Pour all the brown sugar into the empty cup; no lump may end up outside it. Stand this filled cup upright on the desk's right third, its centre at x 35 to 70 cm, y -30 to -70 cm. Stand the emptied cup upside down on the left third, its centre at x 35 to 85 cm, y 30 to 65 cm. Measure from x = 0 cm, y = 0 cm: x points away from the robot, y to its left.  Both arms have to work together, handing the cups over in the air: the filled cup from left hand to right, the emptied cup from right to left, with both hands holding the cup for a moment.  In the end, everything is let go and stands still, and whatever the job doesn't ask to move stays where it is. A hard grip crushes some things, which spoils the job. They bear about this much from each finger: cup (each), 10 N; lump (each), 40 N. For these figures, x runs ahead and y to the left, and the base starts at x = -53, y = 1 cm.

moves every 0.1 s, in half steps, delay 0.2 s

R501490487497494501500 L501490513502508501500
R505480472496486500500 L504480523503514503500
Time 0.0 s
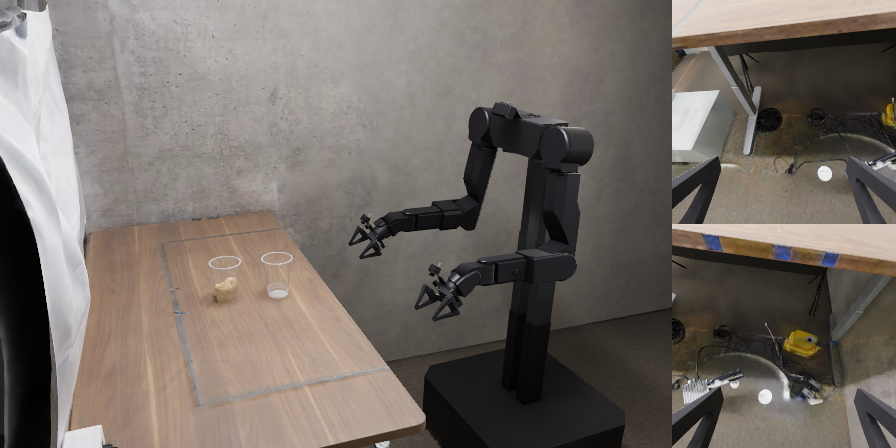C521 R520719760420554476463487592099e626694811 L567717638424552461462513591099e680694674

R504460457493476502500 L504456540503522508500
R502442447493470506500 L512450552502530505500
R496428445493468508500 L514444557502534507500
R496424440491468507500 L511440558501534509500
R497428441493468508500 L511442560502534507500
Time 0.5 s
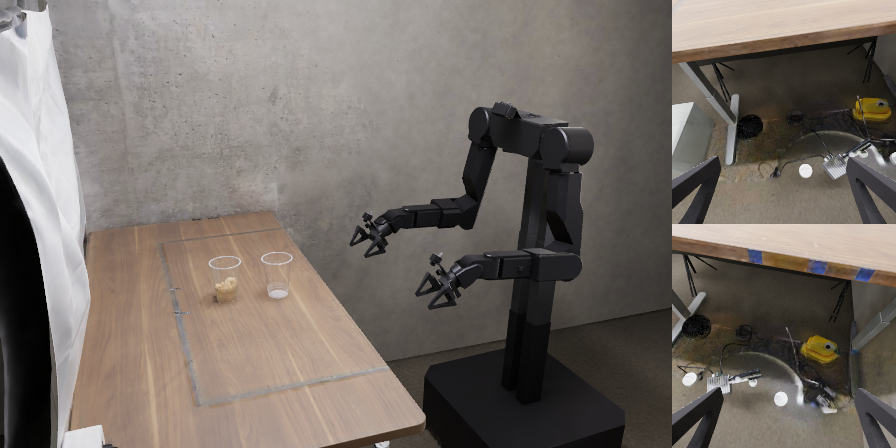C521 R522714752426554460448493585099e624693812 L567710649416551479480508598099e683694673

R499432442493468508500 L510444562503536508500
R501434442493468508500 L509444559503534510500
R501436442493468508500 L512448556502534507500
R499436442493468506500 L512448563502534505500
R500440444492468503500 L509444559502534507500
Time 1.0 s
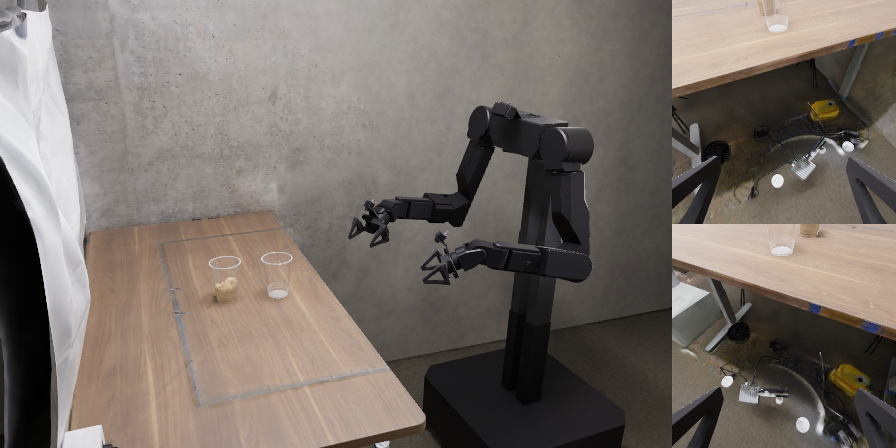C521 R524699737439547436427498568099e614690813 L569697666411545509511503599099e688691666

R498444445492468503500 L508442561503536510500
R498456450495470502500 L503440557501534509500
R499458448495470502500 L503440557502534507500
R500456446495470502500 L504440562503536510500
R497456447497470503500 L504442560503534510500
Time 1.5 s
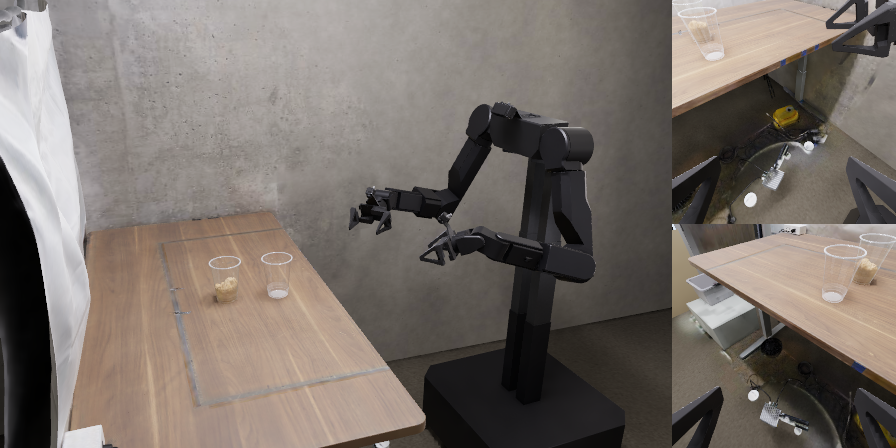C521 R526682720461537416409500542099e600684810 L572684685418539541544499590099e685688659

R497456447495470502500 L505446558502534507500
R495478470497482501500 L502466533500520504500
R493500491 L499484504499504504500
R497512501 L501500492
R500514500 L501500492
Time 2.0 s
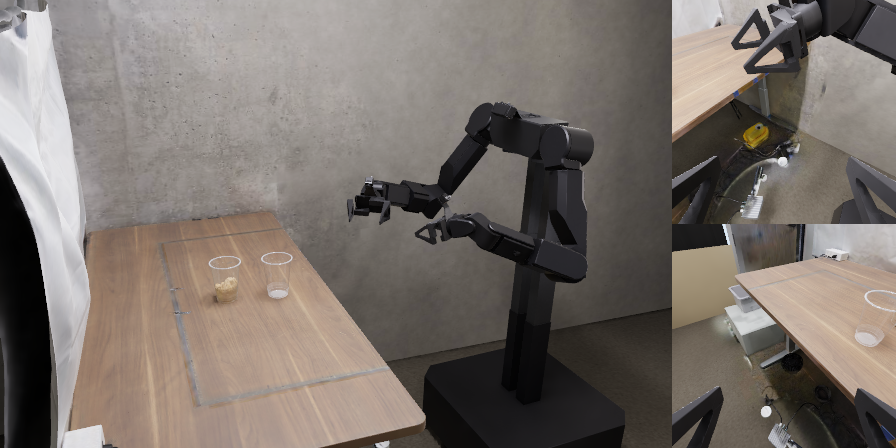C521 R526671710477532408403499524099e589678805 L573673697427533559563500578099e678686654

R502514501 L503500493
R502512501 L503500493
R500508500 L502500494
R499508502
R499504502
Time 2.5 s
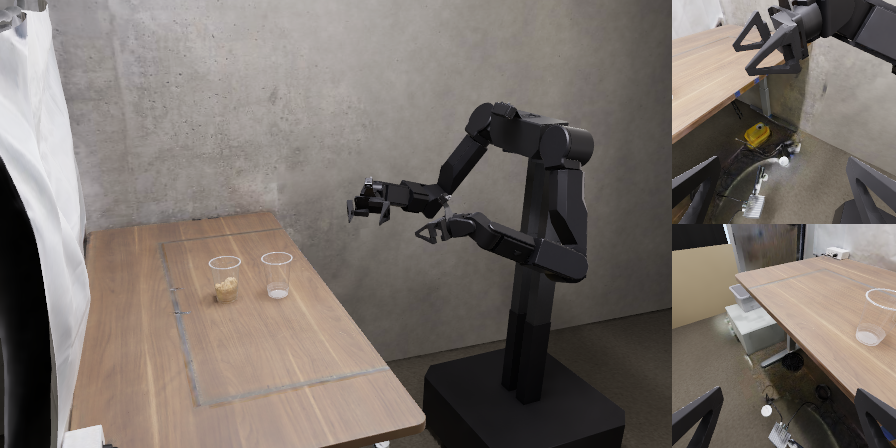C521 R526672710477533408403500524099e589678805 L573673696426533559563501578099e678685654

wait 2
B505500500
B510500499
B515500500
B519500500
B520500500
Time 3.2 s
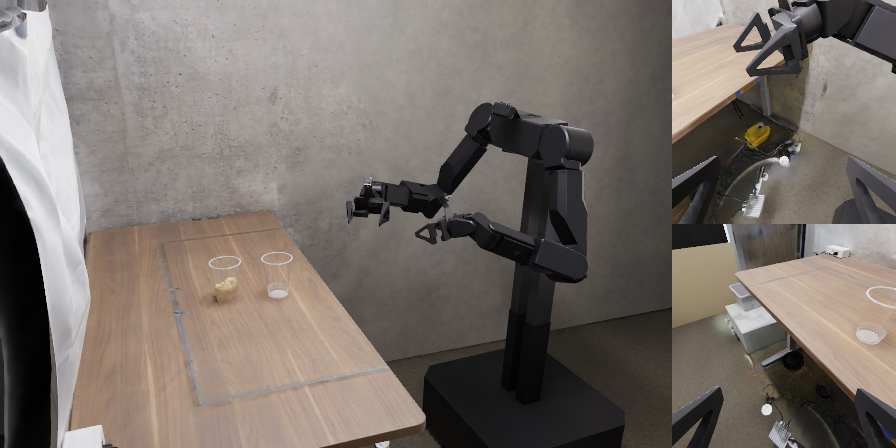C521 R525673710477533408403500524099e587678805 L572673696426534559563501578099e677685653

B520500500
B520500500
B520500500
B520500500
B520500500
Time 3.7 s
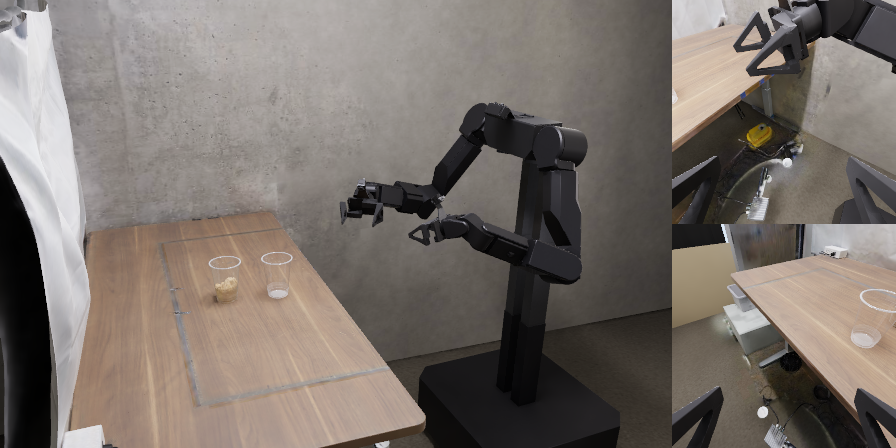C521 R520673708477533408403500524099e583678803 L567673694426534559563501578099e672685651

B520500500
B520500500
B520500500
B521500500
B521500500
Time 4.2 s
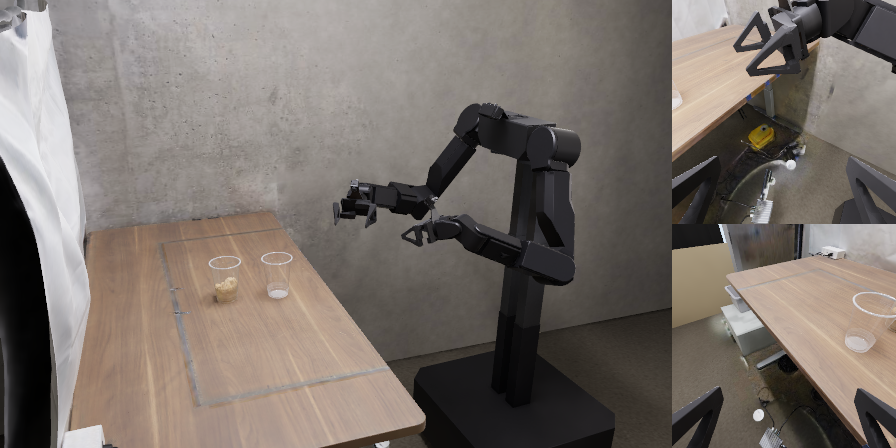C521 R514673705477533408403500524099e577678801 L561673692426534559563501578099e667685649

B521500500
B520500500
B520500500
B520500500
B520500500
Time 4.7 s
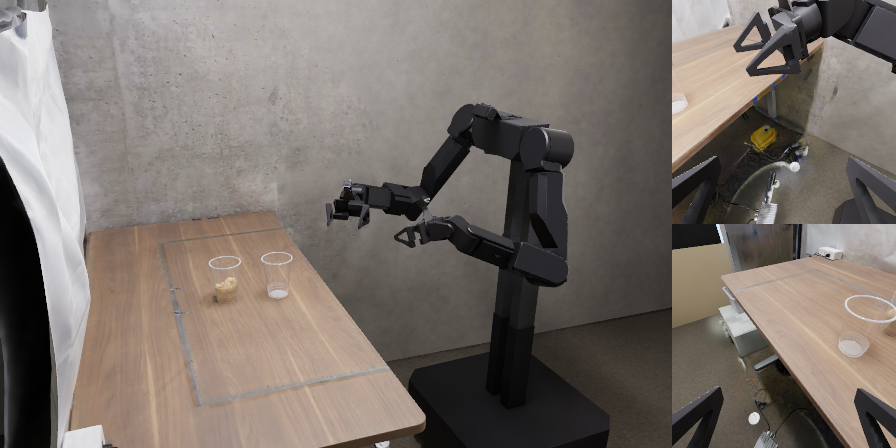C521 R508673703477533408403500524099e571678798 L556673689426534559563501578099e661685647

B520500500
B520500500
B520500500
B520500500
B520500500
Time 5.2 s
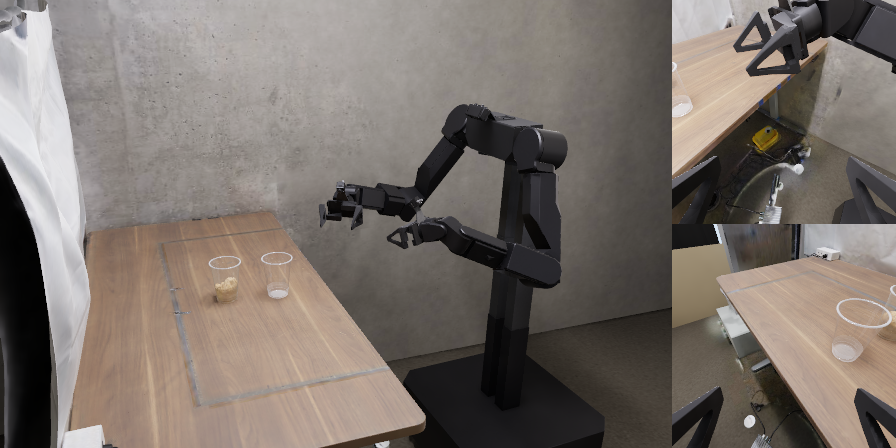C521 R502673701477533408403500524099e565678796 L550673687426534559563501578099e655685644

B521500500
B521500500
B521500500
B520500500
B520500500
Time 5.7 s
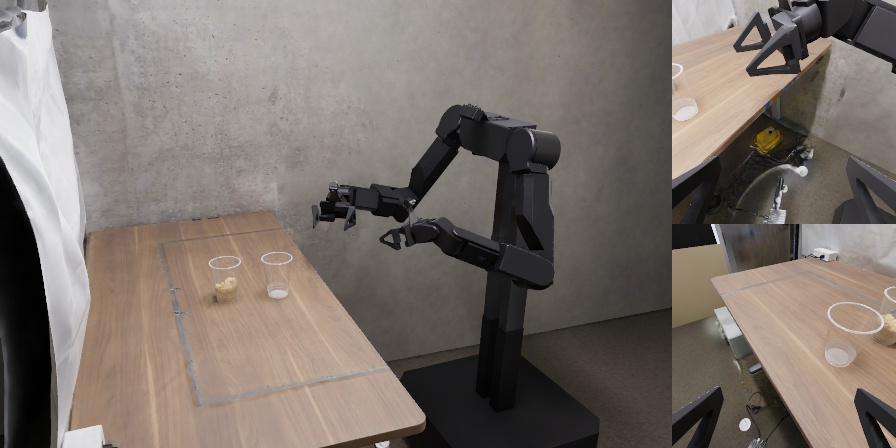C521 R497673699477533408403500524099e559678794 L544673685426534559563501578099e649685642

B520500500
B520500500
B520500500
B520500500
B520500500
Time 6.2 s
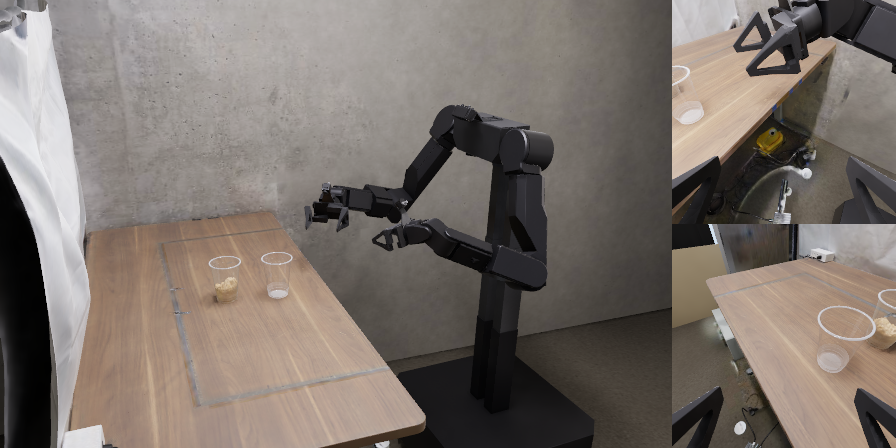C521 R491673696477533408403500524099e553678792 L538673683426534559563501578099e643685640

B520500500
B520500500
B521500500
B521500500
B521500500
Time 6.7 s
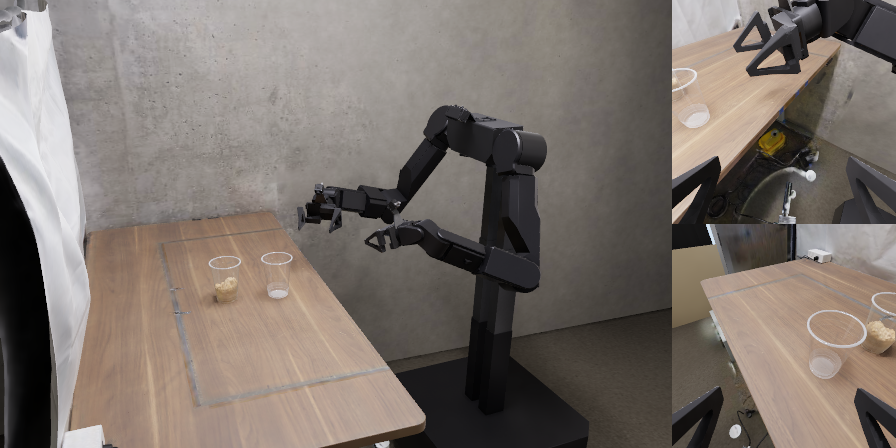C521 R484673694477533408403500524099e547678789 L532673680426534559563501578099e637685637

B520500500
B520500500
B520500500
B520500500
B520500500
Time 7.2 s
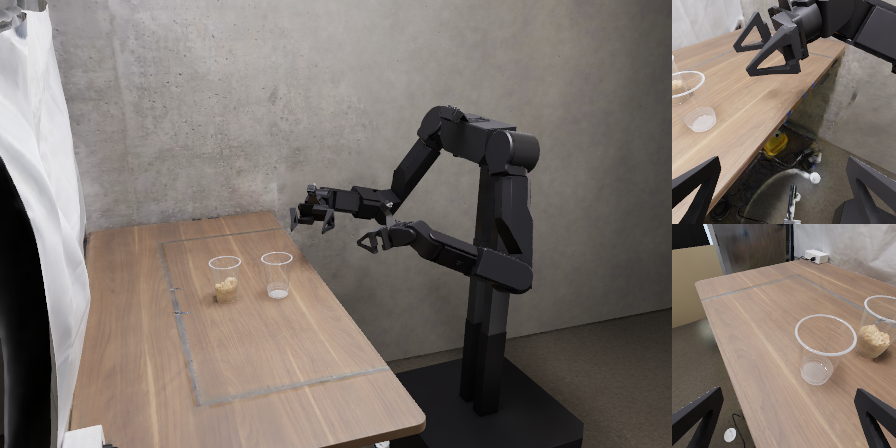C521 R479673692477533408403500524099e542678787 L527673678426534559563501578099e632685635

B520500500
B520500500
B520500500
B520500500
B521500500
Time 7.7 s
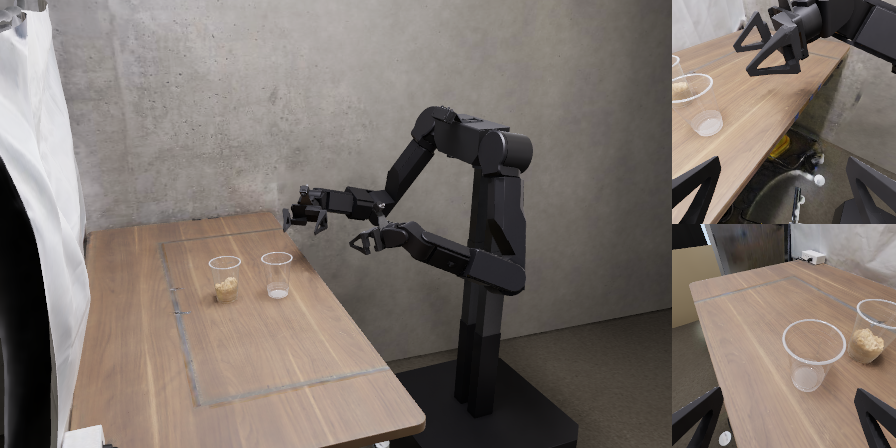C521 R473673689477533408403500524099e536678785 L521673676426534559563501578099e626685633

B521500500
B521500500
B520500500
B520500500
B520500500
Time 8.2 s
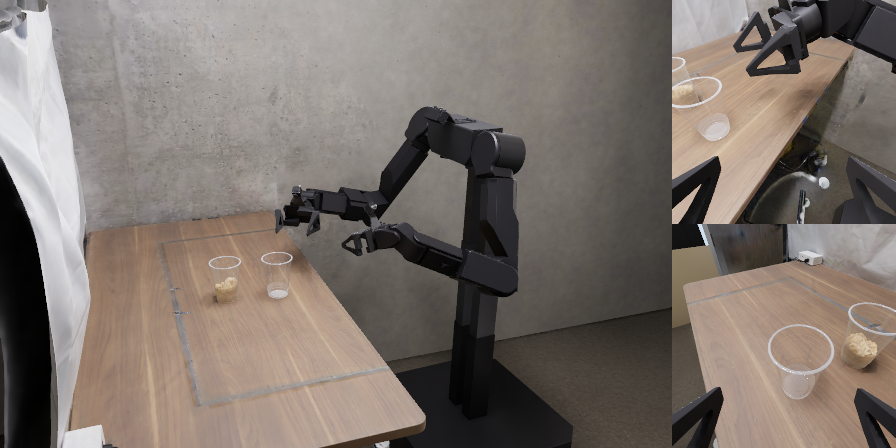C521 R467673687477533408403500524099e530678782 L515673673426534559563501578099e620685631

B520500500
B520500500
B520500500
B520500500
B520500500
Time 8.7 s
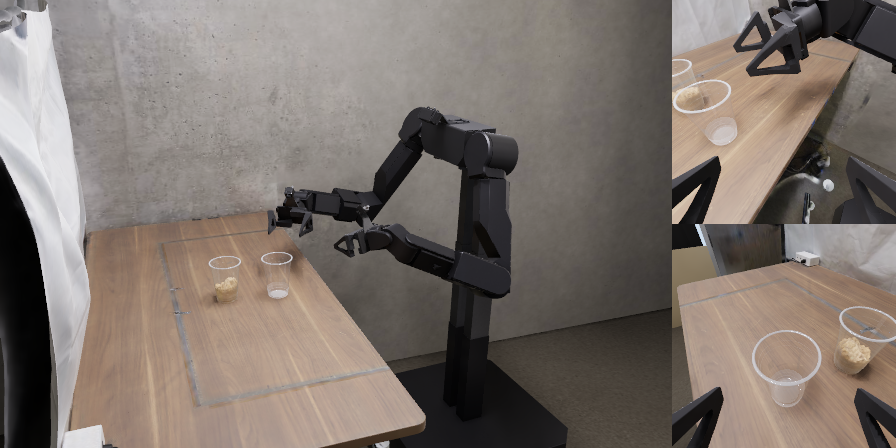C521 R461673685477533408403500524099e524678780 L509673671426534559563501578099e614685628

B520500500
B520500500
B521500500
B521500500
B521500500
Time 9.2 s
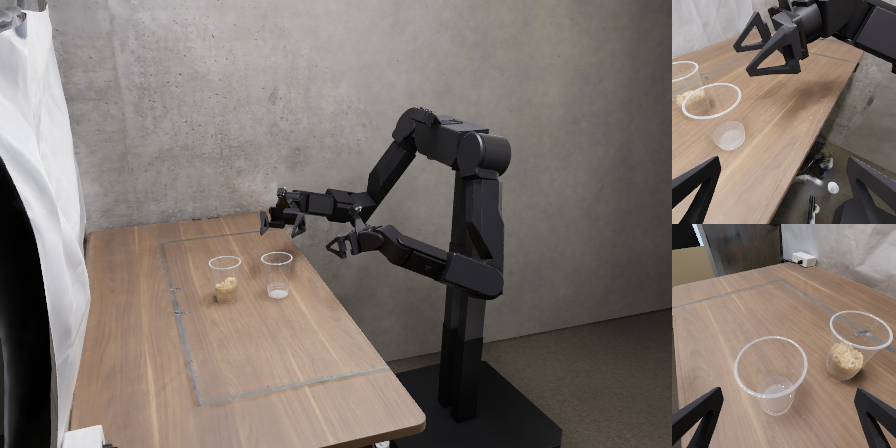C521 R456673683477533408403500524099e519678778 L503673669426534559563501578099e609685626

B520500500
B520500500
B520500500
B520500500
B520500500
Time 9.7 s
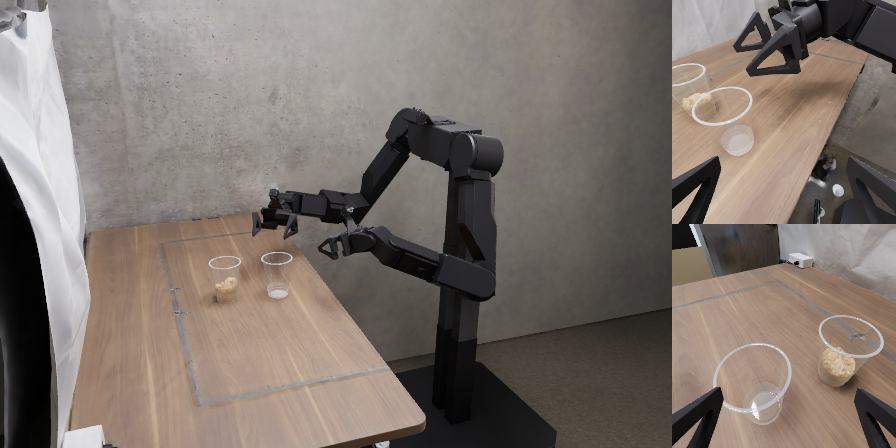C521 R450673680477533408403500524099e513678776 L497673667426534559563501578099e603685624

B520500500
B520500500
B520500500
B520500500
B520500500
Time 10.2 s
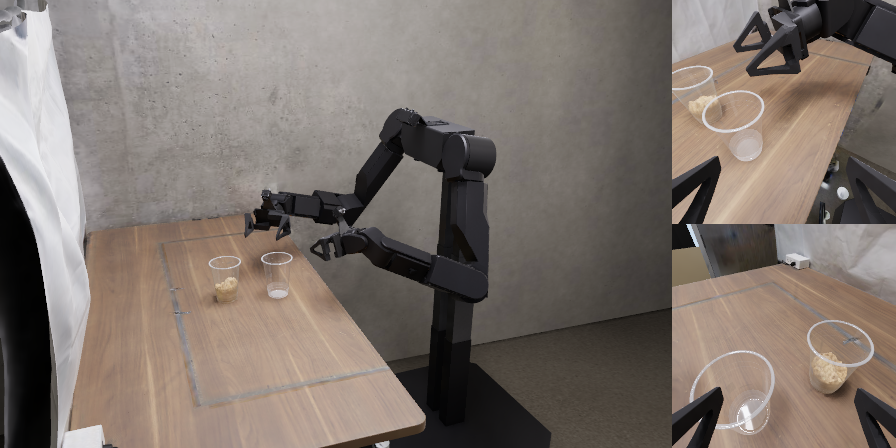C521 R444673678477533408403500524099e507678773 L492673664426534559563501578099e597685622

B521500500
B521500500
B521500500
B520500500
B520500500
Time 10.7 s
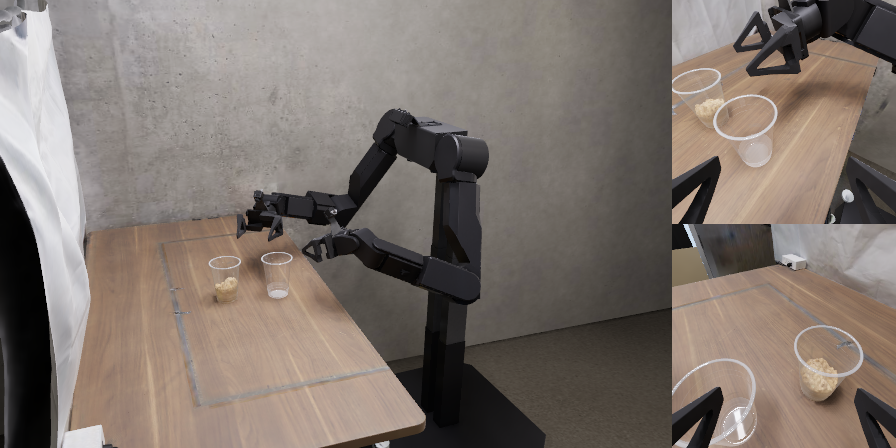C521 R438673676477533408403500524099e501678771 L486673662426534559563501578099e591685619

B520500500
B520500500
B520500500
B520500500
B520500500
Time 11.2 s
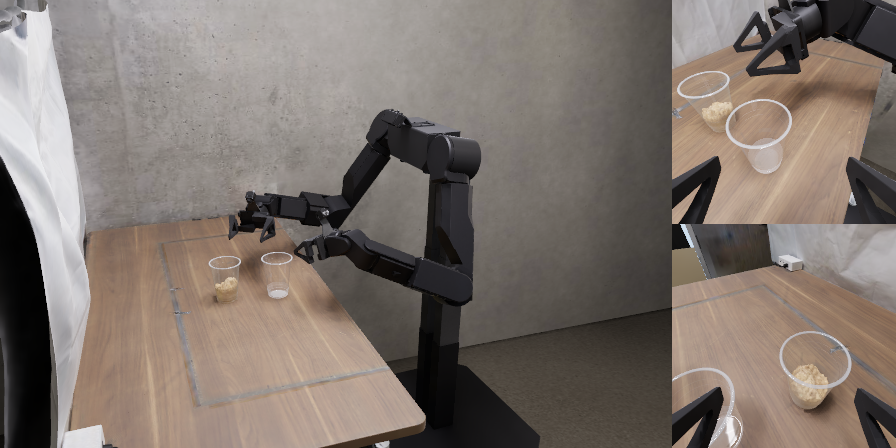C521 R433673673477533408403500524099e495678769 L480673660426534559563501578099e585685617

B520500500
B520500500
B521500500
B521500500
B516500500
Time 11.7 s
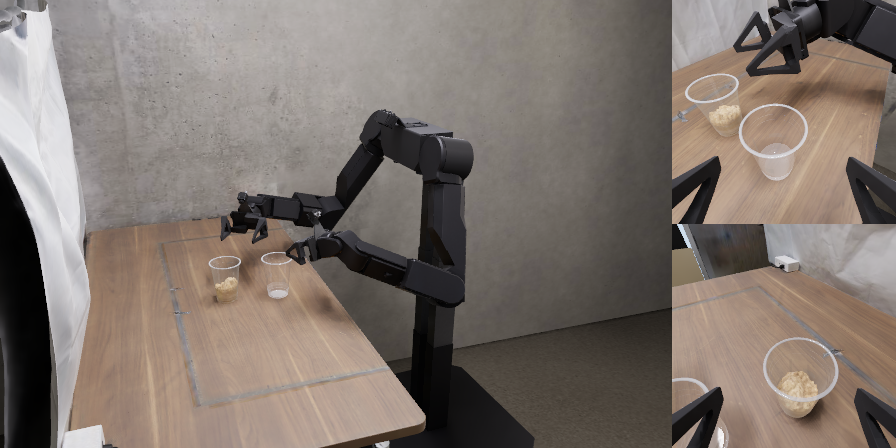C521 R427673671477533408403500524099e490678767 L474673658426534559563501578099e580685615

B510500500
B506500500
hold
hold
hold
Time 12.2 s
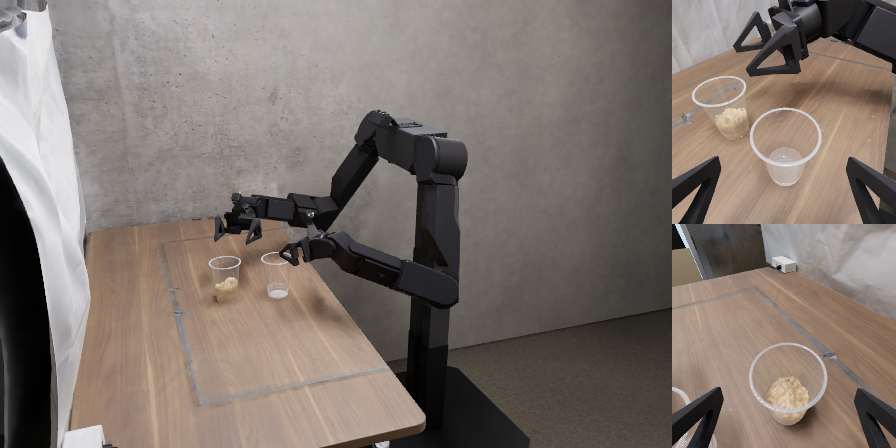C521 R423673670477533408403500524099e486678765 L470673656426534559563501578099e576685613

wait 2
R500516500493500502500 L497520501504500506500
R500532500486500503500 L494540504508502512500
R500566504483502500500 L494572504513500510500
R502586505477502498500 L491586505519498512500
R500578504480502496500 L492576510520498510500
R498574495482502497500 L486576514519498507500
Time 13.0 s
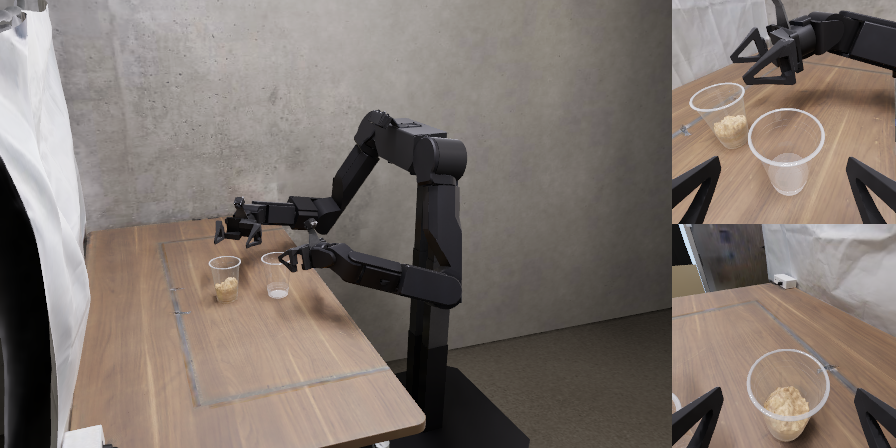C521 R423678669477516404403497523099e488680766 L469681657424519562564505577099e578687616

R500568485476500501500 L479574515516498513500
R502560484484500496500 L482560514517498507500
R503554460495498491500 L475548527512498498500
R502530441493498497500 L467534534506500500500
R500526434494498498500 L464528542506502500500
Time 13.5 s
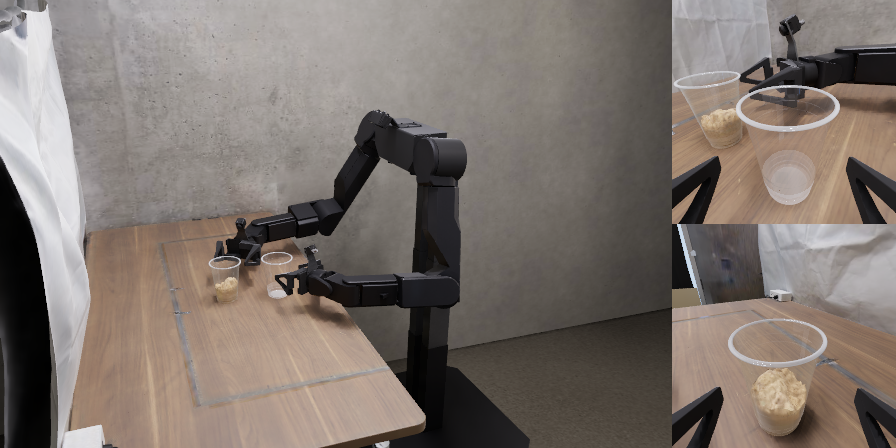C521 R421691671475503403403498525099e489681766 L466694658422506563563503578099e578690622

R498510439494498498500 L466516538
R496508451 L470510527
R498506456 L476508527
R501504460 L479506526
R503500460 L482504525
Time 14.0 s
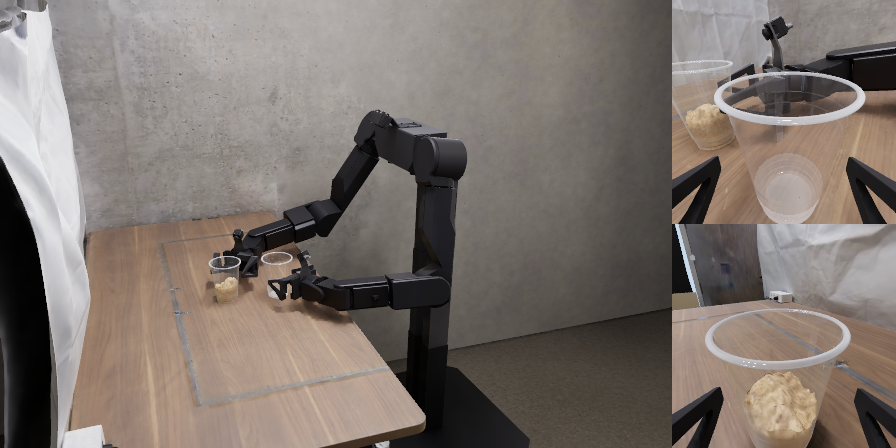C521 R419697662474501403403500526099e486679759 L460699663422505563563501578099e572691626

R504500463 L482504523
R504498463 L484504524
R505500461 L484504524
R504498463 L484502524
R506496468 L488500519
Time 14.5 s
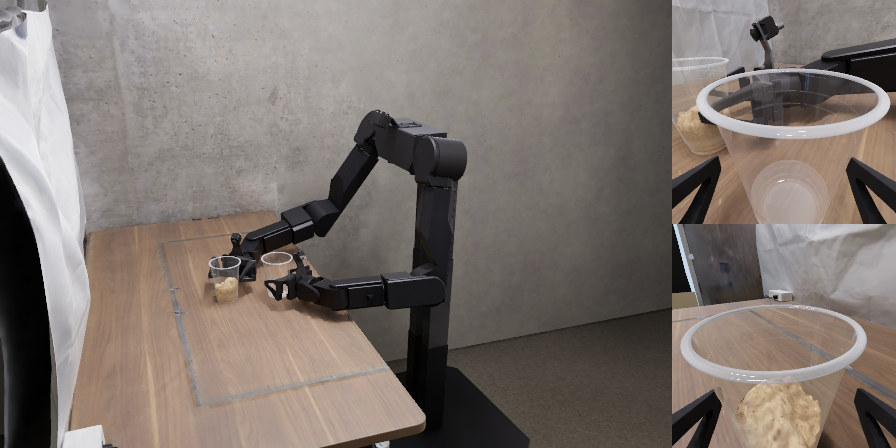C521 R418699658474501403403500526099e484678755 L457701666422505563563501578099e569692627

R508494475 L492498516
R506494479 L494500515
R506494479 L494500515
R506494479 L494498515
R507494481 L496496511
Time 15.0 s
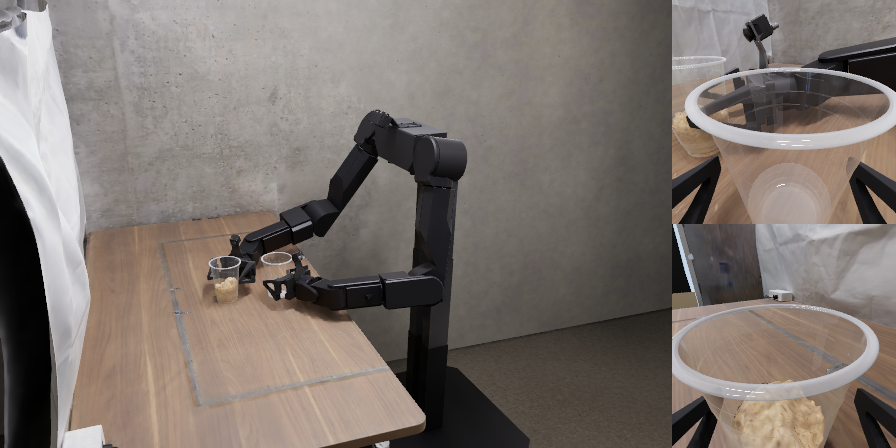C521 R418699657474501403403500526099e483678754 L456701667422504563563501578099e568692628

R504494489 L498498506
R501498496
hold
hold
R501498498500500500478 L499502502500500500475
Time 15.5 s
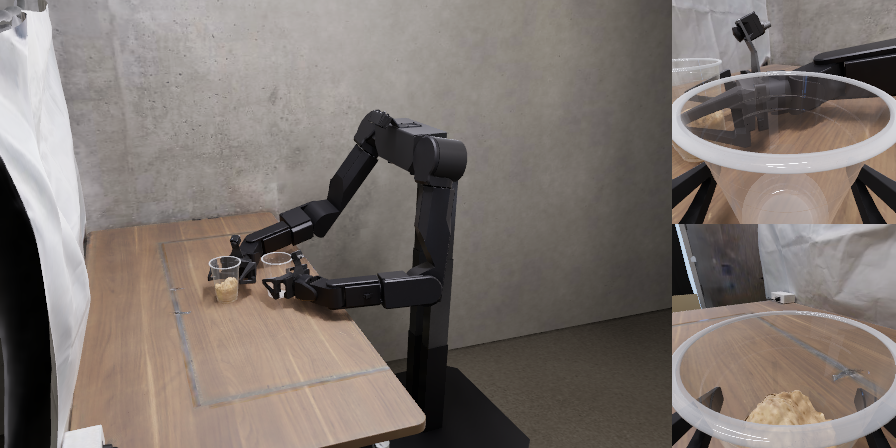C521 R419698654475500403403501525099e483678752 L456700668423504563563501578099e567692629

R501498498500500500478 L499502502500500500475
R498498499499500502488 L500500500500500500486
R500498500
hold
hold
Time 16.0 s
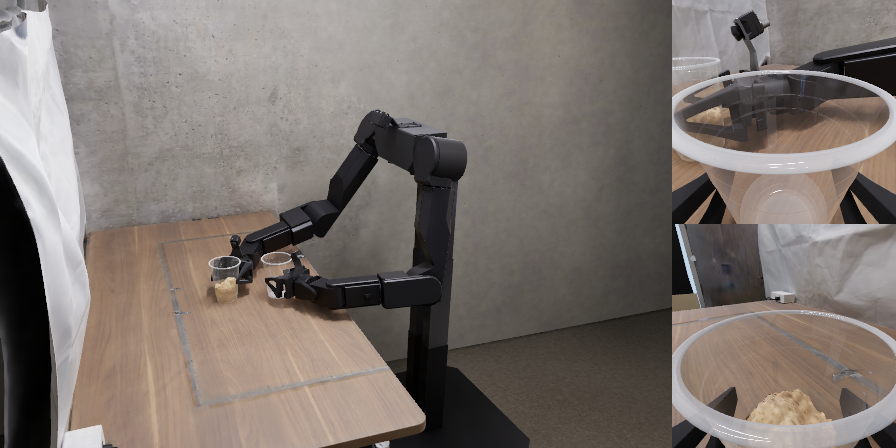C521 R419698654475500403403500525078e483678752 L456701668423504563563501577076e567692629

R501482503
R502466507501500503500
R508444523500498515500
R512426541499500525500
R507452542501500520500
R504466555504502523500
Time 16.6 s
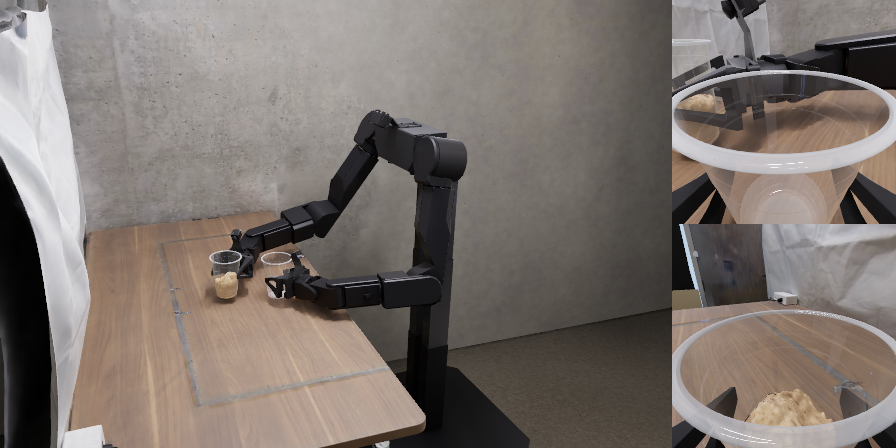C521 R421691653477501403403495523078e484678753 L456701668423504563563501577076e567692629

R504472555506502528500
R509474549505502526500
R508482544505502526500
R511482537506500528500
R513486537508498524500
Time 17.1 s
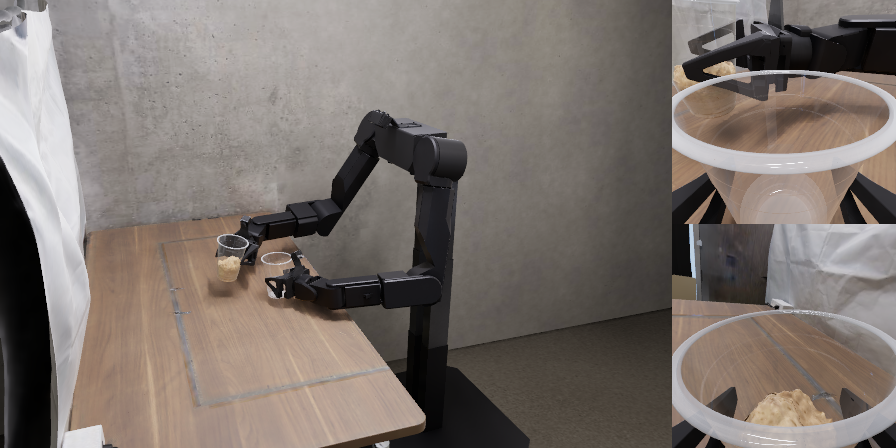C521 R422683661476499403406476523078e487680762 L456701668423504563563501577076e567692629

R506492533507500516500
R504492527505500515500
R508494524505500515500
R509496527505500515500
R505496530504502517500
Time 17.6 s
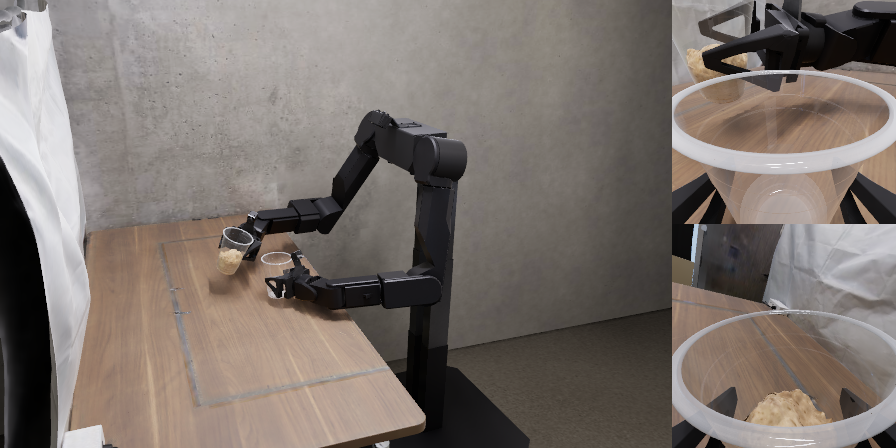C521 R424679665477499403411460522078e487679768 L456701668423504563563501577076e567692629

R506496528504500517500
R508496524506500513500
R505498521503500508500
R503500519
R502506516
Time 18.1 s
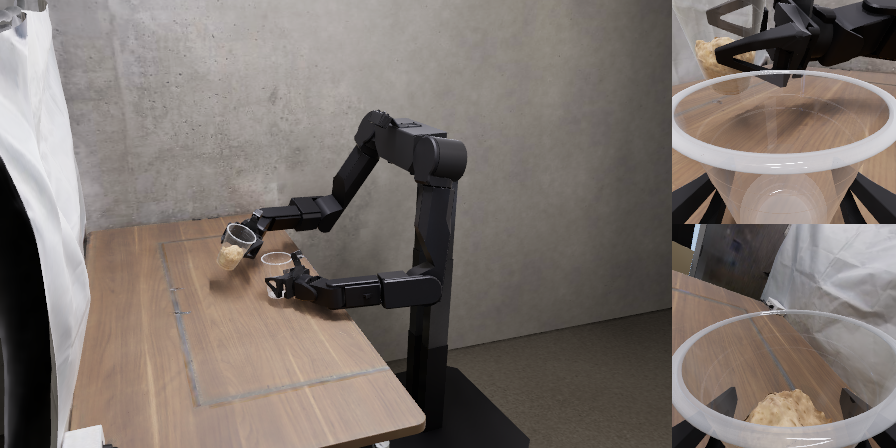C521 R425677668477498403415451521078e488679771 L456701668423504563563501577076e567692629

R502508518
R502508516
R501504513
R500500506
hold
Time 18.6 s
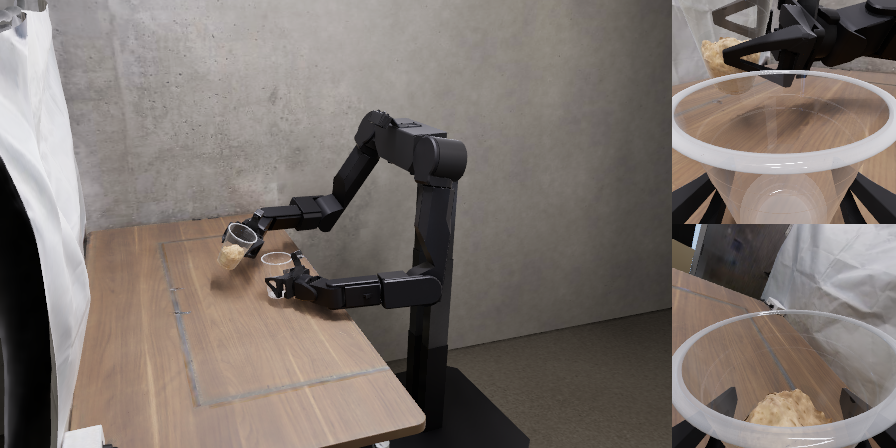C521 R425678669477499403416450521078e488679772 L456701668423504563563501577076e567692629

hold
hold
R510494502506502513500
R520488504509502527500
R533478498508498533500
R533476494508498535500
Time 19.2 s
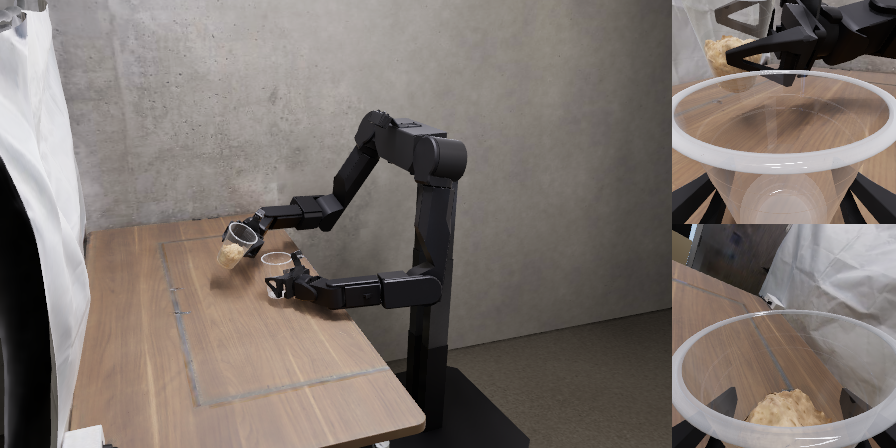C521 R426677670475500403422441520078e489678774 L456701668423504563563501577076e567692629

R530476490507498537500
R527482491507498537500
R526488495508498535500
R526490495508498535500
R521492495509498536500
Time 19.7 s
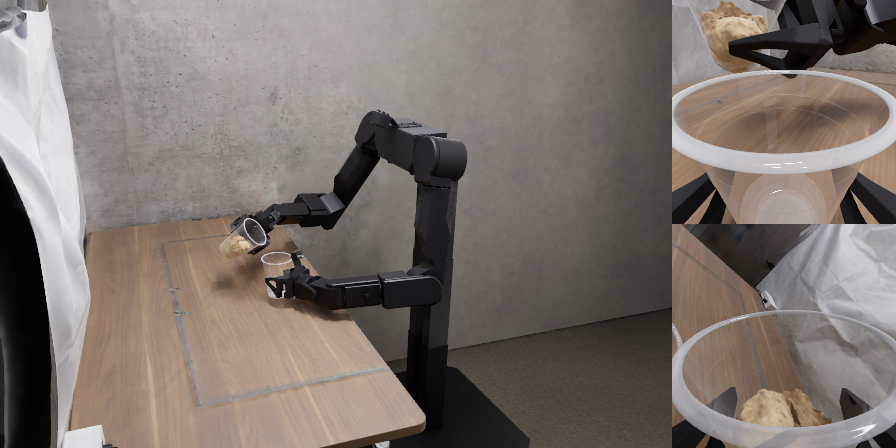C521 R431673669474500403443419515078e490678777 L456701668423504563563501577076e567692629

R517496494509498536500
R515496495508498535500
R515496495508498535500
R514494497509498536500
R512492496510498534500
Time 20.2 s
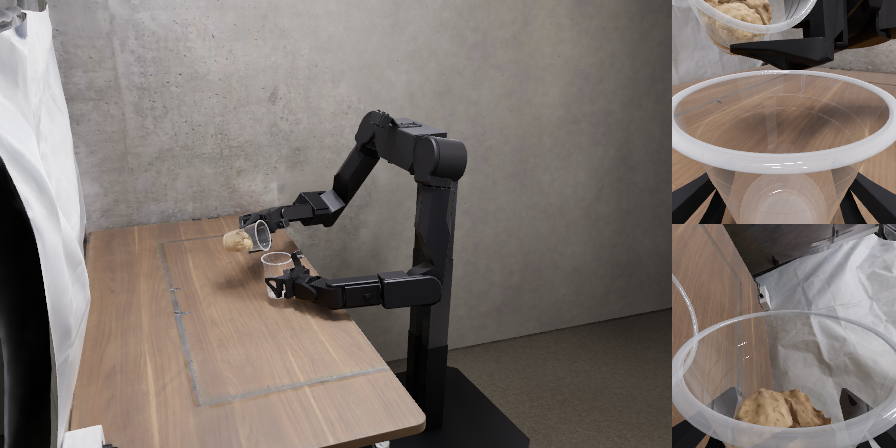C521 R435671668475499403473404508078e489676780 L456701668423504563563501577076e567692629

R510488497507500531500
R510486495505500530500
R509484495504498527500
R506486496504498523500
R501484496504500523500
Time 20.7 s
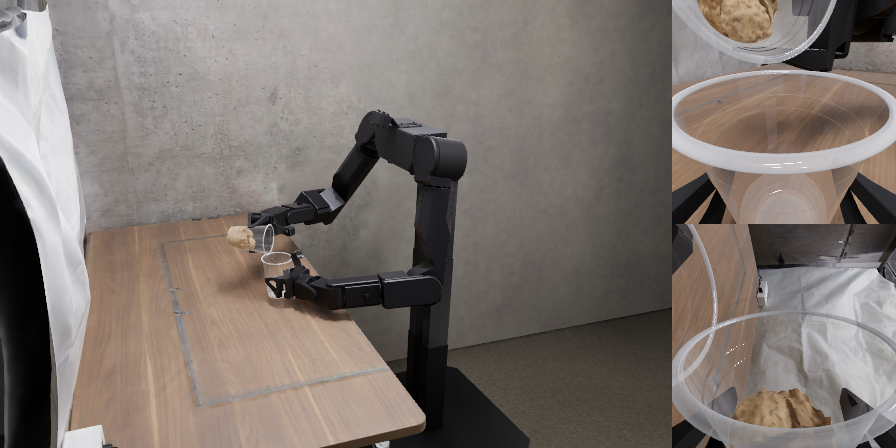C521 R439671668476500403504400499078e488675783 L456701668423504563563501577076e567692629

R502478494505500526500
R504476495504500527500
R504474495502500527500
R504480495503500525500
R507480494504500523500
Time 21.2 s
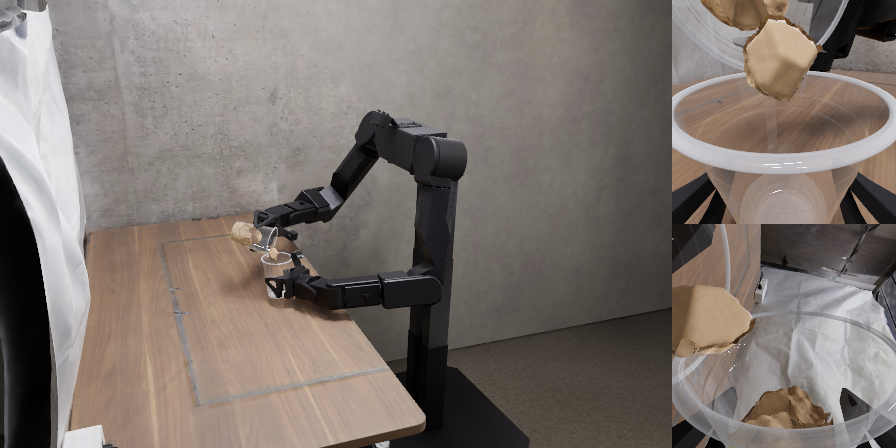C521 R441669668476500403522403494078e487673784 L456701668423504563563501577076e567692629

R507478494506500528500
R511476494506500535500
R511478494506500533500
R511484494506498528500
R509486495505500526500
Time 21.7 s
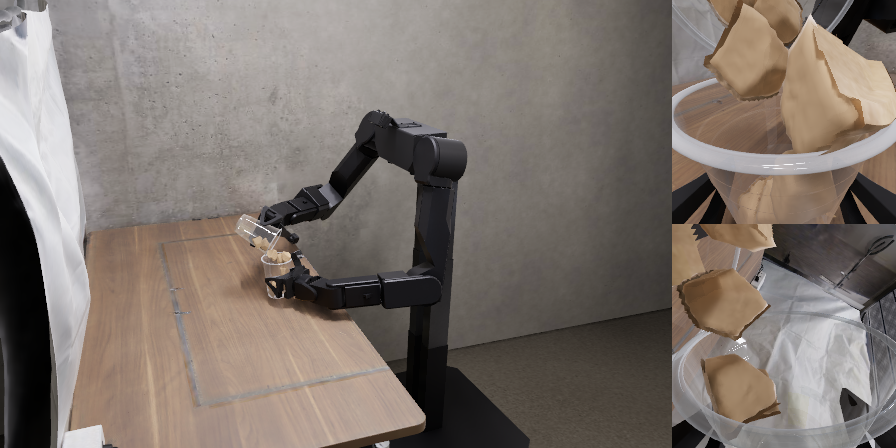C521 R444666667476500403546412489078e485671785 L456701668423504563563501577076e567692629

R506490496505502526500
R509492495506500524500
R509490495508500524500
R501490496504500517500
R499492497500500506500
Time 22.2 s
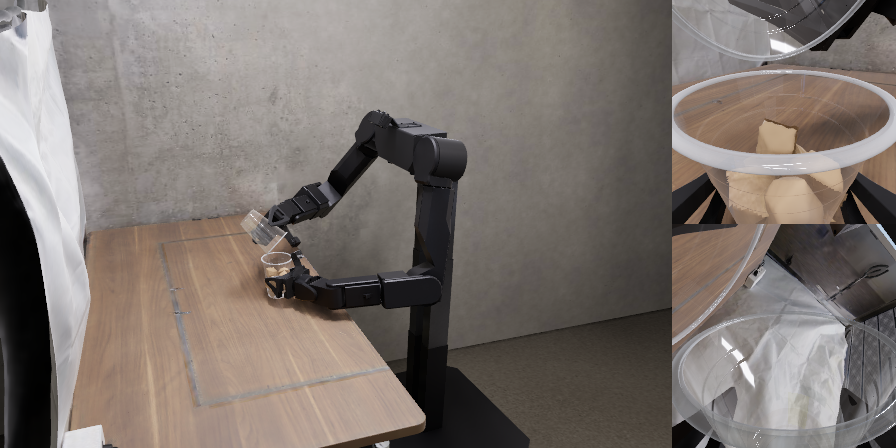C521 R448665666476500403565425485078e484669786 L456701668423504563563501577076e567692629

R492498499
R492500499
R492500499
R492500499
R492500499
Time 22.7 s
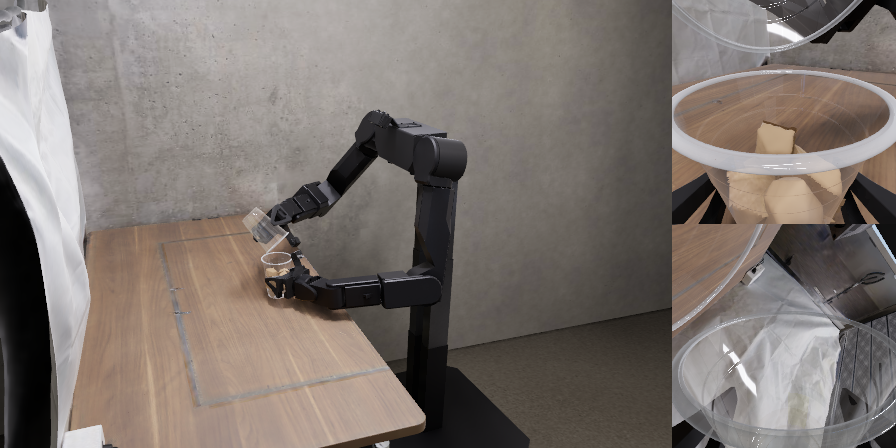C521 R449663665477499403568429485078e483669786 L456701668423504563563501577076e567692629

R494502500
R496504500
R497504501
R497504501
R497504501
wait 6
L500502500500500500524
L500502500500500500524
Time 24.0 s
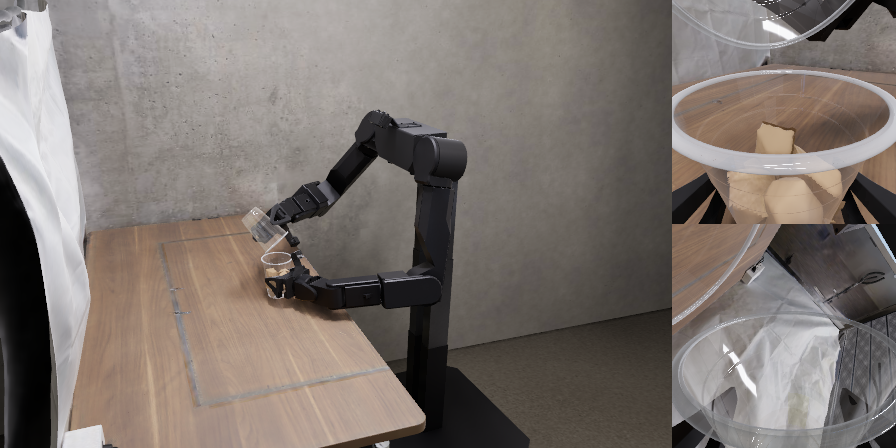C521 R448663665477499403569429484078e482668786 L456701668423504563563501577076e567692629

L500500500500500500515
hold
hold
hold
hold
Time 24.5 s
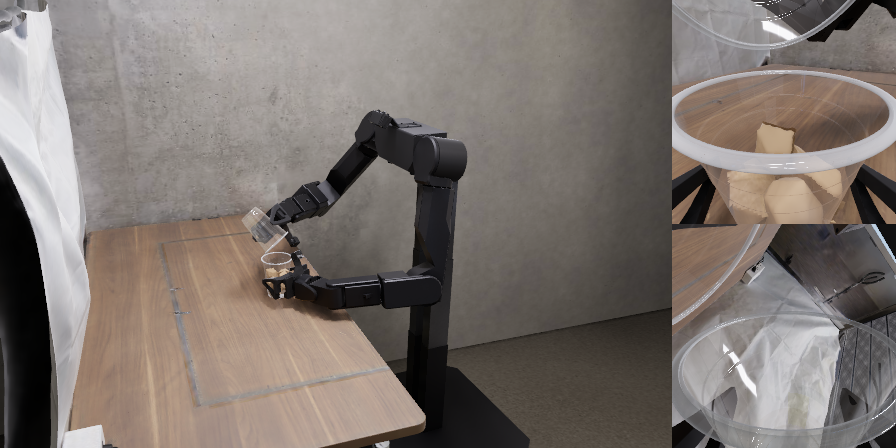C521 R448663665477499403569429484078e482668786 L456701668423504563563501577098e568692628

R503496499502500507500 L515498489
R507494498504500512500 L528496479
R512484496505498519500 L545490462
R517474494505498526500 L560492446
R520468493501496520500 L549494453
R526468493500494522500 L545482457497502501500
R524472494502494527500 L547466458500504500500
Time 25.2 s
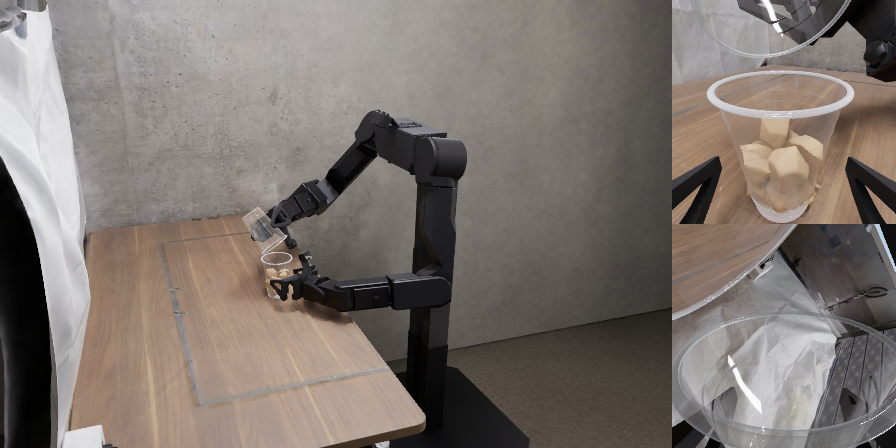C521 R448663665475501403577440479078e481667787 L463699663423504564564500577098e574691625

R521474495502494518500 L539474460
R519472495500490517500 L534466464494504500500
R522472494498488521500 L530448473497510497500
R517478496500490517500 L525448469494508500500
R512484496499488514500 L518444466491508501500
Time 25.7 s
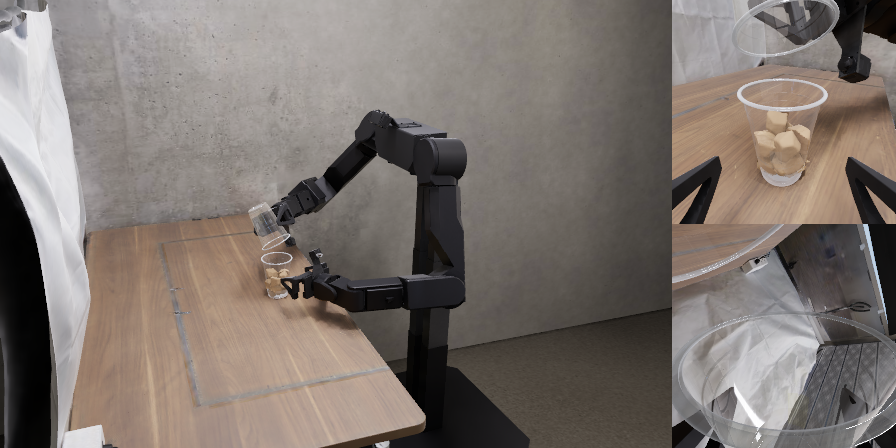C521 R452659664480500402589458482078e478664787 L473691655427506568568497574098e582687617

R512484496500484517500 L510430474494512498500
R503490497500488515500 L505426476491512501500
R498494499500488515500 L500430483489514500500
R503496499500484515500 L500432496493518497500
R499494497501486513500 L495430496491516501500
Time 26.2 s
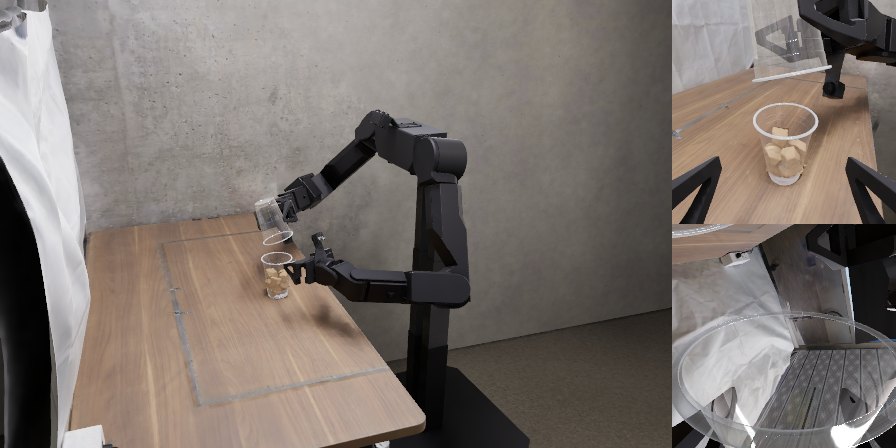C521 R455656664491497400595469493078e475660787 L475678648432510572572498569098e581681606

R496494499500488515500 L490430492489514500500
R501494498500486515500 L492434499491516496500
R501496498501486513500 L488432497490514498500
R498494499500486515500 L489432496490514498500
R501494498499486514500 L490436498491516496500
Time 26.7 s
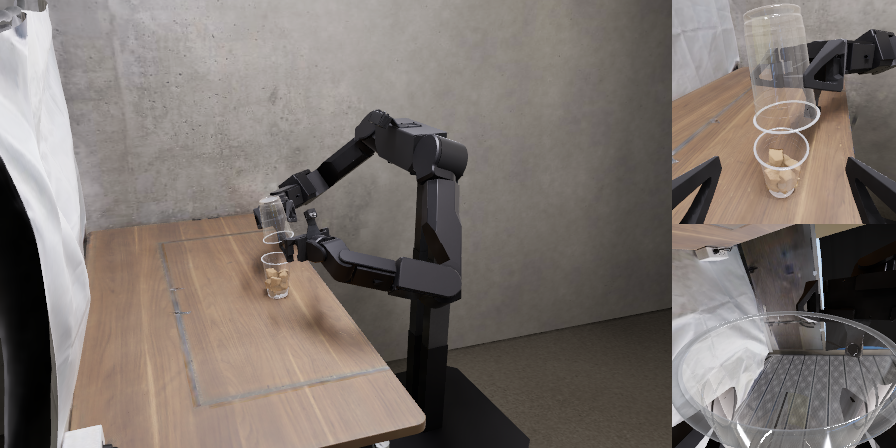C521 R458654663508498400598483508078e471655786 L473659647443516580581499558098e571669593

R499494497499488513500 L486438497490514498500
R497496497502492507500e483478493 L490464494494506500500
R500494496500492506500e483478493 L493476495494504498500
R503496499500492506500 L496480494496506494500
R498498499500494506500 L492472493495506496500
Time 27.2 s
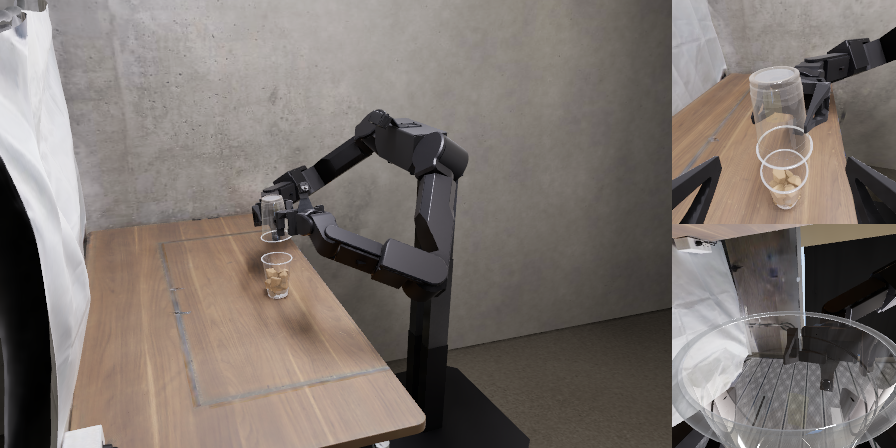C521 R458653663517498402598492517078e468652785 L471646647451520585587502550098e561659586

R500498500500494506500 L490474487
R499496497500496504500 L495488491497502497500
R501494496499496504500 L497492492
R503494497 L495490491497502497500
R502496494499496504500e489482496 L495488491497504497500
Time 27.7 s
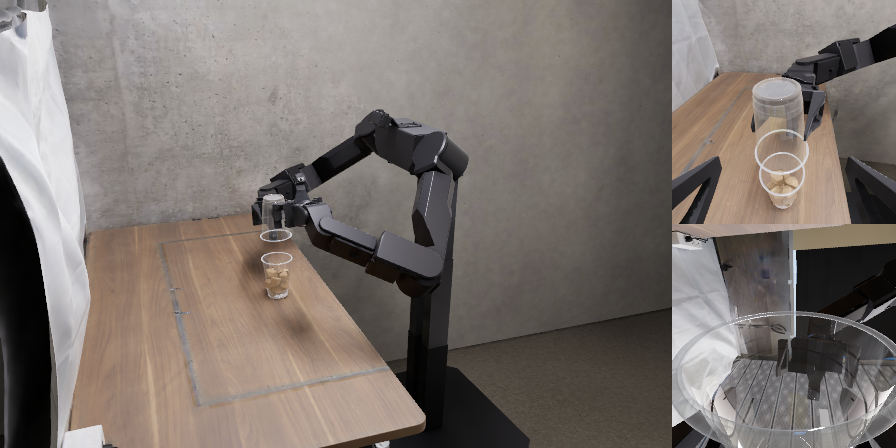C521 R458653663523499403597497523078e466649784 L470640647455523586589501546098e557654583

R504494495e487480495 L494490493
R501496498502496505500 L495492491
L498498493
L498502493
L498504493
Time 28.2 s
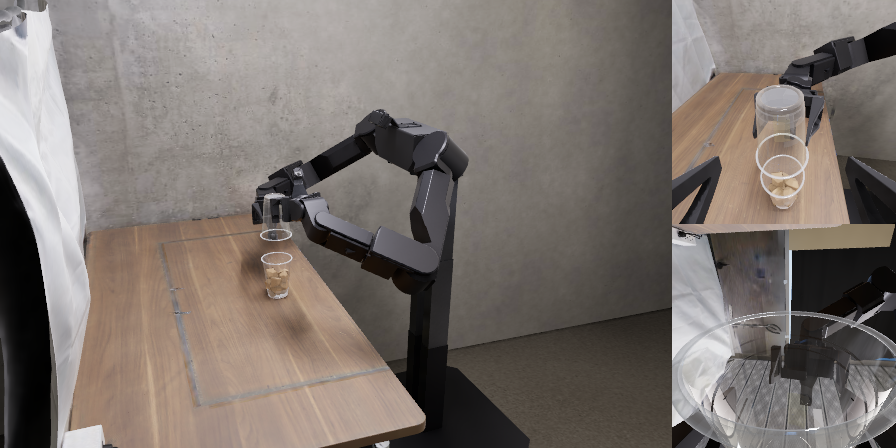C521 R459653663525500403597499525078e464646783 L469637647457524587590501544098e555651582

L498504493
L500502494
hold
hold
hold
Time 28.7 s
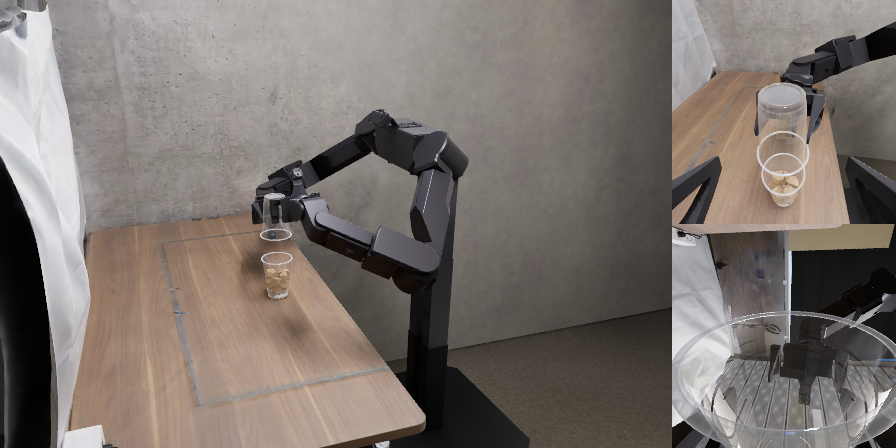C521 R459652663525500403597500525078e464646783 L469637646457525587590501544098e555651582

hold
L492502516
L483504532
L474506556499504502500
L467506579499506502500
L474502565
L481504555
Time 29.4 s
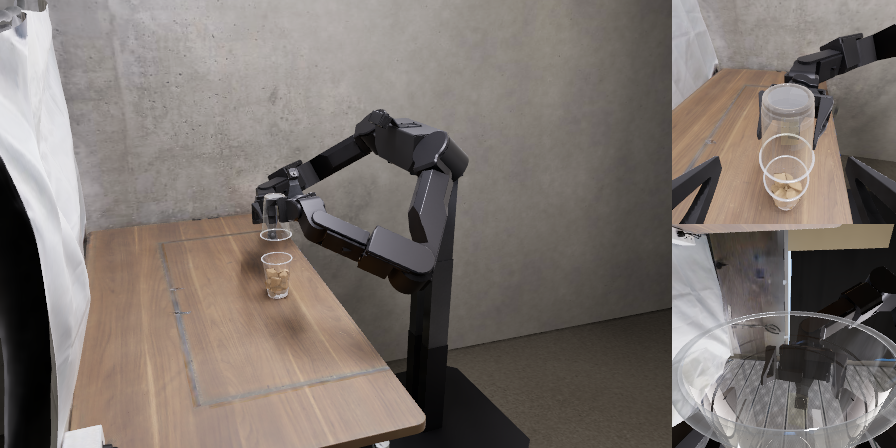C521 R459652663525500403597500525078e464646783 L465638650456526586589500546098e552652584

L479508548
L481506553
L488502542
L490502531
L489504528
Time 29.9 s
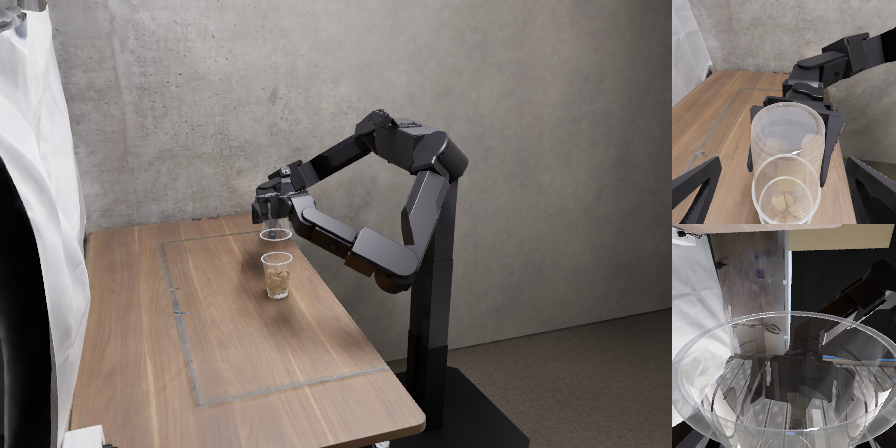C521 R459652663525500403597500525078e464646783 L460640662458526587590500544098e543656590

L489504532
L491504529
L491504524
L489504522
L491504524
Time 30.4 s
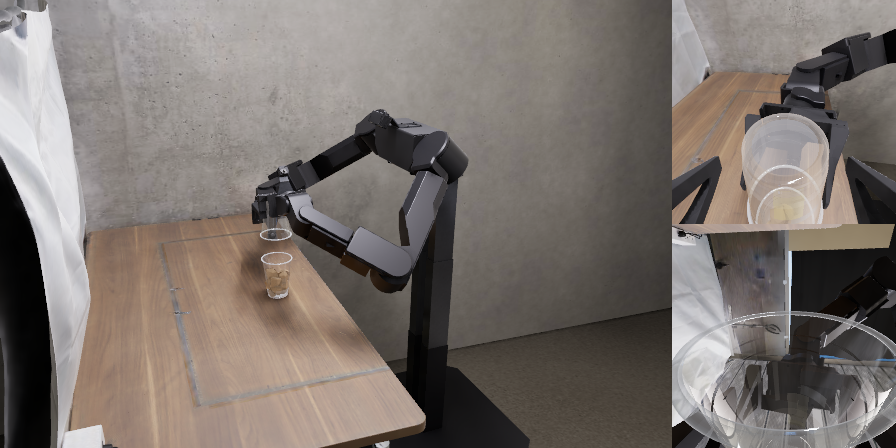C521 R459652663525500403597500525078e464646783 L458641666458527587590501544098e540658593

L491504524
L493502519
L497502514
L496500509
L496500509
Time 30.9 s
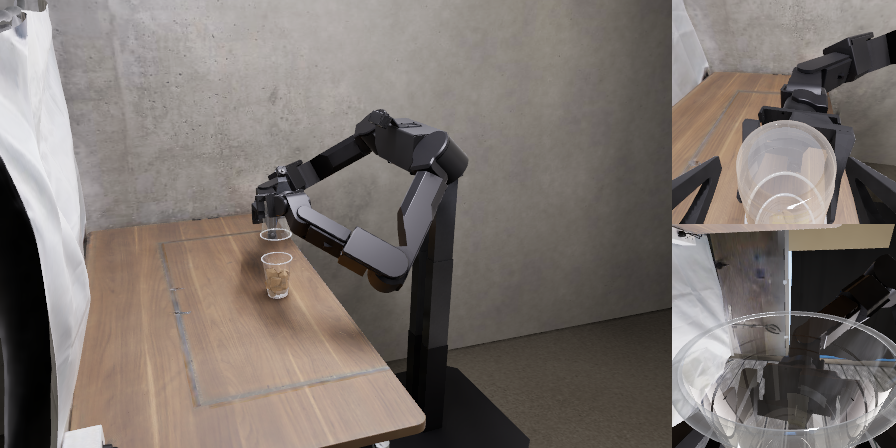C521 R459652663525500403597500525078e464646783 L457642668458526587590501544098e539659594

L496500509
L498500510
L499500508
L500502504
hold
hold
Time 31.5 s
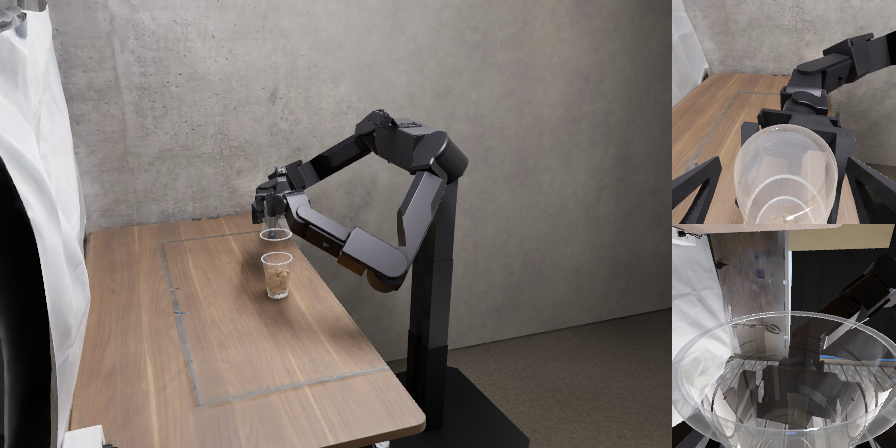C521 R459652663525500403597500525078e464646783 L456642669458526587590501544098e538659595

L499500502500502500467
L500500500500502500467
L500502500500500500480
hold
hold
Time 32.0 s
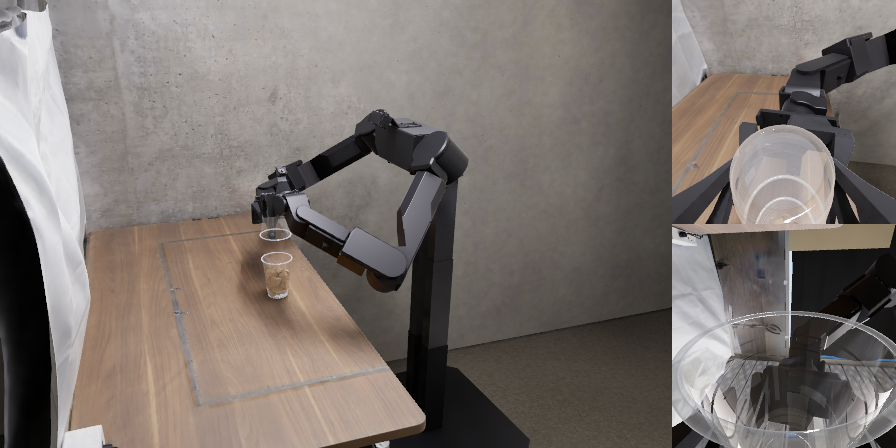C521 R459652663525500403597500525078e464646783 L457642670458526587590501543068e538659595

hold
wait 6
R500500500500500500523
R500500500500500500523
R498500499500500500514
hold
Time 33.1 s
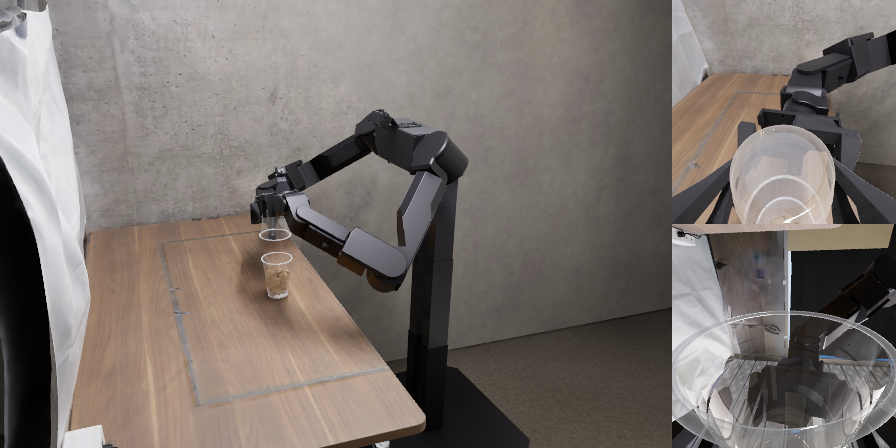C521 R459652663525500403597500525092e464646783 L456642669458526587590501543068e538659595

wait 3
R493500517 L507500481500496500500
R488502536 L516500463500494500500
R479504558 L526500439500488500500
R473504575503506499500 L532502424500484500500
R478504567501504496500 L534502436502488501500
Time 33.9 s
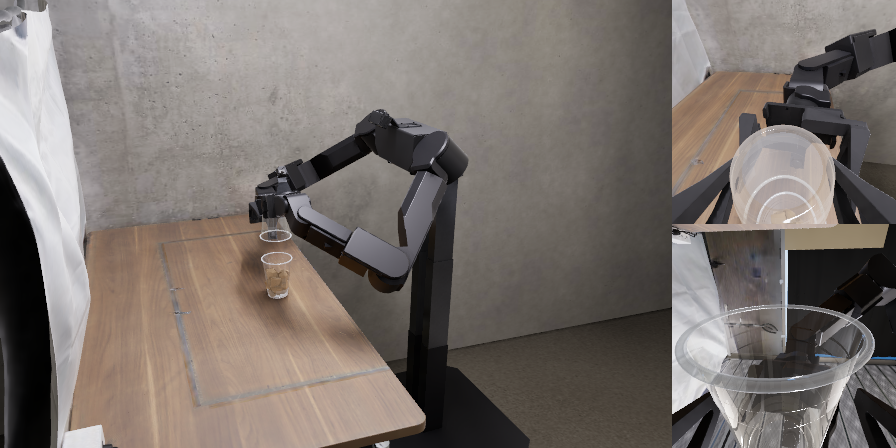C521 R459652666527500404596500527099e465645785 L457642666456527586589501546068e541659594

R484500556501502492500 L529504438502488501500
R490504548503502486500 L526508435500484500500
R488510542504502489500 L524510439500484500500
R490514537507502483500 L520514437500484500500
R489512528507502477500 L515522435499480502500
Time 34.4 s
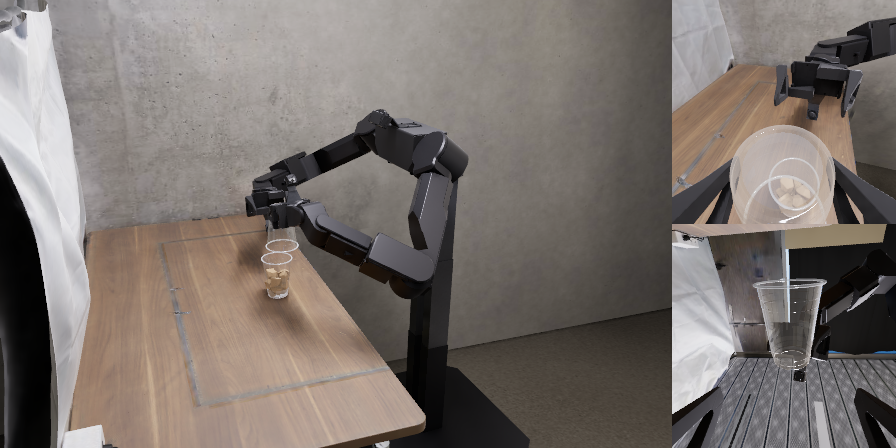C521 R455650679526499404596496526099e467640795 L463644650446526580583500556068e555659588

R495516524510502480500 L511524438498480499500
R492514520511502478500 L512526436499480497500
R493510519509502476500 L509524433499478502500
R492508514508502480500 L510528435500480500500
R492506516509502478500 L508534435499478497500
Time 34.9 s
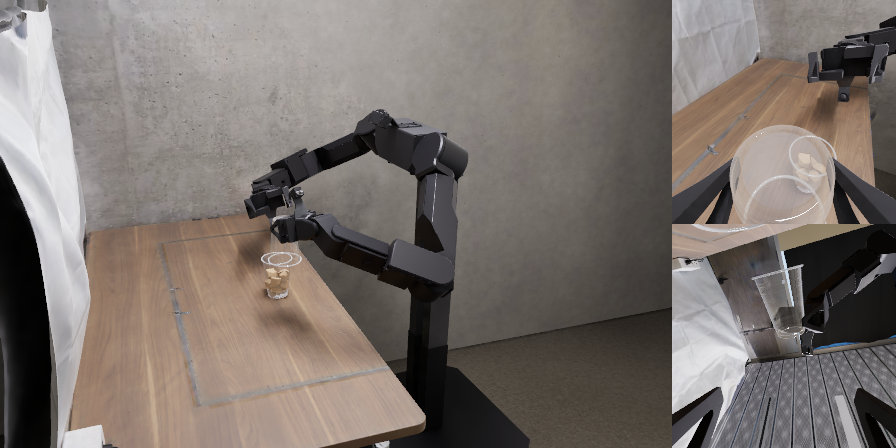C521 R454652683527499404593476526099e468638798 L465649636434526570573501569068e567660585

R491504518508502475500 L505532427498476499500
R491506518508502480500 L507530432501478498500
R489506517509502478500 L508534426499478497500
R490506515509502476500 L508534426499476497500
R490506515510502480500 L507536428500476496500
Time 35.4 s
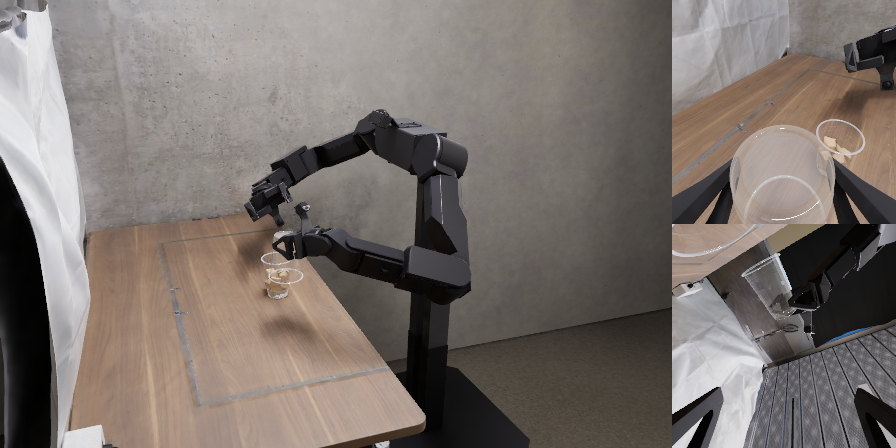C521 R454652685527499404586455525099e468635799 L467655623423525558560502580068e577661586

R493506517509502478500 L509536428499478497500
R493502517508500475500 L508534424500476500500
R499504514508500480500 L508534426499476497500
R497502514508500480500 L510536426500476496500
R500500515508500475500 L508532424501476498500
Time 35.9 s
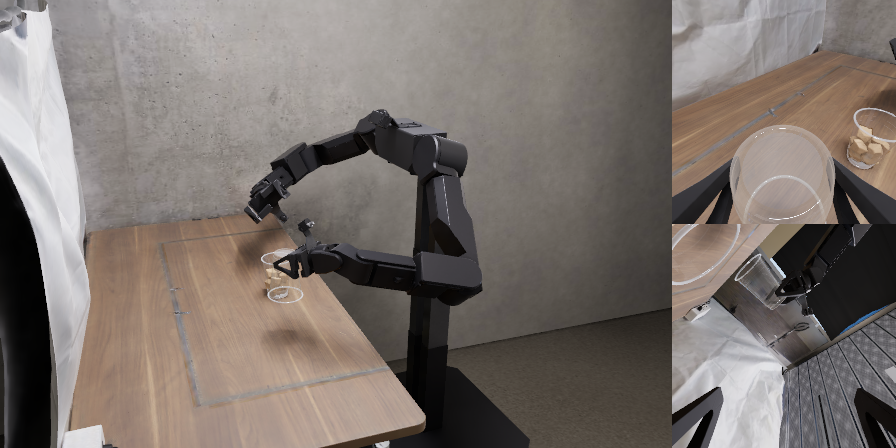C521 R452652687527499404574436521099e467633800 L467663608413525543545502589068e584663587

R501500513508500480500 L511534429501478498500
R506498513506498479500 L510536426499478497500
R506496513506498474500 L510536425499476497500
R506498513506498479500 L510534431501478496500
R508496514506498479500 L510538435501480496500
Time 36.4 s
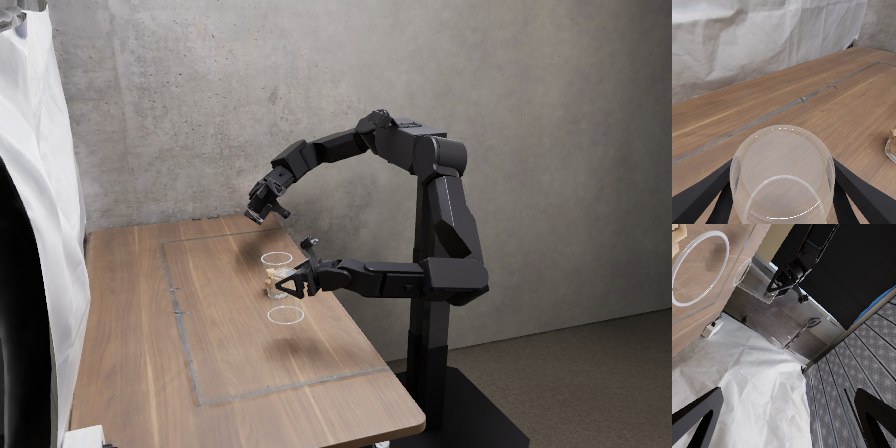C521 R450653689527500404558420516099e467631801 L468670592407525527528502596068e588664589

R506494513506498474500 L508542430501480498500
R508496514506498479500 L510540437503482499500
R506498513506498479500 L510544446503486497500
R508496512506498479500 L508544458503490499500
R506496511505498483500 L506544462503490499500
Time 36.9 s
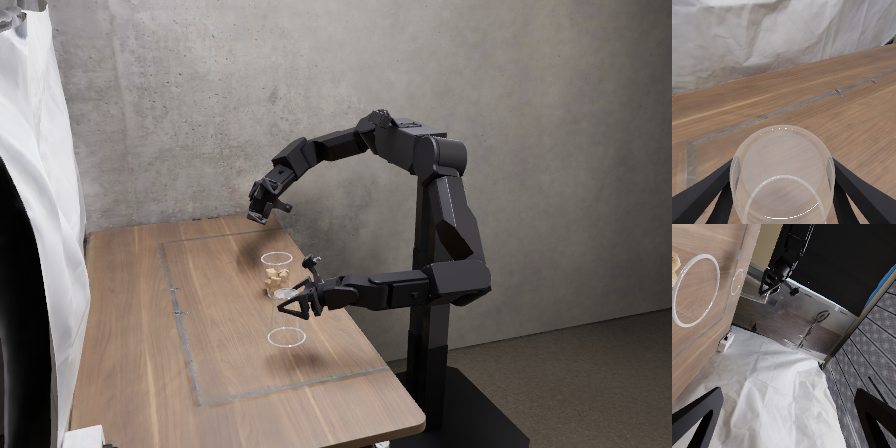C521 R450653691527500404540409512099e468629802 L470677577404526513514502599068e590664590

R509494510503498488500 L504532474503492499500
R505496509503500488500 L503526482
R507494509503500486500 L501524486
R507496509504498491500 L501526486
R508494507501498492500 L501526492
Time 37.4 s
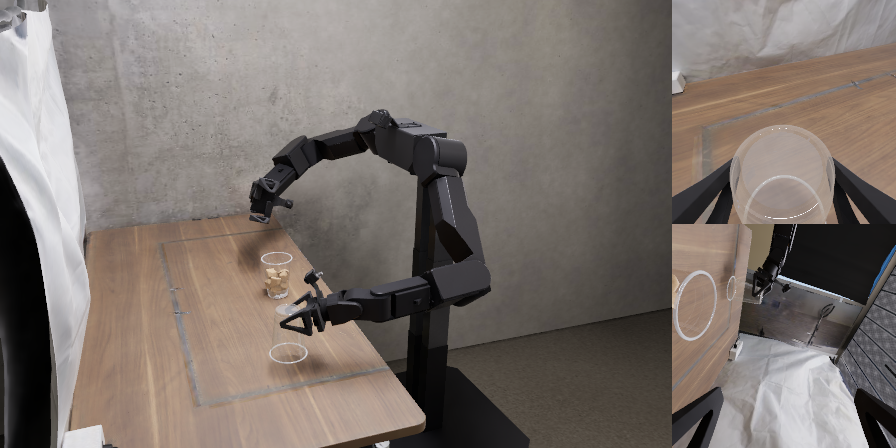C521 R450653693527499404526404508099e468628803 L471684571404526508509502600068e590665590

R506496507501500492500 L498520493
R508496507503498493500 L498520495
R508496507501498492500 L496518494
R505494509500500494500 L494518498
R506496507 L496514500
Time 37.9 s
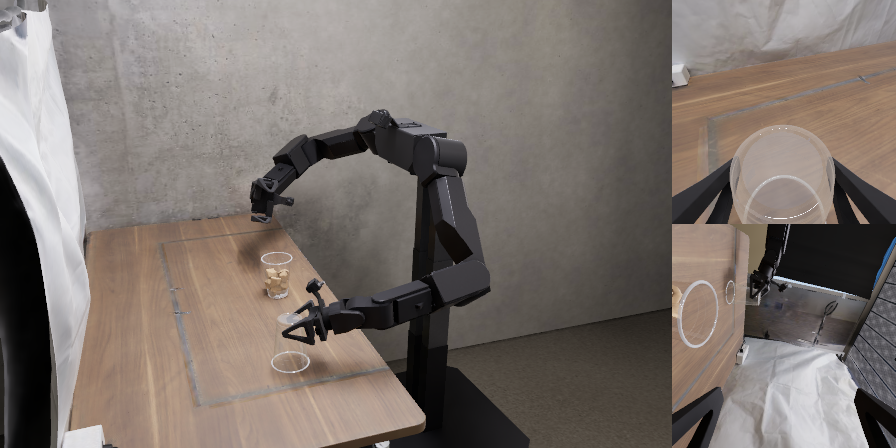C521 R450653693528500404519402506099e468627804 L472688568404526507507502600068e590665590

R508496507 L495508502
R507496505 L496506505
R507496503 L496506505
R505498504 L496506505
R504498501 L496506505
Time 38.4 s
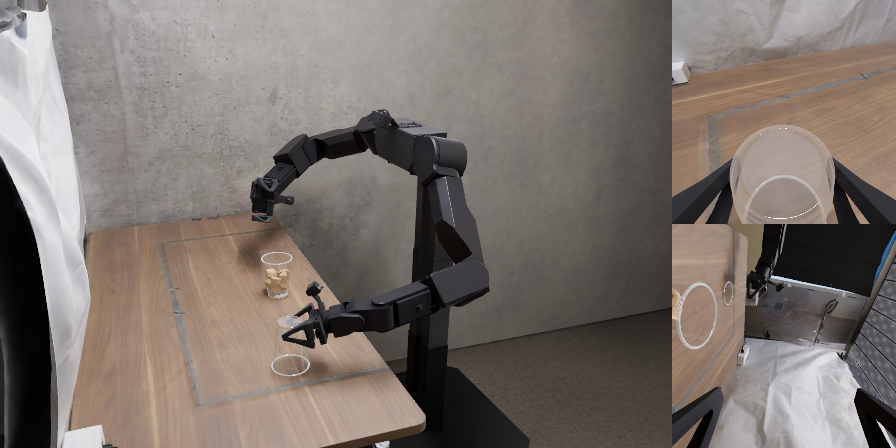C521 R450653694527499404517402506099e468626804 L472690567404526507507502600068e589665590

L496504505
L497502503
hold
hold
hold
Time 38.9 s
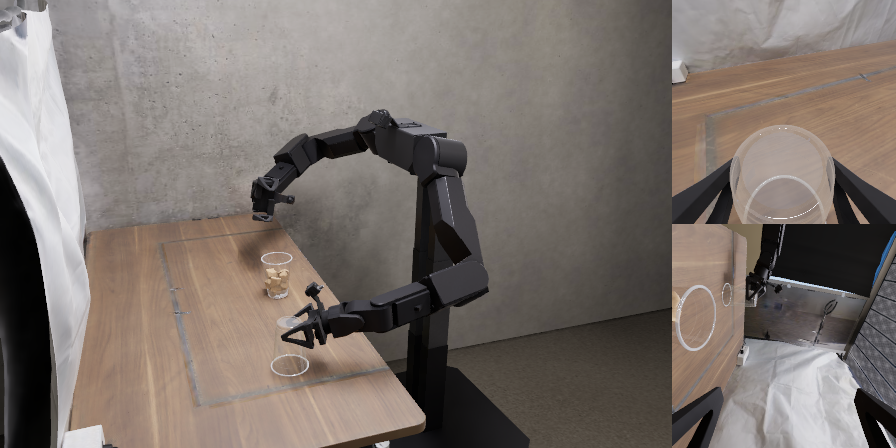C521 R450652694528499404517402506099e469626805 L472690568404526507507501600068e589665590

hold
L500500500500498500532
L500500500500498500532
L499498502500500500521
hold
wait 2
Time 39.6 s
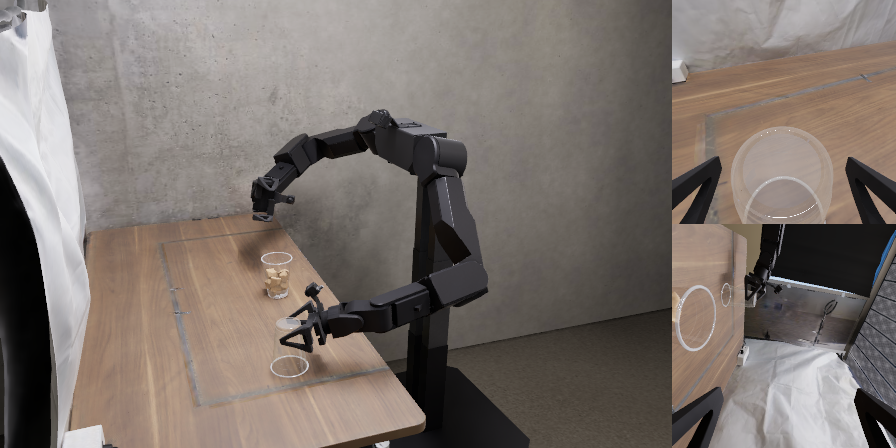C521 R450652694528499404517402506099e469626805 L471690568404526507507501600098e589666590

hold
R497504501503500493500 L513488499
R497506503506498485500 L524476499
R496508505507498477500 L538450502
R491508505510500469500 L553436497
R493508506507500481500 L539446494495502502500
R493504506507500483500 L524454516495508502500
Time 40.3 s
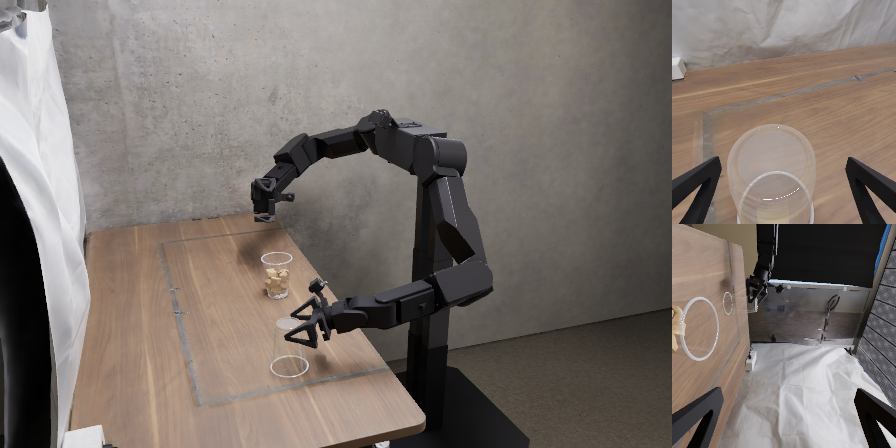C521 R450654695529499404499400501099e469626805 L477686569404527507507499600098e593665591

R491508505510500474500 L520460536498512499500
R491508507511498472500 L513464559496518500500
R489508506511500472500 L502472565496520500500
R487508506507502481500 L498482555497516501500
R489508506507500483500 L493488562500516500500
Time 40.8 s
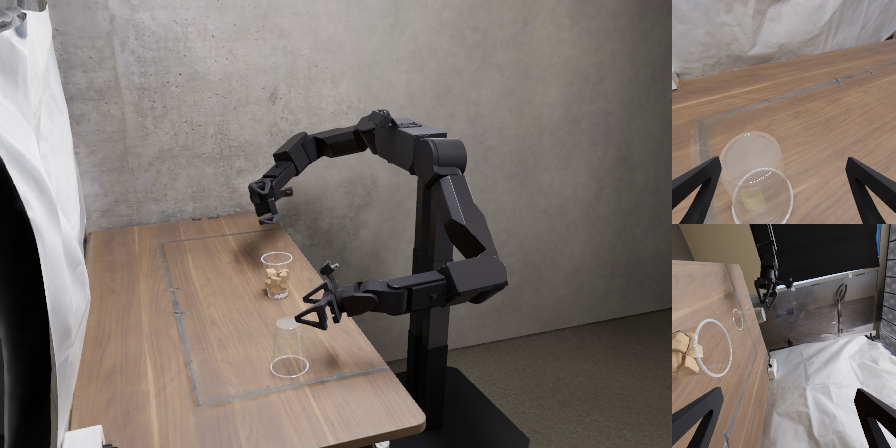C521 R450655695531499405478403494099e468624805 L481679576405528514515501599098e600662590

R486512507509502478500 L490498574499520497500
R480512507510504480500 L488496579500520500500
R480512507510502480500 L486496578500520500500
R480510507508502480500 L482492583500522500500
R478510506507504481500 L482490579500520500500
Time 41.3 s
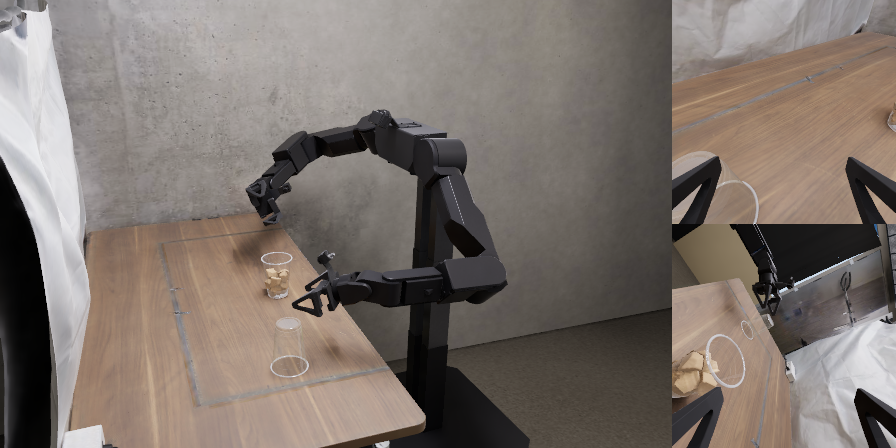C521 R450656696532499405457411486099e468623804 L479678592409530528530502596098e598663590

R483512506508502480500 L482490579502520501500
R483512506509502478500 L484490584502522501500
R481512503510502480500 L484488580501522503500
R482512502510502480500 L484488580501522503500
R482510502509502478500 L484492580502520501500
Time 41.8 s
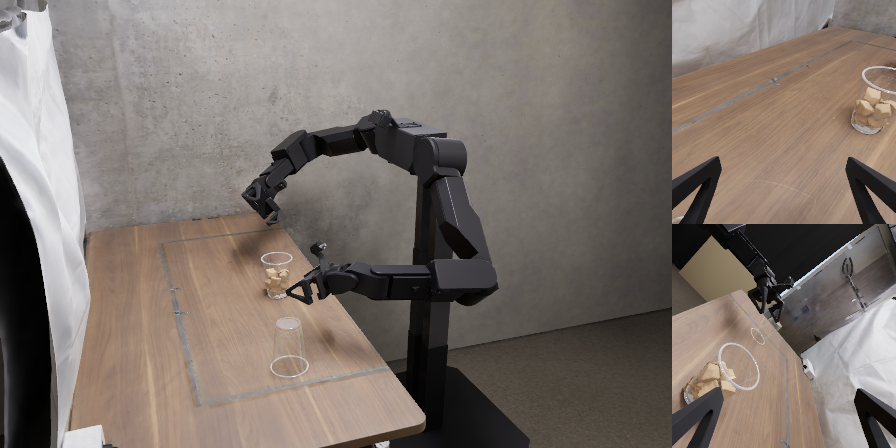C521 R449658698532499405442421481099e467622804 L476678608414532541543502590098e593665591

R483512500508500480500 L484490580502520501500
R483512500508500480500 L485490582502522501500
R482510497507502477500 L485488582502522501500
R486510492506500479500 L486490578502520501500
R488512491508500480500 L487490581502520501500
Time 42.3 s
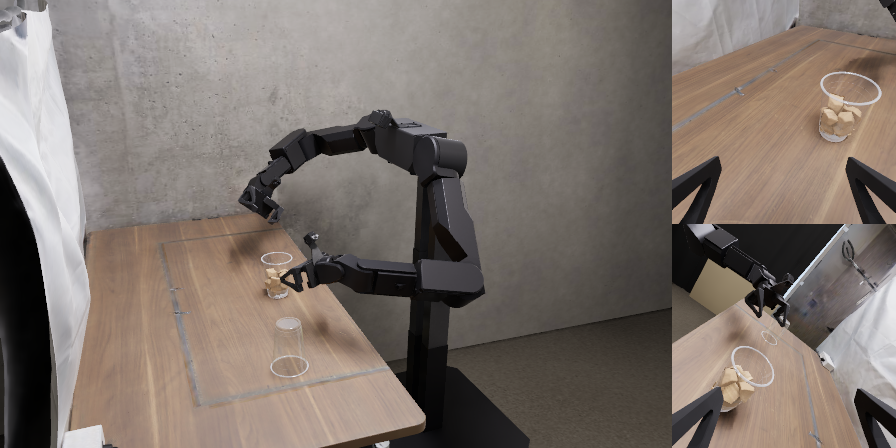C521 R447659700532500405427437475099e467621804 L473678625423533554557501582098e585668592

R487512490508500480500 L486492578500520500500
R488510491507500481500 L486490574502520501500
R487508490504500489500 L491488550501514503500
R491508490504498491500 L494492538502510501500
R489508489504500491500e494514487 L495496535500510500500
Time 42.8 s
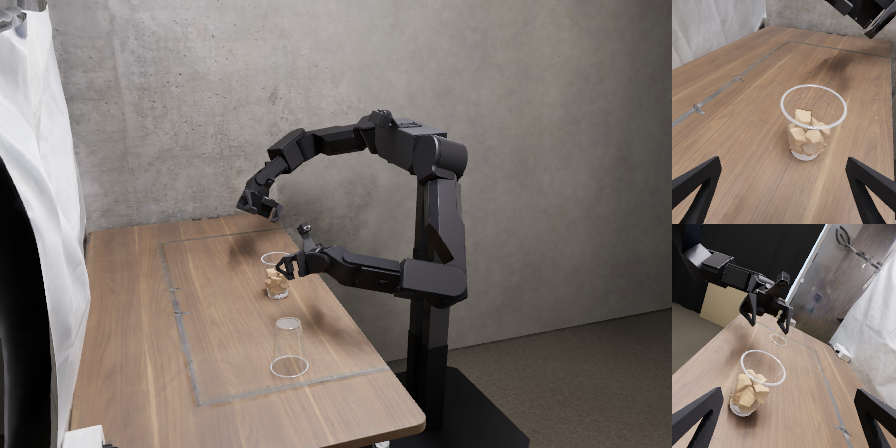C521 R446661701533500405416453471099e466620803 L470677642432534565569501572098e576671595

R490508487502500490500e494514487 L495494541502510501500
R490504487499502491500 L493494534502508501500
R495514490503500493500 L496496526502508501500
R497514490503500493500 L496494522502506501500
R495512490502500494500 L496496520500506500500
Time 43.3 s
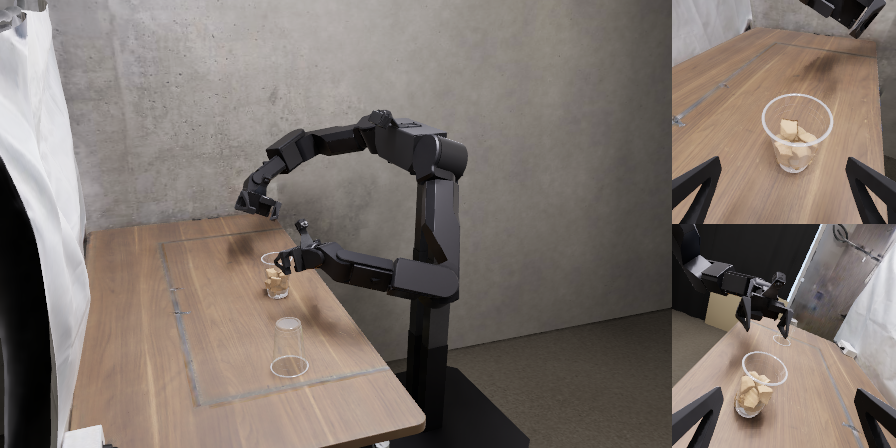C521 R445660701533499406413461470099e465621802 L468677650437534569574501567098e571673596

R495510490500500494500 L498496523502506501500
R496510488500500494500 L496494520502506501500
R496512488 L497496518
R496512488 L497496512
R496512488 L499496508
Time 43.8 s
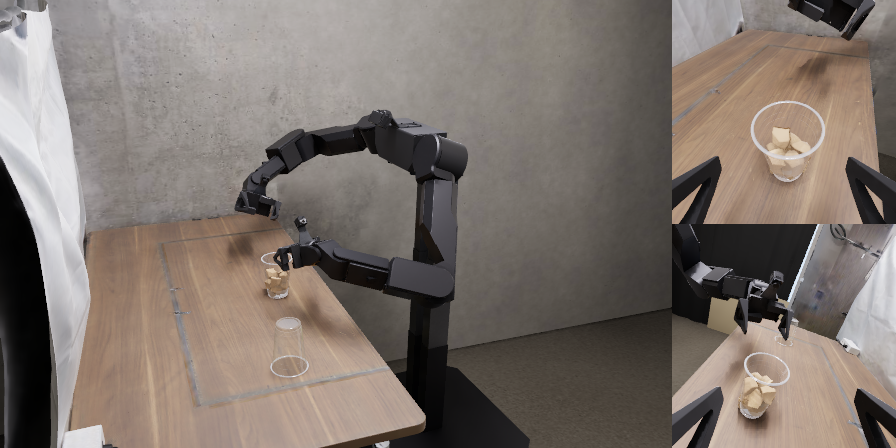C521 R444660701533499406412464470099e465621801 L468676653439534571576501565098e569673597

R498512488 L498496506
R501510492 L500498506
R501508498 L498498506
R499508502 L500498504
R500506500 L499496504
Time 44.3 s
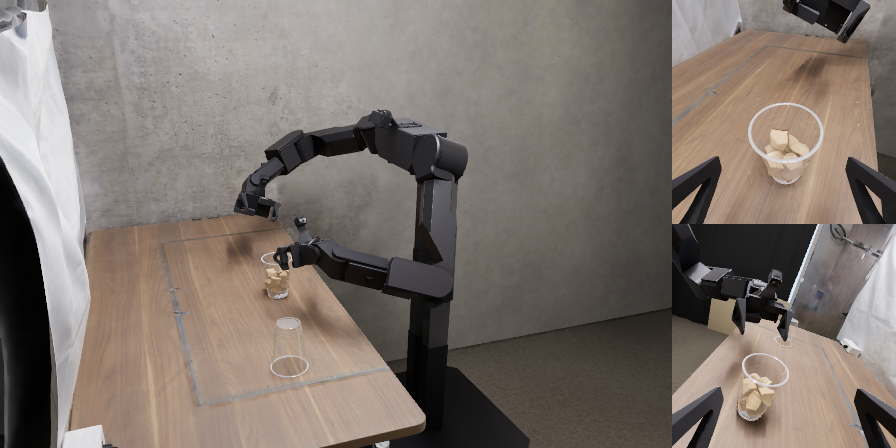C521 R444661700533499406411465470099e464621800 L468676654439534572577501564098e568673597

hold
hold
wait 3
R500500500502498494500 L499520502505500504500
R500500500504498491500 L497538503512502509500
R496496499504500489500 L492568499516498508500
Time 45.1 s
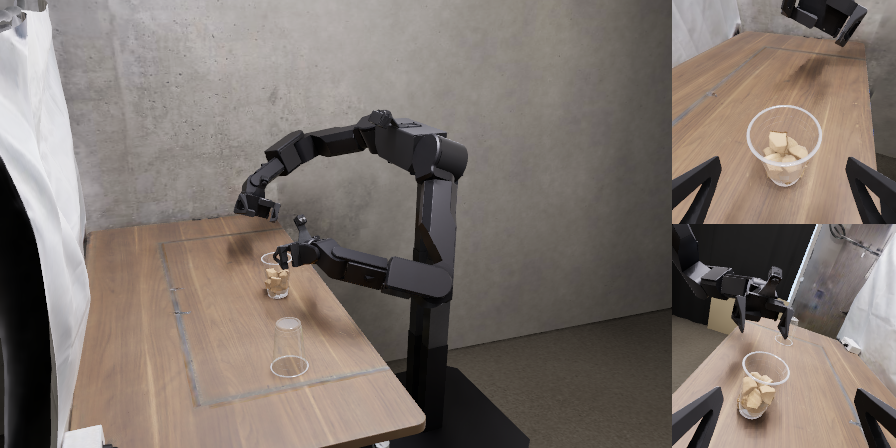C521 R444662700533499406411466469099e464622800 L468675655440532573577502563099e568674598

R494494498505500487500 L491590494520496508500
R494494498504500489500 L494580493517496505500
R493490497504498489500 L488576497517494505500
R493486497505498487500 L484574502516496508500
R488486497503500493500 L488562504513496501500
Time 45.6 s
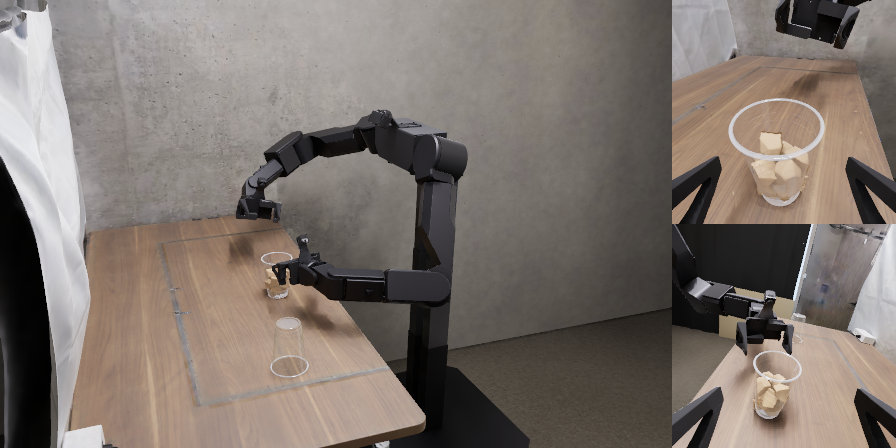C521 R446664701535499406408482466099e464622798 L466688659439512578579504561099e567680606

R490486498503500493500 L482550512506496496500
R490488498504500491500 L479536520
R491486496503500493500 L476534527503498499500
R491486496502500494500 L478526528
R493488497501498496500 L481520516
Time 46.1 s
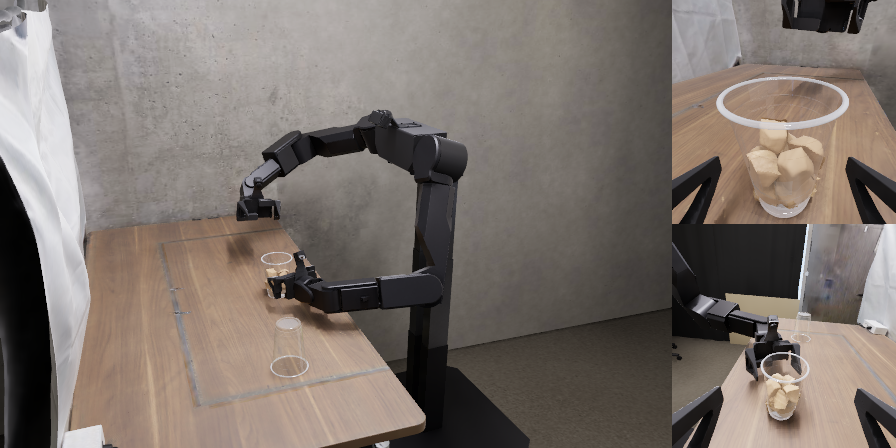C521 R445664700535499407407492465099e463622797 L462697663438505578578501562099e564684612

R490486498501500496500 L485518511
R491486496 L489516511
R492486499500500500500 L490514509
R492486499 L490514509
R491486496501500498500 L491514507
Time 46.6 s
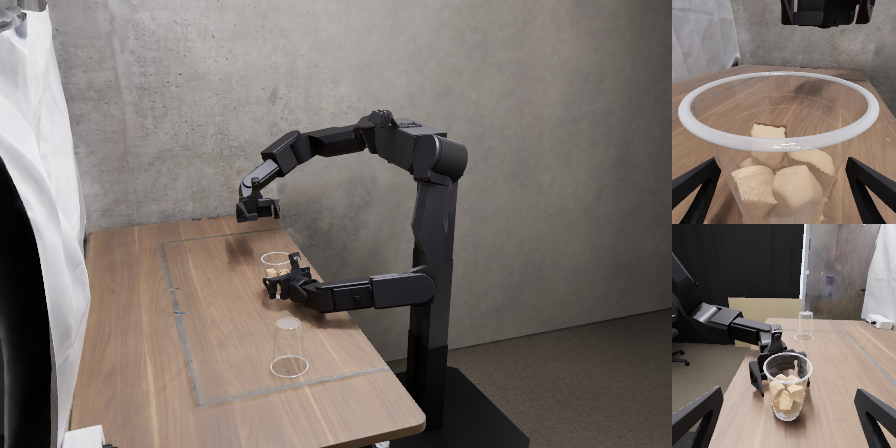C521 R445664701536500407407499464099e462621796 L457700668438504578578500562099e559685616

R493484495 L490514509
R493486497 L493512506
R493486497 L497510501
R492486499 L499508497
R494490498 L500510496
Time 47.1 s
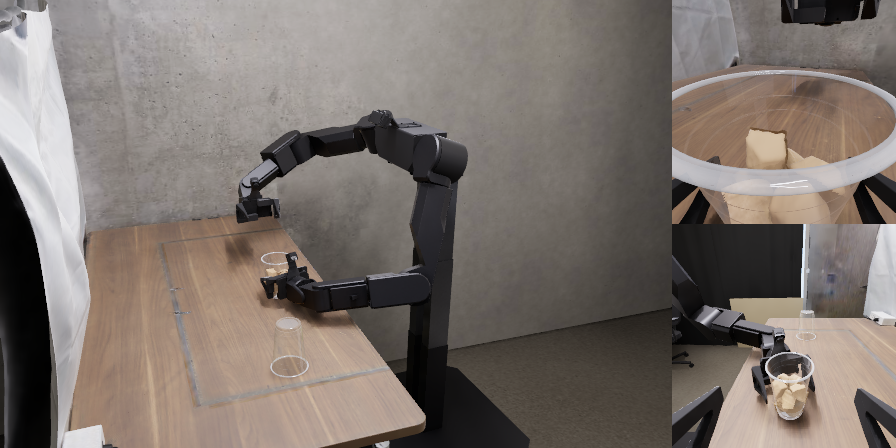C521 R445664700536500407407501464099e462621795 L456701670438504578578500562099e557685617

R496496499 L500508496
R498496499 L501504498
hold
hold
hold
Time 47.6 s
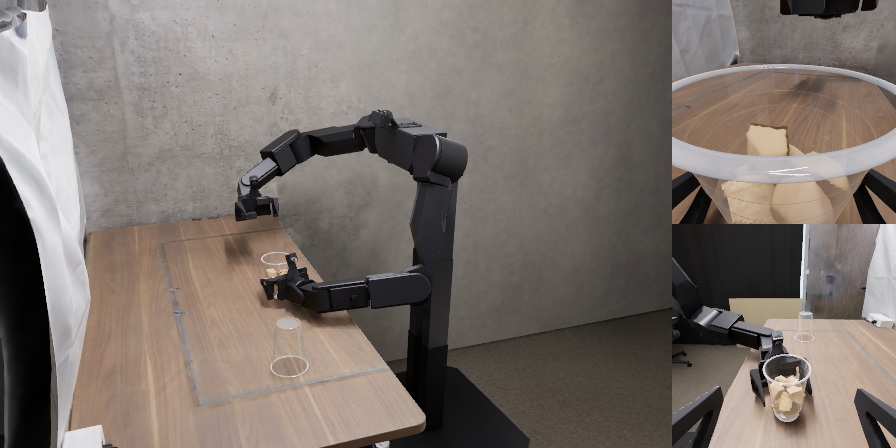C521 R444662700536500407407500464099e461620795 L456702670437505578578500563099e557685617

hold
L501500498500500500474
L501500498500500500474
L501502498500500500485
hold
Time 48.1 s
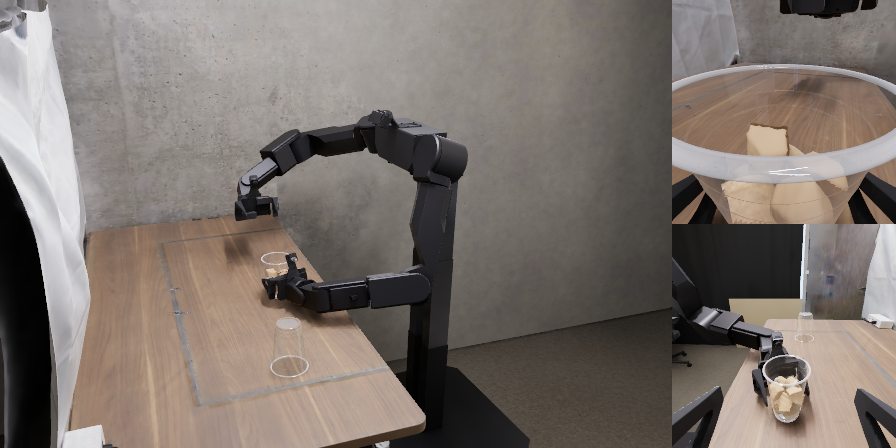C521 R444662700536500407407500464099e461620795 L456702670437505578578500563075e557685617

hold
hold
R501504496 L500488500
R502506494 L499474502500504500500
R507512488 L498454506502510501500
R508516484 L496438509501512503500
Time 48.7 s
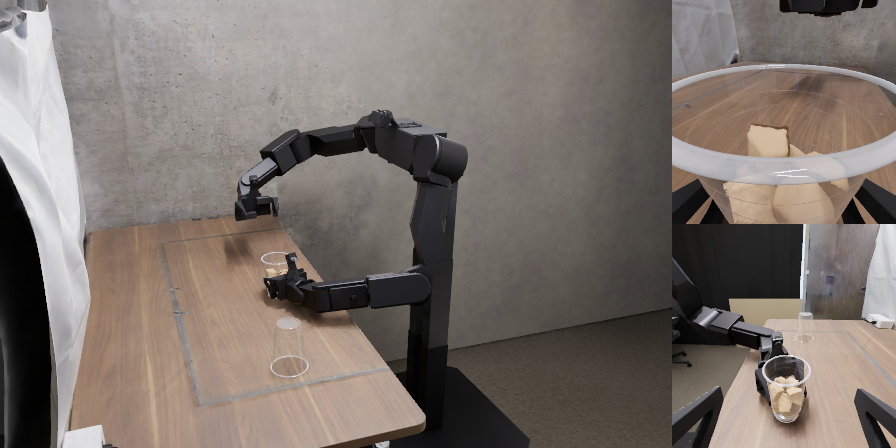C521 R444662700536500407407500464099e461620795 L456702670438506578578500562075e557685617

R511516489 L490442505502508507500
R510516491 L493448508503512508500
R512518492 L496460511503516503500
R513522490 L490460509501514503500
R514520492 L491472505501508503500
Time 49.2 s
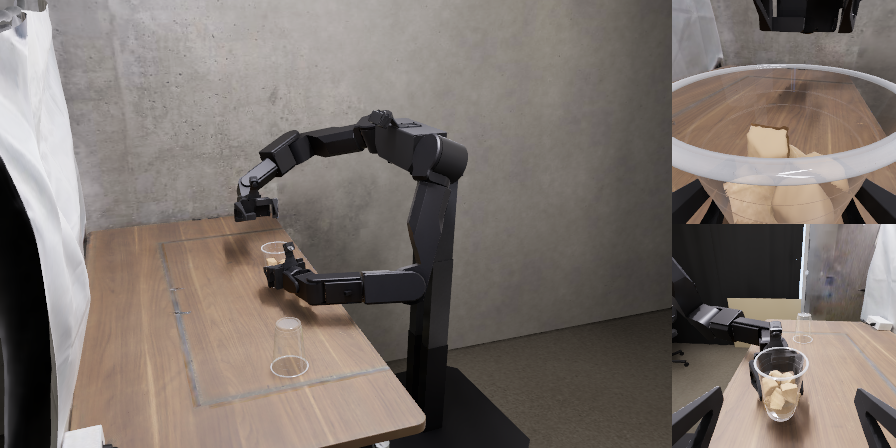C521 R444663697536500407407498464099e461621794 L456693673447506584584500554075e553683616

R515522495 L496484505502508501500
R512520496500500496500 L499486508503510499500
R514520497 L493480506502510501500
R513520494 L493478506504510501500
R510518495 L494480509504510501500
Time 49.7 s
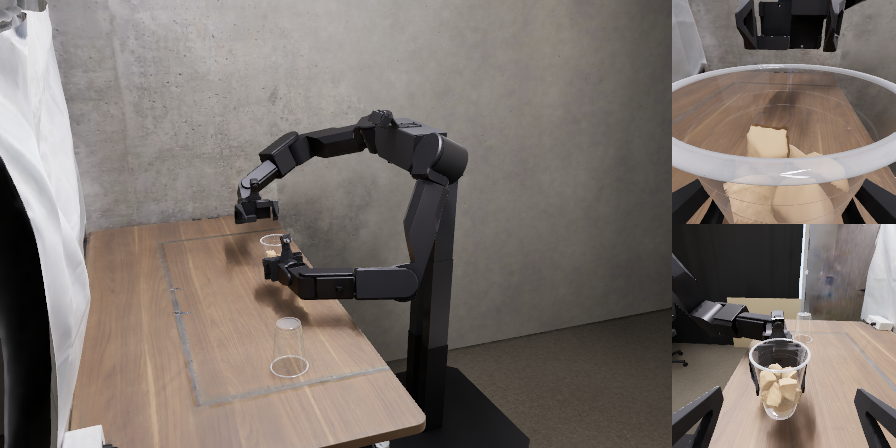C521 R445664695536499407407498464099e460622793 L455688674455507589589501545075e548680614

R510518495 L494480510504508501500
R510518497 L494482510504506501500
R511518500 L494484509
R508516501 L496488509
R510516502 L496488509
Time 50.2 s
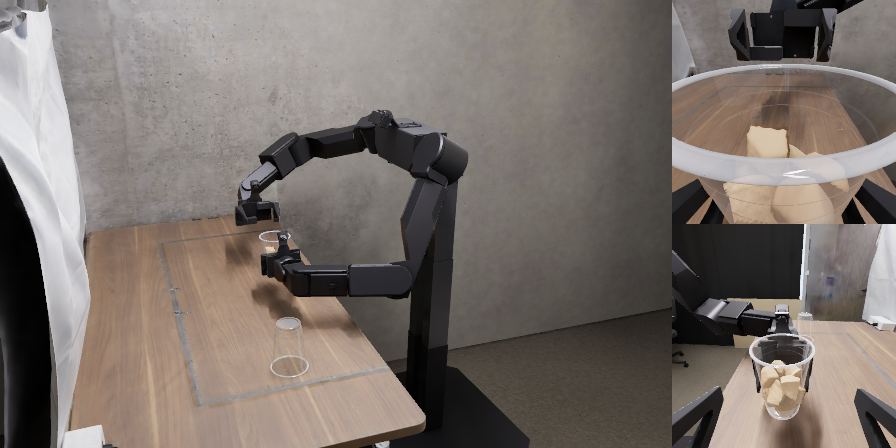C521 R445665694536499407407498464099e460623792 L455686675460507591592501540075e544678612

R508516501 L496488509
R510516502 L496488509
R508512501 L497492507
R504506500 L499496502
hold
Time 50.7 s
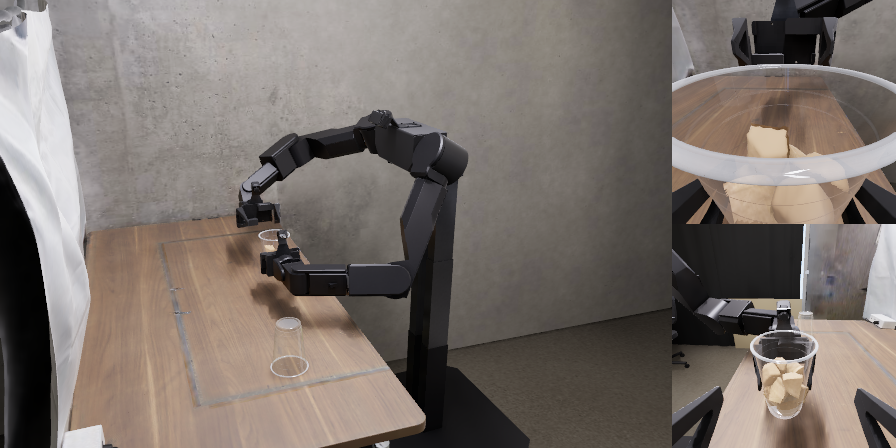C521 R446666694536499407407499464099e460623792 L454685676461506592592501539075e543677613

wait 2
R510512485
R516520470
R528528451
R534530440501498498500
R532522450
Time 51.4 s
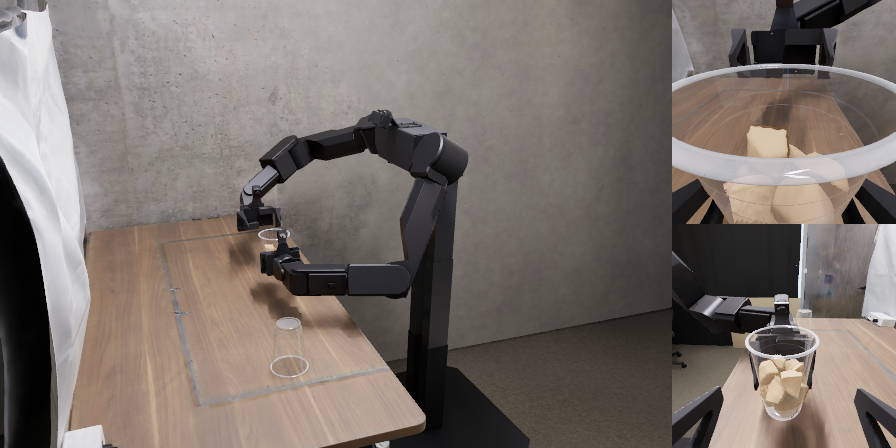C521 R447669691535499406406499465099e460626790 L454685676461505592592501539075e543677613

R533514453
R526508455
R526504455
R522500470
R517498479
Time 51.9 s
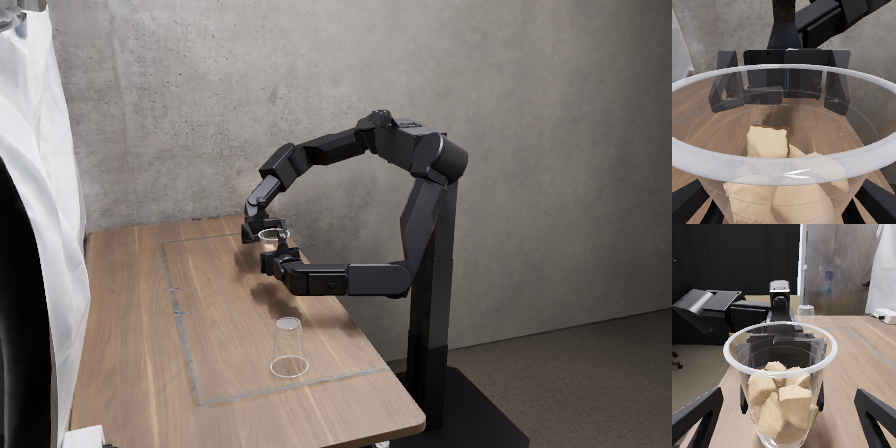C521 R453675677535500406406500465099e458631782 L454685676461505592592501539075e543677613

R512500481
R517500479e504516491
R520498478e504518491
R514494482
R507488483
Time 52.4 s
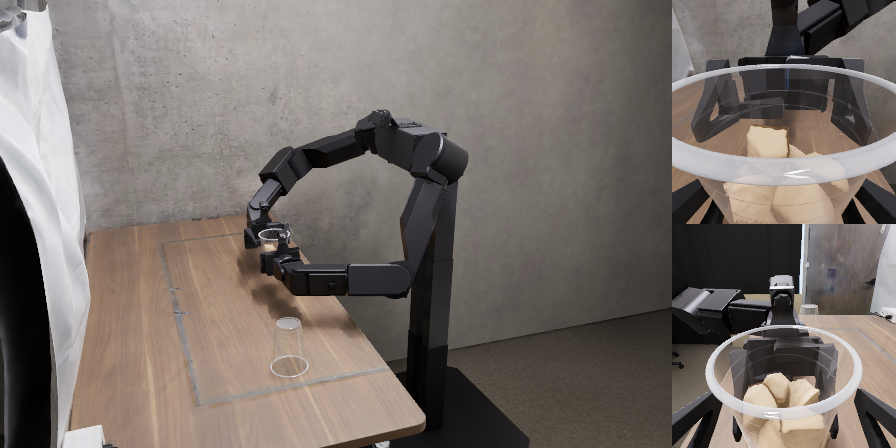C521 R456676673535501406406501465099e457633778 L454685676461505592592501539075e543677613

R507488483
R507490483
R507490488
R506490491
R501490496
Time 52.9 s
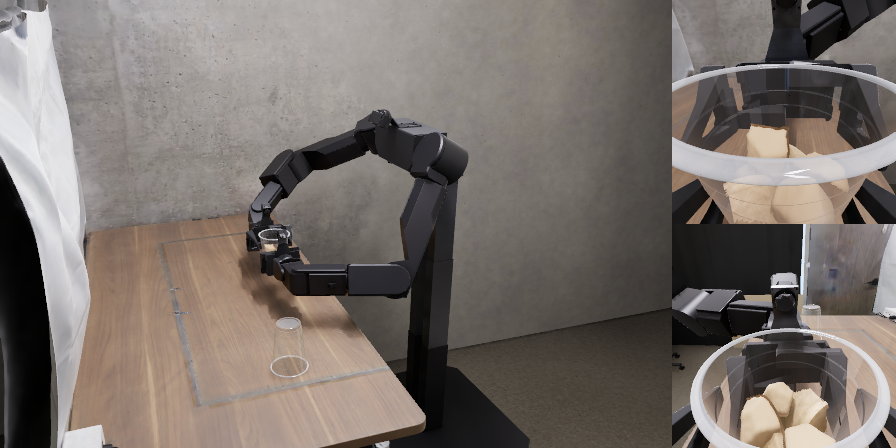C521 R457677669536501407407501464099e457635776 L454685676461505592592501539075e543677613

R503490499
R503490499
R503490497
R501494498
hold
hold
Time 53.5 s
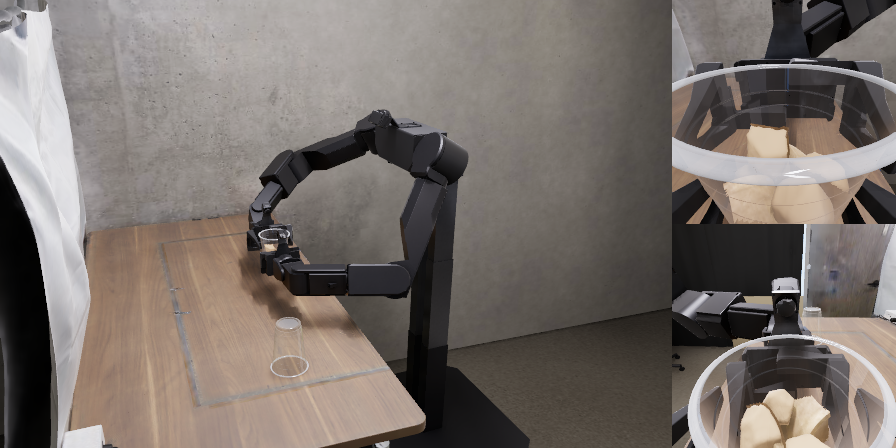C521 R458676669536500407407500464099e457635776 L454685676461505592592501539075e543677613

hold
R500498500500500500482
R500500500500500500482
R500500500500500500490
hold
hold
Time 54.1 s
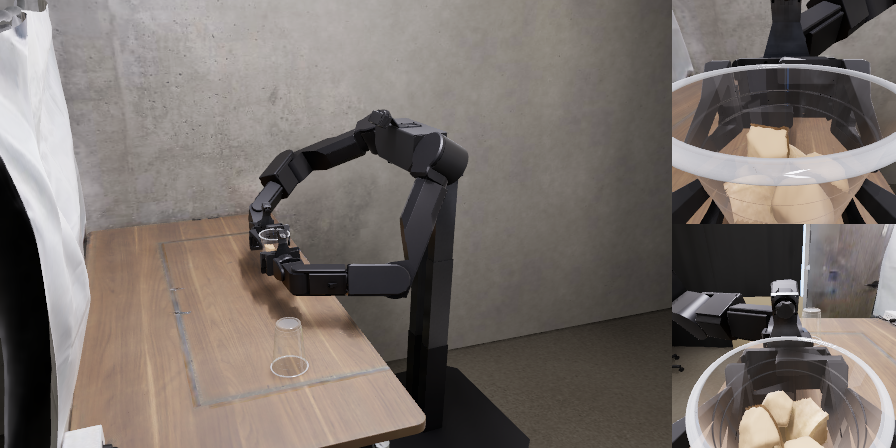C521 R458675668536500407407500464083e457635776 L455685676461505592592501539075e543677613

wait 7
L500500500500500500525
L500500500500500500525
L500502500498500499516
L502504501
hold
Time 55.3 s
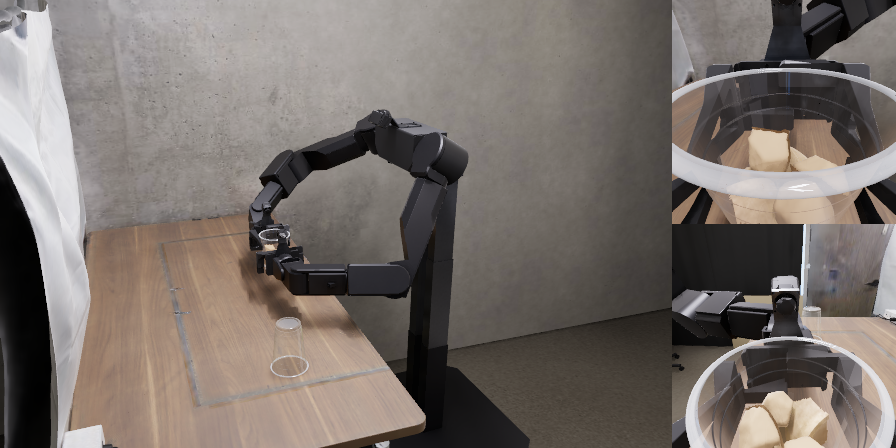C521 R458676668536500407407500464083e457635776 L454684676461505592592501539097e543677613

hold
L502504501
R491500522500504500500 L506502491
R483500543500508500500 L509502482
R471502568502514501500 L511500472
R458506585504518501500 L514502460
R457502586502520501500 L515504456
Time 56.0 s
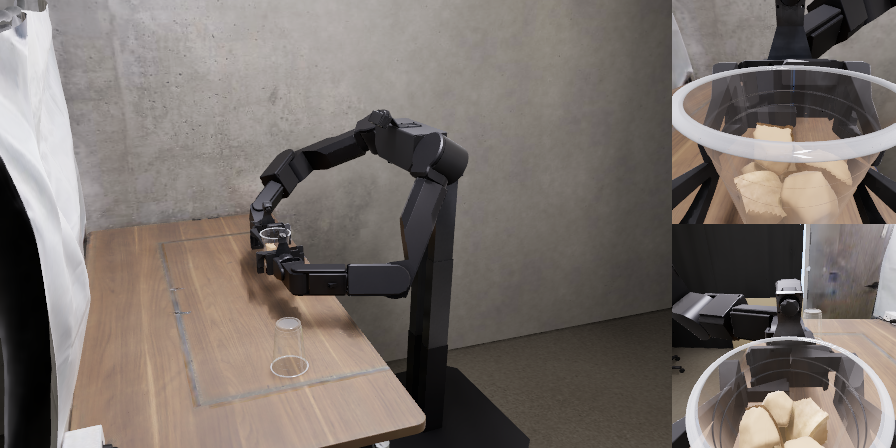C521 R457675673533499406406501467083e458635780 L455684675462505592592500538098e543677612

R475498552499512502500 L510500469
R478500550500514500500 L509496471
R472500560500518500500 L512494468e514484469
R464502580502522501500 L514496458e518480464
R455506588504528501500e542494574 L514508469
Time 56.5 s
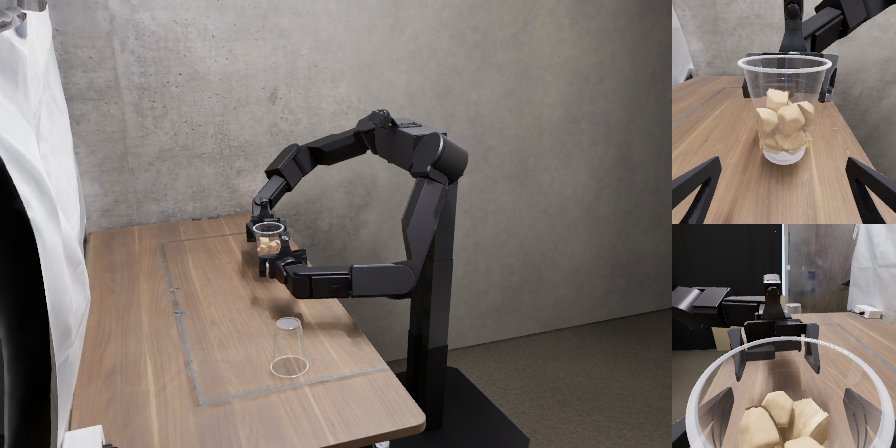C521 R451676686522499402402501478083e463633793 L458683669461503592592500539098e546675608

R458502580500530500500e543498566 L504500491
R466500570498526499500 L501496503
R465504572502526501500 L501496503
R457500576502530501500 L501496503
R463502578502528501500 L501498503e498490488
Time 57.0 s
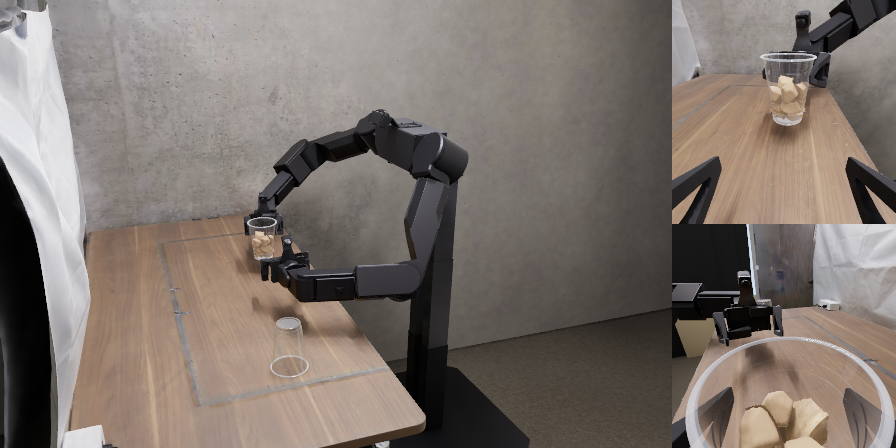C521 R442678702501500400400501499083e470631804 L459684664460506591592500540098e548674604

R465504579502526501500 L501498503e498490488
R464504576500528500500
R464504574502528501500 L501502492
R466504577504528501500 L500502496
R463502578502528501500e534490535
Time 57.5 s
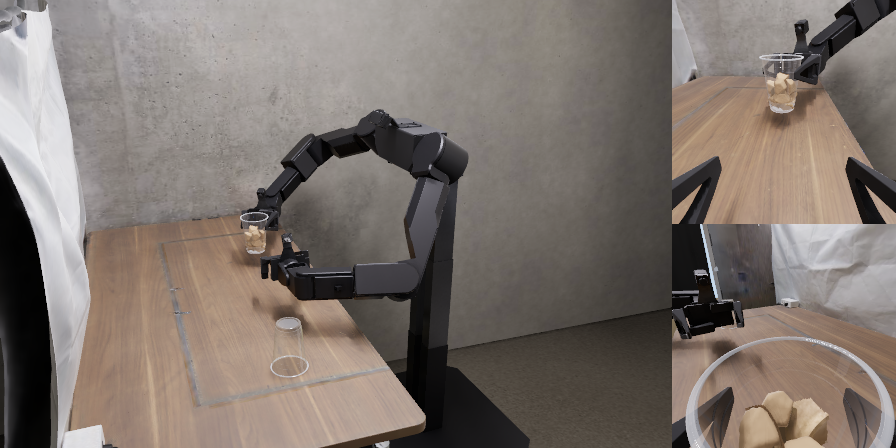C521 R433679718477500403403501522083e477628813 L459683665461505592592500539098e547673604

R464500576502526501500e532492532
R460504579502528501500
R456504584504530501500
R456504584504530501500 Le499492491
R457508586504528501500 Le499492491
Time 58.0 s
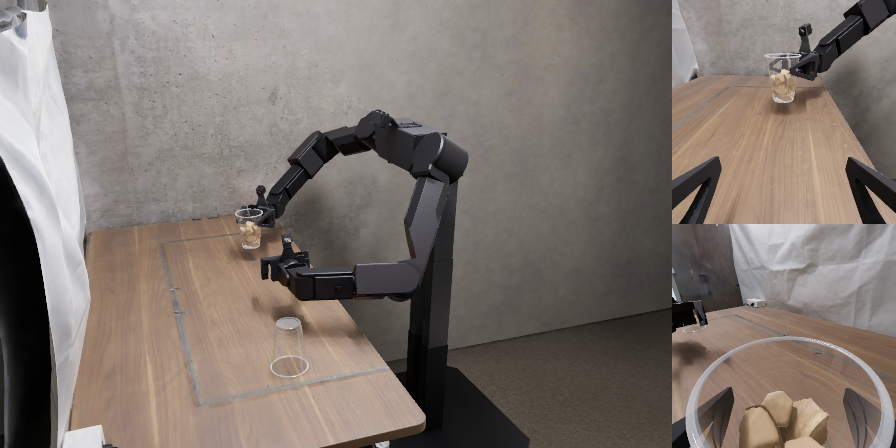C521 R426680733457499410410502543083e483627819 L459684665461506592592500539098e547672603

R456512590506528502500
R455512588507528503500 L498496499
R458518585506524502500 L496496500
R464522576504520501500 L497496501
R466528570506518500500
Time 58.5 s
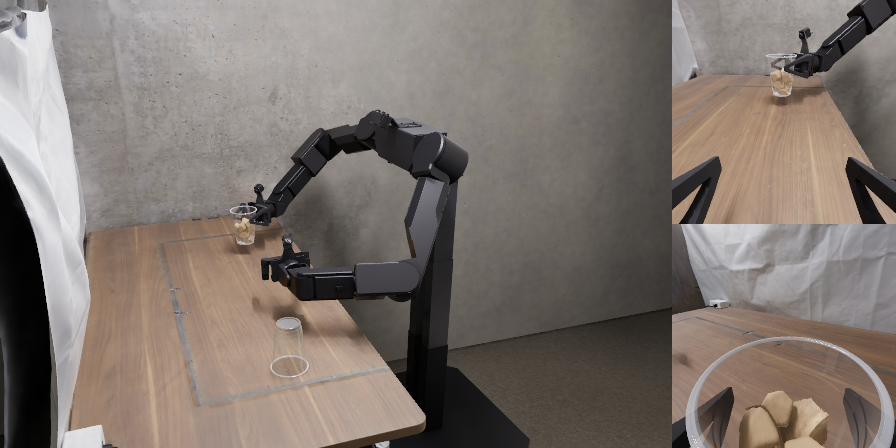C521 R418682748440499420420503560083e485625822 L460684665461506592592500539098e548672602

R474520550506512500500
R479520537504508501500
R484520530501506503500
R485528526
R489528517
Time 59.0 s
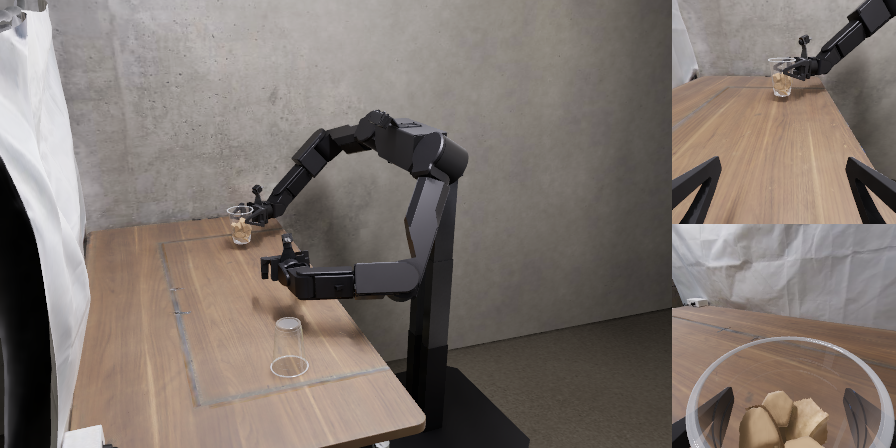C521 R413686758433499426426501567083e486626822 L459683665461506592592500539098e547671602

R490524515
R491524518
R493524519
R493524517504502500500e505518498
R495520513e504514500
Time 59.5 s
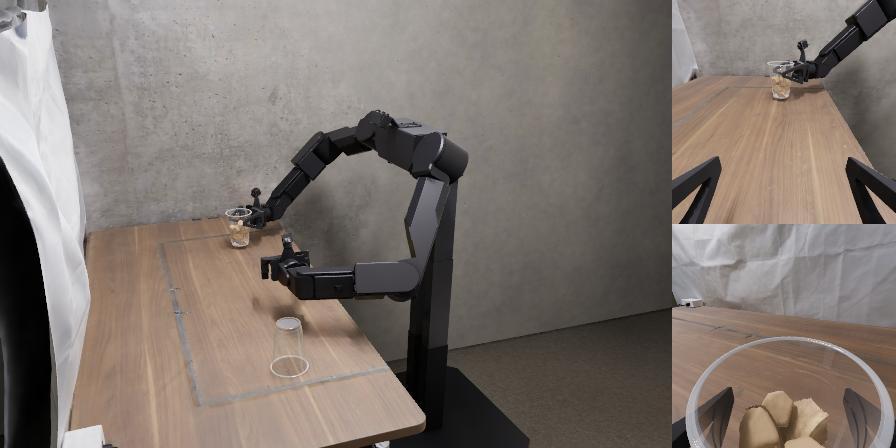C521 R411690761432498427427502568083e485629821 L459683665461506592592500539098e547671602

R494512510
R491504507
R491504507
R493504508
R493504508
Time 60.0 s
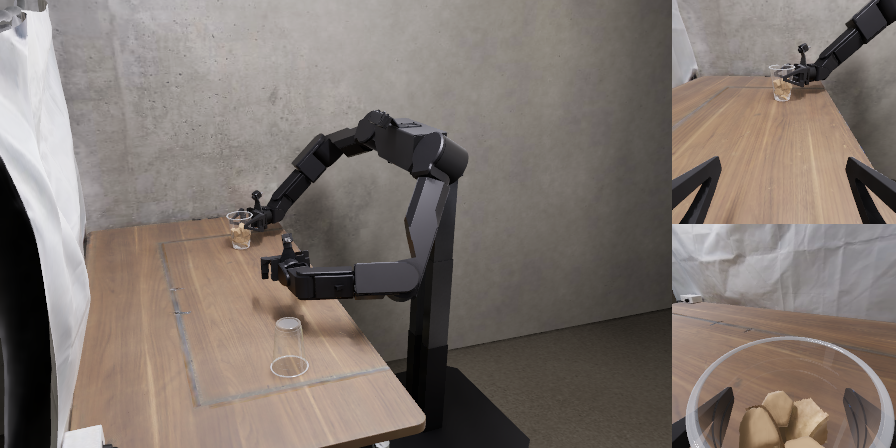C521 R412693762432500427427502568083e486631821 L459683665461506592592500539098e547671602

R493504506
R494504504
R497504501
hold
hold
hold
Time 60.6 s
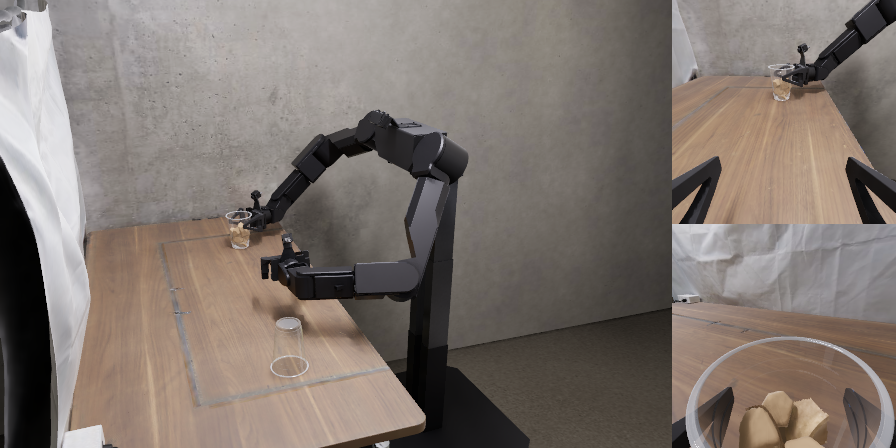C521 R411693763431499428428501569083e486631821 L459683665461506592592500539098e547671602

R500502500502500501518
R500500500500500500518
R500498500498500499512
hold
hold
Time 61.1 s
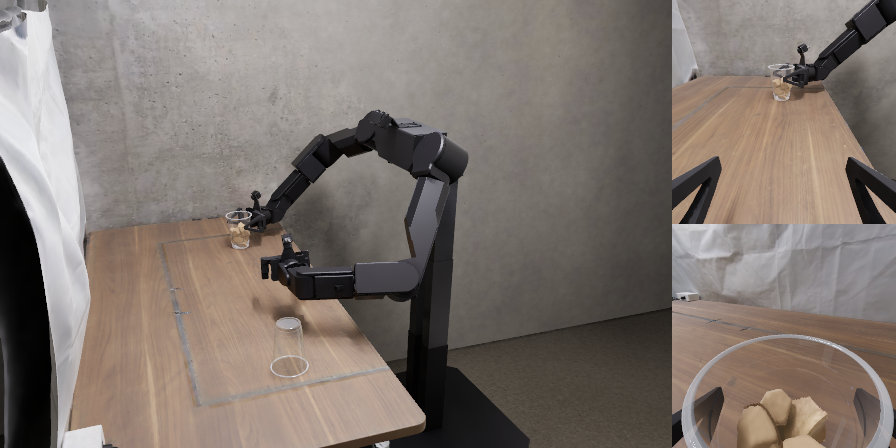C521 R411693763431500428428500569099e486631821 L459683665461506592592500539098e547671602

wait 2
R509496510
R520494521
R537490538
R551484557
R554472564505502498500
R551460557
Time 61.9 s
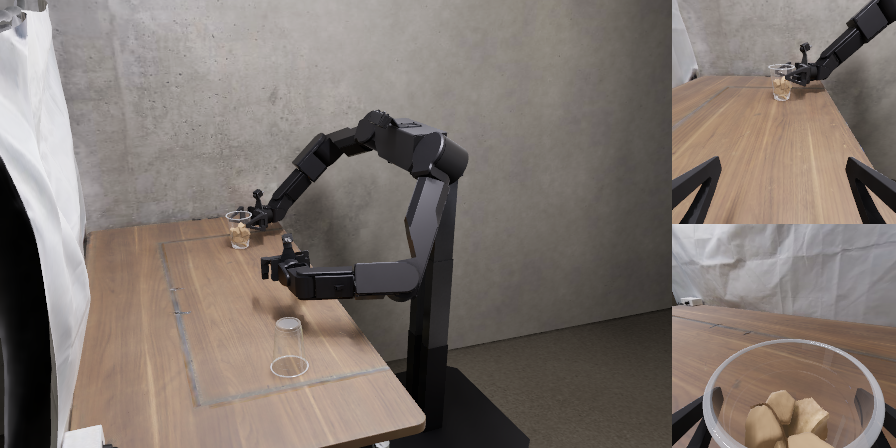C521 R414691765431497427427501569099e487629822 L459683665461506592592500539098e547671602

R548444541
R548438536
R534460524
R521486513
R513504501
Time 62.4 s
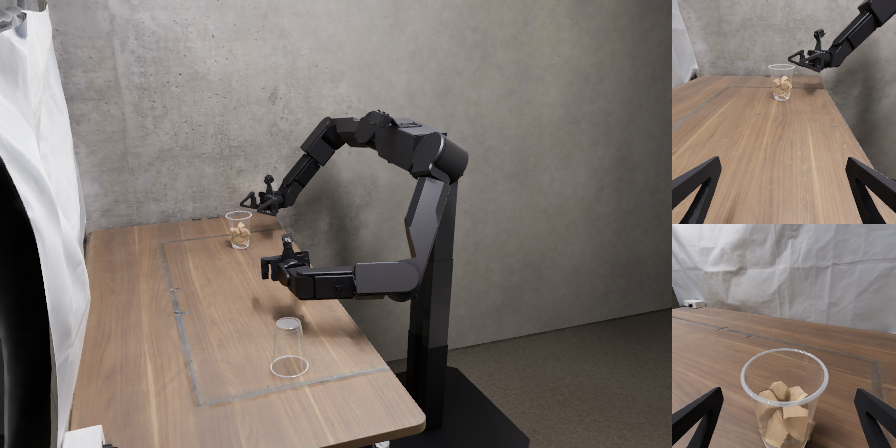C521 R422680776430499428428499570099e493616829 L459683665461506592592500539098e547671602

R514506497
R513506499
R509504499
R504502501
hold
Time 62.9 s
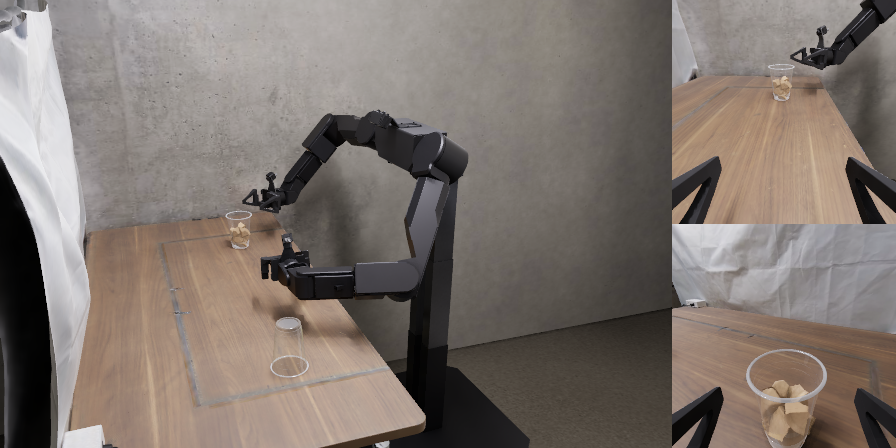C521 R424679776431499428428500569099e495613831 L459683665461506592592500539098e547671602

hold
hold
hold
hold
hold
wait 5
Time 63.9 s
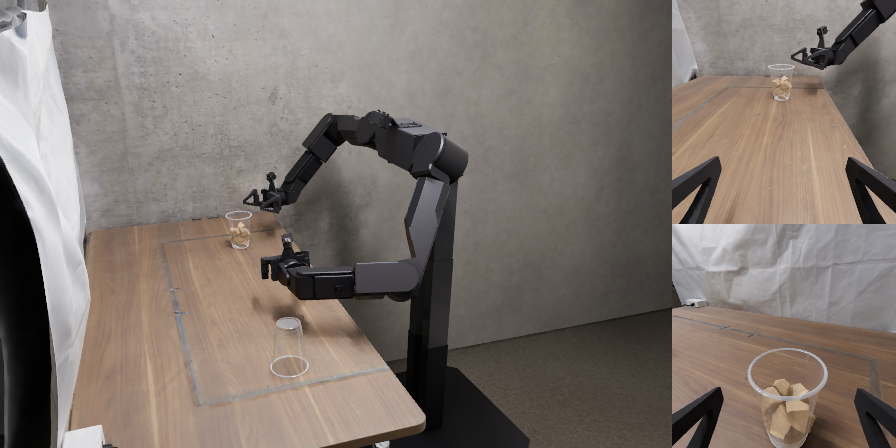C521 R424679777431500428428500569099e495613831 L459683665461506592592500539098e547671602

hold
hold
hold
hold
hold
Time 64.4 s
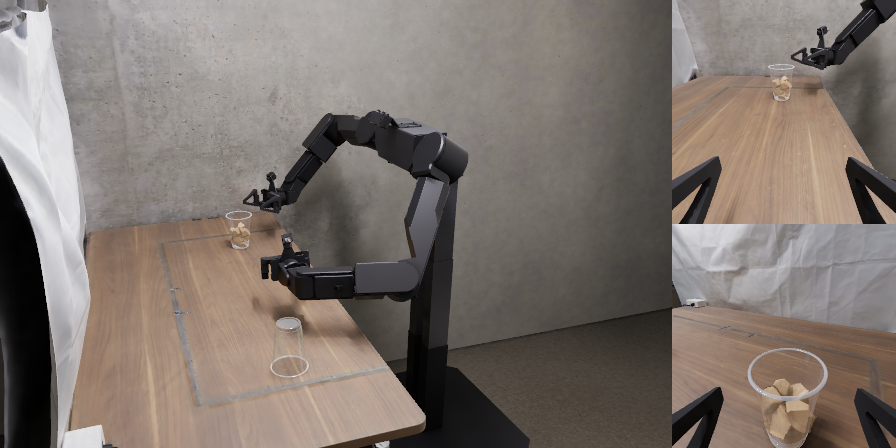C521 R424679777431500428428500569099e495613831 L459683665461506592592500539099e547671602

hold
hold
hold
hold
hold
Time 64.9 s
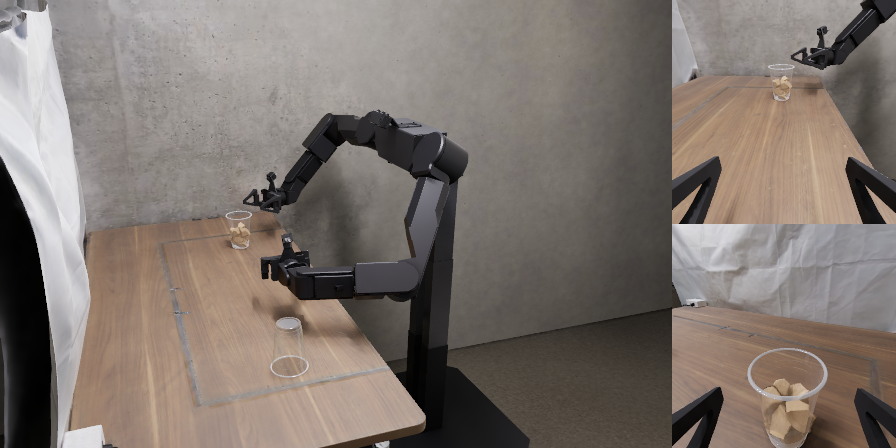C521 R424679777431500428428500569099e495613831 L459683665461506592592500539099e547671602

done
